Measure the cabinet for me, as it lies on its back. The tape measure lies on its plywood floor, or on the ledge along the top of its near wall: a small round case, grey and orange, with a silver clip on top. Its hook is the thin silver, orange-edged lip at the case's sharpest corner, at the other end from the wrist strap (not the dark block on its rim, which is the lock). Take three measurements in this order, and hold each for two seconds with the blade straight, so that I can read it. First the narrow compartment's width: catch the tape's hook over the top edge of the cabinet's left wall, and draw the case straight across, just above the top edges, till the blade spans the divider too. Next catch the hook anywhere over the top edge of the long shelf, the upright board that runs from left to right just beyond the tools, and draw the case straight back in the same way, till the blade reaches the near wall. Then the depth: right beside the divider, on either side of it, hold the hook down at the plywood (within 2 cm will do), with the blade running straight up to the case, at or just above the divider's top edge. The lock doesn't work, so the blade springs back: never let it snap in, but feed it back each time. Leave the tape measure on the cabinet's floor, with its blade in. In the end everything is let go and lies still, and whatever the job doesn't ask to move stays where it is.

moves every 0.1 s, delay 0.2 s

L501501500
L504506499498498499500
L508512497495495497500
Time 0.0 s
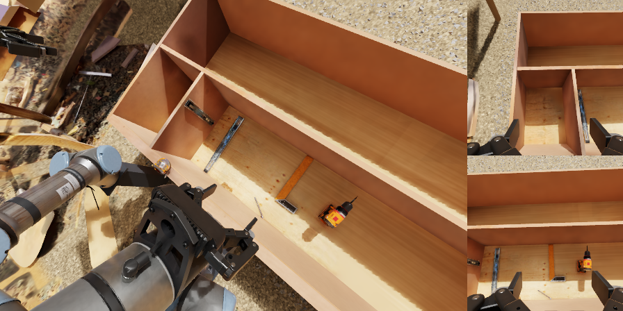C570 R474591249529587540579502438088 L330595360530588536578498438088

L512521494492491495500
L517529491488487493500
L522537488485484492500
L526544484482481491500
L529549481479478491500
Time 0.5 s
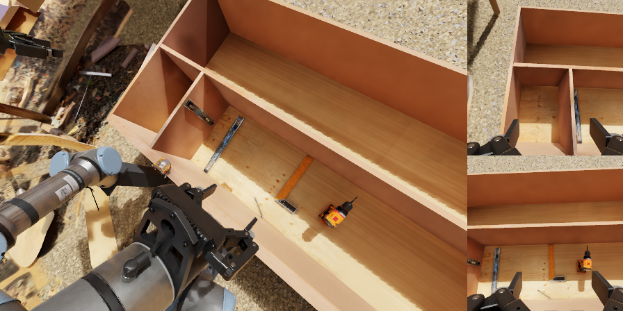C570 R474591249529587540579502438088 L333600358532589532583490445088

L532554477477476492500
L533557473476474493500
L533558469475473494500
L532559466475473495500
L530557464476473497500
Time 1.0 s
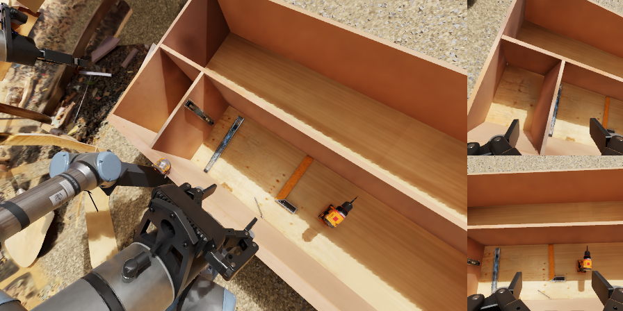C570 R474591249529587540579502438088 L342615352534592519592473471088

L527555463477474498500
L524551463479476500500
L521546465481478501500
L517540468484481502500
L513532473487484502500
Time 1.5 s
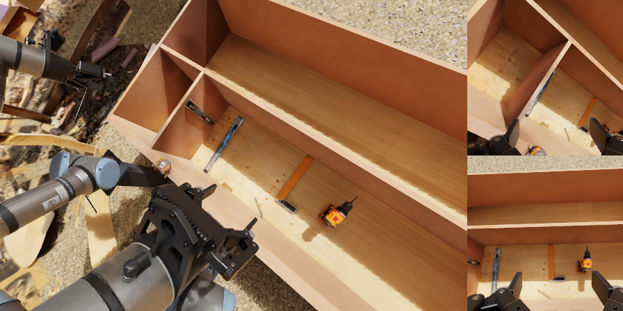C570 R474591249529587540579502438088 L351632341533594506594467504088

L509524480490489502500
L506516487494493501500
L503509493496496501500
L502505496498498500500
L501503498
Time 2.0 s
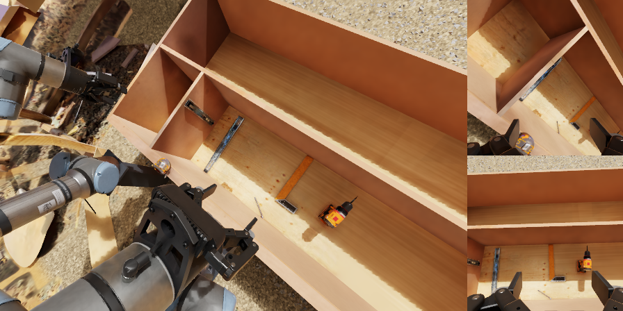C570 R474591249529587540579502438088 L354639335531595500593469520088

hold
hold
hold
hold
hold
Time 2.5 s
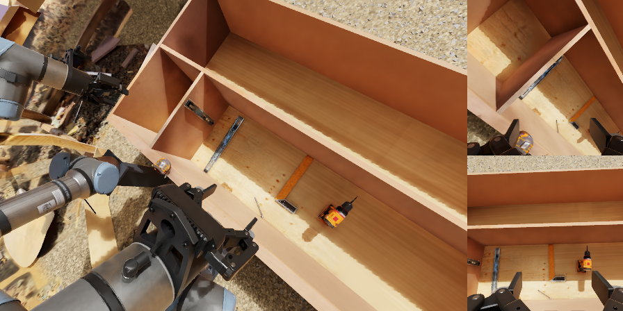C570 R474591249529587540579502438088 L355640334531595499593470521088

hold
L500501499500499500500
L502505496498497501500
L504511490495494501500
L506518483492490502500
L508527475489487504500
L509534467487483505500
L510540460484480507500
L509544454483477508500
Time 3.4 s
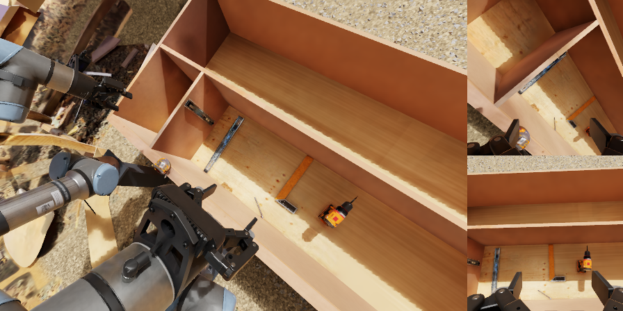C570 R474591249529587540579502438088 L356645330530595495591473531088

L508548448482475510500
L506550444482473512500
L503550441482472513500
L500550439483472515500
L497548439484473515500
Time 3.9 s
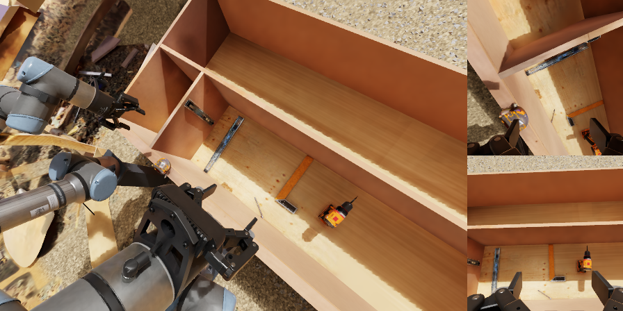C570 R474591249529587540579502438088 L359659315524596484582489557088

L494545441485474516500
L492542445487476516500
L490537450489478515500
L490531456491481514500
L490525464493485511500
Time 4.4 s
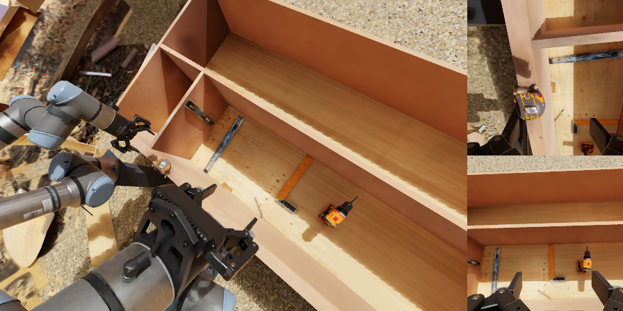C570 R474591249529587540579502438088 L358673297515595473563512577088

L492518474495489508500
L494512484497493505500
L496507491499496503500
L498503496
L499502498
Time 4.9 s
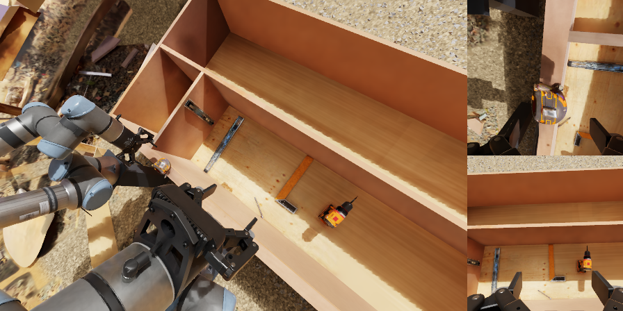C570 R474591249529587540579502438088 L356679288510595469550522583088

hold
hold
hold
hold
hold
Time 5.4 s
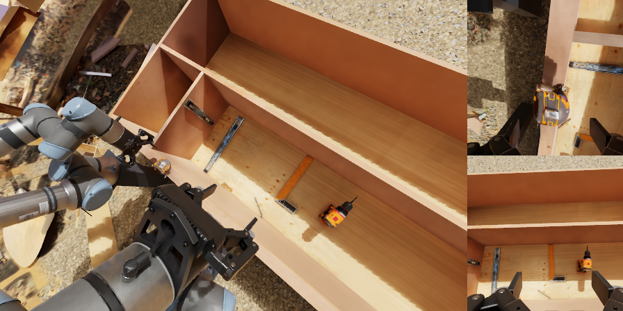C570 R474591249529587540579502438088 L356679288509595469550522584088

L501505498499499500500
L503510495499498500500
L504515493499497501500
L506518491499496500500
L506520491500496500500
L506521490500496500500
L505518491500496500500
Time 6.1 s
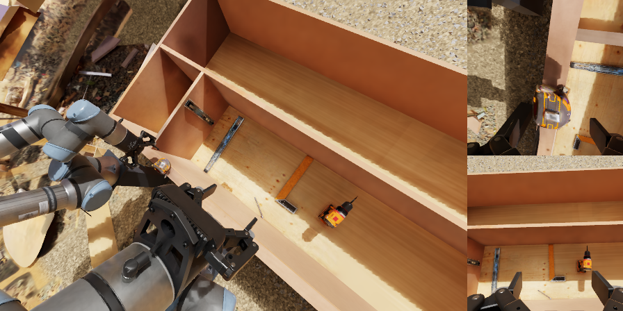C570 R474591249529587540579502438088 L357683286509595469547523585088

L505519492500497500500
L504519492
L504521492
L504522491500498500500
L504520492
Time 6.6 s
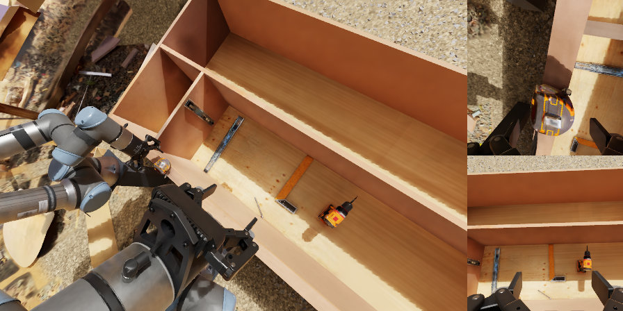C570 R474591249529587540579502438088 L358689284510595470545523587088

L504519492
L503518493
L503516494
L502514495
L502512496
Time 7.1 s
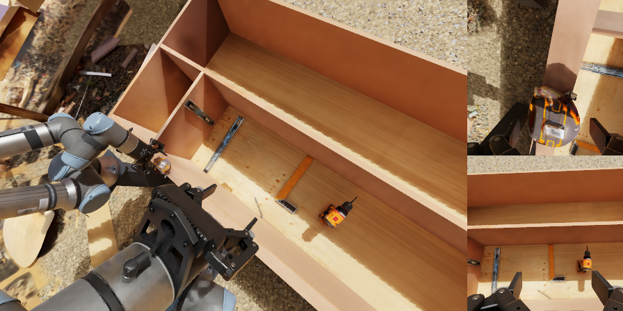C570 R474591249529587540579502438088 L359696281510595470543523587088

L501508497
L501505498
L501503499499500500460
L501501499499500500460
L501500499499500500460
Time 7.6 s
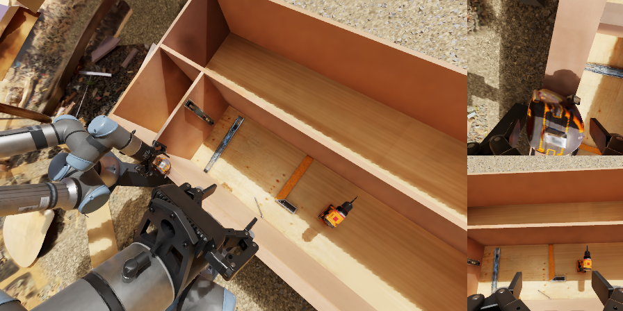C570 R474591249529587540579502438088 L359698280510595470543523587088

hold
L501499500500500500460
L501499500500500500460
L501500501500500500460
L500500500500500500460
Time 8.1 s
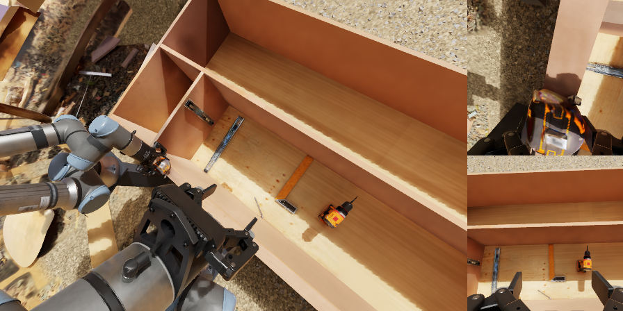C570 R474591249529587540579502438088 L359698280510595469543524587069

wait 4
L500496500
L500492500
L500486500
L500481501
L500478501
L500477501
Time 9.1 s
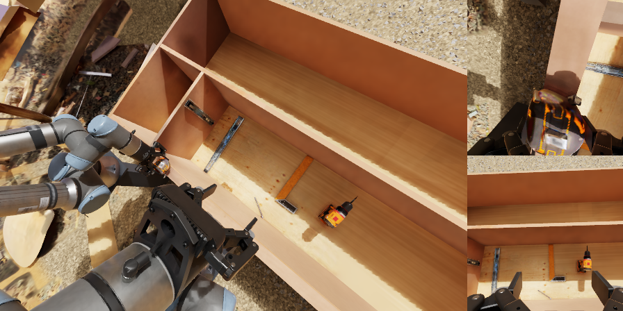C570 R474591249529587540579502438088 L359696280510595469543524587069

L500482501
L500487501
L500492500
L500496500
L501498500
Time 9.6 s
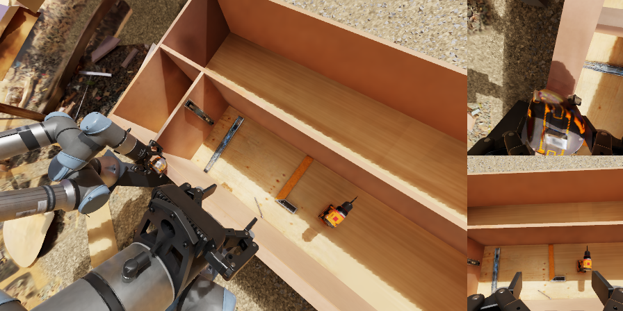C570 R474591249529587540579502438088 L359691280510595469543524587069

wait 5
L505500507500499498490
L518498525500496491490
L535493554501492482490
L548487590503488472490
L552480626508485464490
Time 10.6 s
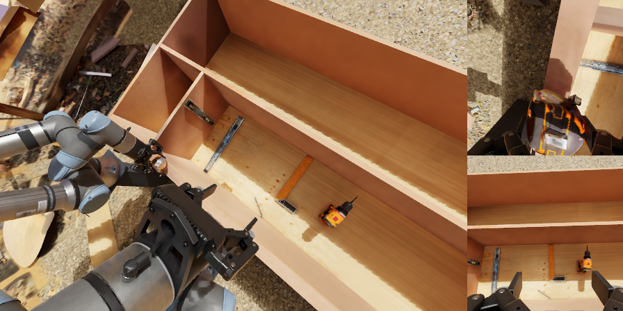C570 R474591249529587540579502438088 L364690286517594470542521588069

L540482609508487470490
L530476629513486467490
L514471642518486467490
L507476615515489474490
L494473620519488474490
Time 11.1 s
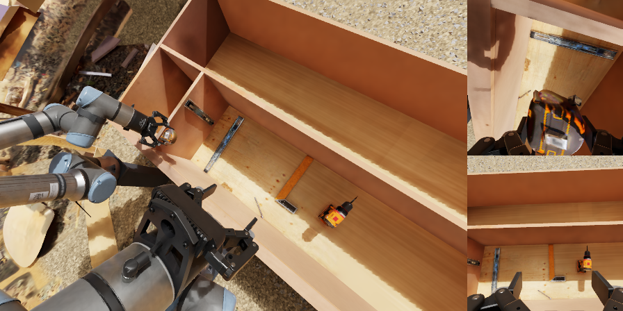C570 R474591249529587540579502438088 L376684322551584483532499595069

L485473610519489478490
L482477592517491482490
L484483566513493488490
L488489540508496493490
L493494522505498496490
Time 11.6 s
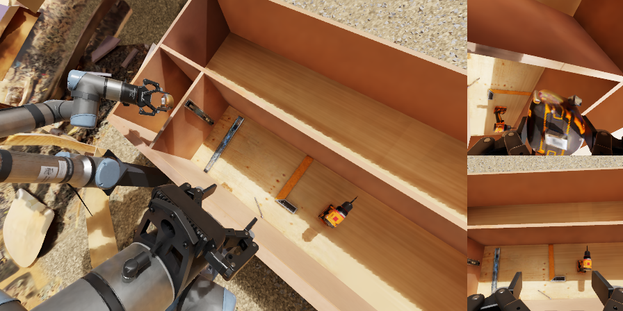C570 R474591249529587540579502438088 L373677350569573502520478595069

L496497511503499498490
L498498505
L499499503
hold
hold
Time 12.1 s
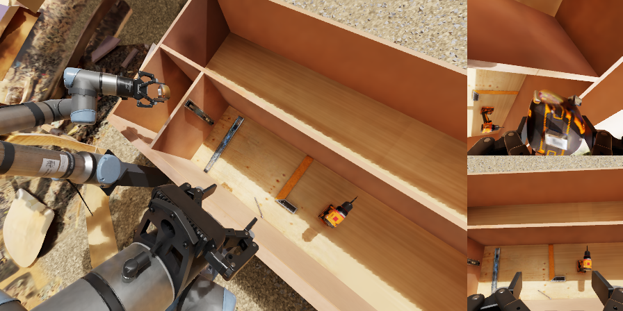C570 R474591249529587540579502438088 L371675356571570507518473595069

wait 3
L500501502
L497502512502499498490
L491503526505498496490
L484504544509496494490
L475506560513494492490
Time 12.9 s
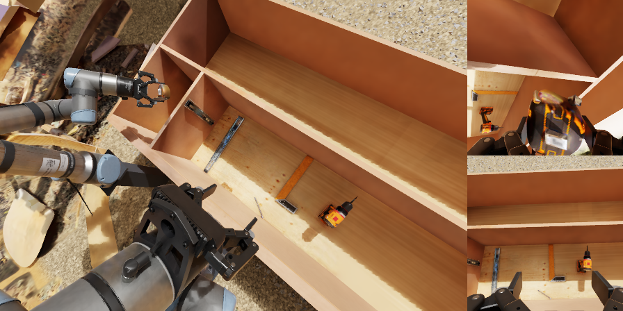C570 R474591249529587540579502438088 L371676357571570508517472595069

L464508573517493490490
L453510582521492489490
L442512586524491489490
L432514585527490490490
L423515580529489492490
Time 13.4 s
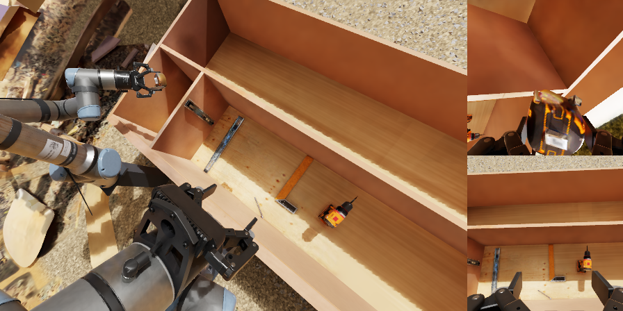C570 R474591249529587540579502438088 L361678377577560523507456590069

L417516571530488493490
L414516561531488495490
L414515549530488497490
L418514537529489499490
L426513526527490500490
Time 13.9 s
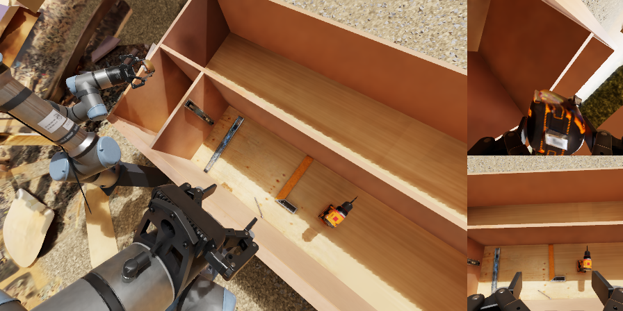C570 R474591249529587540579502438088 L335684400576541550492429570069

L436511517523491501490
L448509510519493502490
L462506506514495502490
L476504503509497501490
L486502502505498501490
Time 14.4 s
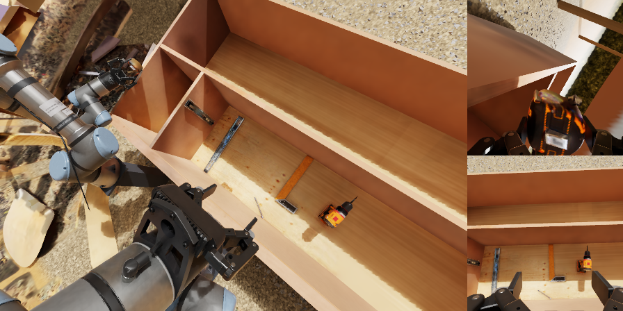C570 R474591249529587540579502438088 L318687406571529564488416552069

L493501501503499500490
L496500501
L498500501
hold
hold
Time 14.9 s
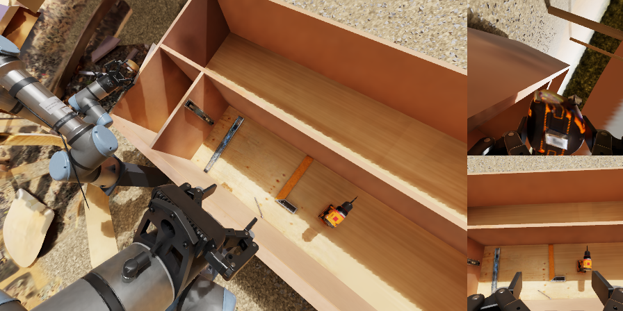C570 R474591249529587540579502438088 L314687406570527566487413548069

hold
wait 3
L501502499499500501490
L502504499
L502506498498500502490
L503506498
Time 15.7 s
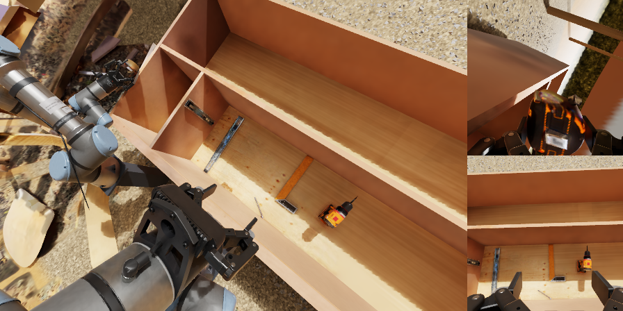C570 R474591249529587540579502438088 L314687406570527566487413548069

L503507498
L503506498498500501490
L503506498
L503505498
L502504498498500501490
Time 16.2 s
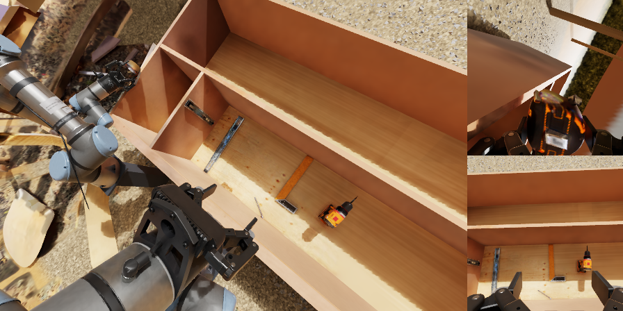C570 R474591249529587540579502438088 L315689406569529566489414550069

L502504498
L502504498
L502504499
L501504499
L501504499
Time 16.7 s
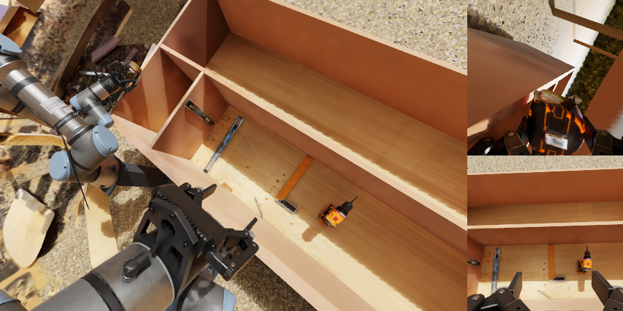C570 R474591249529587540579502438088 L315690405569530566489415551069

L501504499
L501504499
L501504499
L501504499
L501504499
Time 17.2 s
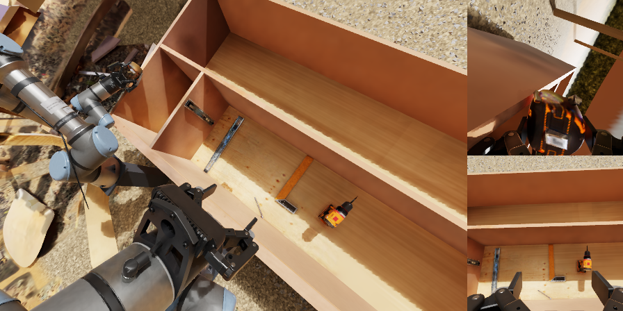C570 R474591249529587540579502438088 L315691405569530566489415551069

L501503499
L501503499
L501502500
hold
hold
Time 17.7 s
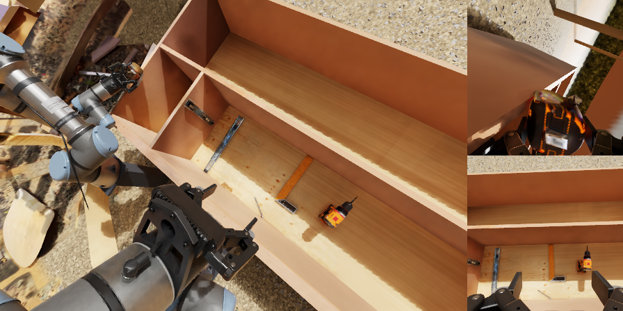C570 R474591249529587540579502438088 L316692405569530566489415551069

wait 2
L501501499
L502501498
L502501498
L503501497
L504501496
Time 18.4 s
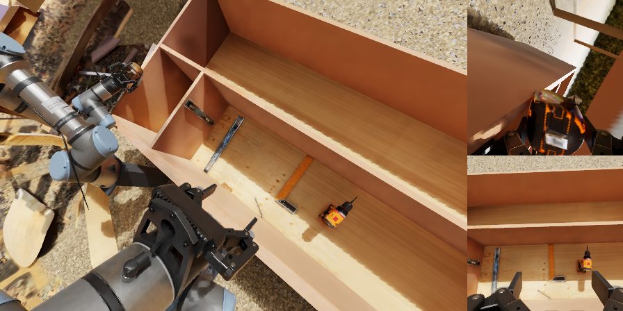C570 R474591249529587540579502438088 L316692405569530566489414550069

L504501496
L505500496
L505499496
L506499496
L507498495
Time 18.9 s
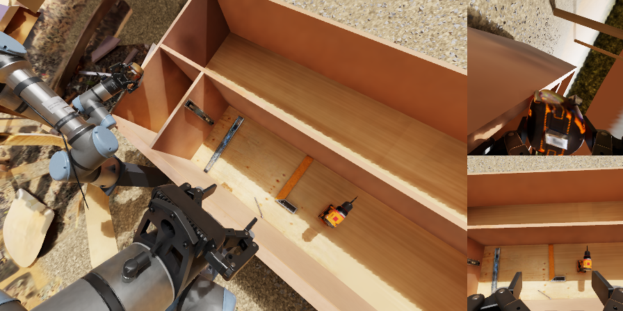C570 R474591249529587540579502438088 L317692404569530566490414550069

L509498494501501501490
L510498494502501503490
L511499492504502505490
L512500491505502507490
L514501490506503509490
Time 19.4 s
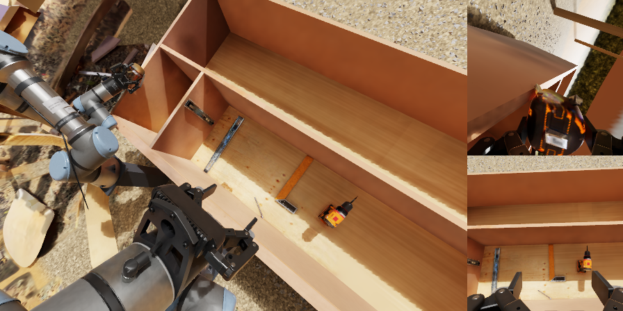C570 R474591249529587540579502438088 L319692403569531566491414550069

L516502488507504511490
L517502487506504511490
L519501486505504510490
L519500486503504508490
L520499486502504507490
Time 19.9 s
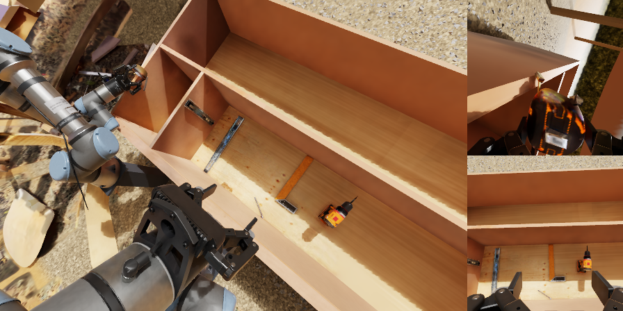C570 R474591249529587540579502438088 L323692400568534565502410544069

L517499487501503505490
L518497487501503504490
L518497487500502503490
L519496486499502502490
L520495486
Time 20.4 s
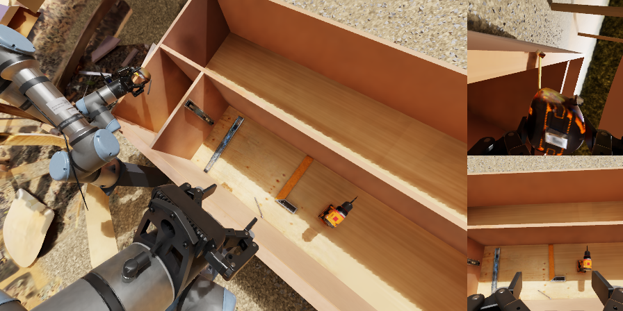C570 R474591249529587540579502438088 L329693396568537563509410543069

L518495486499502501490
L518495486
L519495486499502501490
L519495486499502501490
L520495485498502502490
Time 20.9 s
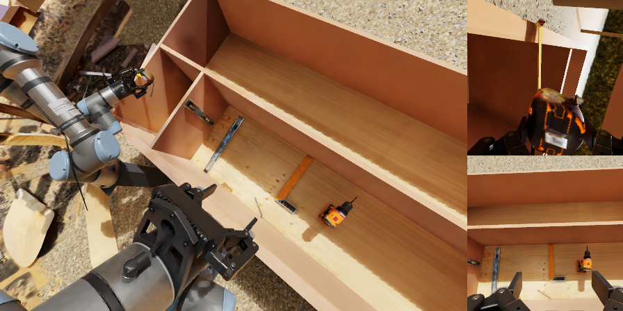C570 R474591249529587540579502438088 L334692392569538562510411544069

L520494485498502502490
L520494485498502502490
L520494485
L519495486
L519496486499501501490
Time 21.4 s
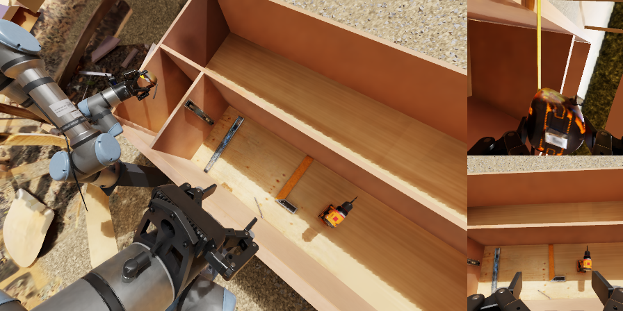C570 R474591249529587540579502438088 L340690388569541560513412546069

L519497486
L519498486500501502490
L520498485
L520498485500501502490
L520498485
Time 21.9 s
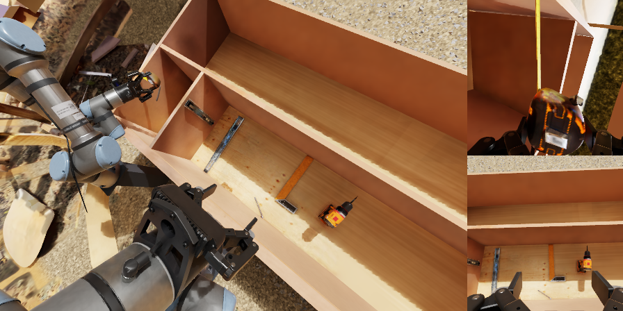C570 R474591249529587540579502438088 L346690384569542559515412546069

L520498485500501502490
L520499485
L520499485500501502490
L520499484
L520499484501501502490
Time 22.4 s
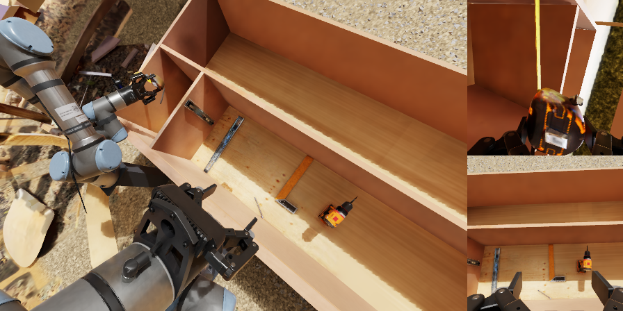C570 R474591249529587540579502438088 L353689379569544558517413546069

L519500484
L519500484
L519500484501500502490
L520500484
L519499484
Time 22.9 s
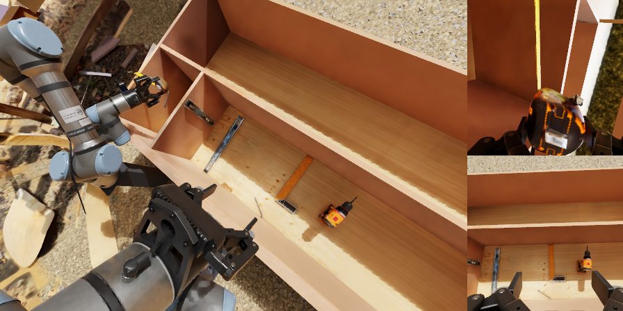C570 R474591249529587540579502438088 L358690375568545558519413545069

L519499484501501501490
L519499484
L520499484
L520500485501501501490
L520500485
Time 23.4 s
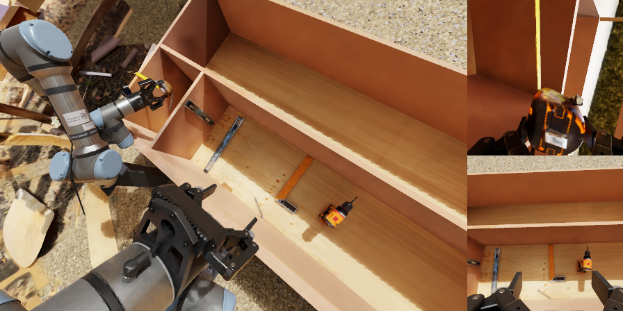C570 R474591249529587540579502438088 L364690370568545558520413545069

L520500485
L520500485
L519499485501500501490
L519499485
L519499485
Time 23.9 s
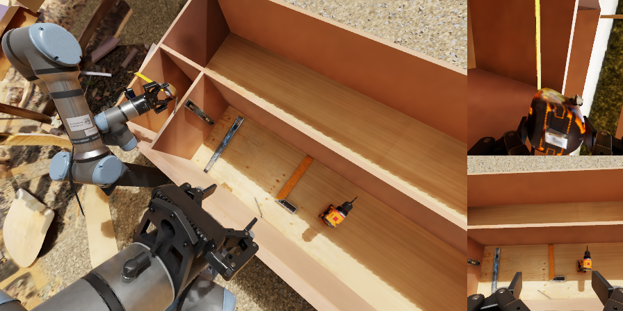C570 R474591249529587540579502438088 L370690366568545558521413544069

L519499485
L519498485502501501490
L519498485
L520498485
L520498485
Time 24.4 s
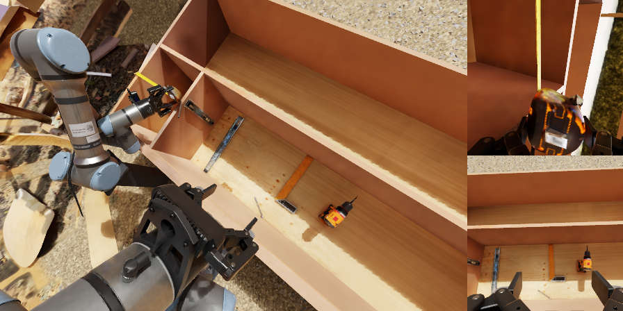C570 R474591249529587540579502438088 L375690361567546558522413544069

L519498486
L518498487
L516498488
L515499489
L514499490
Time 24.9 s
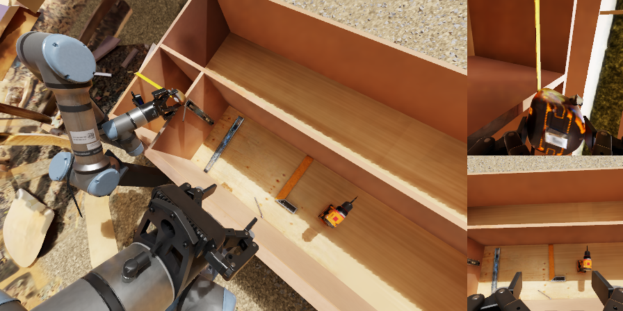C570 R474591249529587540579502438088 L381690357567546558522412543069

L512499491
L511499491
L510498492
L509498493
L509498494
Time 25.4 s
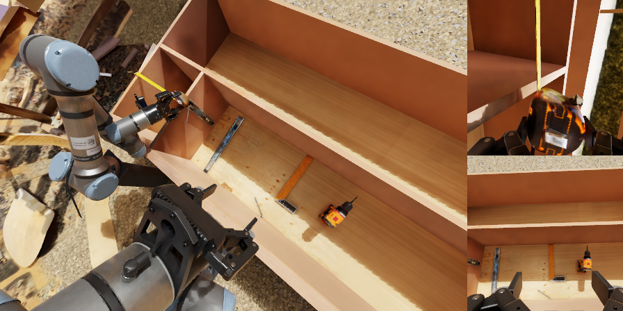C570 R474591249529587540579502438088 L385690354567546558522412543069

L508498495
L507499495
L506499495501500501490
L506499496
L505499496
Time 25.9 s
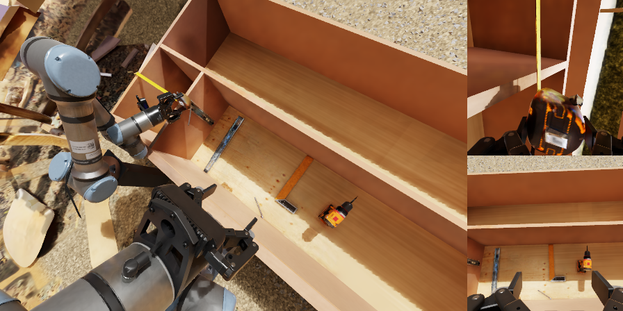C570 R474591249529587540579502438088 L387690352567546558523412543069

L505498497
L504498497
L504498498
L504498498
L504499498
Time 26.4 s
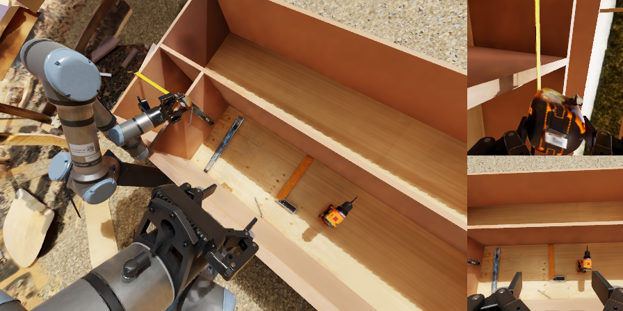C570 R474591249529587540579502438088 L388690351567546559523412542069

L504499498
L504499497
L503498497
L503498497
L503498498
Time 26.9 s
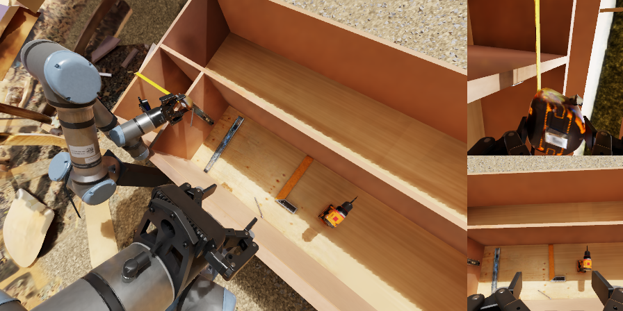C570 R474591249529587540579502438088 L389690350567546559523412542069

L503498498
L503499499
L502499499
L501499500
L501498500
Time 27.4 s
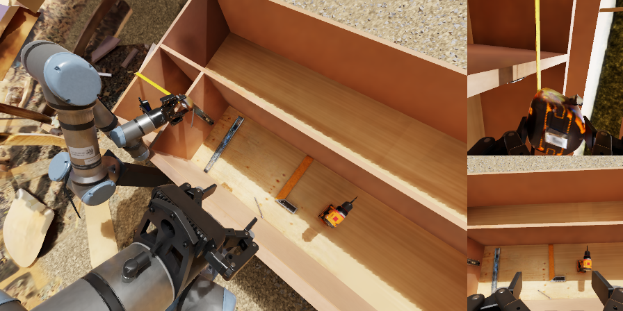C570 R474591249529587540579502438088 L390690350567546559523412542069

hold
hold
hold
hold
hold
hold
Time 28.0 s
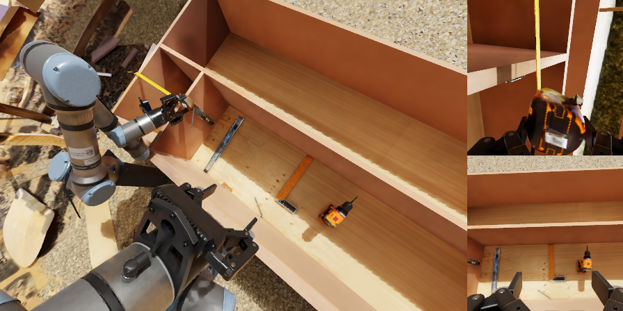C570 R474591249529587540579502438088 L390690350567546559523412542069

hold
hold
hold
hold
hold
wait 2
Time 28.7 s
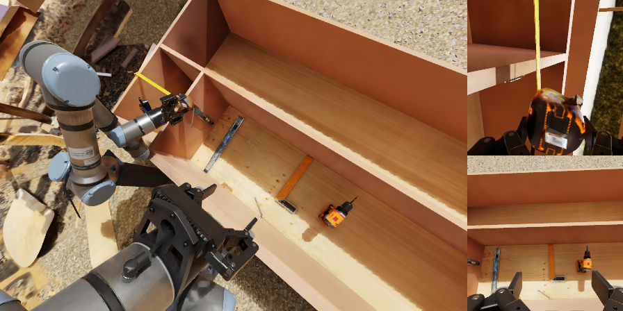C570 R474591249529587540579502438088 L390690350567546559523412542069

hold
hold
hold
hold
hold
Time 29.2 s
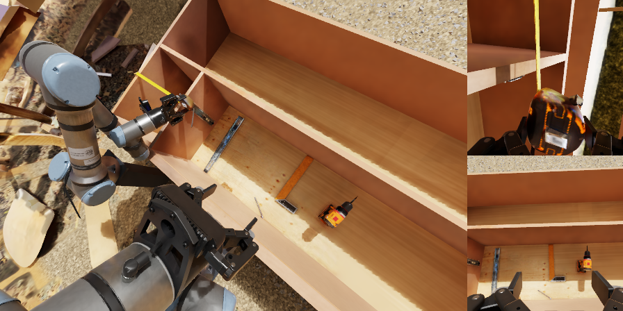C570 R474591249529587540579502438088 L390690350567546559523412542069

hold
hold
hold
hold
hold
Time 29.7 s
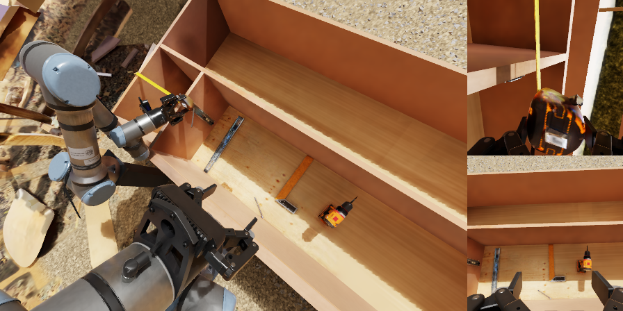C570 R474591249529587540579502438088 L390690350567546559523412542069

hold
hold
hold
hold
hold
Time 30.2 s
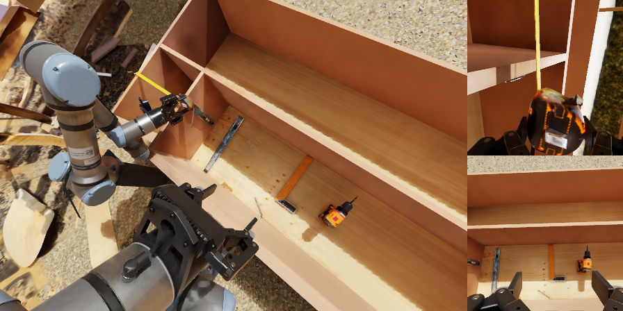C570 R474591249529587540579502438088 L390690350567546559523412542069

hold
hold
L495500503
L490500507
L486500511
L483501513
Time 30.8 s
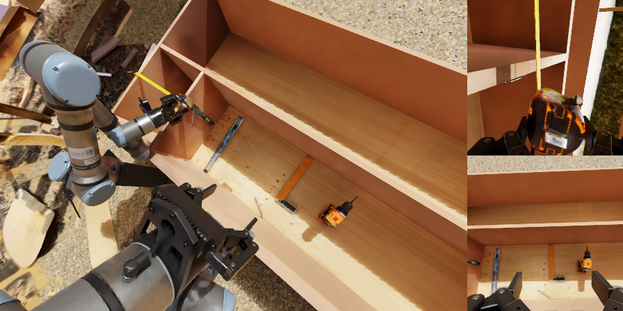C570 R474591249529587540579502438088 L390690350567546559523412542069

L482500514
L481500515
L481500515499500499490
L481500514
L481500514
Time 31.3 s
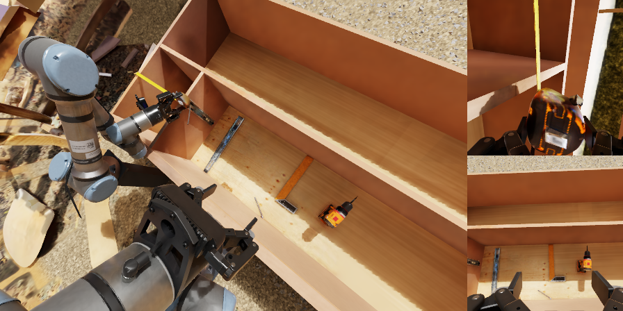C570 R474591249529587540579502438088 L385690354567546559523412542069

L481500514
L481500515
L481500515
L481500515
L480500515
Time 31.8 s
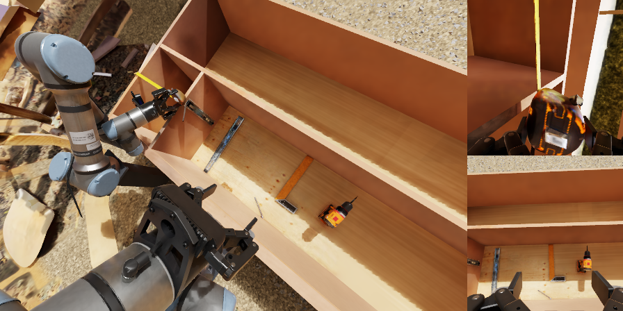C570 R474591249529587540579502438088 L379690359567546558522412543069

L480500515499500499490
L481500514
L481500514
L481500514
L481501514
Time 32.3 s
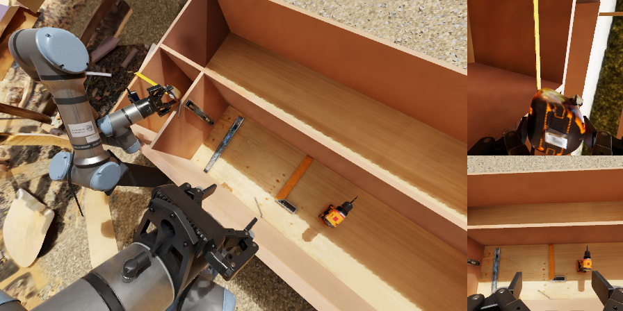C570 R474591249529587540579502438088 L373689364568545558522412543069

L481501515499499499490
L481501515
L481500515
L480500515
L481500514
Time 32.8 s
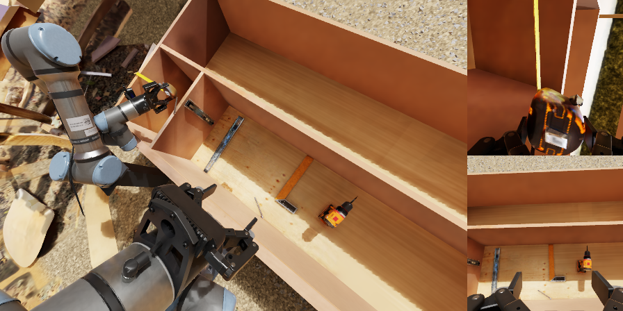C570 R474591249529587540579502438088 L367689368568545558521413544069

L481499515499500499490
L481499515
L481499515499499498490
L481499515
L481499515
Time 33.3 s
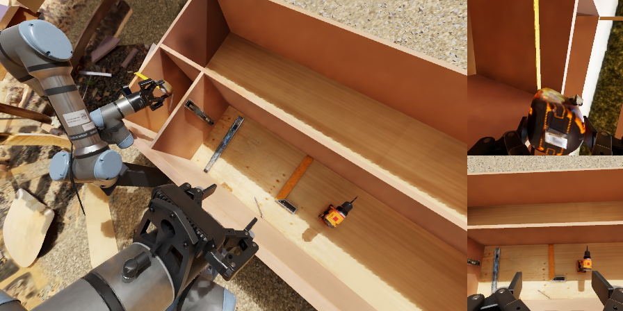C570 R474591249529587540579502438088 L361689372568545558520413545069

L480499515499499498490
L480499515
L481499515
L481500515499500498490
L481500515
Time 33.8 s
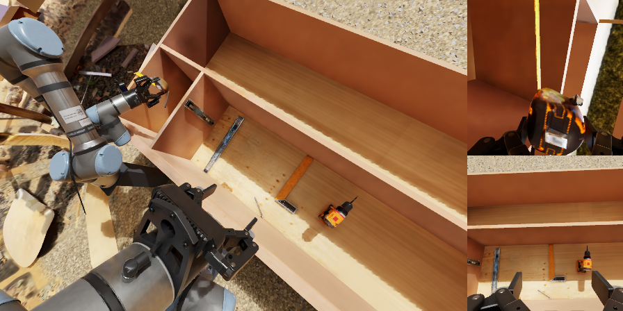C570 R474591249529587540579502438088 L356689376568544558518413545069

L480500515
L480500515500499498490
L479500515
L479500515500499498490
L479500515
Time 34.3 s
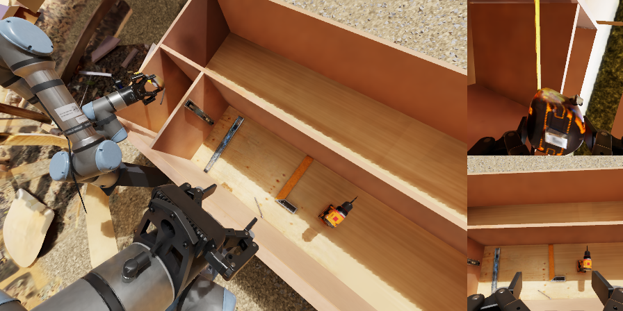C570 R474591249529587540579502438088 L349689381569544558516413546069

L480500515500499498490
L480501515
L480502515501499498490
L480503515
L480503515502499498490
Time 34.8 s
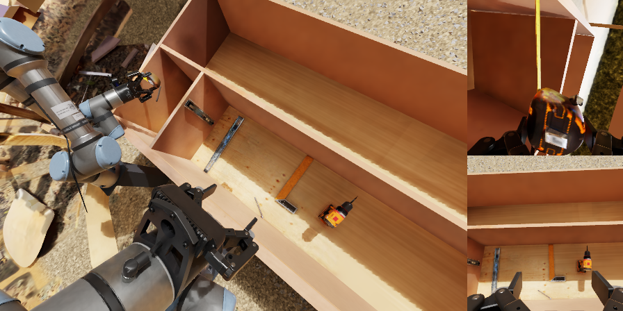C570 R474591249529587540579502438088 L344690385569543559514413546069

L480504515502499498490
L480504515502498498490
L480504515502498498490
L481504514
L481504514
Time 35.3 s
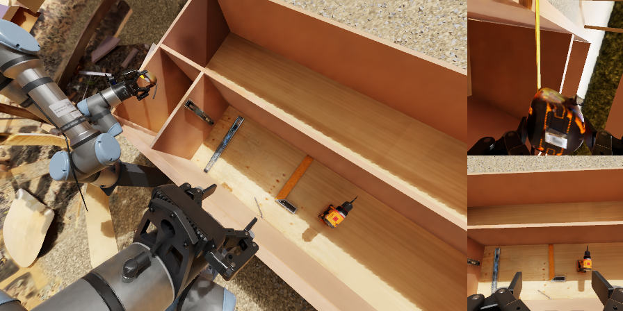C570 R474591249529587540579502438088 L337691390569540561512411545069

L481504514502498499490
L481504515
L480503515502498498490
L480504515502498498490
L483503513501498498490
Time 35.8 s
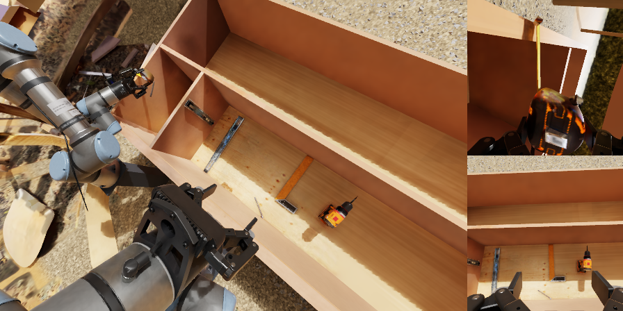C570 R474591249529587540579502438088 L332692394568538563510410543069

L482503513501498497490
L482502513500497497490
L481502513499497496490
L483501512499497496490
L483500512497497493490
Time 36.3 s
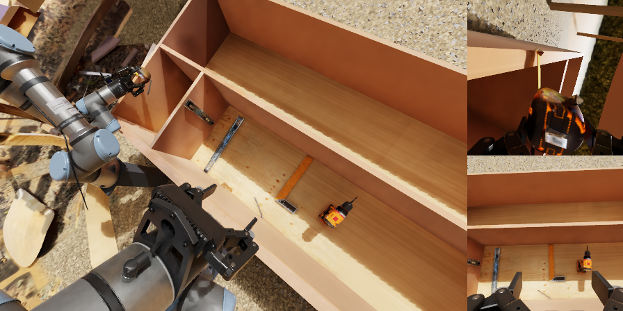C570 R474591249529587540579502438088 L326692398568535565506410543069

L483499513495496490490
L483498512494496489490
L482499512493496488490
L482499512492496488490
L483500512494497491490
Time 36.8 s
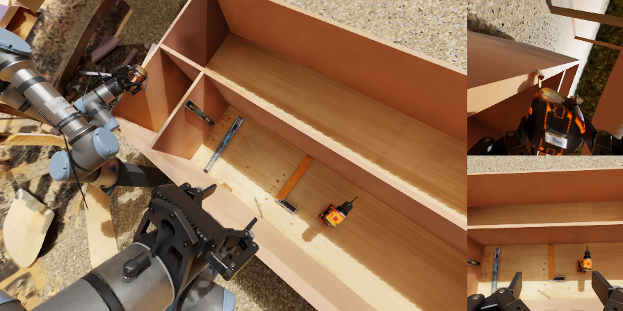C570 R474591249529587540579502438088 L322692401568532565497411546069

L483501511496498494490
L486500510498499497490
L488499508
L491493507
L492487506
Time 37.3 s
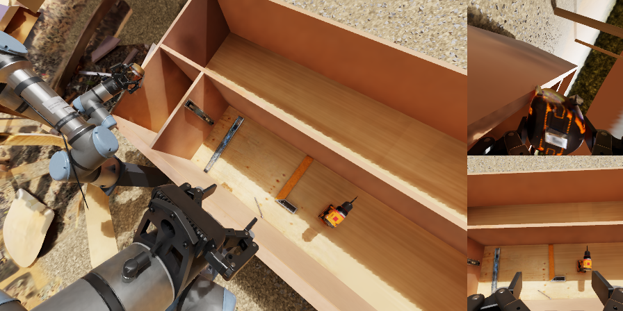C570 R474591249529587540579502438088 L317692404569530566490414551069

L494487505
L501487504500504500490
L509488502500507500490
L515489501500511500490
L519489500500513500490
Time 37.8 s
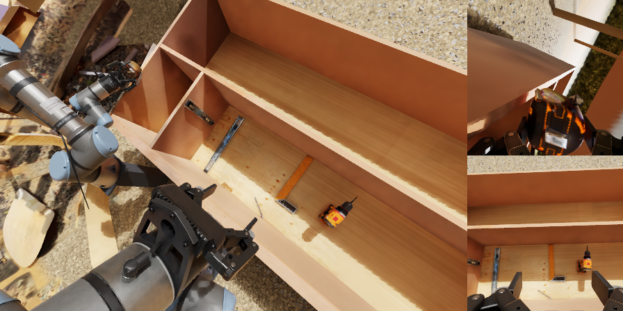C570 R474591249529587540579502438088 L316689405570530565490414551069

L518490501500512500490
L519490500500513500490
L520490500500513500490
L522490500500514500490
L523489500500515500490
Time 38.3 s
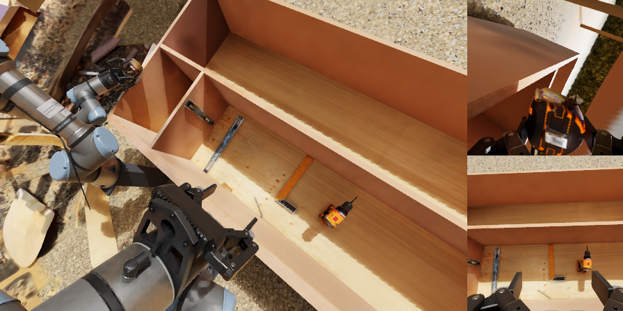C570 R474591249529587540579502438088 L322686405579531554498415552069

L519491500500513500490
L519492500501514500490
L520493500501514500490
L522493501501516500490
L521494501500515500490
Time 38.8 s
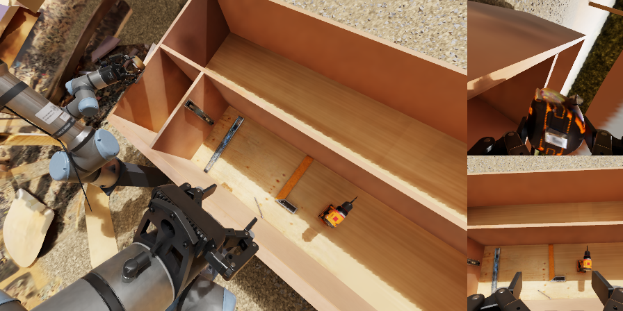C570 R474591249529587540579502438088 L328684405586530542505415552069

L522495500500517500490
L523496500500517500490
L524497500500519500490
L521497499500516500490
L521497499500517500490
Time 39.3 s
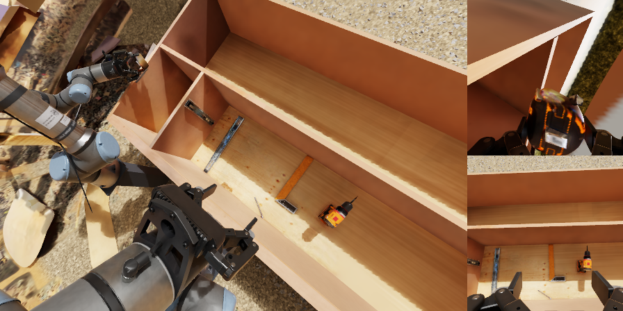C570 R474591249529587540579502438088 L334683406591530528513415550069

L522497499500517500490
L523498500500518500490
L520498500500516500490
L521499499500517500490
L521499499500517500490
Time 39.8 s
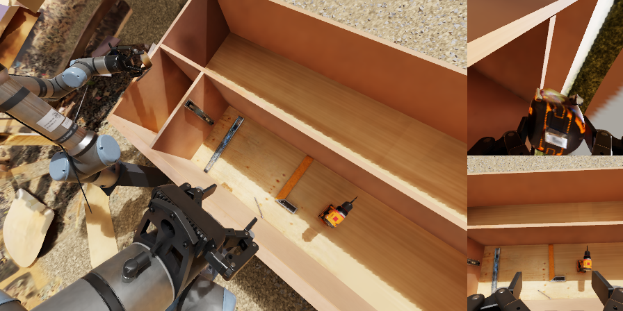C570 R474591249529587540579502438088 L341682405595530510522415547069

L522499499500518500490
L520499499500516500490
L521499499500517500490
L521499499500517500490
L522500499500518500490
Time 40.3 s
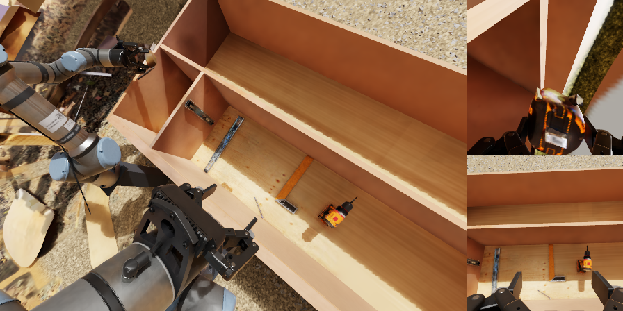C570 R474591249529587540579502438088 L347682405595530495529415543069

L520500499500516500490
L520500499500517500490
L521499499500517500490
L522499500500519500490
L519499500500516500490
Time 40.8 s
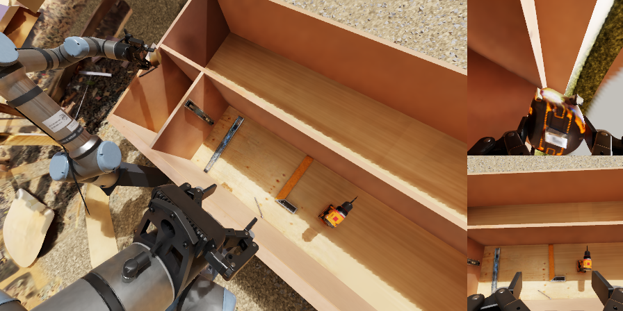C570 R474591249529587540579502438088 L353682405593530478536414537069

L520500500500516500490
L521501499500516500490
L522501499500517500490
L522502499500517500490
L523503499500516500490
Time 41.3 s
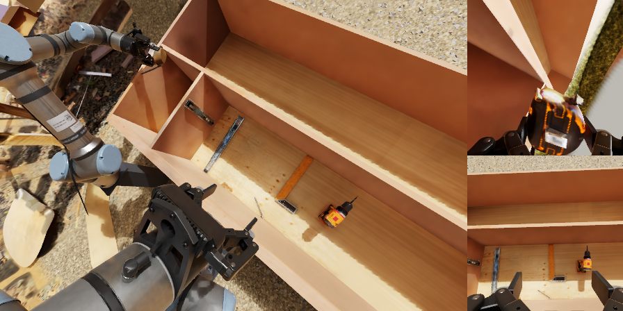C570 R474591249529587540579502438088 L359682405588530463542414530069

L523504500500515500490
L523505500500514500490
L523505500500513500490
L522505500500512500490
L520505500500511500490
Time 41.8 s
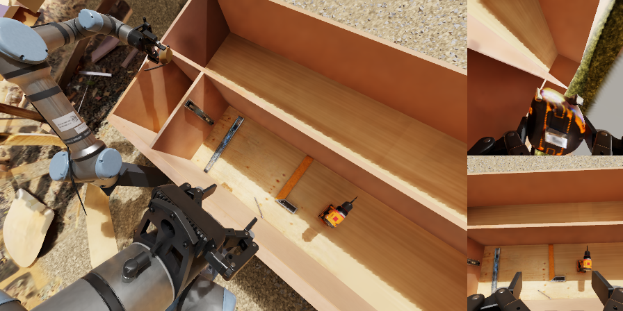C570 R474591249529587540579502438088 L366683405581530449546414523069

L518505500500509500490
L516505500500508500490
L515505500500507500490
L514505499500507500490
L512504499500506500490
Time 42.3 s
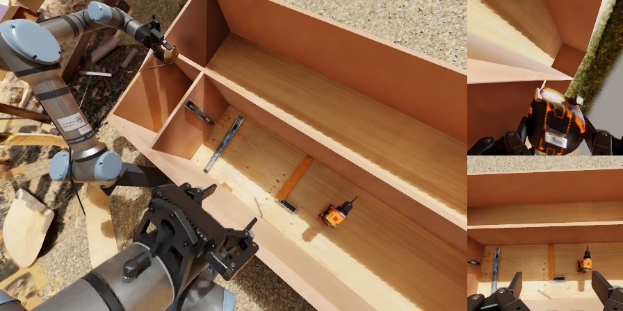C570 R474591249529587540579502438088 L372684405575530442548414518069

L511504499499505500490
L510504500499505500490
L509503500500504500490
L508503500500504500490
L507503500500504500490
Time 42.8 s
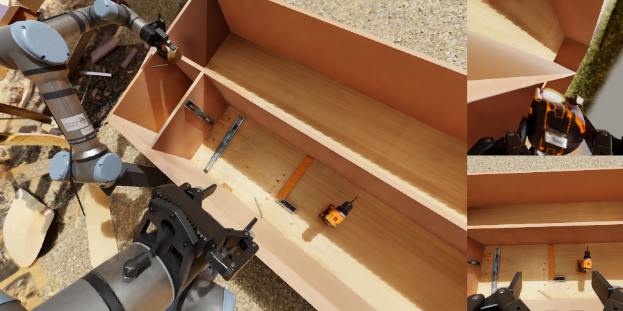C570 R474591249529587540579502438088 L375685405572530437549414516069

L507503500500503500490
L506502500500503500490
L506502500
L505502500
L504502499500502500490
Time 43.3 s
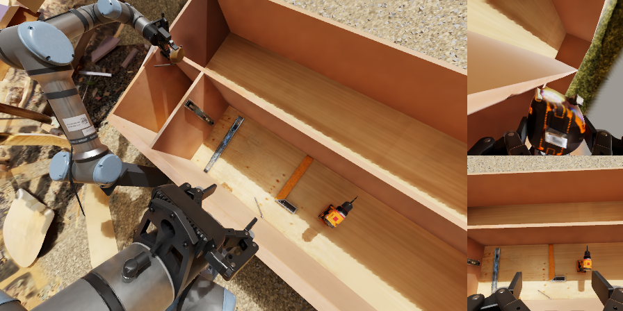C570 R474591249529587540579502438088 L377686406570530435550414514069

L504502499
L504502499500503501490
L504501500
L504501500
L504501500
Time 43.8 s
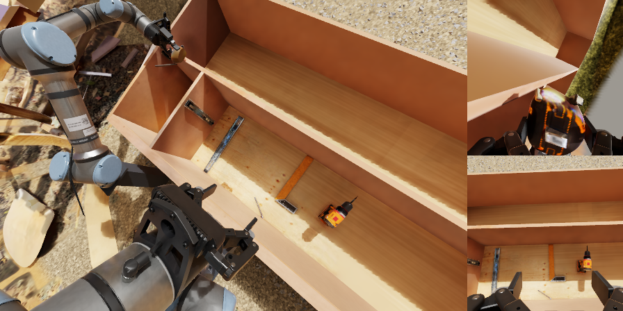C570 R474591249529587540579502438088 L379687406569530434550414513069

L504501500499502500490
L504502500
L504502500
L503502499500502500490
L502501499
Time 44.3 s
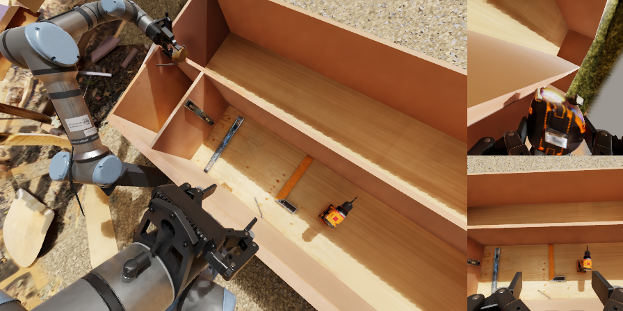C570 R474591249529587540579502438088 L380687406568530433550415513069

hold
hold
hold
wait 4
L499502500499500500490
L499503499498500501490
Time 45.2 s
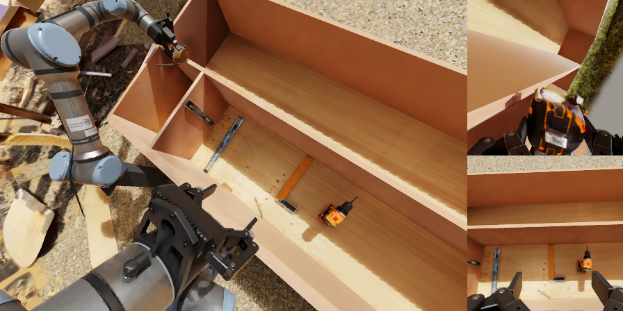C570 R474591249529587540579502438088 L381687405567530432551415512069

L499505499
L498505499497499501490
L498506499497499501490
L498505499497499501490
L498505499497499501490
L499504499
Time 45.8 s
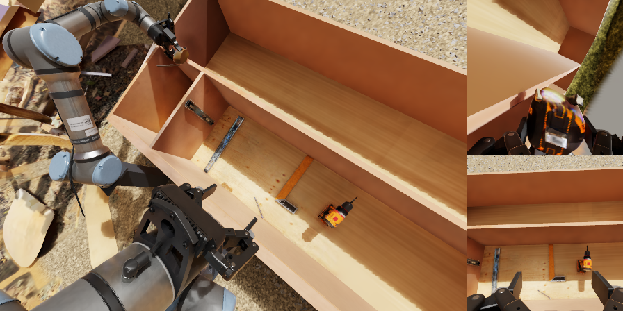C570 R474591249529587540579502438088 L380689405566529431551415514069

L499503500
L499503500
L499503500
L499504500
L499504500
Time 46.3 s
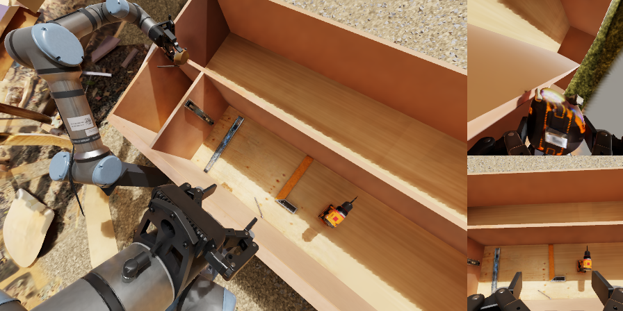C570 R474591249529587540579502438088 L380690404566528431552416515069

L499505500
L499504500
L499504499
L499504499
L498504499
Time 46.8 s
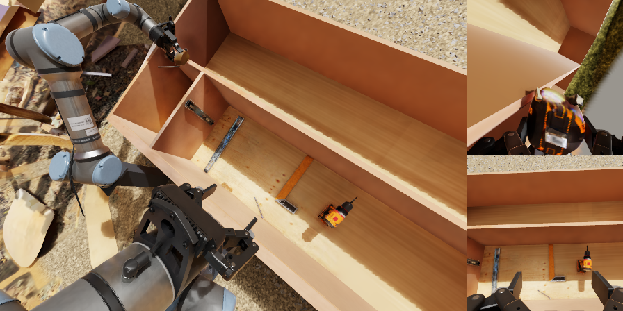C570 R474591249529587540579502438088 L380691404567528431552416516069

L498503499
L499503500
L499502500
hold
hold
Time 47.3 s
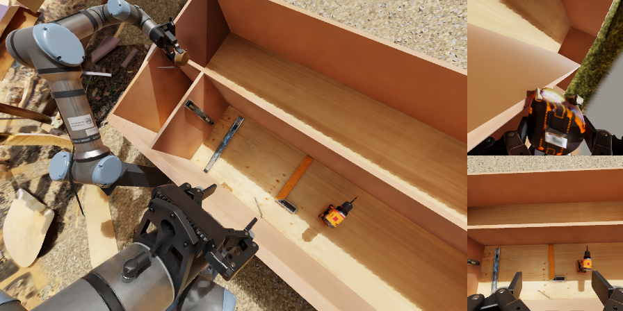C570 R474591249529587540579502438088 L380692404567528431552416516069

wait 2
L499500499
L499500498
L498500497
L498500497
L497500496
L497500496
L497499496
L497499495
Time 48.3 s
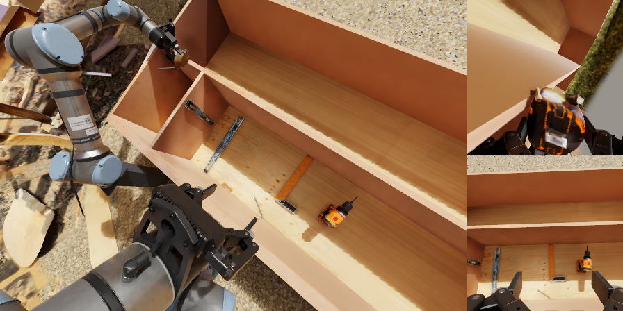C570 R474591249529587540579502438088 L379692404567528431552416516069

L496498494
L496497493
L495497492502501500490
L495497491504501499490
L493498489506502497490
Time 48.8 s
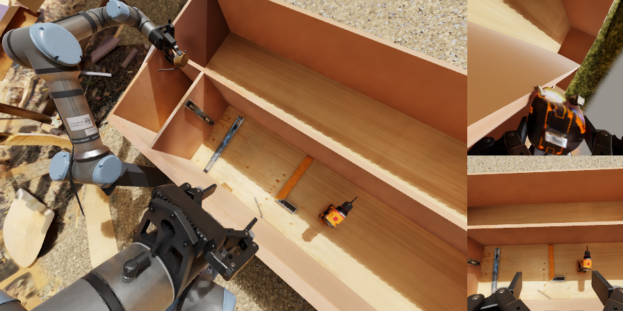C570 R474591249529587540579502438088 L378692402567528431552416516069

L493499488508502496490
L491500486510504494490
L489501484512504493490
L488501483511505493490
L487500482510505494490
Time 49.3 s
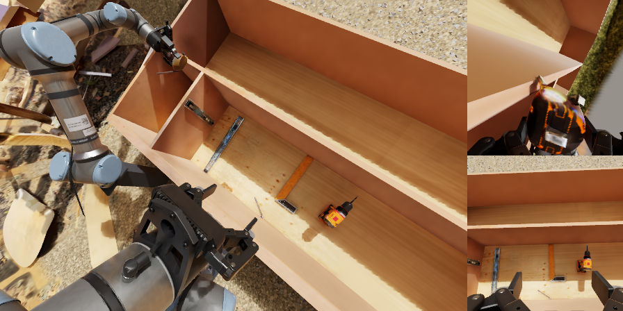C570 R474591249529587540579502438088 L376692399567531432549413509069

L486499481508505496490
L486498481506505497490
L487498483505504498490
L487496483503504498490
L487496483502504499490
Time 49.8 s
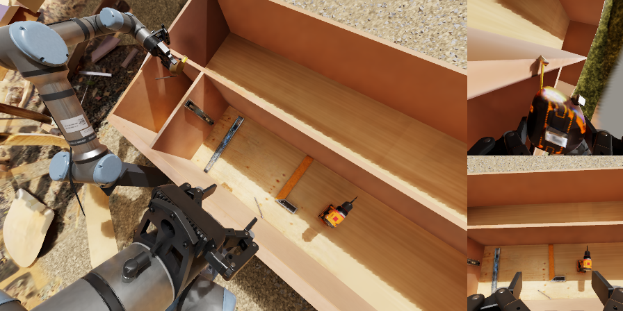C570 R474591249529587540579502438088 L372692393565533431544410498069

L486495483502504499490
L485494482501504500490
L486494483501503500490
L486494483501503500490
L485494483
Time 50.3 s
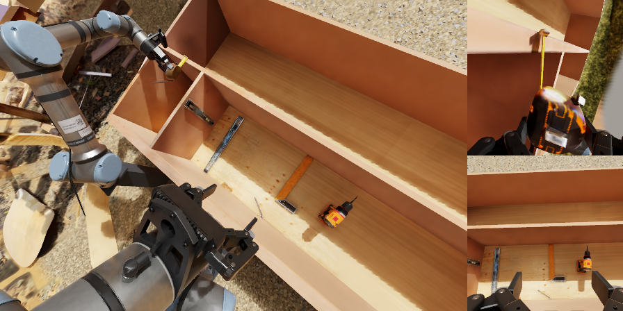C570 R474591249529587540579502438088 L367692387562534430544410496069

L485494483501503500490
L484494482501503500490
L484494482501503500490
L484494482501503500490
L484494482
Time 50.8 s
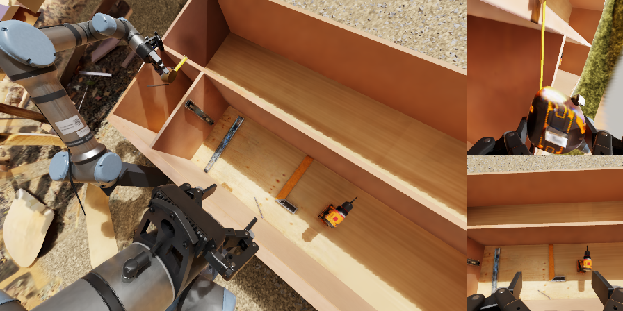C570 R474591249529587540579502438088 L363690382561534428544410494069

L487495485
L487495485
L488496484
L487496483501501500490
L486496482
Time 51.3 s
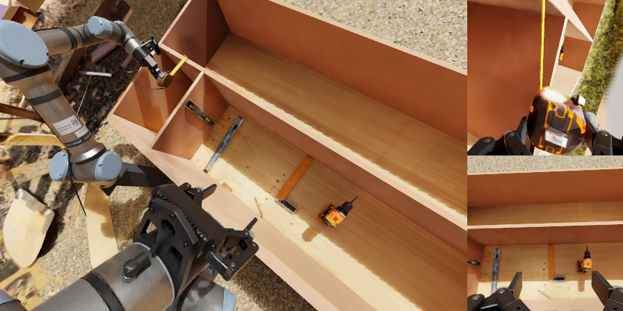C570 R474591249529587540579502438088 L359689377559534427544410493069

L486496481
L486496481502501499490
L486496480
L488497484
L488497484
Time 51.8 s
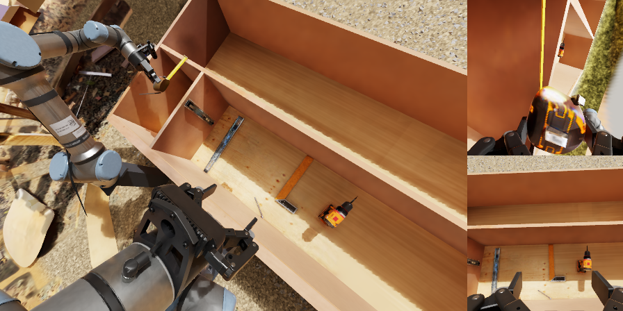C570 R474591249529587540579502438088 L355689372559535427543410492069

L487498484
L486498483502501499490
L485499482
L485499481
L485499481502501499490
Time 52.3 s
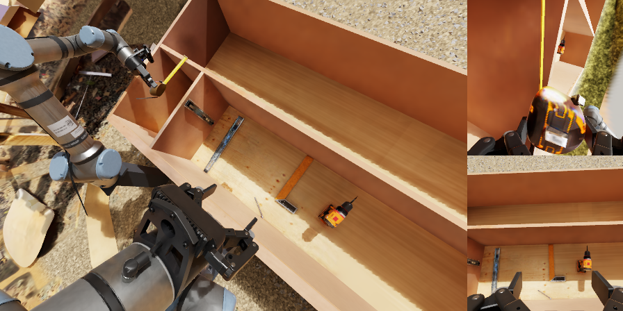C570 R474591249529587540579502438088 L351688366559535427543410491069

L485499481
L487499484502501499490
L487499483
L487499483502501499490
L486499482
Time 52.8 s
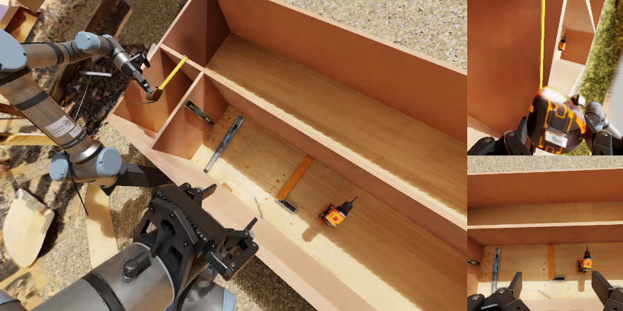C570 R474591249529587540579502438088 L347688361559536427542410490069

L485499482
L485499481502500499490
L485499481
L485500481502501498490
L487500484
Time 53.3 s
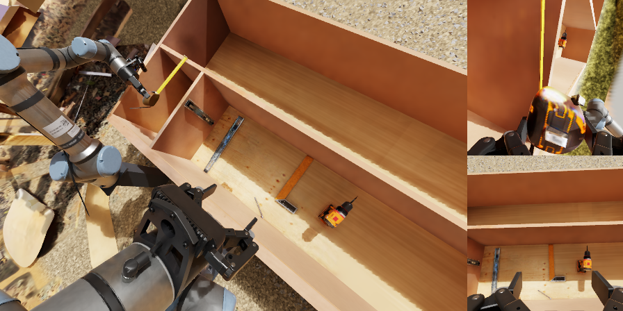C570 R474591249529587540579502438088 L342688355559536428541410488069

L487500484
L487499484
L486499483
L485499482
L485499481
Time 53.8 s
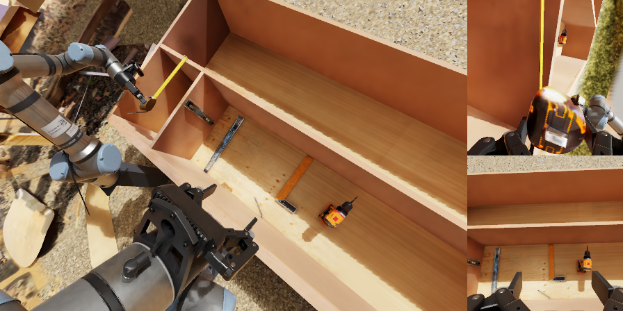C570 R474591249529587540579502438088 L338689350559536428540409487069

L485499481502500499490
L485499481
L487499484
L487499484
L487499484
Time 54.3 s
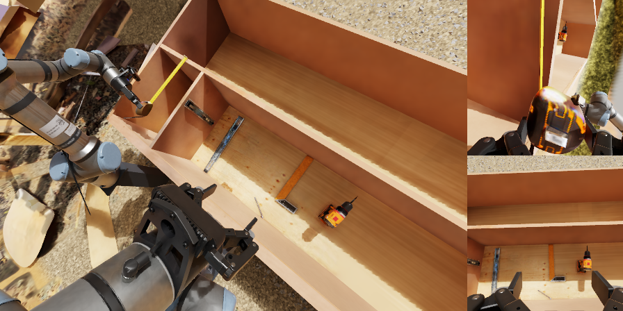C570 R474591249529587540579502438088 L334689344559537428539409486069

L486500483
L485500482
L485500481
L485499481
L485499481501501499490
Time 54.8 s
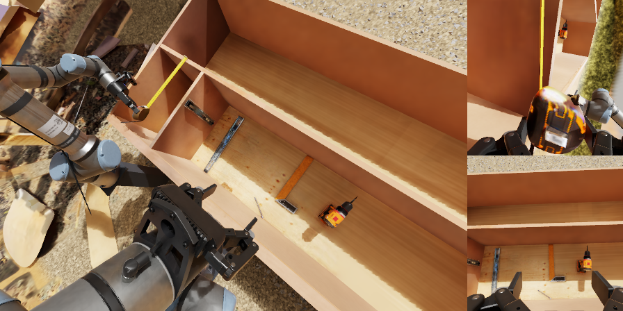C570 R474591249529587540579502438088 L330689339559537428539409486069

L487499484
L487499484
L487499484
L486500483
L485500482
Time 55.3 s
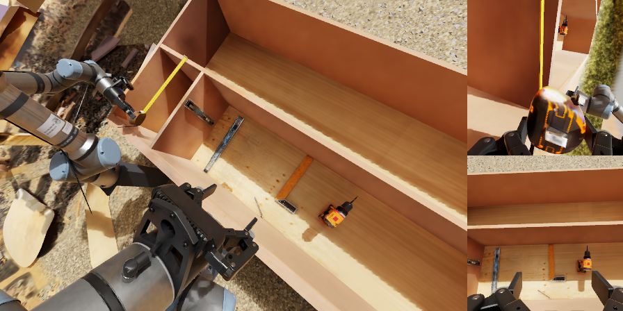C570 R474591249529587540579502438088 L326689334559537428538409485069

L485500481
L485500481
L485499481501500500490
L487499484
L487499484
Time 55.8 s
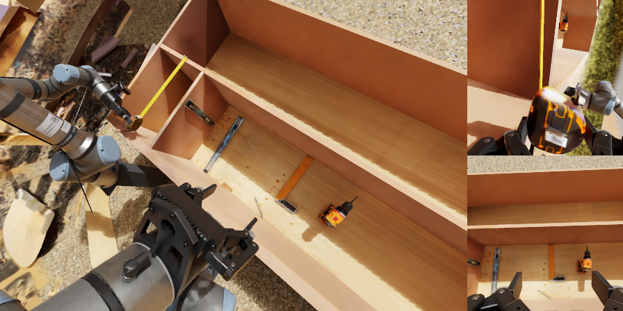C570 R474591249529587540579502438088 L322689328559537428538409485069

L487499484
L486500483501501500490
L485500482
L485500481
L485500481
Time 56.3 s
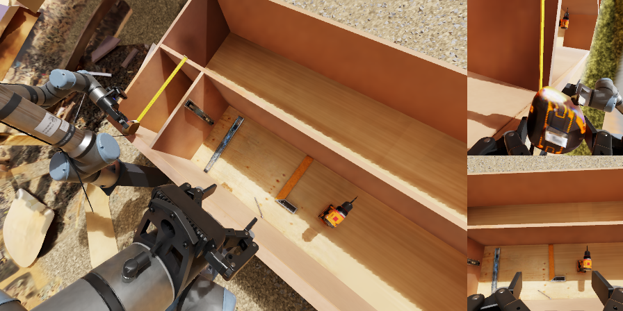C570 R474591249529587540579502438088 L317689322559537428538409485069

L485499482
L487499484501500499490
L488499486
L489500487
L490500487
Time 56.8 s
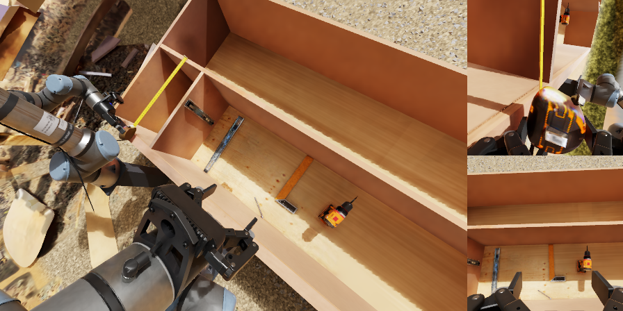C570 R474591249529587540579502438088 L314689317559537428538409484069

L490500488
L491500489
L492500490
L492500491
L493499492
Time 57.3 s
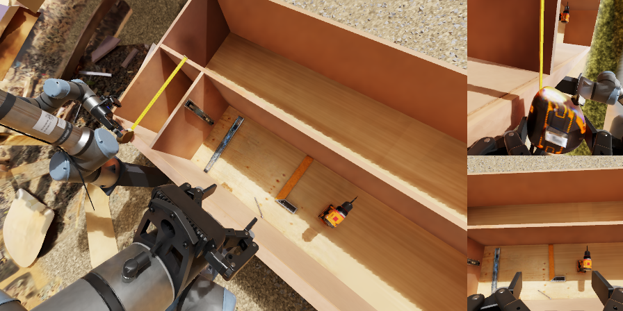C570 R474591249529587540579502438088 L311689314560537429538409484069

L493499493
L494499494
L495500494
L495500495
L496500495
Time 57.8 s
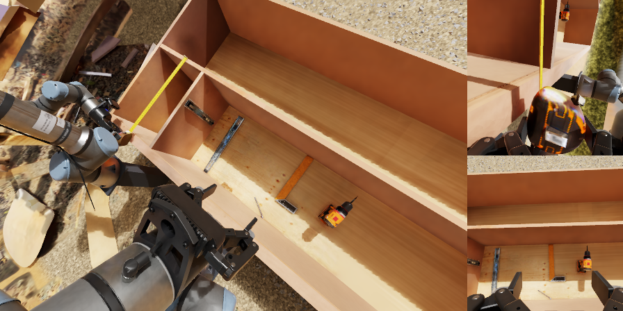C570 R474591249529587540579502438088 L309689311560537429538409484069

L496500496
L496500496
L496499497
L496499497
L497499497
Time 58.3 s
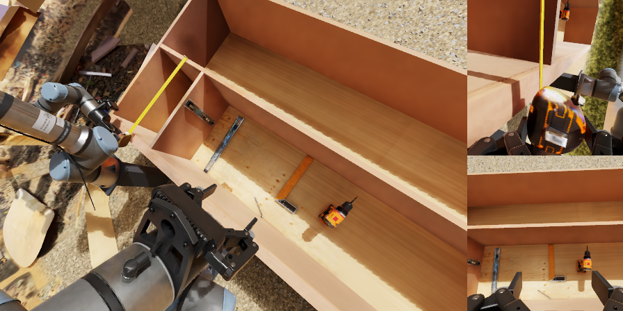C570 R474591249529587540579502438088 L308689310560537429538409484069

L497500497
L497500497
L497500497
L497500497
L497500497
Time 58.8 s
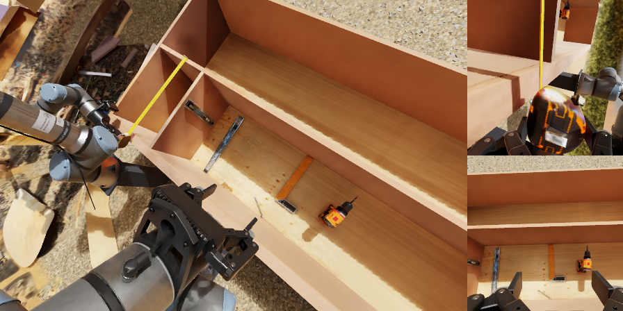C570 R474591249529587540579502438088 L307689309560537429538409484069

L497500497
L497499498
L498499499
L498499499
hold
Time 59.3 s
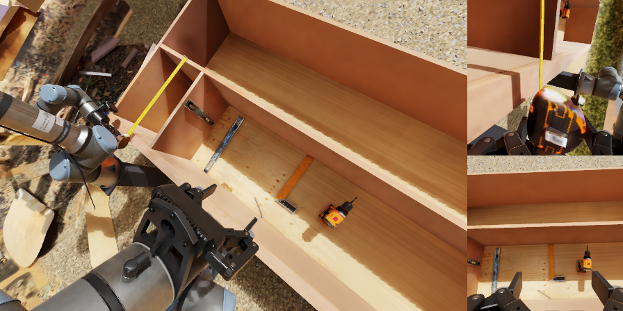C570 R474591249529587540579502438088 L307689308560537429538409484069

hold
hold
hold
hold
hold
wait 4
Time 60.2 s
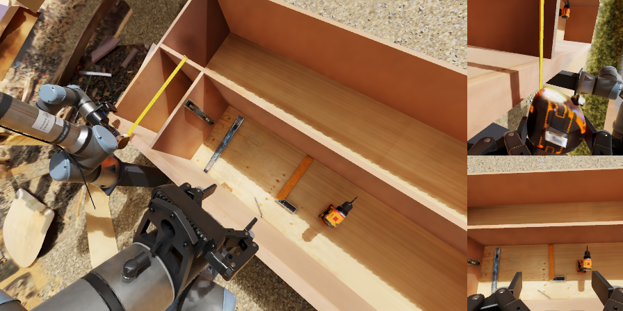C570 R474591249529587540579502438088 L306689308559537429537409484069

hold
hold
hold
hold
hold
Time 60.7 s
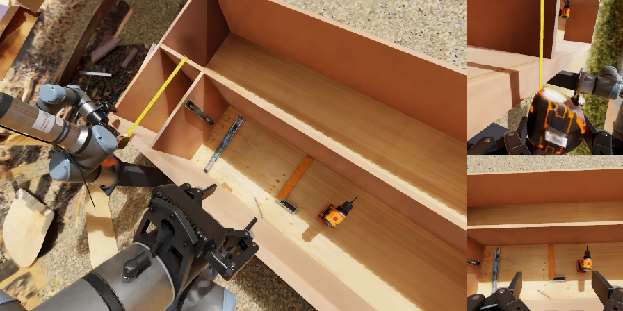C570 R474591249529587540579502438088 L306689308559537429537409484069

hold
hold
hold
hold
hold
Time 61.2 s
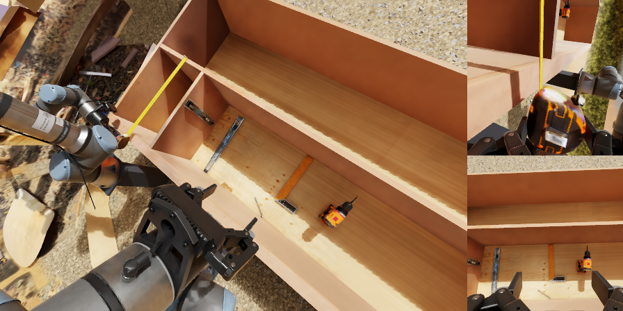C570 R474591249529587540579502438088 L306689308559537429538409484069

hold
hold
hold
hold
hold
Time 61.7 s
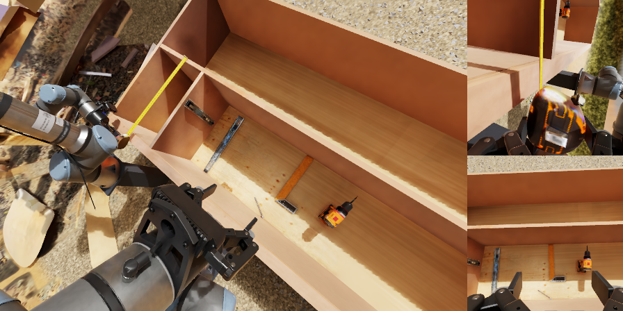C570 R474591249529587540579502438088 L306689308559537429538409484069

hold
hold
hold
R500502506501501501460 L503500504
R500503512501501502460 L507500509500501501490
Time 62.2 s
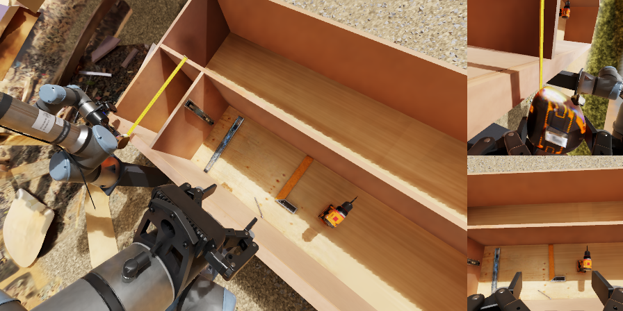C570 R474591249529587540579502438088 L306689308559537429538409484069

R500504517502502502460 L510500513499501502490
R500506521502502503490 L512500515
R500506523503503503461 L513500516498501502490
R500507524503503503477 L513500517498501502490
R500507525503503503485 L513500517497501502490
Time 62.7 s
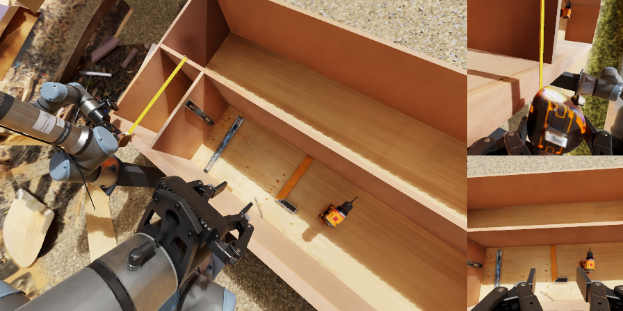C570 R474592253528587541578504437048 L308689311558538428539409484069

R500507524503503503485 L513500517497501502490
R500507524502503504500 L513500517
R499507524502503504500 L513500517
R499508524502503504500 L514499517
R499507524503503504500 L514499517
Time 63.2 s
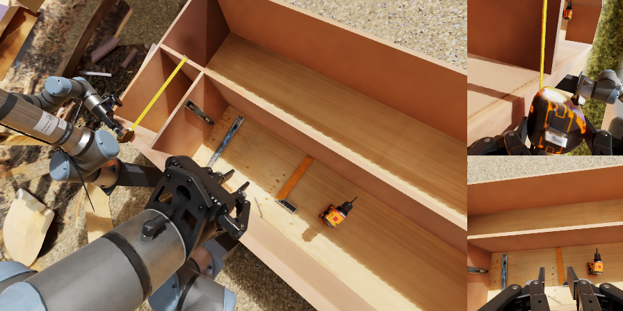C570 R474594261527587542575509435032 L312689316557537426540410486069

R499507524503503503500 L514499518
R499507525503503503500 L514499518
R499508525503503503500 L514500518
R499508524503503504500 L514500517
R498508524503503504500 L514500517
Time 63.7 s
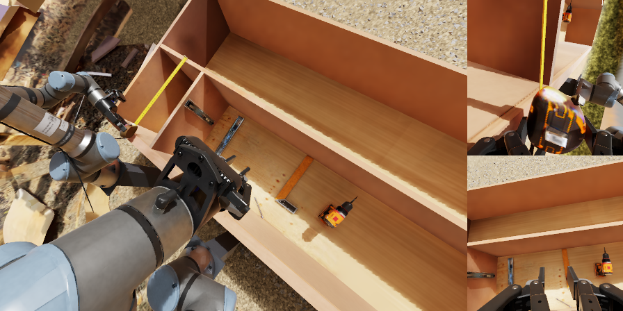C570 R474596268525586544573513433032 L316689322557537426541410486069

R498509523503503504500 L514500518
R498509523502503504500 L514500518499500501490
R497510524502503504500 L514499518
R497510524502503504500 L514499518
R497509524502503504500 L514499518
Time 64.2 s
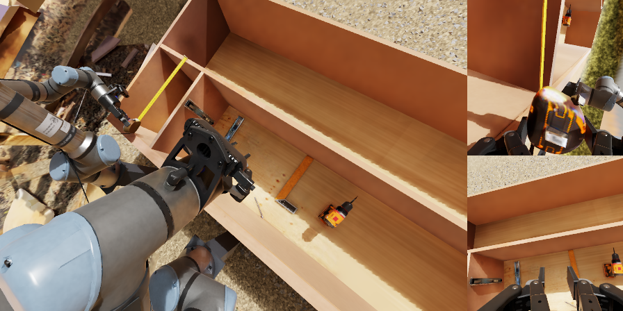C570 R474599275523586545570518431032 L320689327556537426541410486069

R497509524503503504500 L514500518
R498509523503503503500 L514500517
R497509523503503503500 L514500517
R497510523502503504500 L514500517
R496511523502503504500 L514499518
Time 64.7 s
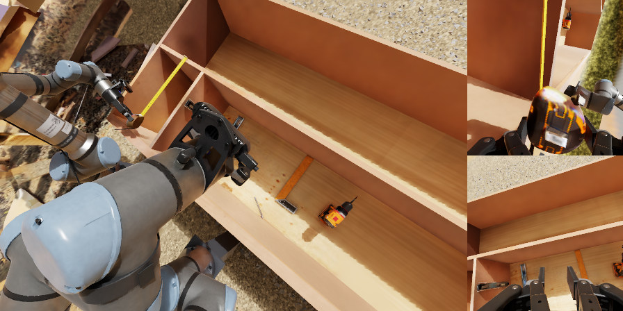C570 R473601282521586547567522429032 L325689332556537426541410487069

R496511523502503504500 L514499518499499501490
R496511523502503504500 L514499518
R496511523503503504500 L514500518
R496511523503503504500 L515500518
R496511522502503504500 L514500518
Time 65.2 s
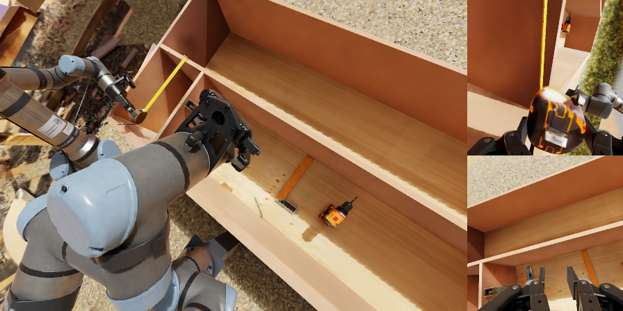C570 R472604288519585548563527427032 L329688338556537426542410487069

R496511522502503504500 L514500518
R495512522502503504500 L514499518
R495512522502503504500 L514499518
R495512522502503504500 L514499518499500501490
R495513522502503504500 L515499518
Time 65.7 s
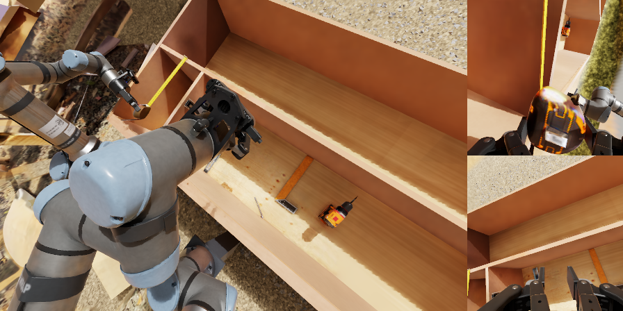C570 R471608295518585550560531426032 L333688343556537426542410488069

R495513522502504504500 L515500518
R495513522502504505500 L515500518
R495512521502503504500 L514500517
R494513521502503505500 L514500517499500500490
R494513520502503504500 L514499517
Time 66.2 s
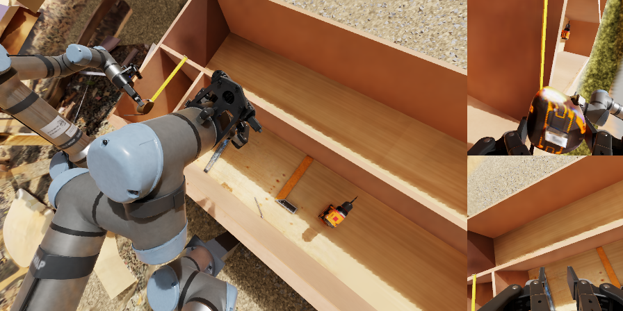C570 R469612302516585551555535424032 L338688349556537426543411488069

R493513520502503504500 L514499518498499501490
R493514520502503504500 L514499518
R493514521502503505500 L514500518
R493514521502503505500 L514500518
R493514521502503505500 L514500518
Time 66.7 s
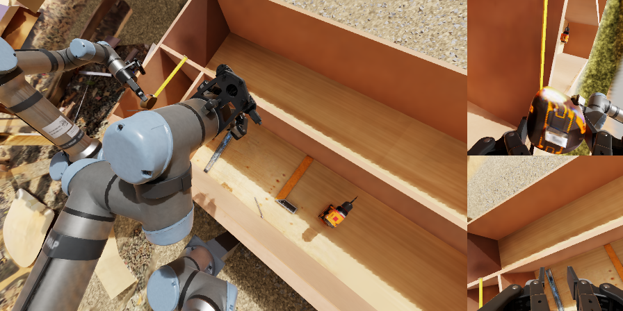C570 R468615307514584552552539424032 L341688354556536426544411489069

R493514520502503504500 L514499518
R493514520502503504500 L514499518498500501490
R493515519502503504500 L515499518
R493515519502503505500 L515499518
R492516519502503505500 L515499518
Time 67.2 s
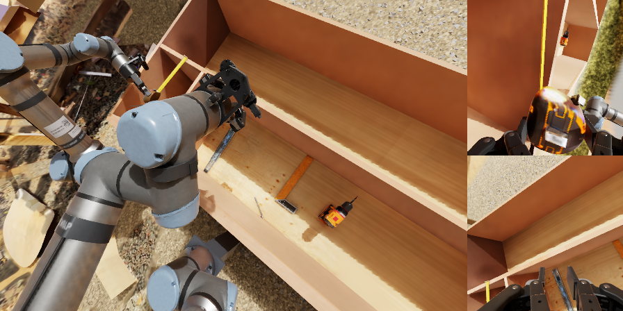C570 R466619314512584554547543423032 L345688359556536425544411490069

R492516519502503505500 L515500518498499501490
R492516519502503505500 L515500518
R492516519502503505500 L515500518
R492515518501503504500 L514499518498499501490
R492516518501503504500 L514500518
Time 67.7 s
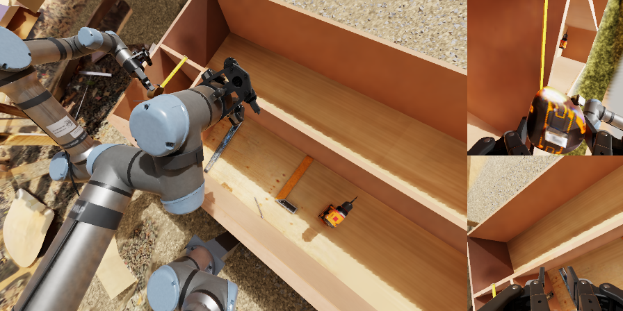C570 R463624320509583555542547422032 L350688365556535425545411492069

R491516518501503504500 L514500518
R491516518501503505500 L514501518
R491516518502503505500 L514502518499500501490
R490517517502503505500 L513502518
R490517517502503505500 L513502518
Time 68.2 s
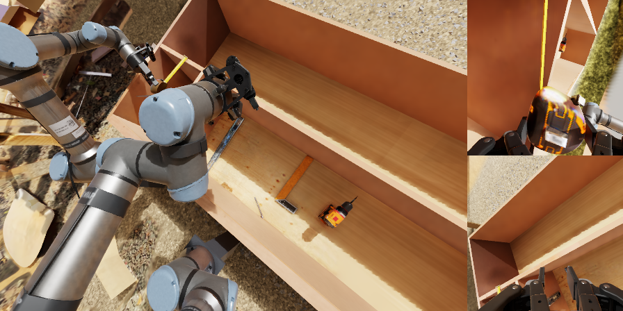C570 R461628324507583556538549422032 L354688370556535425546411493069

R490517517501503505500 L513502518
R491517517501503505500 L513502518499500501490
R491517516501503505500 L514502518499499500490
R490517516501503505500 L514503518
R490517516501503505500 L515503517499498500490
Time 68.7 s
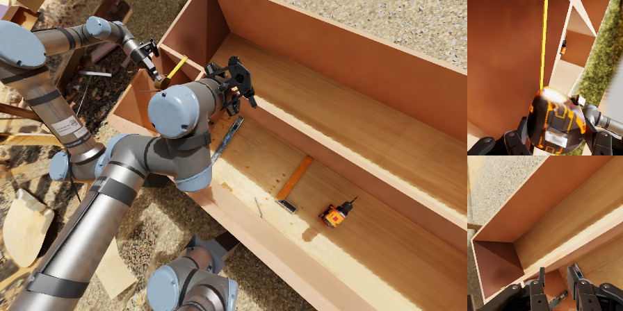C570 R459633329505582557532552421032 L358689376556535425547412494069

R490517516501503505500 L515504517
R489518516501503505500 L515504517499497500490
R489518516502503505500 L515504517
R489518516502503505500 L515504517
R490518515501503505500 L515504517499498500490
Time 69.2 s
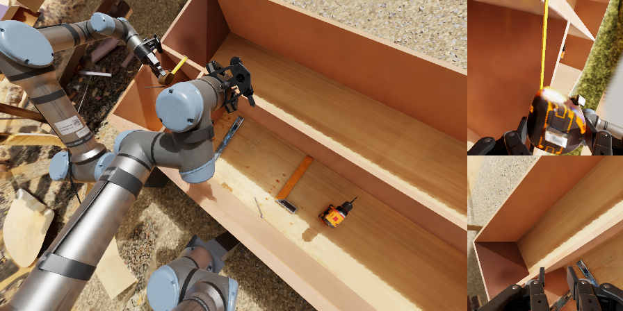C570 R456638334503582558527555421032 L362690381558534426547412496069

R489518514501503505500 L514503516500498500490
R489518514501503505500 L513503515499497500490
R489518514501503505500 L512503514
R489519513501503505500 L512503513
R488519513501503505500 L511503513499497500490
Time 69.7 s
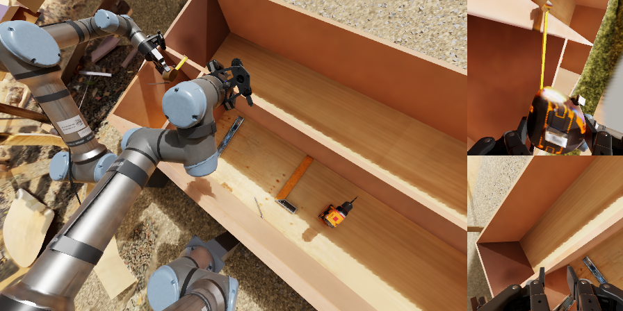C570 R452644339500581559521558421032 L367691386560534427547412497069

R488519513501503505500 L511503513
R488519513501503505500 L511503513500497500490
R488519513501503505500 L511502513
R488519512501503505500 L510502512499497500490
R488520512501503505500 L509502511
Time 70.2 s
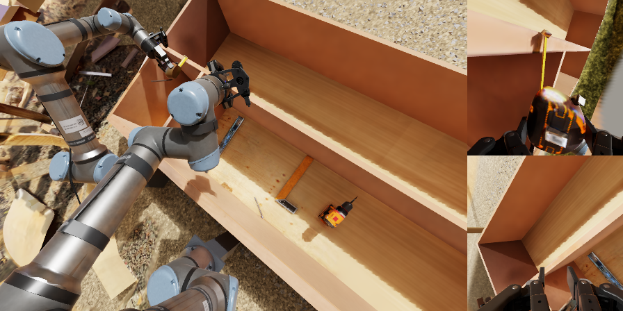C570 R450648343498580560516559421032 L370692390561533428547412499069

R488520511501503506500 L508501510
R488520511500502506500 L507501509498498501490
R487520511500502506500 L507501509498498501490
R487520511500502506500 L507501509498498501490
R487520511501503505500 L507501509498498501490
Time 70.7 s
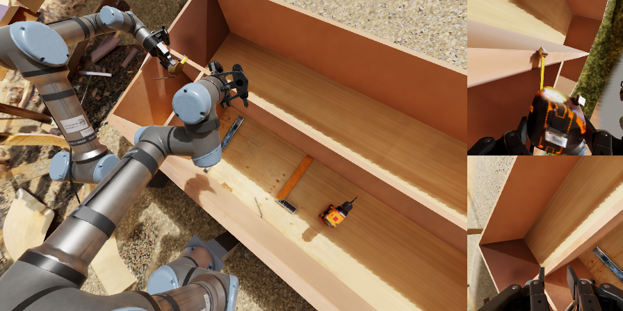C570 R446655346495580560510561421032 L372692393563533429547412501069

R488519511501503505500 L506500509498498501490
R488519510501503505500 L506500508497498502490
R487520509500503505500 L506499507496498502490
R487520509500503506500 L505499507495498503490
R486521508500503506500 L505499507495498503490
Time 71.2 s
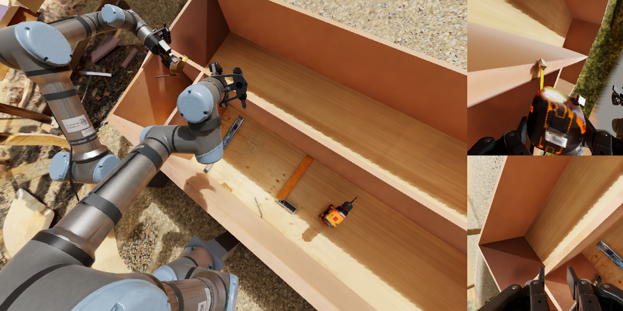C570 R443660349493579561505562421032 L374692396564532430548412504069

R486521508500503506500 L505499507495498503490
R486521508500503506500 L505499507495498503490
R486521508500503505500 L505499507495498503490
R487521508501503505500 L505499507495498503490
R490516506501502504500 L507499510493498504490
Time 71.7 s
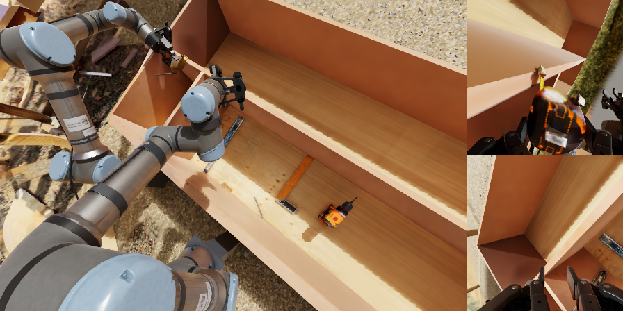C570 R439666352490578562498562421032 L375692398564530430551414509069

R493511504500501503500 L509499513491497505490
R496507502 L509500514492498504490
R497504501 L509502515494498503490
R498502501 L508501513497499502490
L507500511
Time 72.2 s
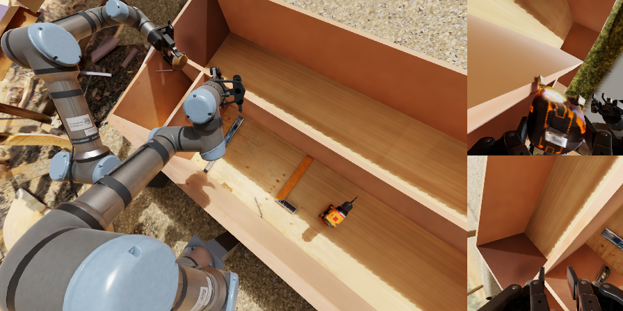C570 R437669353489578562495562422032 L377691401564528429554417517069

L506493509
L506488507
L504488505
L503485503498497500490
L502482501497495501490
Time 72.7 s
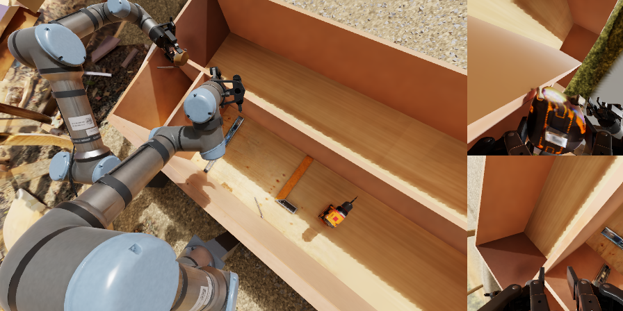C570 R436670353489578562495562421032 L379690404564528429555418518069

L501479499496492501490
L500479498495491502490
L500480498495491502490
L500483498496492502490
L500484499496493502490
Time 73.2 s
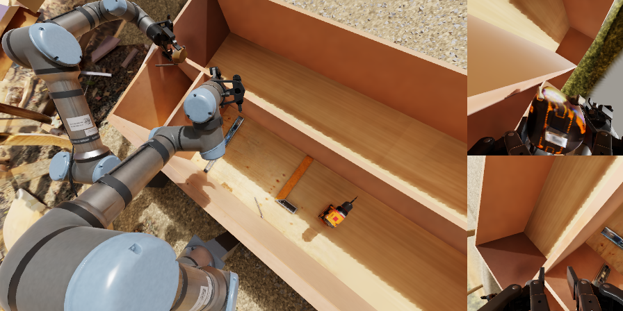C570 R436670353489578562495562421032 L380685404569526432554420524069

L501485500497494501490
L501486501497494501490
L501487501497495501490
L501488501497495501490
L501489501498496501490
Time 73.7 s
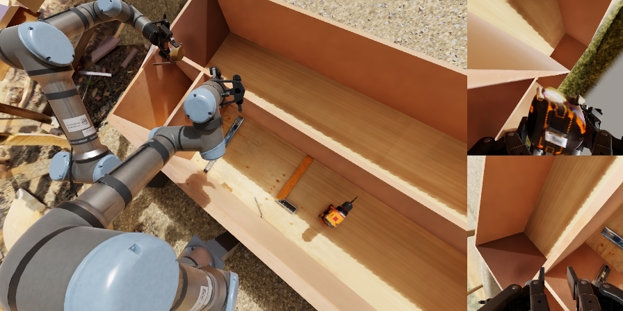C570 R436670353489578562495562421032 L380680404573524436554422531069

L501490501498496501490
L501491501498496501490
L501492502498496501490
L501492502498497501490
L500493502499497501490
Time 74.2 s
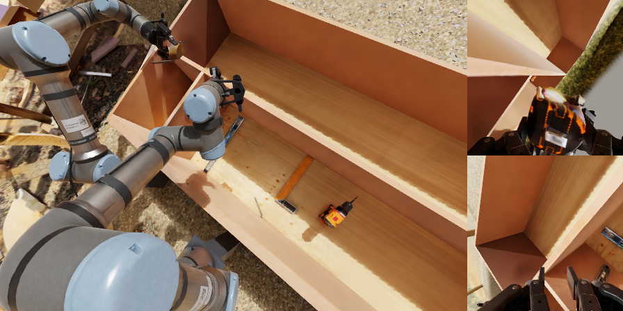C570 R436670353489578562495562421032 L381678404575523438553423535069

L500493501
L500494501499498500490
L500494501
L500495501499498500490
L500494501
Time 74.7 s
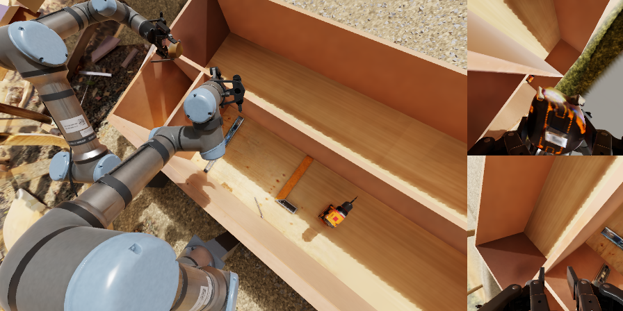C570 R436670353489578562495562421032 L381676404576523439553424537069

L501494501499498500490
L501494501499498500490
L501494501499497501490
L500495500
L500495501
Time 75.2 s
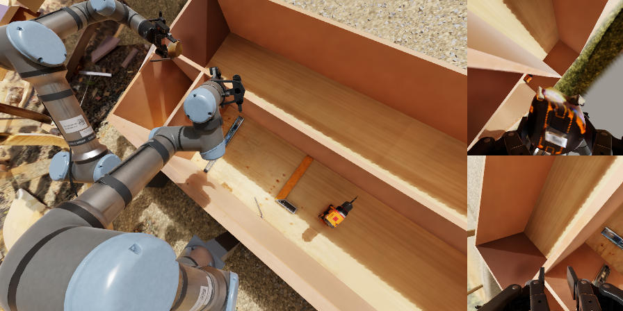C570 R436670353489578562495562421032 L381675404577523440552424539069

L500496501
L500497501
L500497501
L500498500
hold
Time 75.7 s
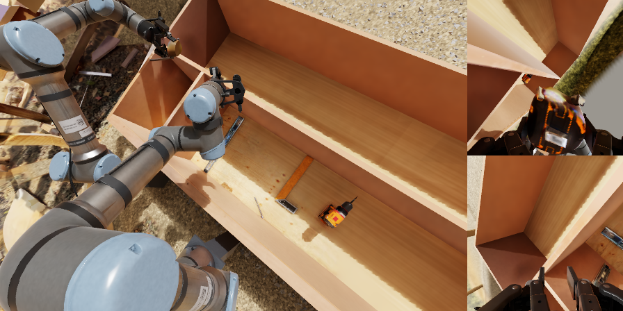C570 R436670353489578562495562421032 L381674404578523442552425540069

hold
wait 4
L501501500499499500490
L505502500497496501490
L512504499495493502490
L519506498491488503490
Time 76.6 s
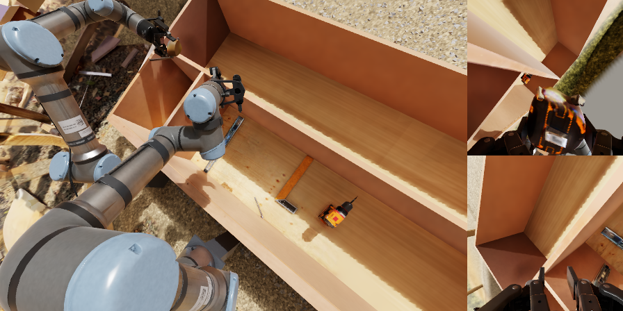C570 R436670353489578562495562421032 L381674404578523442552425541069

L526507497488484504490
L532508495484480504490
L536506493481476503490
L538504490477474502490
L538500487474472500490
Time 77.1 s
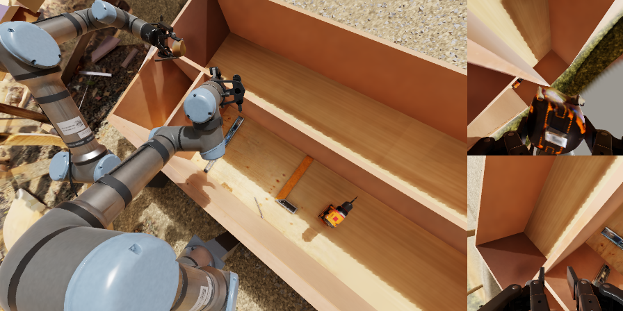C570 R436670353489578562495562421032 L389676404587519455545434560069

L536495484471471498490
L532489480468471495490
L527483476466472492490
L521477473465474489490
L514472470465476487490
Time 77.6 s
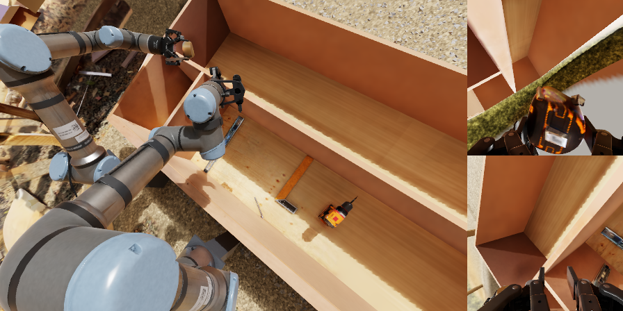C570 R436670353489578562495562421032 L399675400597508477524454585069

L508468467466479485490
L502465465468482483490
L497464465470485482490
L494464466473488482490
L492467469477491484490
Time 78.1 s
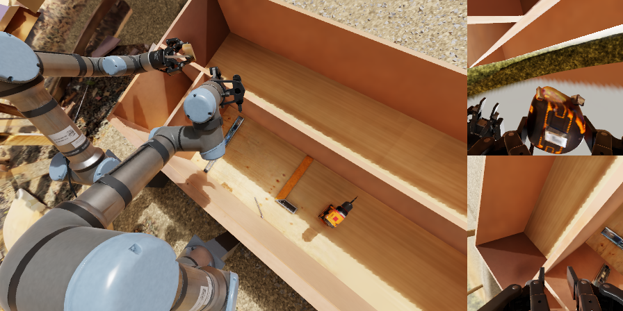C570 R436670353489578562495562421032 L402666391599489501498485599069

L492472473481493486490
L493479480487496490490
L495487487492498493490
L497493492495499496490
L499496496498499498490
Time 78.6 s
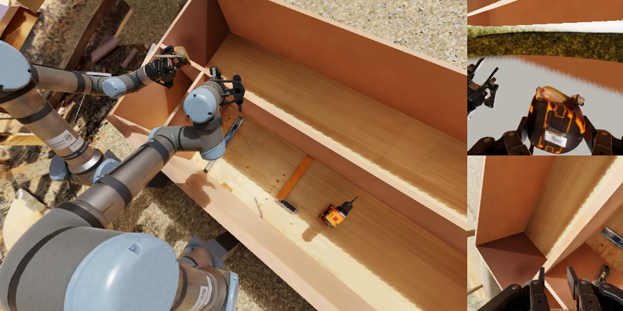C570 R436670353489578562495562421032 L400658383596476512489507599069

L500498498
hold
hold
hold
hold
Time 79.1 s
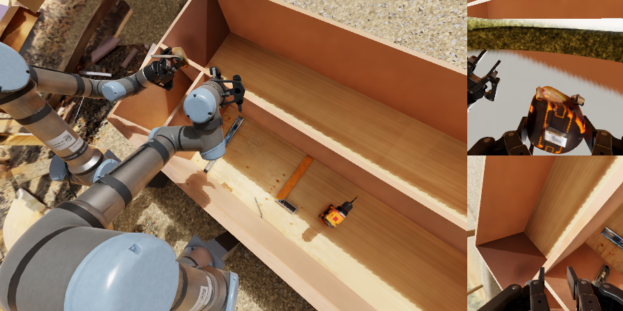C570 R436670353489578562495562421032 L400657382596475514488509599069

hold
hold
R500500501501501500500
R497500503501503502500
R494501507502506505500
R489503511503509509500
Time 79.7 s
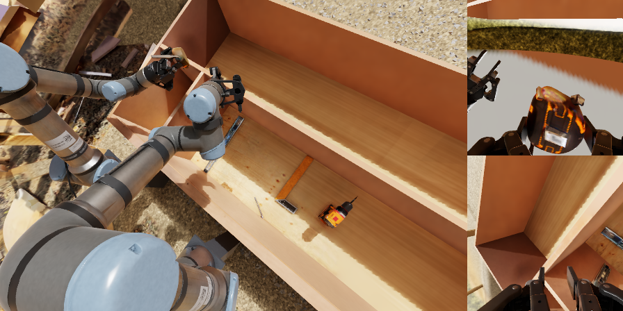C570 R436669354489577562494562422032 L400657381596475514488509599069

R484504515505512513500
R479505518506515517500
R474505521507518521500
R470506522508520525500
R466506523508522528500
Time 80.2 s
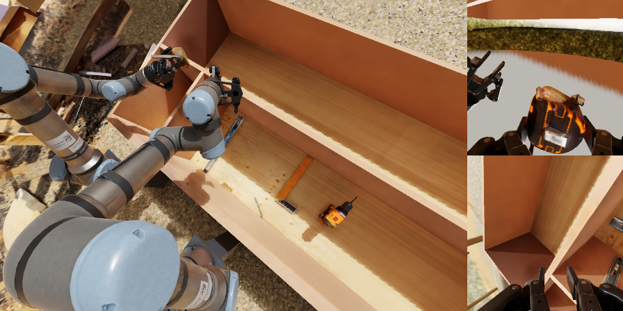C570 R432670358487573567478564426032 L400657382596475514488509599069

R463506523508522531500
R461505521508522534500
R460505519508522536500
R459504517508521538500
R458504514507520539500
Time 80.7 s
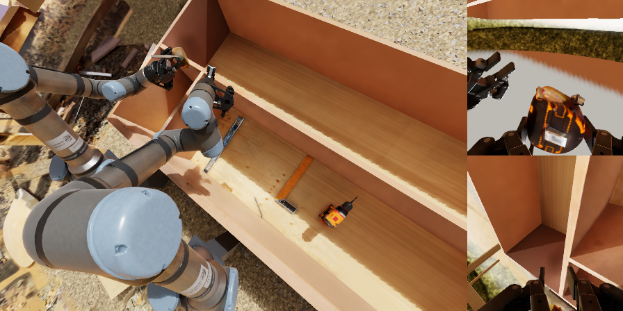C570 R422671364483562577443557441032 L400657382596475514488509599069

R459504511507518539500
R460504508506516538500
R463503505505514537500
R466503503504512534500
R469502501503510531500
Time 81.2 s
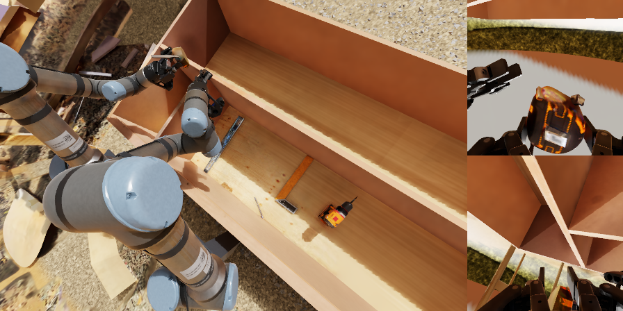C570 R409672368476547585413529460032 L400657382596475514488509599069

R474502499502508527500
R478502499502506522500
R484501499501504516500
R489502499501502510500
R494501499500501506500
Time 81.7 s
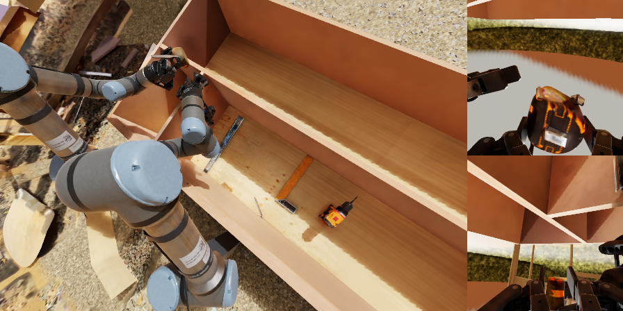C570 R402672368473538588405506468032 L400657382596475514488509599069

R496501499500501503500
R498501500
R498501500
hold
hold
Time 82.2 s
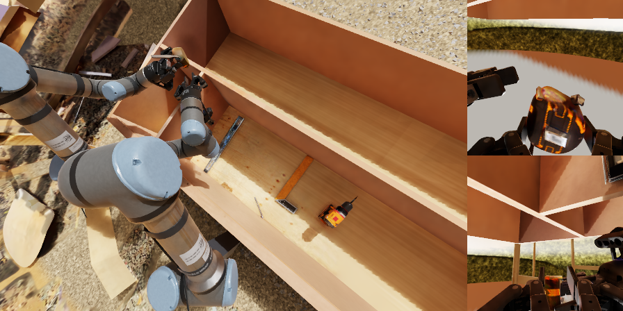C570 R400672368472536589405501469032 L400657382596475514488509599069

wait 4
R499500503
R499500505
R498499507
R497499509
R497498509
R497498509
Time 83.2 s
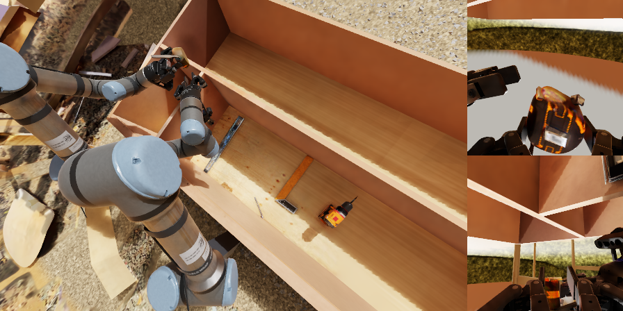C570 R400673369472537589405501470032 L400657382596475514488509599069

R497498508
R497499508
R497499507
R498499505
R498499505
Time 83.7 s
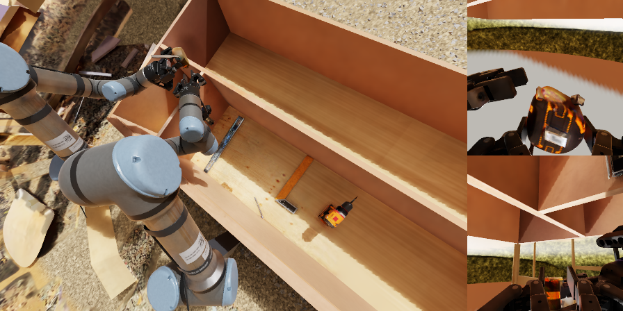C570 R399672371472537589405502470032 L400657382596475514488509599069

R498499504
R499499505
R499499505
R499498505
R499498505
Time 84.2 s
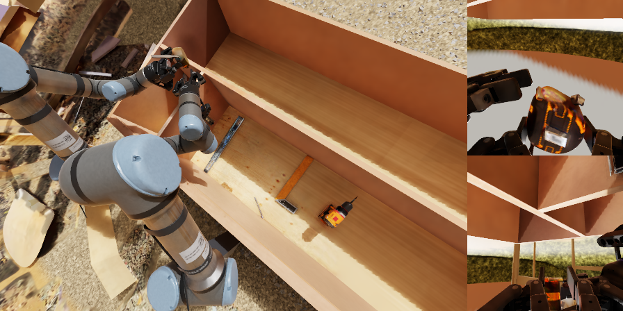C570 R399672373472537589405502470032 L400657382596475514488509599069

R498498504
R498498504
R499499503
R499499504
R499499504
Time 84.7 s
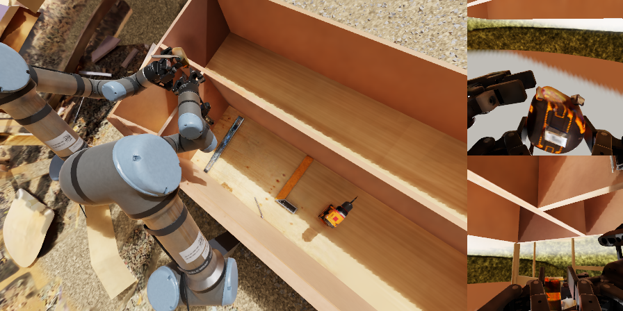C570 R398672374472537589405502470032 L400657382596475514488509599069

R499499504
R499499504
R499499503
R499499502
hold
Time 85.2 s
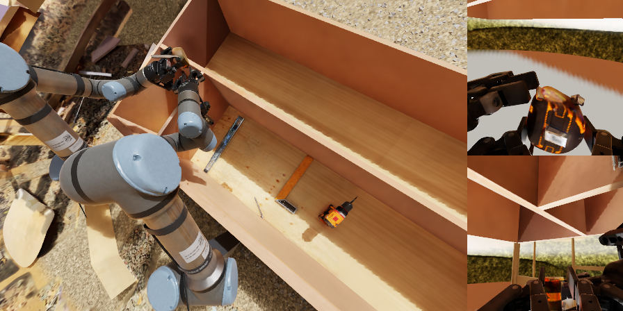C570 R398672375472537589405502470032 L400657382596475514488509599069

hold
hold
R500499500500500500468
R500500500500500500468
R500500500500500500468
hold
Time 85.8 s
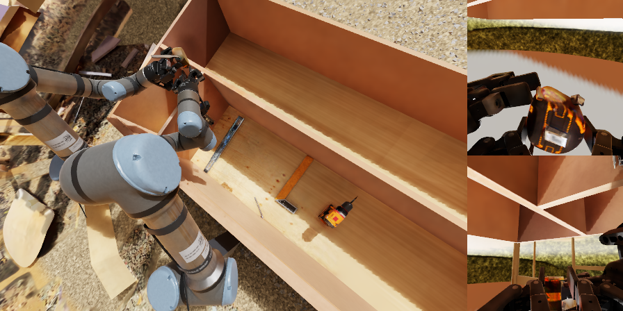C570 R398672375472537589405501470032 L400657382596475514488509599069

R500499500500500500480
R500499500500500500480
R500499500500500500480
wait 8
R500504500
R500508500
R501514499499500500490
R501520499497500499490
R501525499495500499490
R501525499495500498490
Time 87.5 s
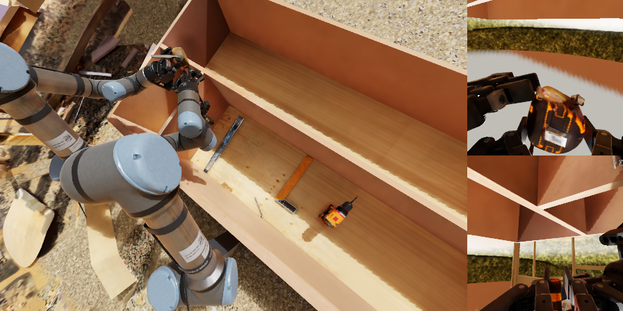C570 R398673375472537589405501470021 L400657382596475514488509599069

R501527499494500498490 L500503500
R501527499493500498490 L500505500
R501529499493500498490 L500508500
R501530499492500498490 L500509500
R501530499492500497490 L500510500
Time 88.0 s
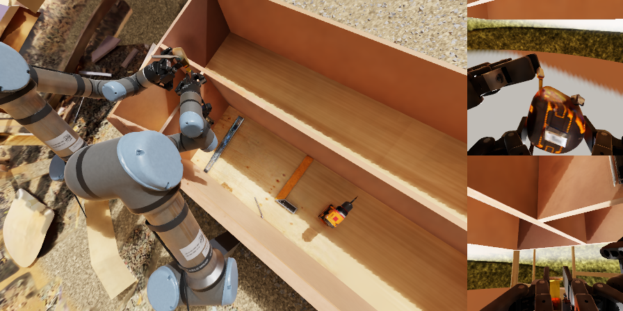C570 R398680375473542586405501469021 L400658382596475514488509599069

R501530499492500497490 L500510500
R501530499492500497490 L500510500
R501525499494500498490 L500508500
R501525499494500498490 L500508500
R501525499494500498490 L500508500
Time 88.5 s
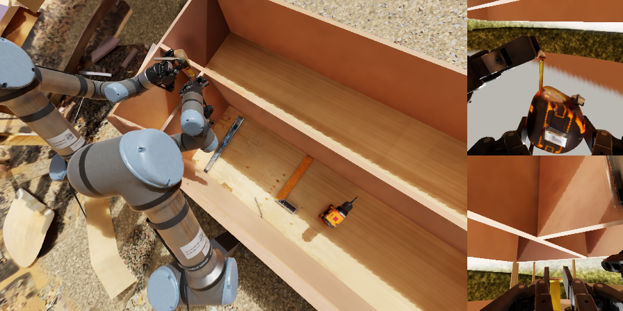C570 R398687375474549583405501469021 L400661381596475514488509599069

R501527499493500498490 L500509500
R501528499493500498490 L501510500
R501529498492500498490 L501510500
R501529498492500497490 L501510500
R501530498492500497490 L501510499
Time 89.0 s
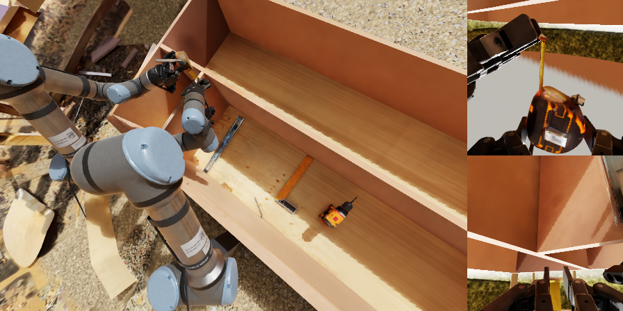C570 R398693374475554580405501469021 L400663382596475514488509599069

R500524499494500498490 L500508499
R500524499494500498490 L500508499
R500524499494500498490 L500508500
R500526498493500498490 L500509500
R501528498493500498490 L501510500
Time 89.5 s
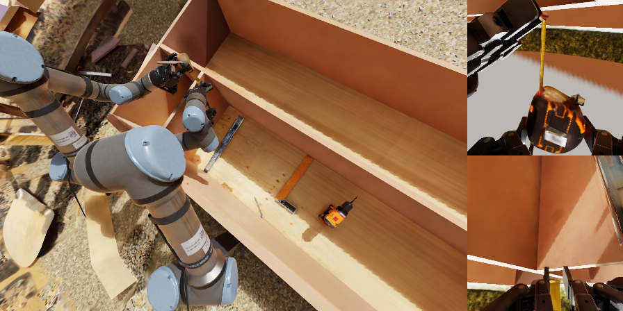C570 R398700374476560577405501469021 L400666381596475514488509599069

R501529498492500498490 L501510500
R501529498492500497490 L501510500
R501530498492501497490 L501510500
R500524498494500498490 L500508500
R500524498494500498490 L500508500
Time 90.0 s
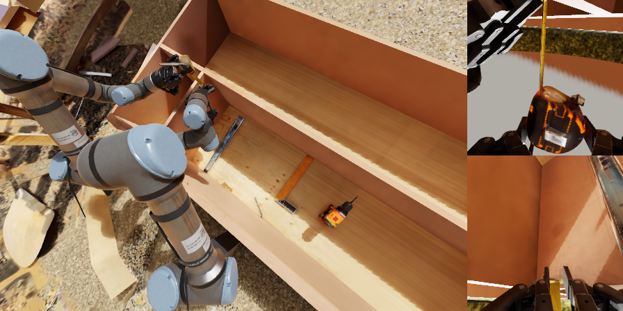C570 R399707374478565572405501469021 L400669381596475514488509599069

R500524498494500498490 L500508500
R500526498494500498490 L500509500
R500528498494500498490 L500509500
R500529498494500498490 L501510500
R501529498494500498490 L501510500500501499490
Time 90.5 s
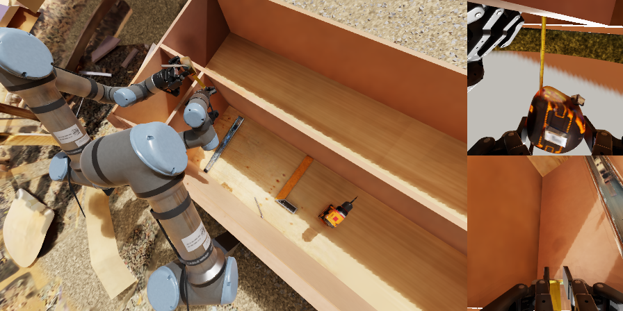C570 R399713374479570568405502469021 L400672381596475514488509599069

R501529498493500498490 L501510500
R501524499494500498490 L501508500
R500524499495500498490 L500508500
R500524499496500499490 L500508500
R500526498496500499490 L500509500
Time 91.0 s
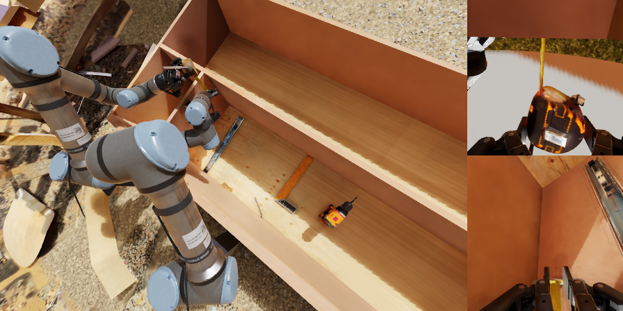C570 R399721373481574564405502470021 L400675381596474513489509599069

R500528498496500499490 L500510500
R501529498496500499490 L500510500
R501529498495500499490 L500510500
R501529498495500499490 L501510500
R501524498496500499490 L501508500
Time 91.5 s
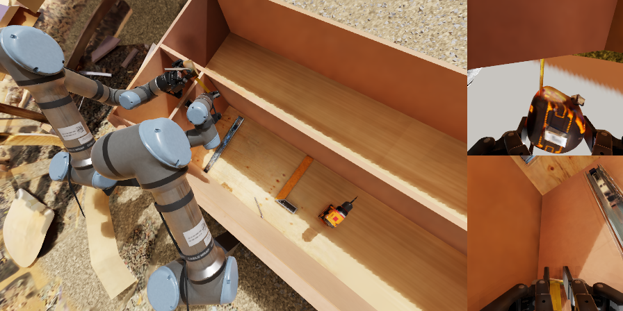C570 R399727373481576562405502470021 L400677381596474513489509599069

R501525498496500499490 L501508500
R501525498496500498490 L501508500
R501527498496500498490 L500509500
R501528498496500498490 L500510500
R501529498496500499490 L500510500
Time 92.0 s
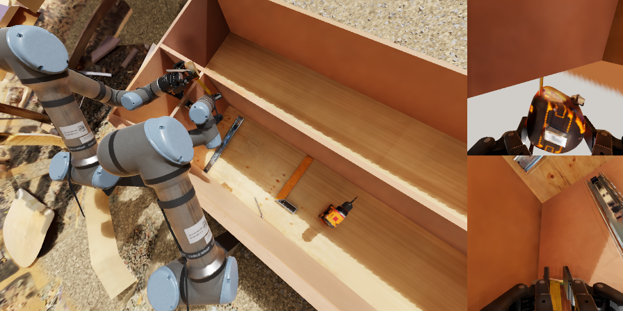C570 R399733373482579559405501470021 L400680381596474513489509599069

R501529497496500499490 L500510500
R501529497496500499490 L500510500
R501524497496500499490 L500508500
R501524498496500499490 L500506500
R501525498496500499490 L500504500
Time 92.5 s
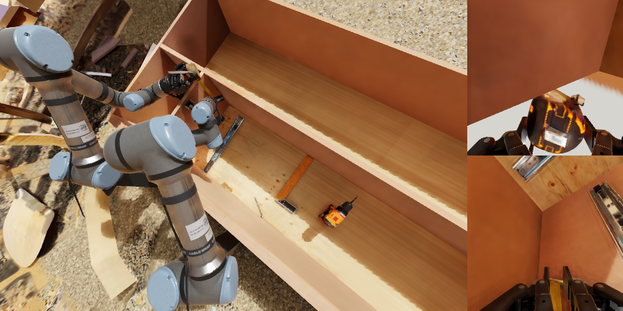C570 R399741373483581556405502470021 L400683381596474513489509599069

R501527498496500499490 L500503500
R501528498496500498490 L501503500
R501529497496500498490 L501502500
R501529497496500498490 L501502500
R501530497495500499490
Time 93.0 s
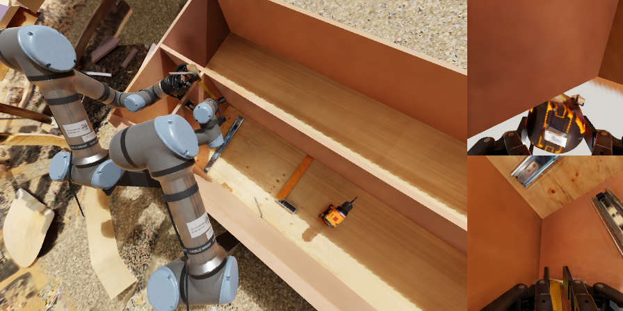C570 R400747373484583554405502470021 L400684381596474513489509599069

R500525497496500499490
R500525498496500499490
R501525497496500499490
R501526497496500499490
R501528497496500499490
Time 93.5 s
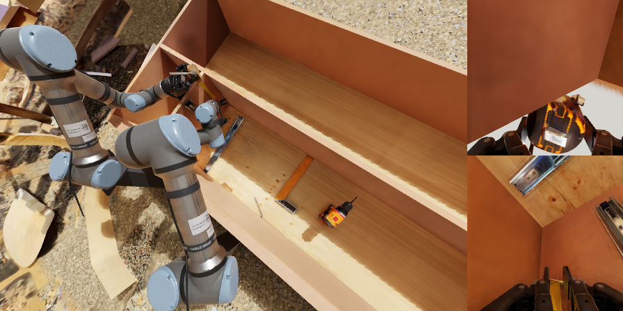C570 R400754373485585551405502470021 L401685381596474513489509599069

R501529497496500499490
R501529497496500499490
R501529497495500499490
R501524497496500499490
R501524497496500499490
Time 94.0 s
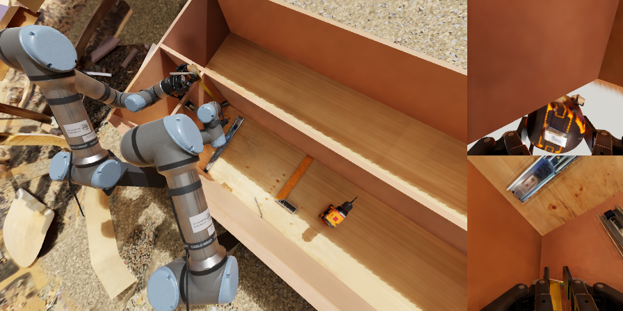C570 R400761373486587548405501470021 L401684381596474513489509599069

R501525497496500498490
R501527497496500498490
R501528497496500498490
R501529497496500499490
R501529497496500499490
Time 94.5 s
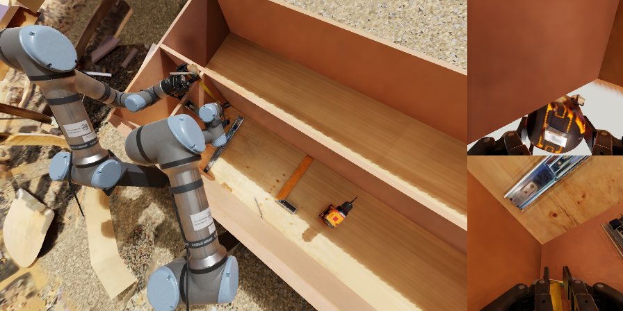C570 R400768372488589545405502470021 L401684381596474513489509599069

R501529497495500499490
R501525497496500499490
R501525497497500499490
R501525497
R501526497498500499490
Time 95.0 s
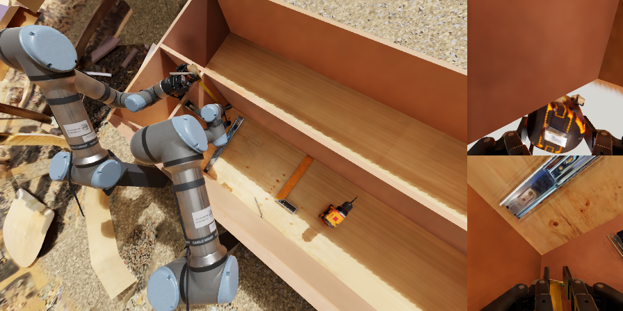C570 R400774372488590542405502470021 L401684381596474513489509599069

R501527497
R501527497498500499490
R501526497
R501524497497500499490
R501522497
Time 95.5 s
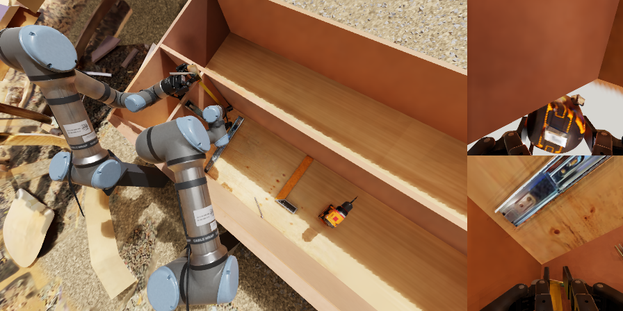C570 R400781372489591541405502470021 L401684381596474513489509599069

R500520497
R500516497
R500515497
R501515497
R501515497
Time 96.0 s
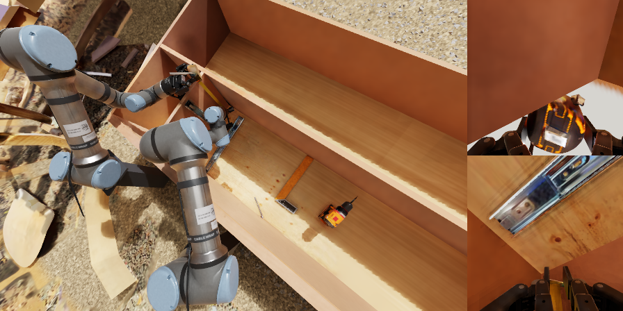C570 R400786372489591539405502470021 L401684381596474513489509599069

R501514497
R501514497
R501513497
R501512497
R501511497
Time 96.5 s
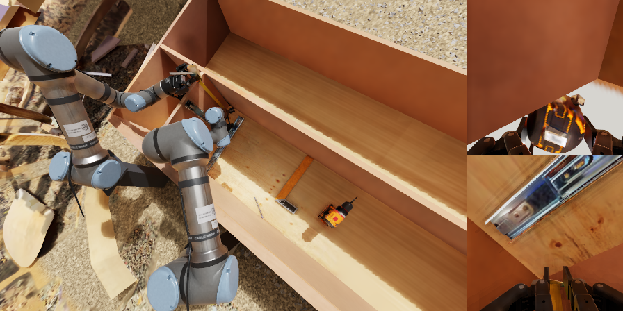C570 R400788372489591539405502470021 L401685381596474513489509599069

R501510497
R501509497
R501509497
R501509497
R501509497
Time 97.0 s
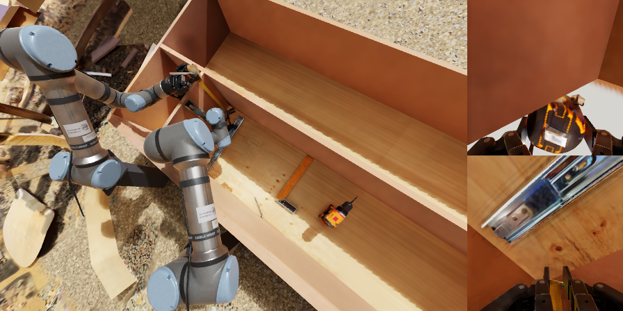C570 R400790372489591539405502470021 L401685381596474513489509599069

R501508497
R501508497
R501508497
R501508497
R501507497
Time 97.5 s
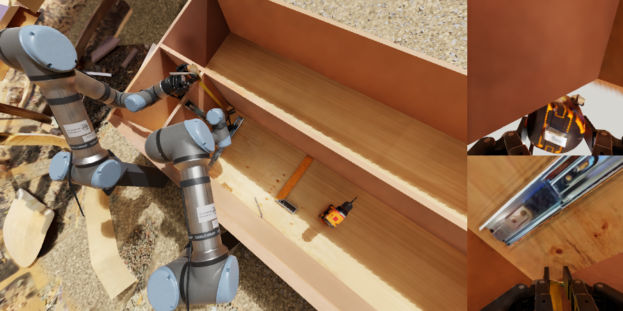C570 R400792372489591539405502470021 L401685381596474513489509599069

R501508497
R501508497
R501508497
R501507497
R501506497
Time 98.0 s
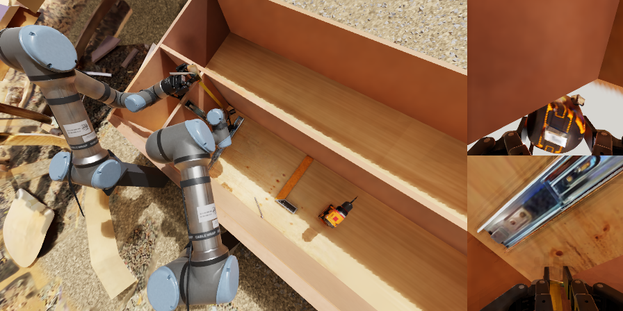C570 R400793372489591539405502470021 L401685381596474513489509599069

R501505497
R501505497
R501504498
R501503498
R501502499
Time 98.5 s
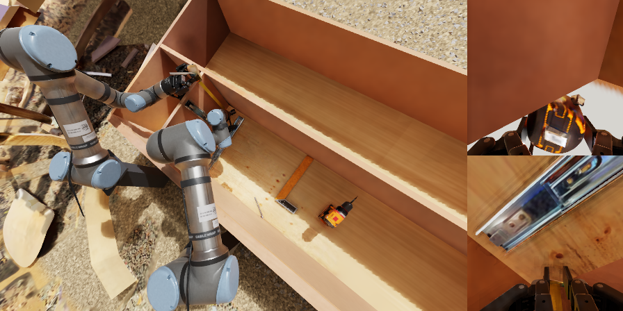C570 R400794372490592539405502470021 L401685381596474513489509599069

hold
hold
hold
hold
hold
hold
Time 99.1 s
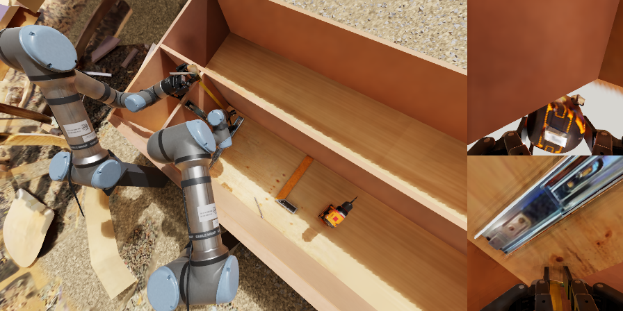C570 R401794371490592538405502470021 L401685381596474513489509599069

hold
hold
hold
hold
hold
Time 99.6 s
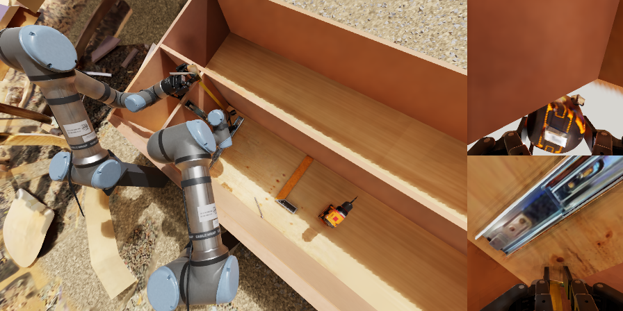C570 R401794371490592538405502470021 L401685381596474513489509599069

hold
hold
hold
hold
hold
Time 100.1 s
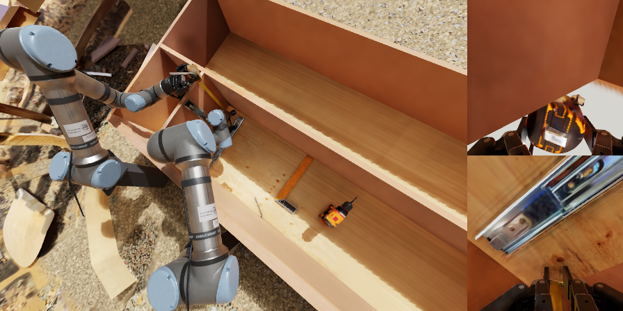C570 R401794371490592538405502470021 L401685381596474513489509599069

hold
hold
hold
hold
hold
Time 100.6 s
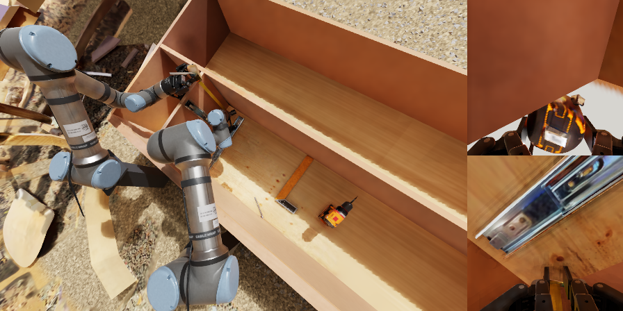C570 R401794371490592539405502470021 L401685381596474513489509599069

hold
hold
hold
hold
hold
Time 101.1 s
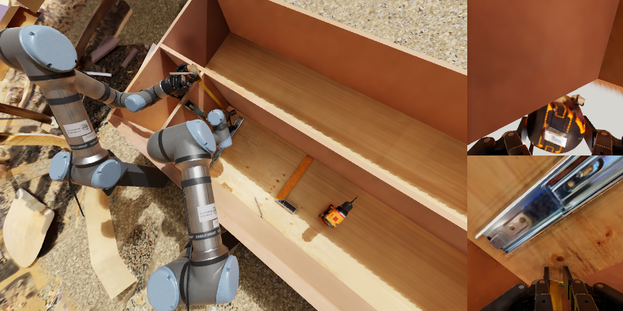C570 R401794371490592539405502470021 L401685381596474513489509599069

R499494500
R499488500
R499482500
R499478500
R499479500
R499478500
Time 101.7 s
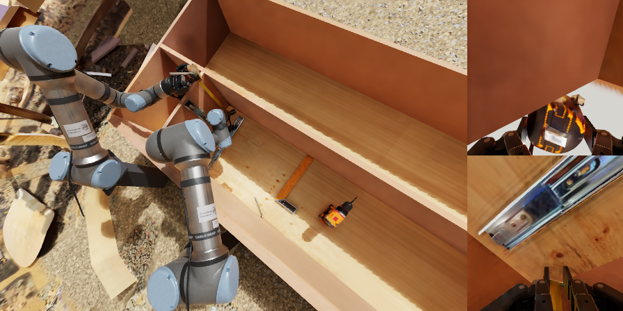C570 R401791371490592539405502470021 L401685381596474513489509599069

R499478500501500500490
R499477500
R499476501
R499475501501500501490
R500475501
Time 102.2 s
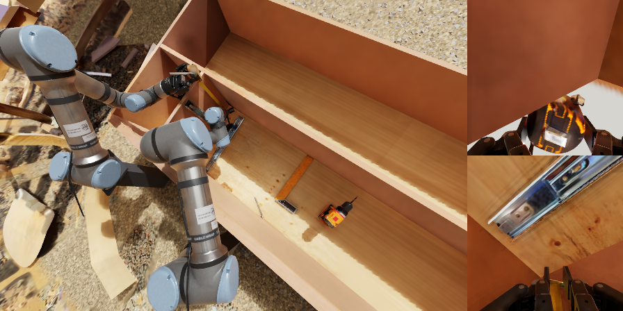C570 R400784371489591539405502470021 L401685381596474513489509599069

R500475501501500501490
R500479500
R501479500502500501490
R501479500
R501477501503500501490
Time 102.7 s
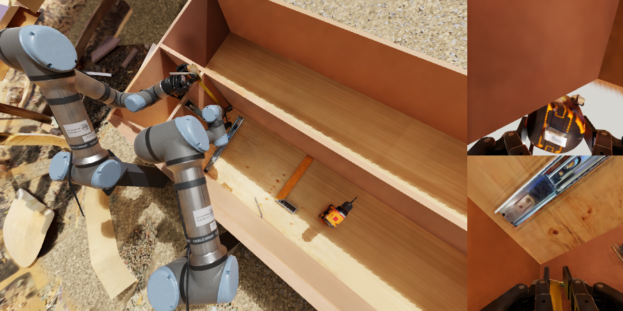C570 R400777372489591540405501470021 L401685381596474513489509599069

R501476501504500501490
R501476501504500501490
R500475501504500501490
R500475501504500501490
R500480501503500501490
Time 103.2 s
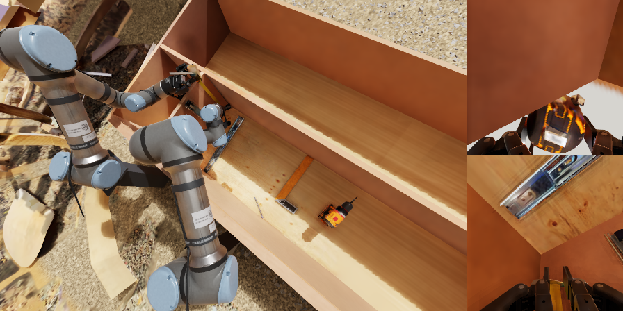C570 R400771372488589543405501470021 L401685381596474513489509599069

R500480501503500501490
R500479500503500501490
R501478500503500501490
R501476500503500501490
R501475501504500501490
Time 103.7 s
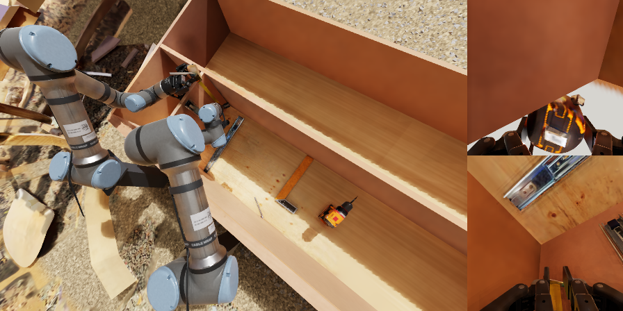C570 R400764372487588546405502469021 L401685381596474513489509599069

R501475501504500501490
R501475501504500501490
R501480501503500501490
R500480501
R500479501503500501490
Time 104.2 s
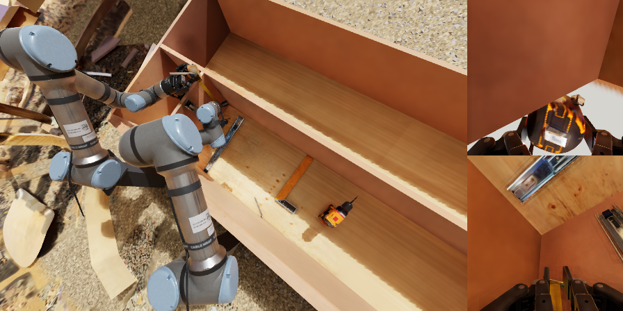C570 R399756372486586550405502469021 L401685381596474513489509599069

R500478500503500501490 L500499500
R500476500504500501490
R500476500504500501490 L500498500
R501475501504500501490 L500498500
R500475501504500501490 L500498500
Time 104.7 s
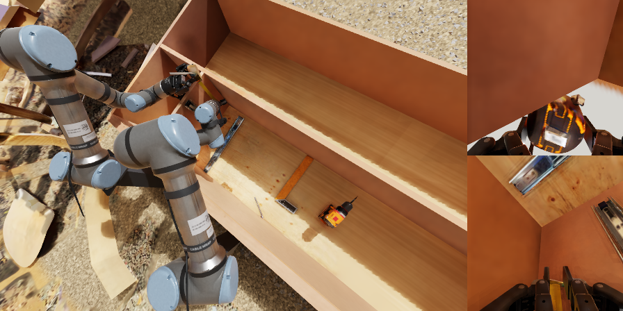C570 R399750372485584552405502469021 L401684381596474513489509599069

R501480501
R501480500 L499497500
R501479500503500501490 L499495500
R501478500503500501490 L499493500
R500476501503500501490 L499491500
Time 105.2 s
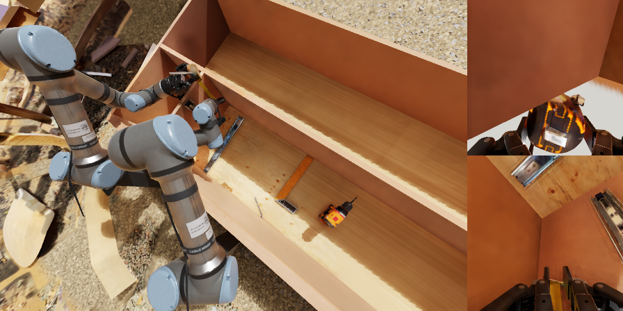C570 R399744372484582555405502469021 L401684381596474513489509599069

R501476501504500501490 L500490501
R501475501504500501490 L500490501
R501475501504500501490 L500490501
R501480500503500501490 L500492500
R500480500503500501490 L499492500
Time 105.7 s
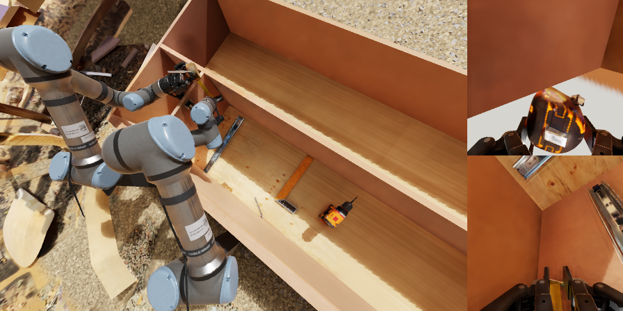C570 R399737373483580558405502469021 L401681381596474513489509599069

R500479500503500501490 L499492500
R500478500503500501490 L499491500
R500476501503500501490 L499491501
R500475501503500501490 L500490501
R500475501503500502490 L500490501
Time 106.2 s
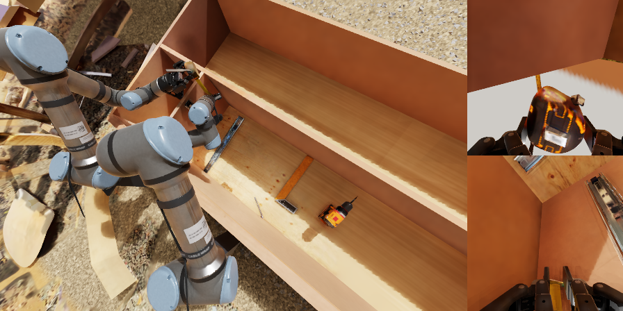C570 R399729373482577561405502469021 L400678381596474513489509599069

R501475501504500502490 L500490500
R501480500503500501490 L500492500
R501480500504500501490 L500492500
R501479500504501501490 L500492500
R501478501505501502490 L500491500
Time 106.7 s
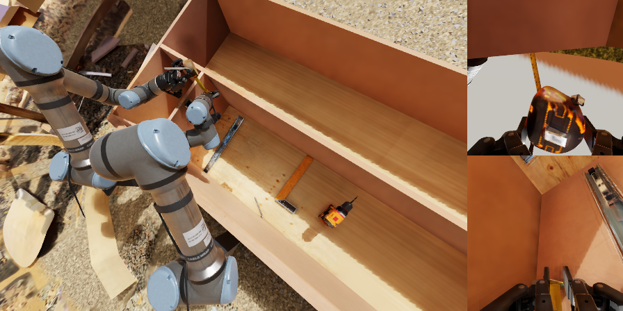C570 R399723373481575563405502469021 L400675381596474513489509599069

R501476501505500502490 L499490500
R501476501506500502490 L499490500
R501475501506500502490 L499490500
R501475501506500502490 L499490501
R501480501504500501490 L500492501
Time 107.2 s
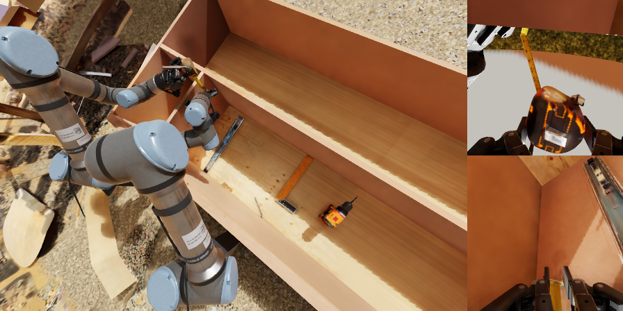C570 R398716373479571567405502469021 L400672381596474513489509599069

R501480501505500501490 L500492501
R501480501505500502490 L500492501
R501478501506500502490 L500491500
R501476501506500502490 L500491500
R501475501507500502490 L499490500
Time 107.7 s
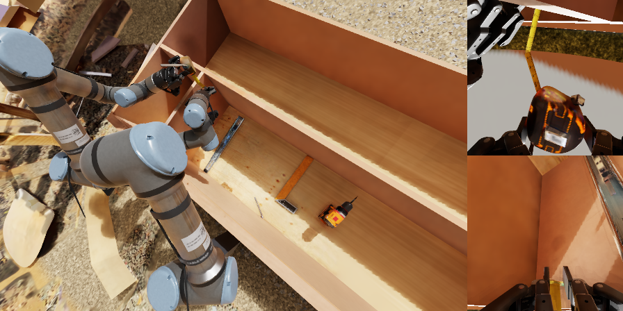C570 R398710374478567571405502469021 L400670381596474513489509599069

R501475501507500502490 L499490500
R501475501507500502490 L499490500
R501481500505500502490 L499492501
R500480500505500502490 L500492501
R501480500506500502490 L500492501
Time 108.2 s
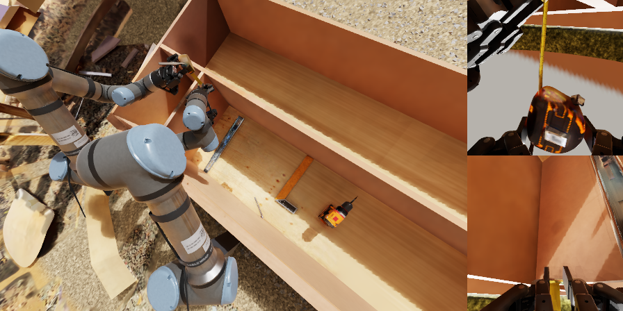C570 R398702374477561575405502469021 L400666381596474513489509599069

R500478501506500502490 L500492501
R500476501507500502490 L500491500
R500475501507500502490 L499490500
R500475501507500503490 L499490500
R501475501507500503490 L499490500
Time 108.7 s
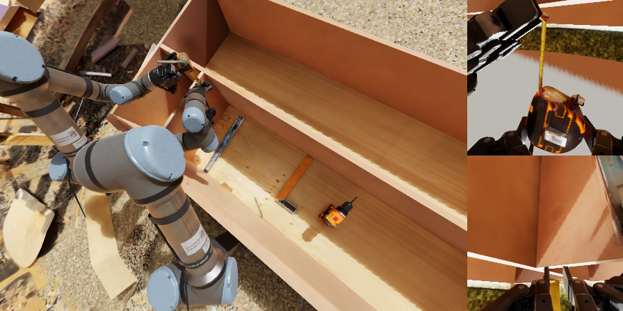C570 R398695374475556579405502469021 L400664381596474513489509599069

R501481501505500502490 L499492500
R501480501505500502490 L500492501
R501480501505500502490 L500492501
R501478501506500502490 L500491501
R501477500506500502490 L500491501
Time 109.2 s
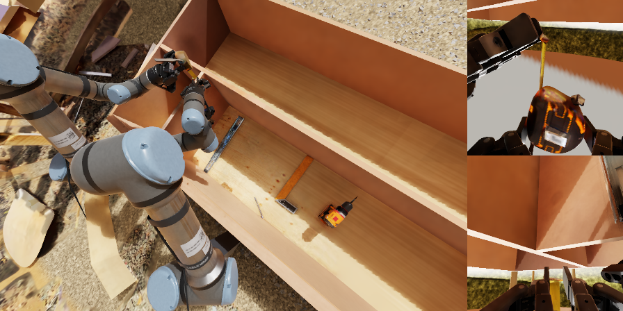C570 R398690374474551582405501469021 L400661381596474513489509599069

R501477500506500502490 L500491500
R501478500506500502490 L500491500500499501490
R501480501506500502490 L499492500
R501481501505500502490 L499493500
R501484501505500501490 L499494500
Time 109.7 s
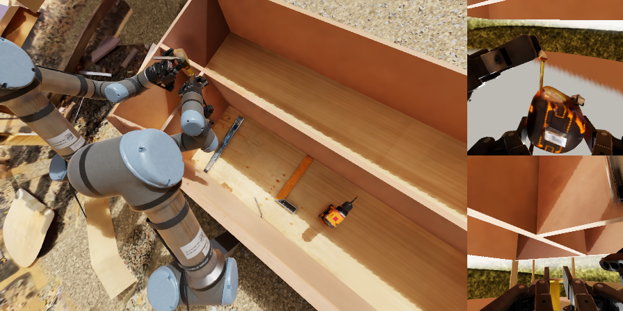C570 R398682375473544585405501469021 L400658381596474513489509599069

R501485501504501501490 L500496500
R501486501504501501490 L500498500
R501487500503501501490
R501488500503501501490
R501490500
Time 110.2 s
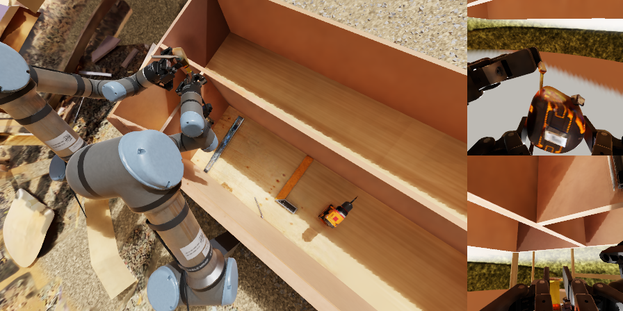C570 R398679375472541587405501469021 L400657381596475514488509599069

R501491501503500501490
R501492501
R501492501
R501493501
R501493501502500501490
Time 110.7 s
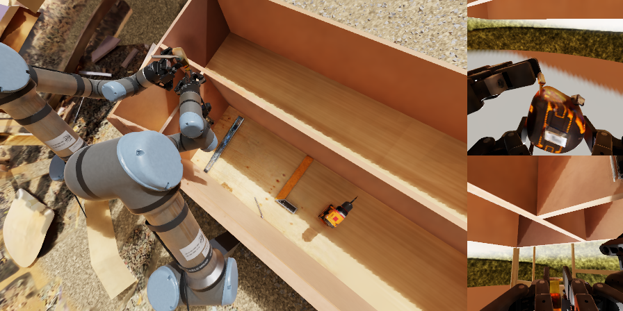C570 R398676375472538588405501469021 L400657381596475514488509599069

R501493501
R501493501
R501494501
R501494501
R501495501
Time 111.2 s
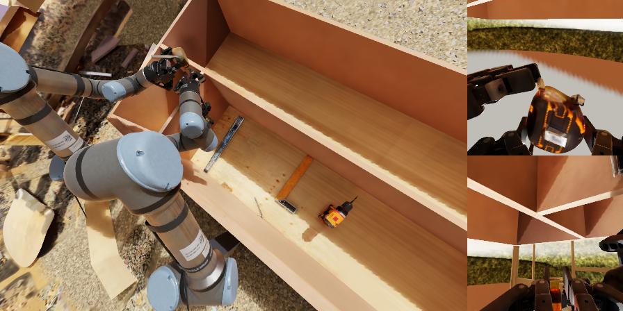C570 R398674375472537588405501469021 L400657381596475514488509599069

R501495500
R501495500
R501495500
R501496500
R501496501
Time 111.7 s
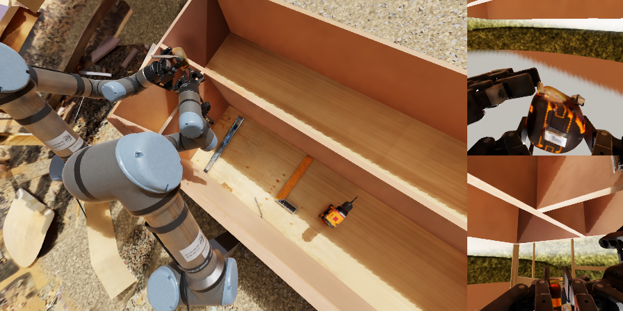C570 R398673375472537589405501469021 L400657381596475514488509599069

R501496501
R501496501
R501496501
R501497500
R501498500
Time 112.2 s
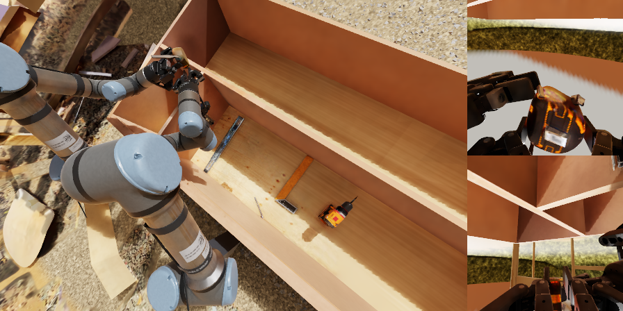C570 R398672375472537589405501469021 L400657381596475514488509599069

R501498500
hold
hold
R501499501501500500514
R500499501501500500513
R500499501501500500513
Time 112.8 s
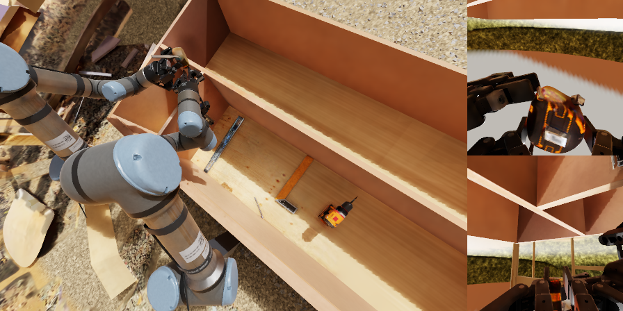C570 R398672375472537589405501469021 L400657381596475514488509599069

R500499501501500500513
R500501500500500500507
R500502500
R500502500
R500502500
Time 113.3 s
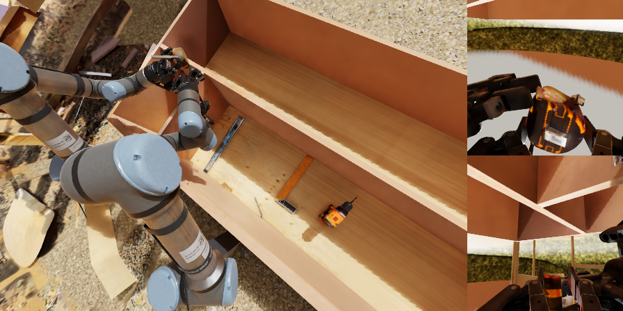C570 R398671375472536589405501469034 L400657381596475514488509599069

R499502500
R499502499
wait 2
R501502496
R502502492
R502502491
R503501490
R503500490
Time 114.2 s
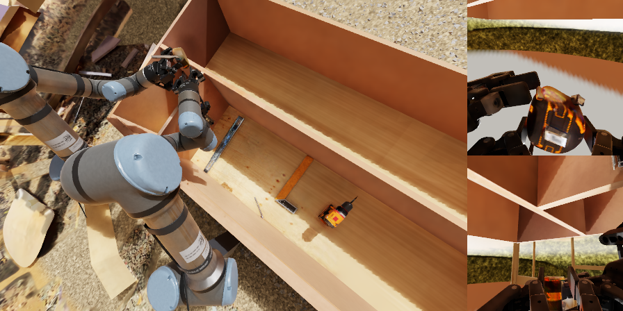C570 R398672374472537589405501469034 L400657381596475514488509599069

R504500490
R504499491
R504499491
R504499492
R503498493
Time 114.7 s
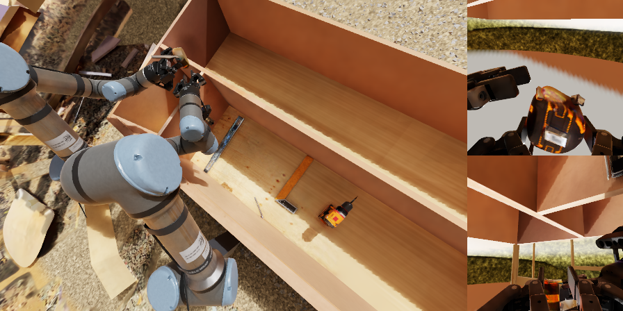C570 R399673371472537589405501469034 L400657381596475514488509599069

R503498494
R503498494
R503498495
R503498495
R503498496
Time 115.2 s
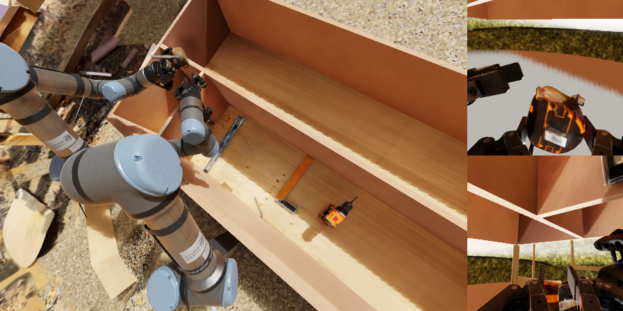C570 R399674369472537589405501469034 L400657381596475514488509599069

R502497496
R502497496
R502497496
R502497497
R502498497
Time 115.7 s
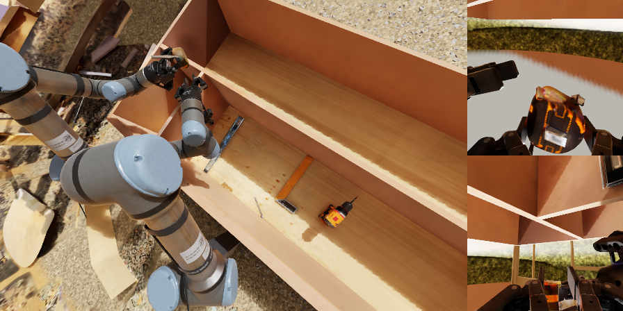C570 R400674368472537589405501469034 L400657381596475514488509599069

R502498497
R502498497
R503498496
R502498497
R502498497
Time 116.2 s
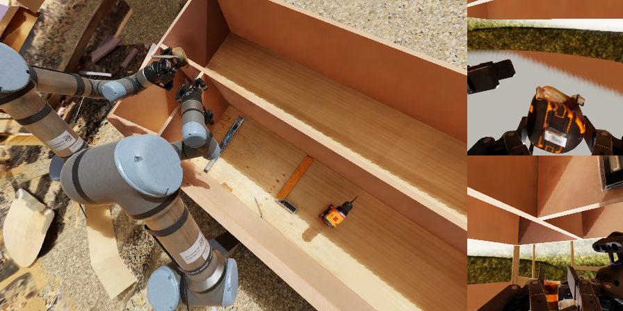C570 R400675367472537589405501469034 L400657381596475514488509599069

R502497498
R501497499
R501497500
R501496500
R501497500
R501497500
hold
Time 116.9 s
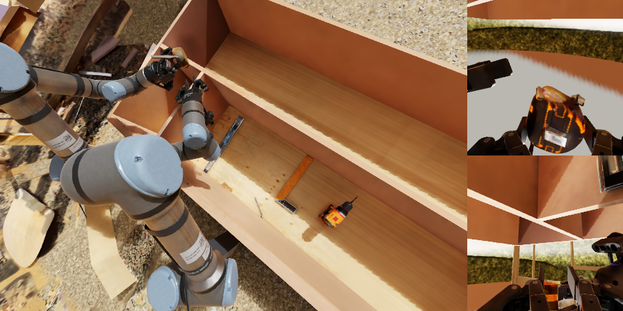C570 R400674366472536589405501469034 L400657381596475514488509599069

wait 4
R501500501
R503498501500500498500
R506495502500500495500
R510490504500499492500
R515485505500499489500
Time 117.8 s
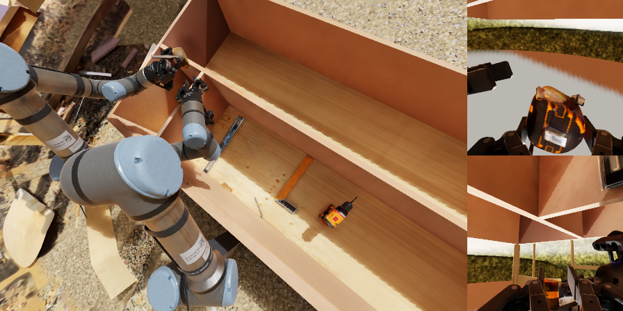C570 R401674366472536589405502469034 L400657381596475514488509599069

R521481506500499485500
R526476506500498482500
R530471506500498479500
R535466504499497476500
R539462502499496474500
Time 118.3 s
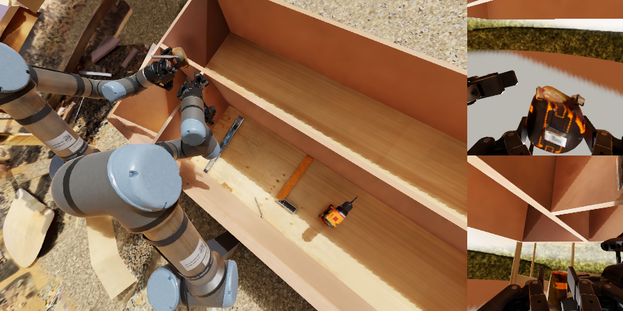C570 R407668367476540588407515468034 L400657381596475514488509599069

R543458499498495471500
R547454496497494469500
R550451492496493467500
R553448487495492465500
R555446481495490464500
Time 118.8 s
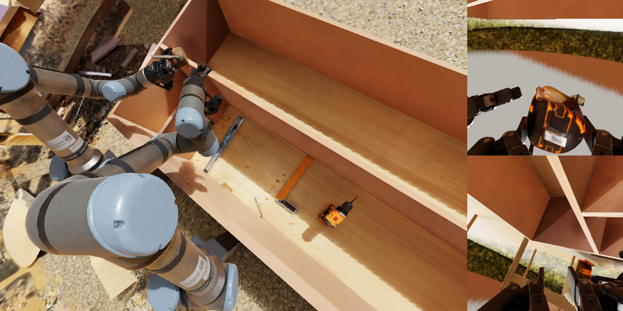C570 R421655367485548586419544462034 L400657381596475514488509599069

R557444474493489463500
R559442468492488462500
R559441461491487461500
R559441454490486461500
R558441446488484461500
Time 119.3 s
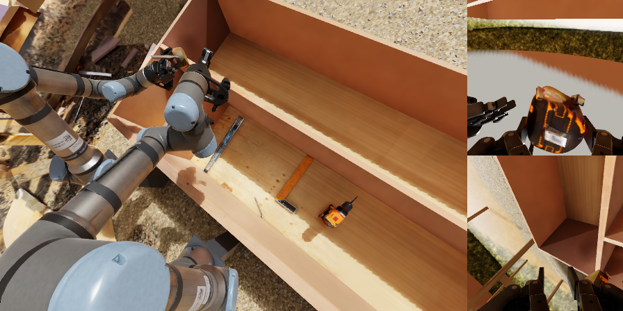C570 R436640361495557582443566451034 L400657381596475514488509599069

R557441439487483462500
R555442432486482462500
R552444425485481463500
R549446419484480464500
R545449414483479465500
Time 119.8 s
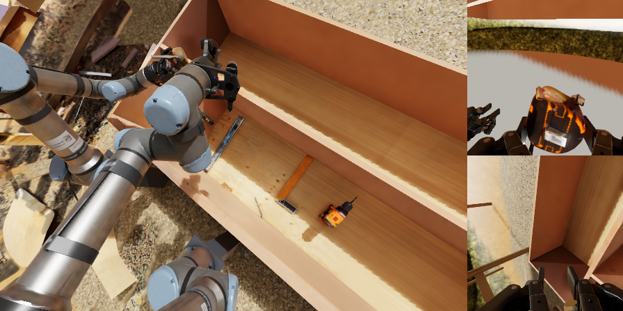C570 R455620341508567574486574434034 L400657381596475514488509599069

R541452410482479467500
R537455406481478468500
R533459403481478470500
R529462401481478472500
R524466400481478474500
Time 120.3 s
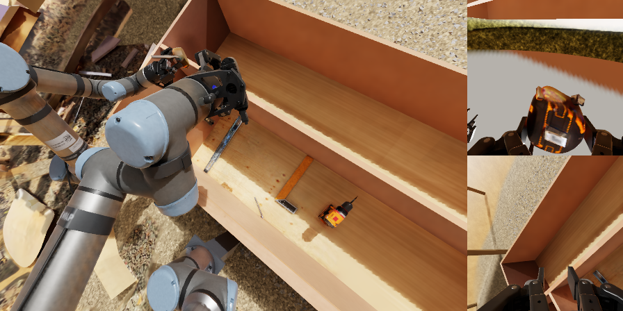C570 R466607317517575565522561424034 L400657381596475514488509599069

R520470401481478476500
R516474403481478478500
R512477406481479480500
R508481409482480481500
R505484414483481483500
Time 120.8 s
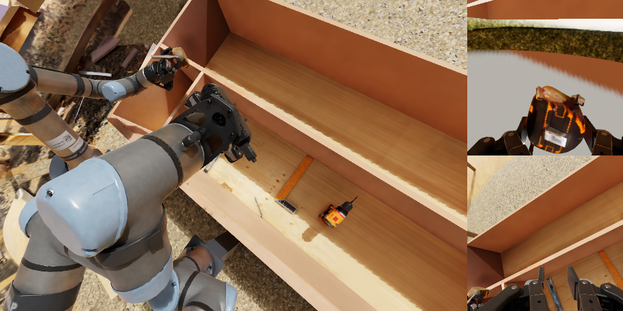C570 R473597285524582553556533424034 L400657381596475514488509599069

R503486420484482485500
R501489426485484487500
R500491434487485489500
R499493443489487491500
R499495452491489493500
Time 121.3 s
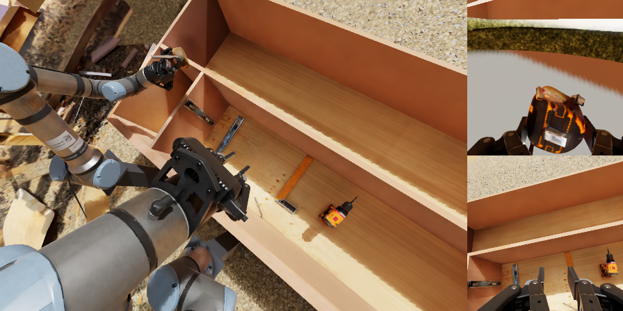C570 R474593263528585545571513431034 L400657381596475514488509599069

R499496462492492494500
R499498473494494496500
R499498483496496497500
R500499490498498499500
R500499495
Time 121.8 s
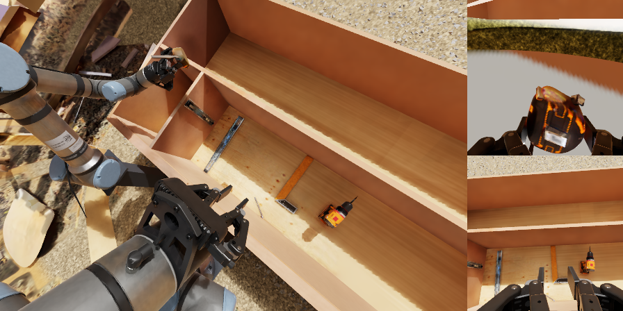C570 R474592251529587540578503438034 L400657381596475514488509599069

R500499498
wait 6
L503500497500502501490
L511501489502506502490
L524503475504512505490
L538505458508519508490
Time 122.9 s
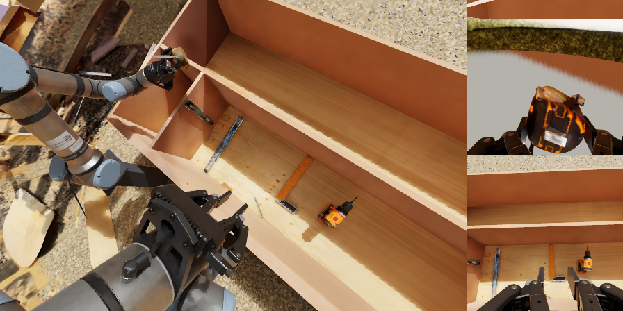C570 R474591250529587540579502438034 L400657381596475513489509599069

L551509440512526512490
L559512422516533515490
L564517406520539518490
L563522393523544520490
L558528385527547522490
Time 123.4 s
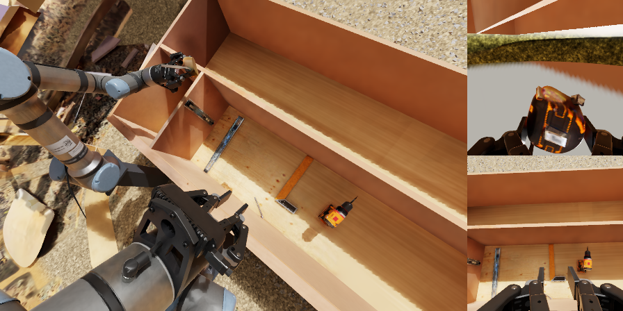C570 R474591250529587540579502438034 L414660365598486486514498599069

L551532382531550523490
L541535384534551524490
L532536390538550524490
L524535400540549523490
L517532412542547522490
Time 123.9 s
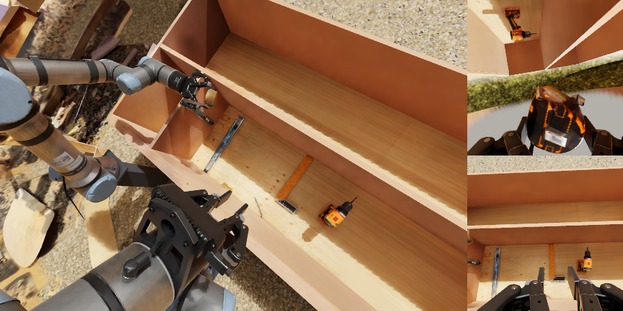C570 R474591250529587540579502438034 L432670326574524437567479571069

L513527426542544519490
L511521439542541517490
L511514452541537514490
L511507463539532512490
L511501472535528509490
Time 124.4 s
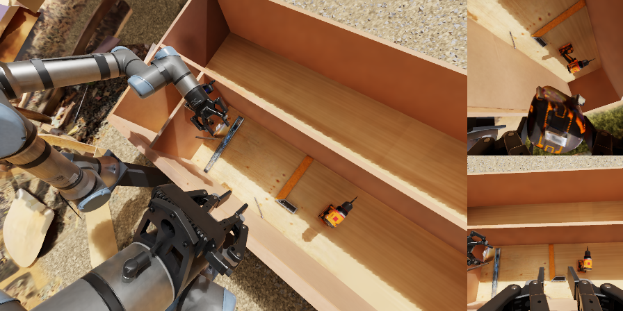C570 R474591250529587540579502438034 L436679304533565432594475523069

L511497480531523507490
L511494486525518505490
L509494491519513503490
L506494494512508501490
L504496497507504500490
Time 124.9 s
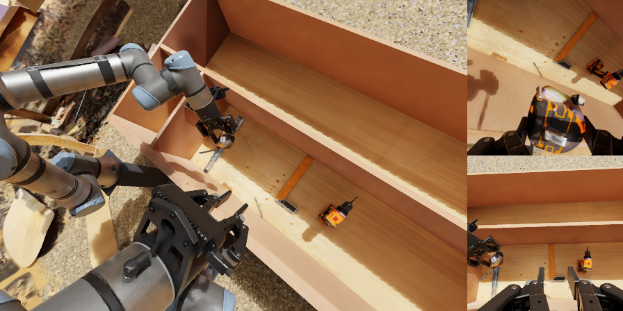C570 R474591250529587540579502438034 L438679298514584448598480495069

L503497498504502500490
L502498499
L501498500
L501498500
hold
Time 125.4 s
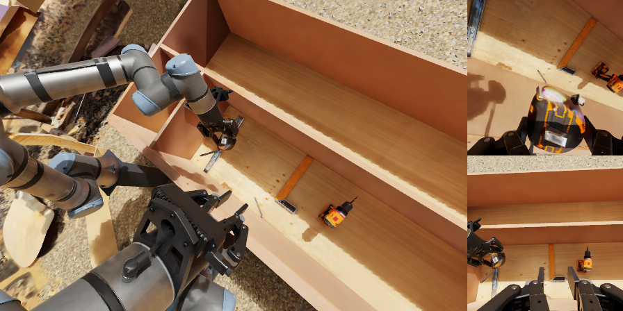C570 R474591250529587540579502438034 L439678297512588453598481490069

hold
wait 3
L501507501
L503526502501502503490
L507556504504505506490
L509592505507509509490
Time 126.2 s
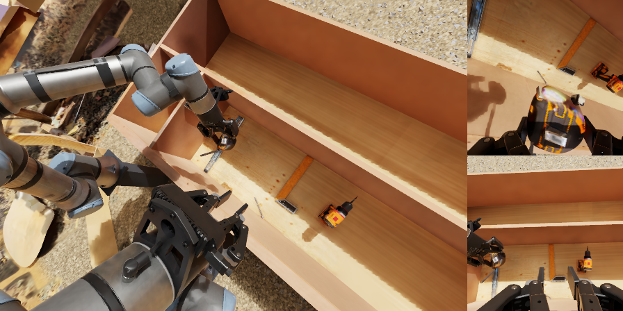C570 R474591250529587540579502438034 L440678297512588453598481490069

L508627504510513512490
L506608503508511510490
L501630501510513512490
L493648498511515514490
L492622497509513511490
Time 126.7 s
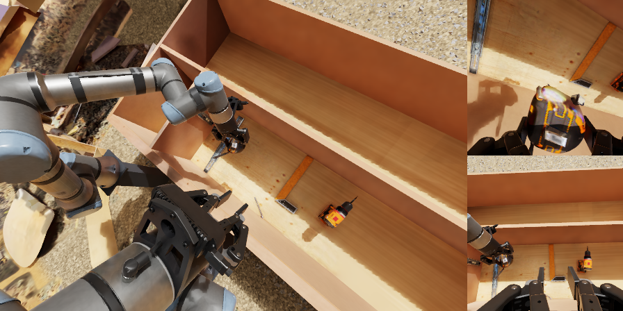C570 R474591250529587540579502438034 L442707298499591460597492479069

L484640494510515513490
L486603494508511509490
L478620491509513510490
L470629489510514511490
L474605490508512509490
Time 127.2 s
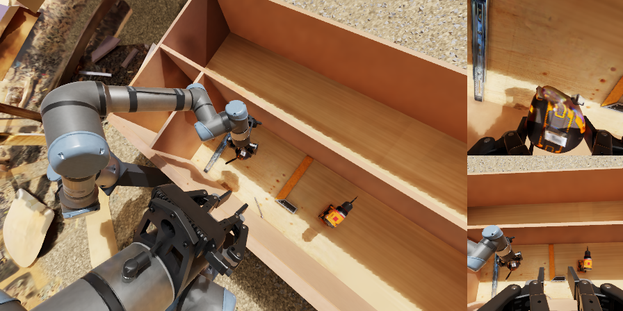C570 R474591250529587540579502438034 L439748297482594471593508465069

L468607489508512509490
L468596490507511509490
L471579491506509507490
L478557494504507505490
L485535496503504503490
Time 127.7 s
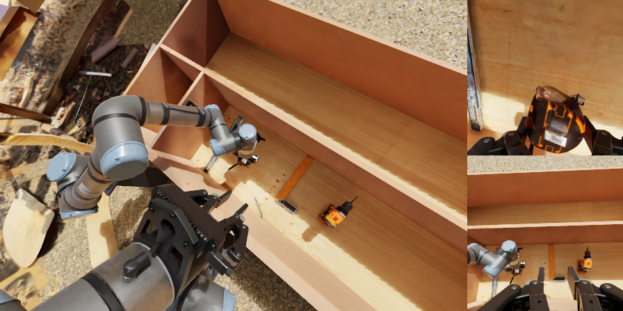C570 R474591250529587540579502438034 L431777294471594481588518456069

L491519498502502502490
L495510499
L497506499
L498504499
L498503499
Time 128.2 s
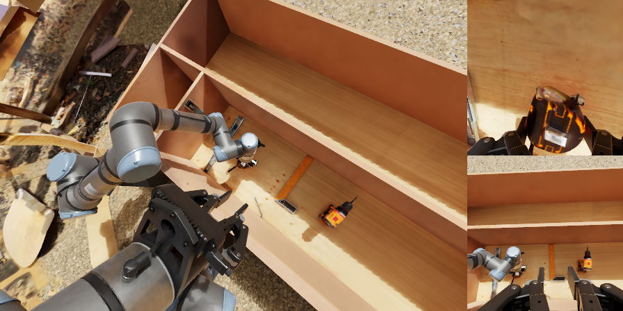C570 R474591250529587540579502438034 L428785293468593484586522453069

L499502499
hold
hold
hold
hold
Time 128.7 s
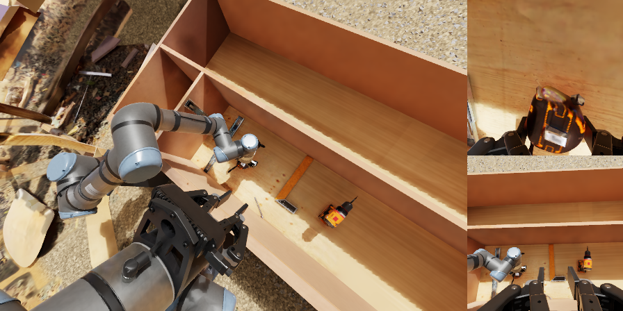C570 R474591250529587540579502438034 L427786293467593485586522453069

L500501500
L500504500
L500506500
L500507500
L500508500
L500507500
L500507500
L500506500
L500506500
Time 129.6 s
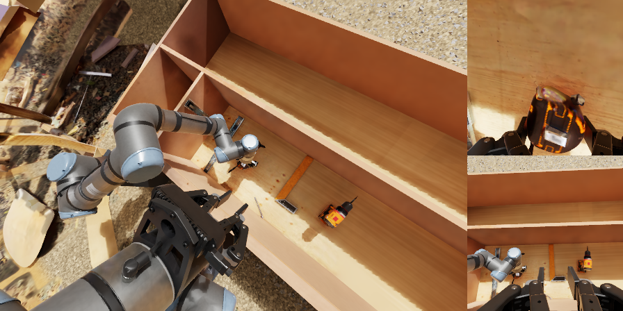C570 R474591250529587540579502438034 L427788293467593485586522453069

L500505500
L500505500
L500504500
L500504500
L500504500
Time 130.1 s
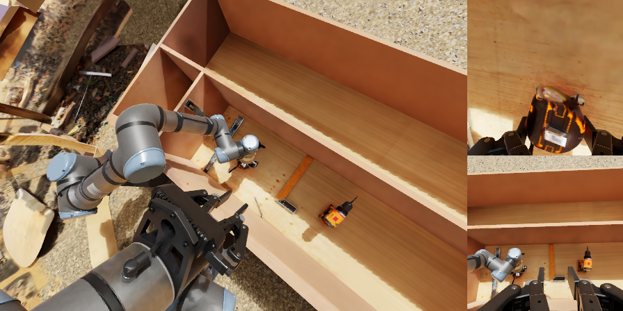C570 R474591250529587540579502438034 L427790293467593485586522453069

L500504500
L500504500
L500503500
L500503500
L500503500
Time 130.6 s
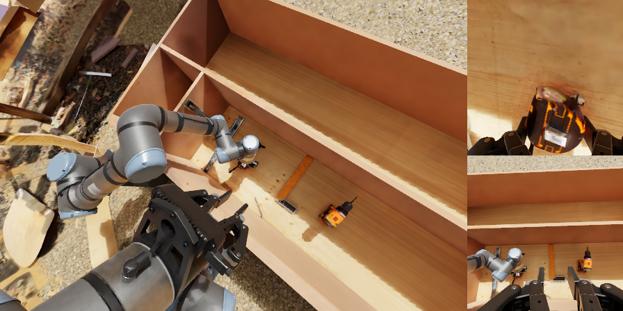C570 R474591250529587540579502438034 L427791293467593485586522453069

L500504500
L500504500
L500503500
hold
hold
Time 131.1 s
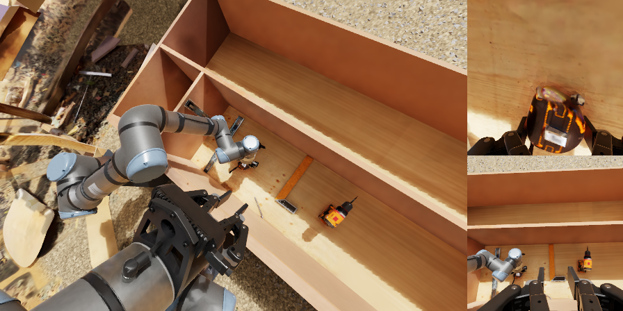C570 R474591250529587540579502438034 L427792293467593485586522453069

hold
hold
L500500500499500500519
L500500500499500500519
L500500501499500500519
L500500501500500500519
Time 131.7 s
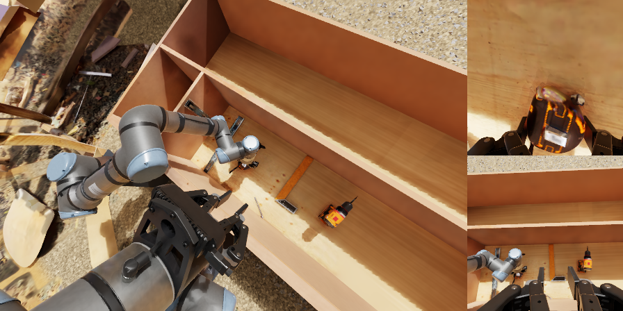C570 R474591250529587540579502438034 L427792293468593484586522453069

L500500501500500500519
L500500500500500500505
hold
hold
hold
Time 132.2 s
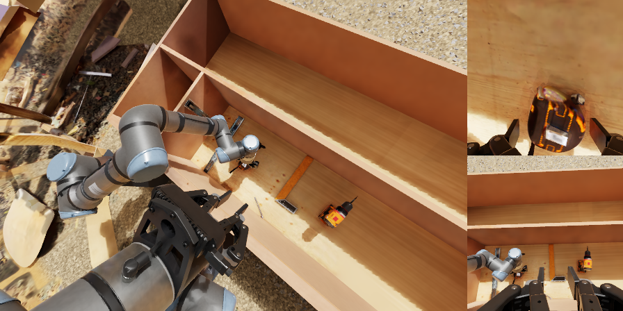C570 R474591250529587540579502438034 L427792293468593484586522453088

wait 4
L502494501
L504489502
L504487502
L507482503
L507480504
L508478504
L508476504
L508475505
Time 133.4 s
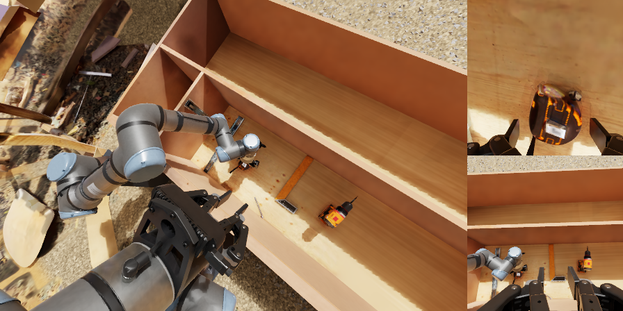C570 R474591250529587540579502438034 L429788294467593484586522453088

L507479504
L505484503
L503490502
L502494502
L501496501
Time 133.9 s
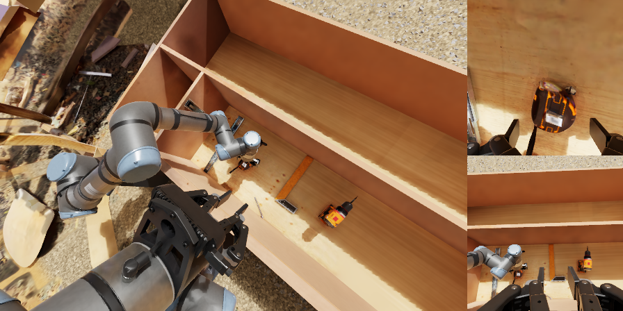C570 R474591250529587540579502438034 L431782295468593484586522453088

L501497501
L501498501
hold
hold
hold
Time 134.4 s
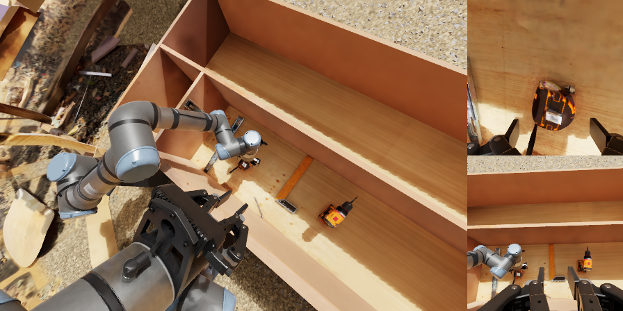C570 R474591250529587540579502438034 L431781295468593484586522453088

hold
L502492501
L508467504
L515431508
L520389512
L517402510
L515372511
L507346509
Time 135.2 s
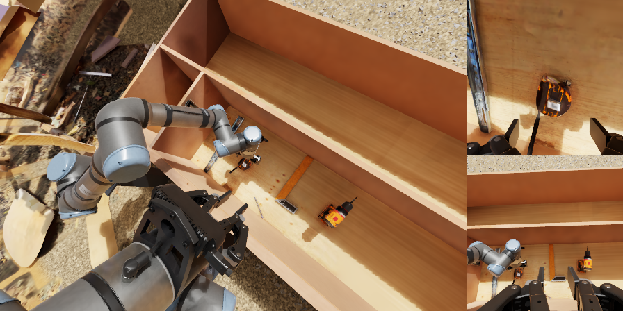C570 R474591250529587540579502438034 L436760298468593484586522453088

L503372506
L494349503
L492389501
L482369498
L471358494
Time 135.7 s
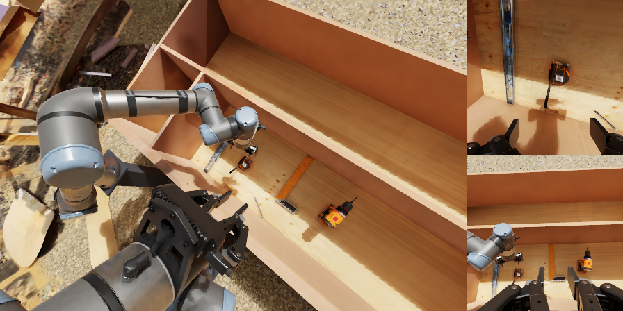C570 R474591250529587540579502438034 L437723299468593484586522453088

L474385494
L467383492
L465396491
L469414491
L477440493
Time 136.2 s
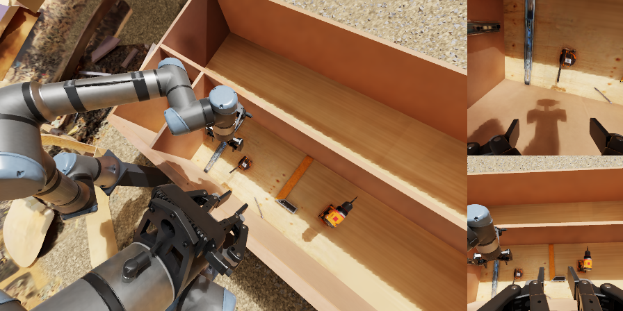C570 R474591250529587540579502438034 L428683298468593484586522453088

L485464495
L492481497
L496492499
L498496499
hold
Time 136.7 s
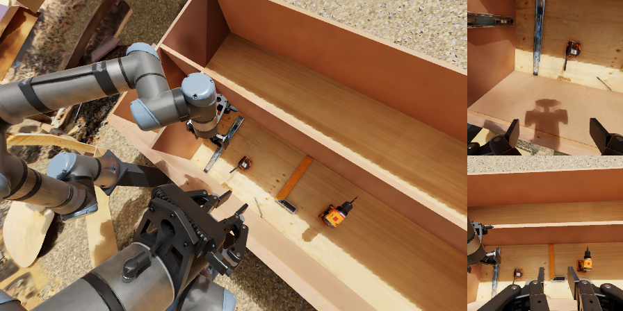C570 R474591250529587540579502438034 L424671296468593484586522453088

hold
hold
hold
hold
hold
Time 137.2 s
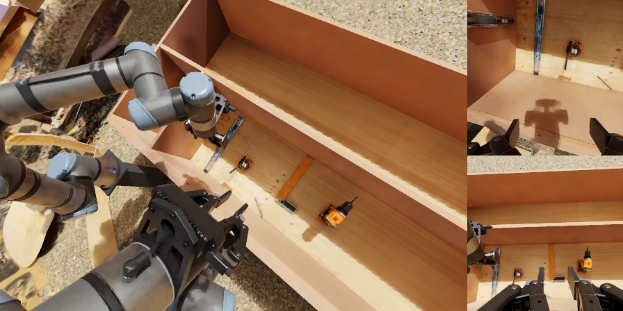C570 R474591250529587540579502438034 L423671296468593484586522453088

hold
hold
hold
hold
hold
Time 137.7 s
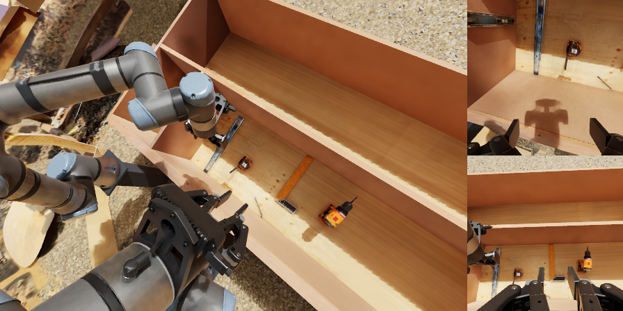C570 R474591250529587540579502438034 L423671296468593484586522453088

hold
hold
hold
hold
hold
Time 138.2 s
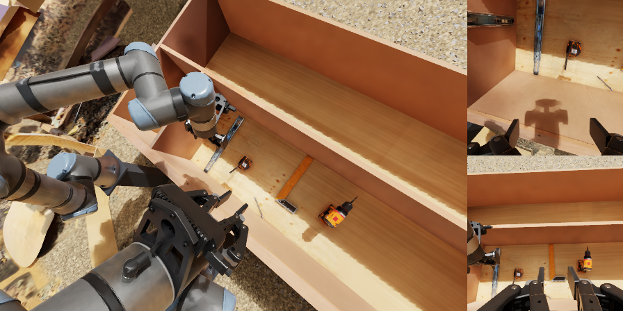C570 R474591250529587540579502438034 L423671296468593484586522453088

done
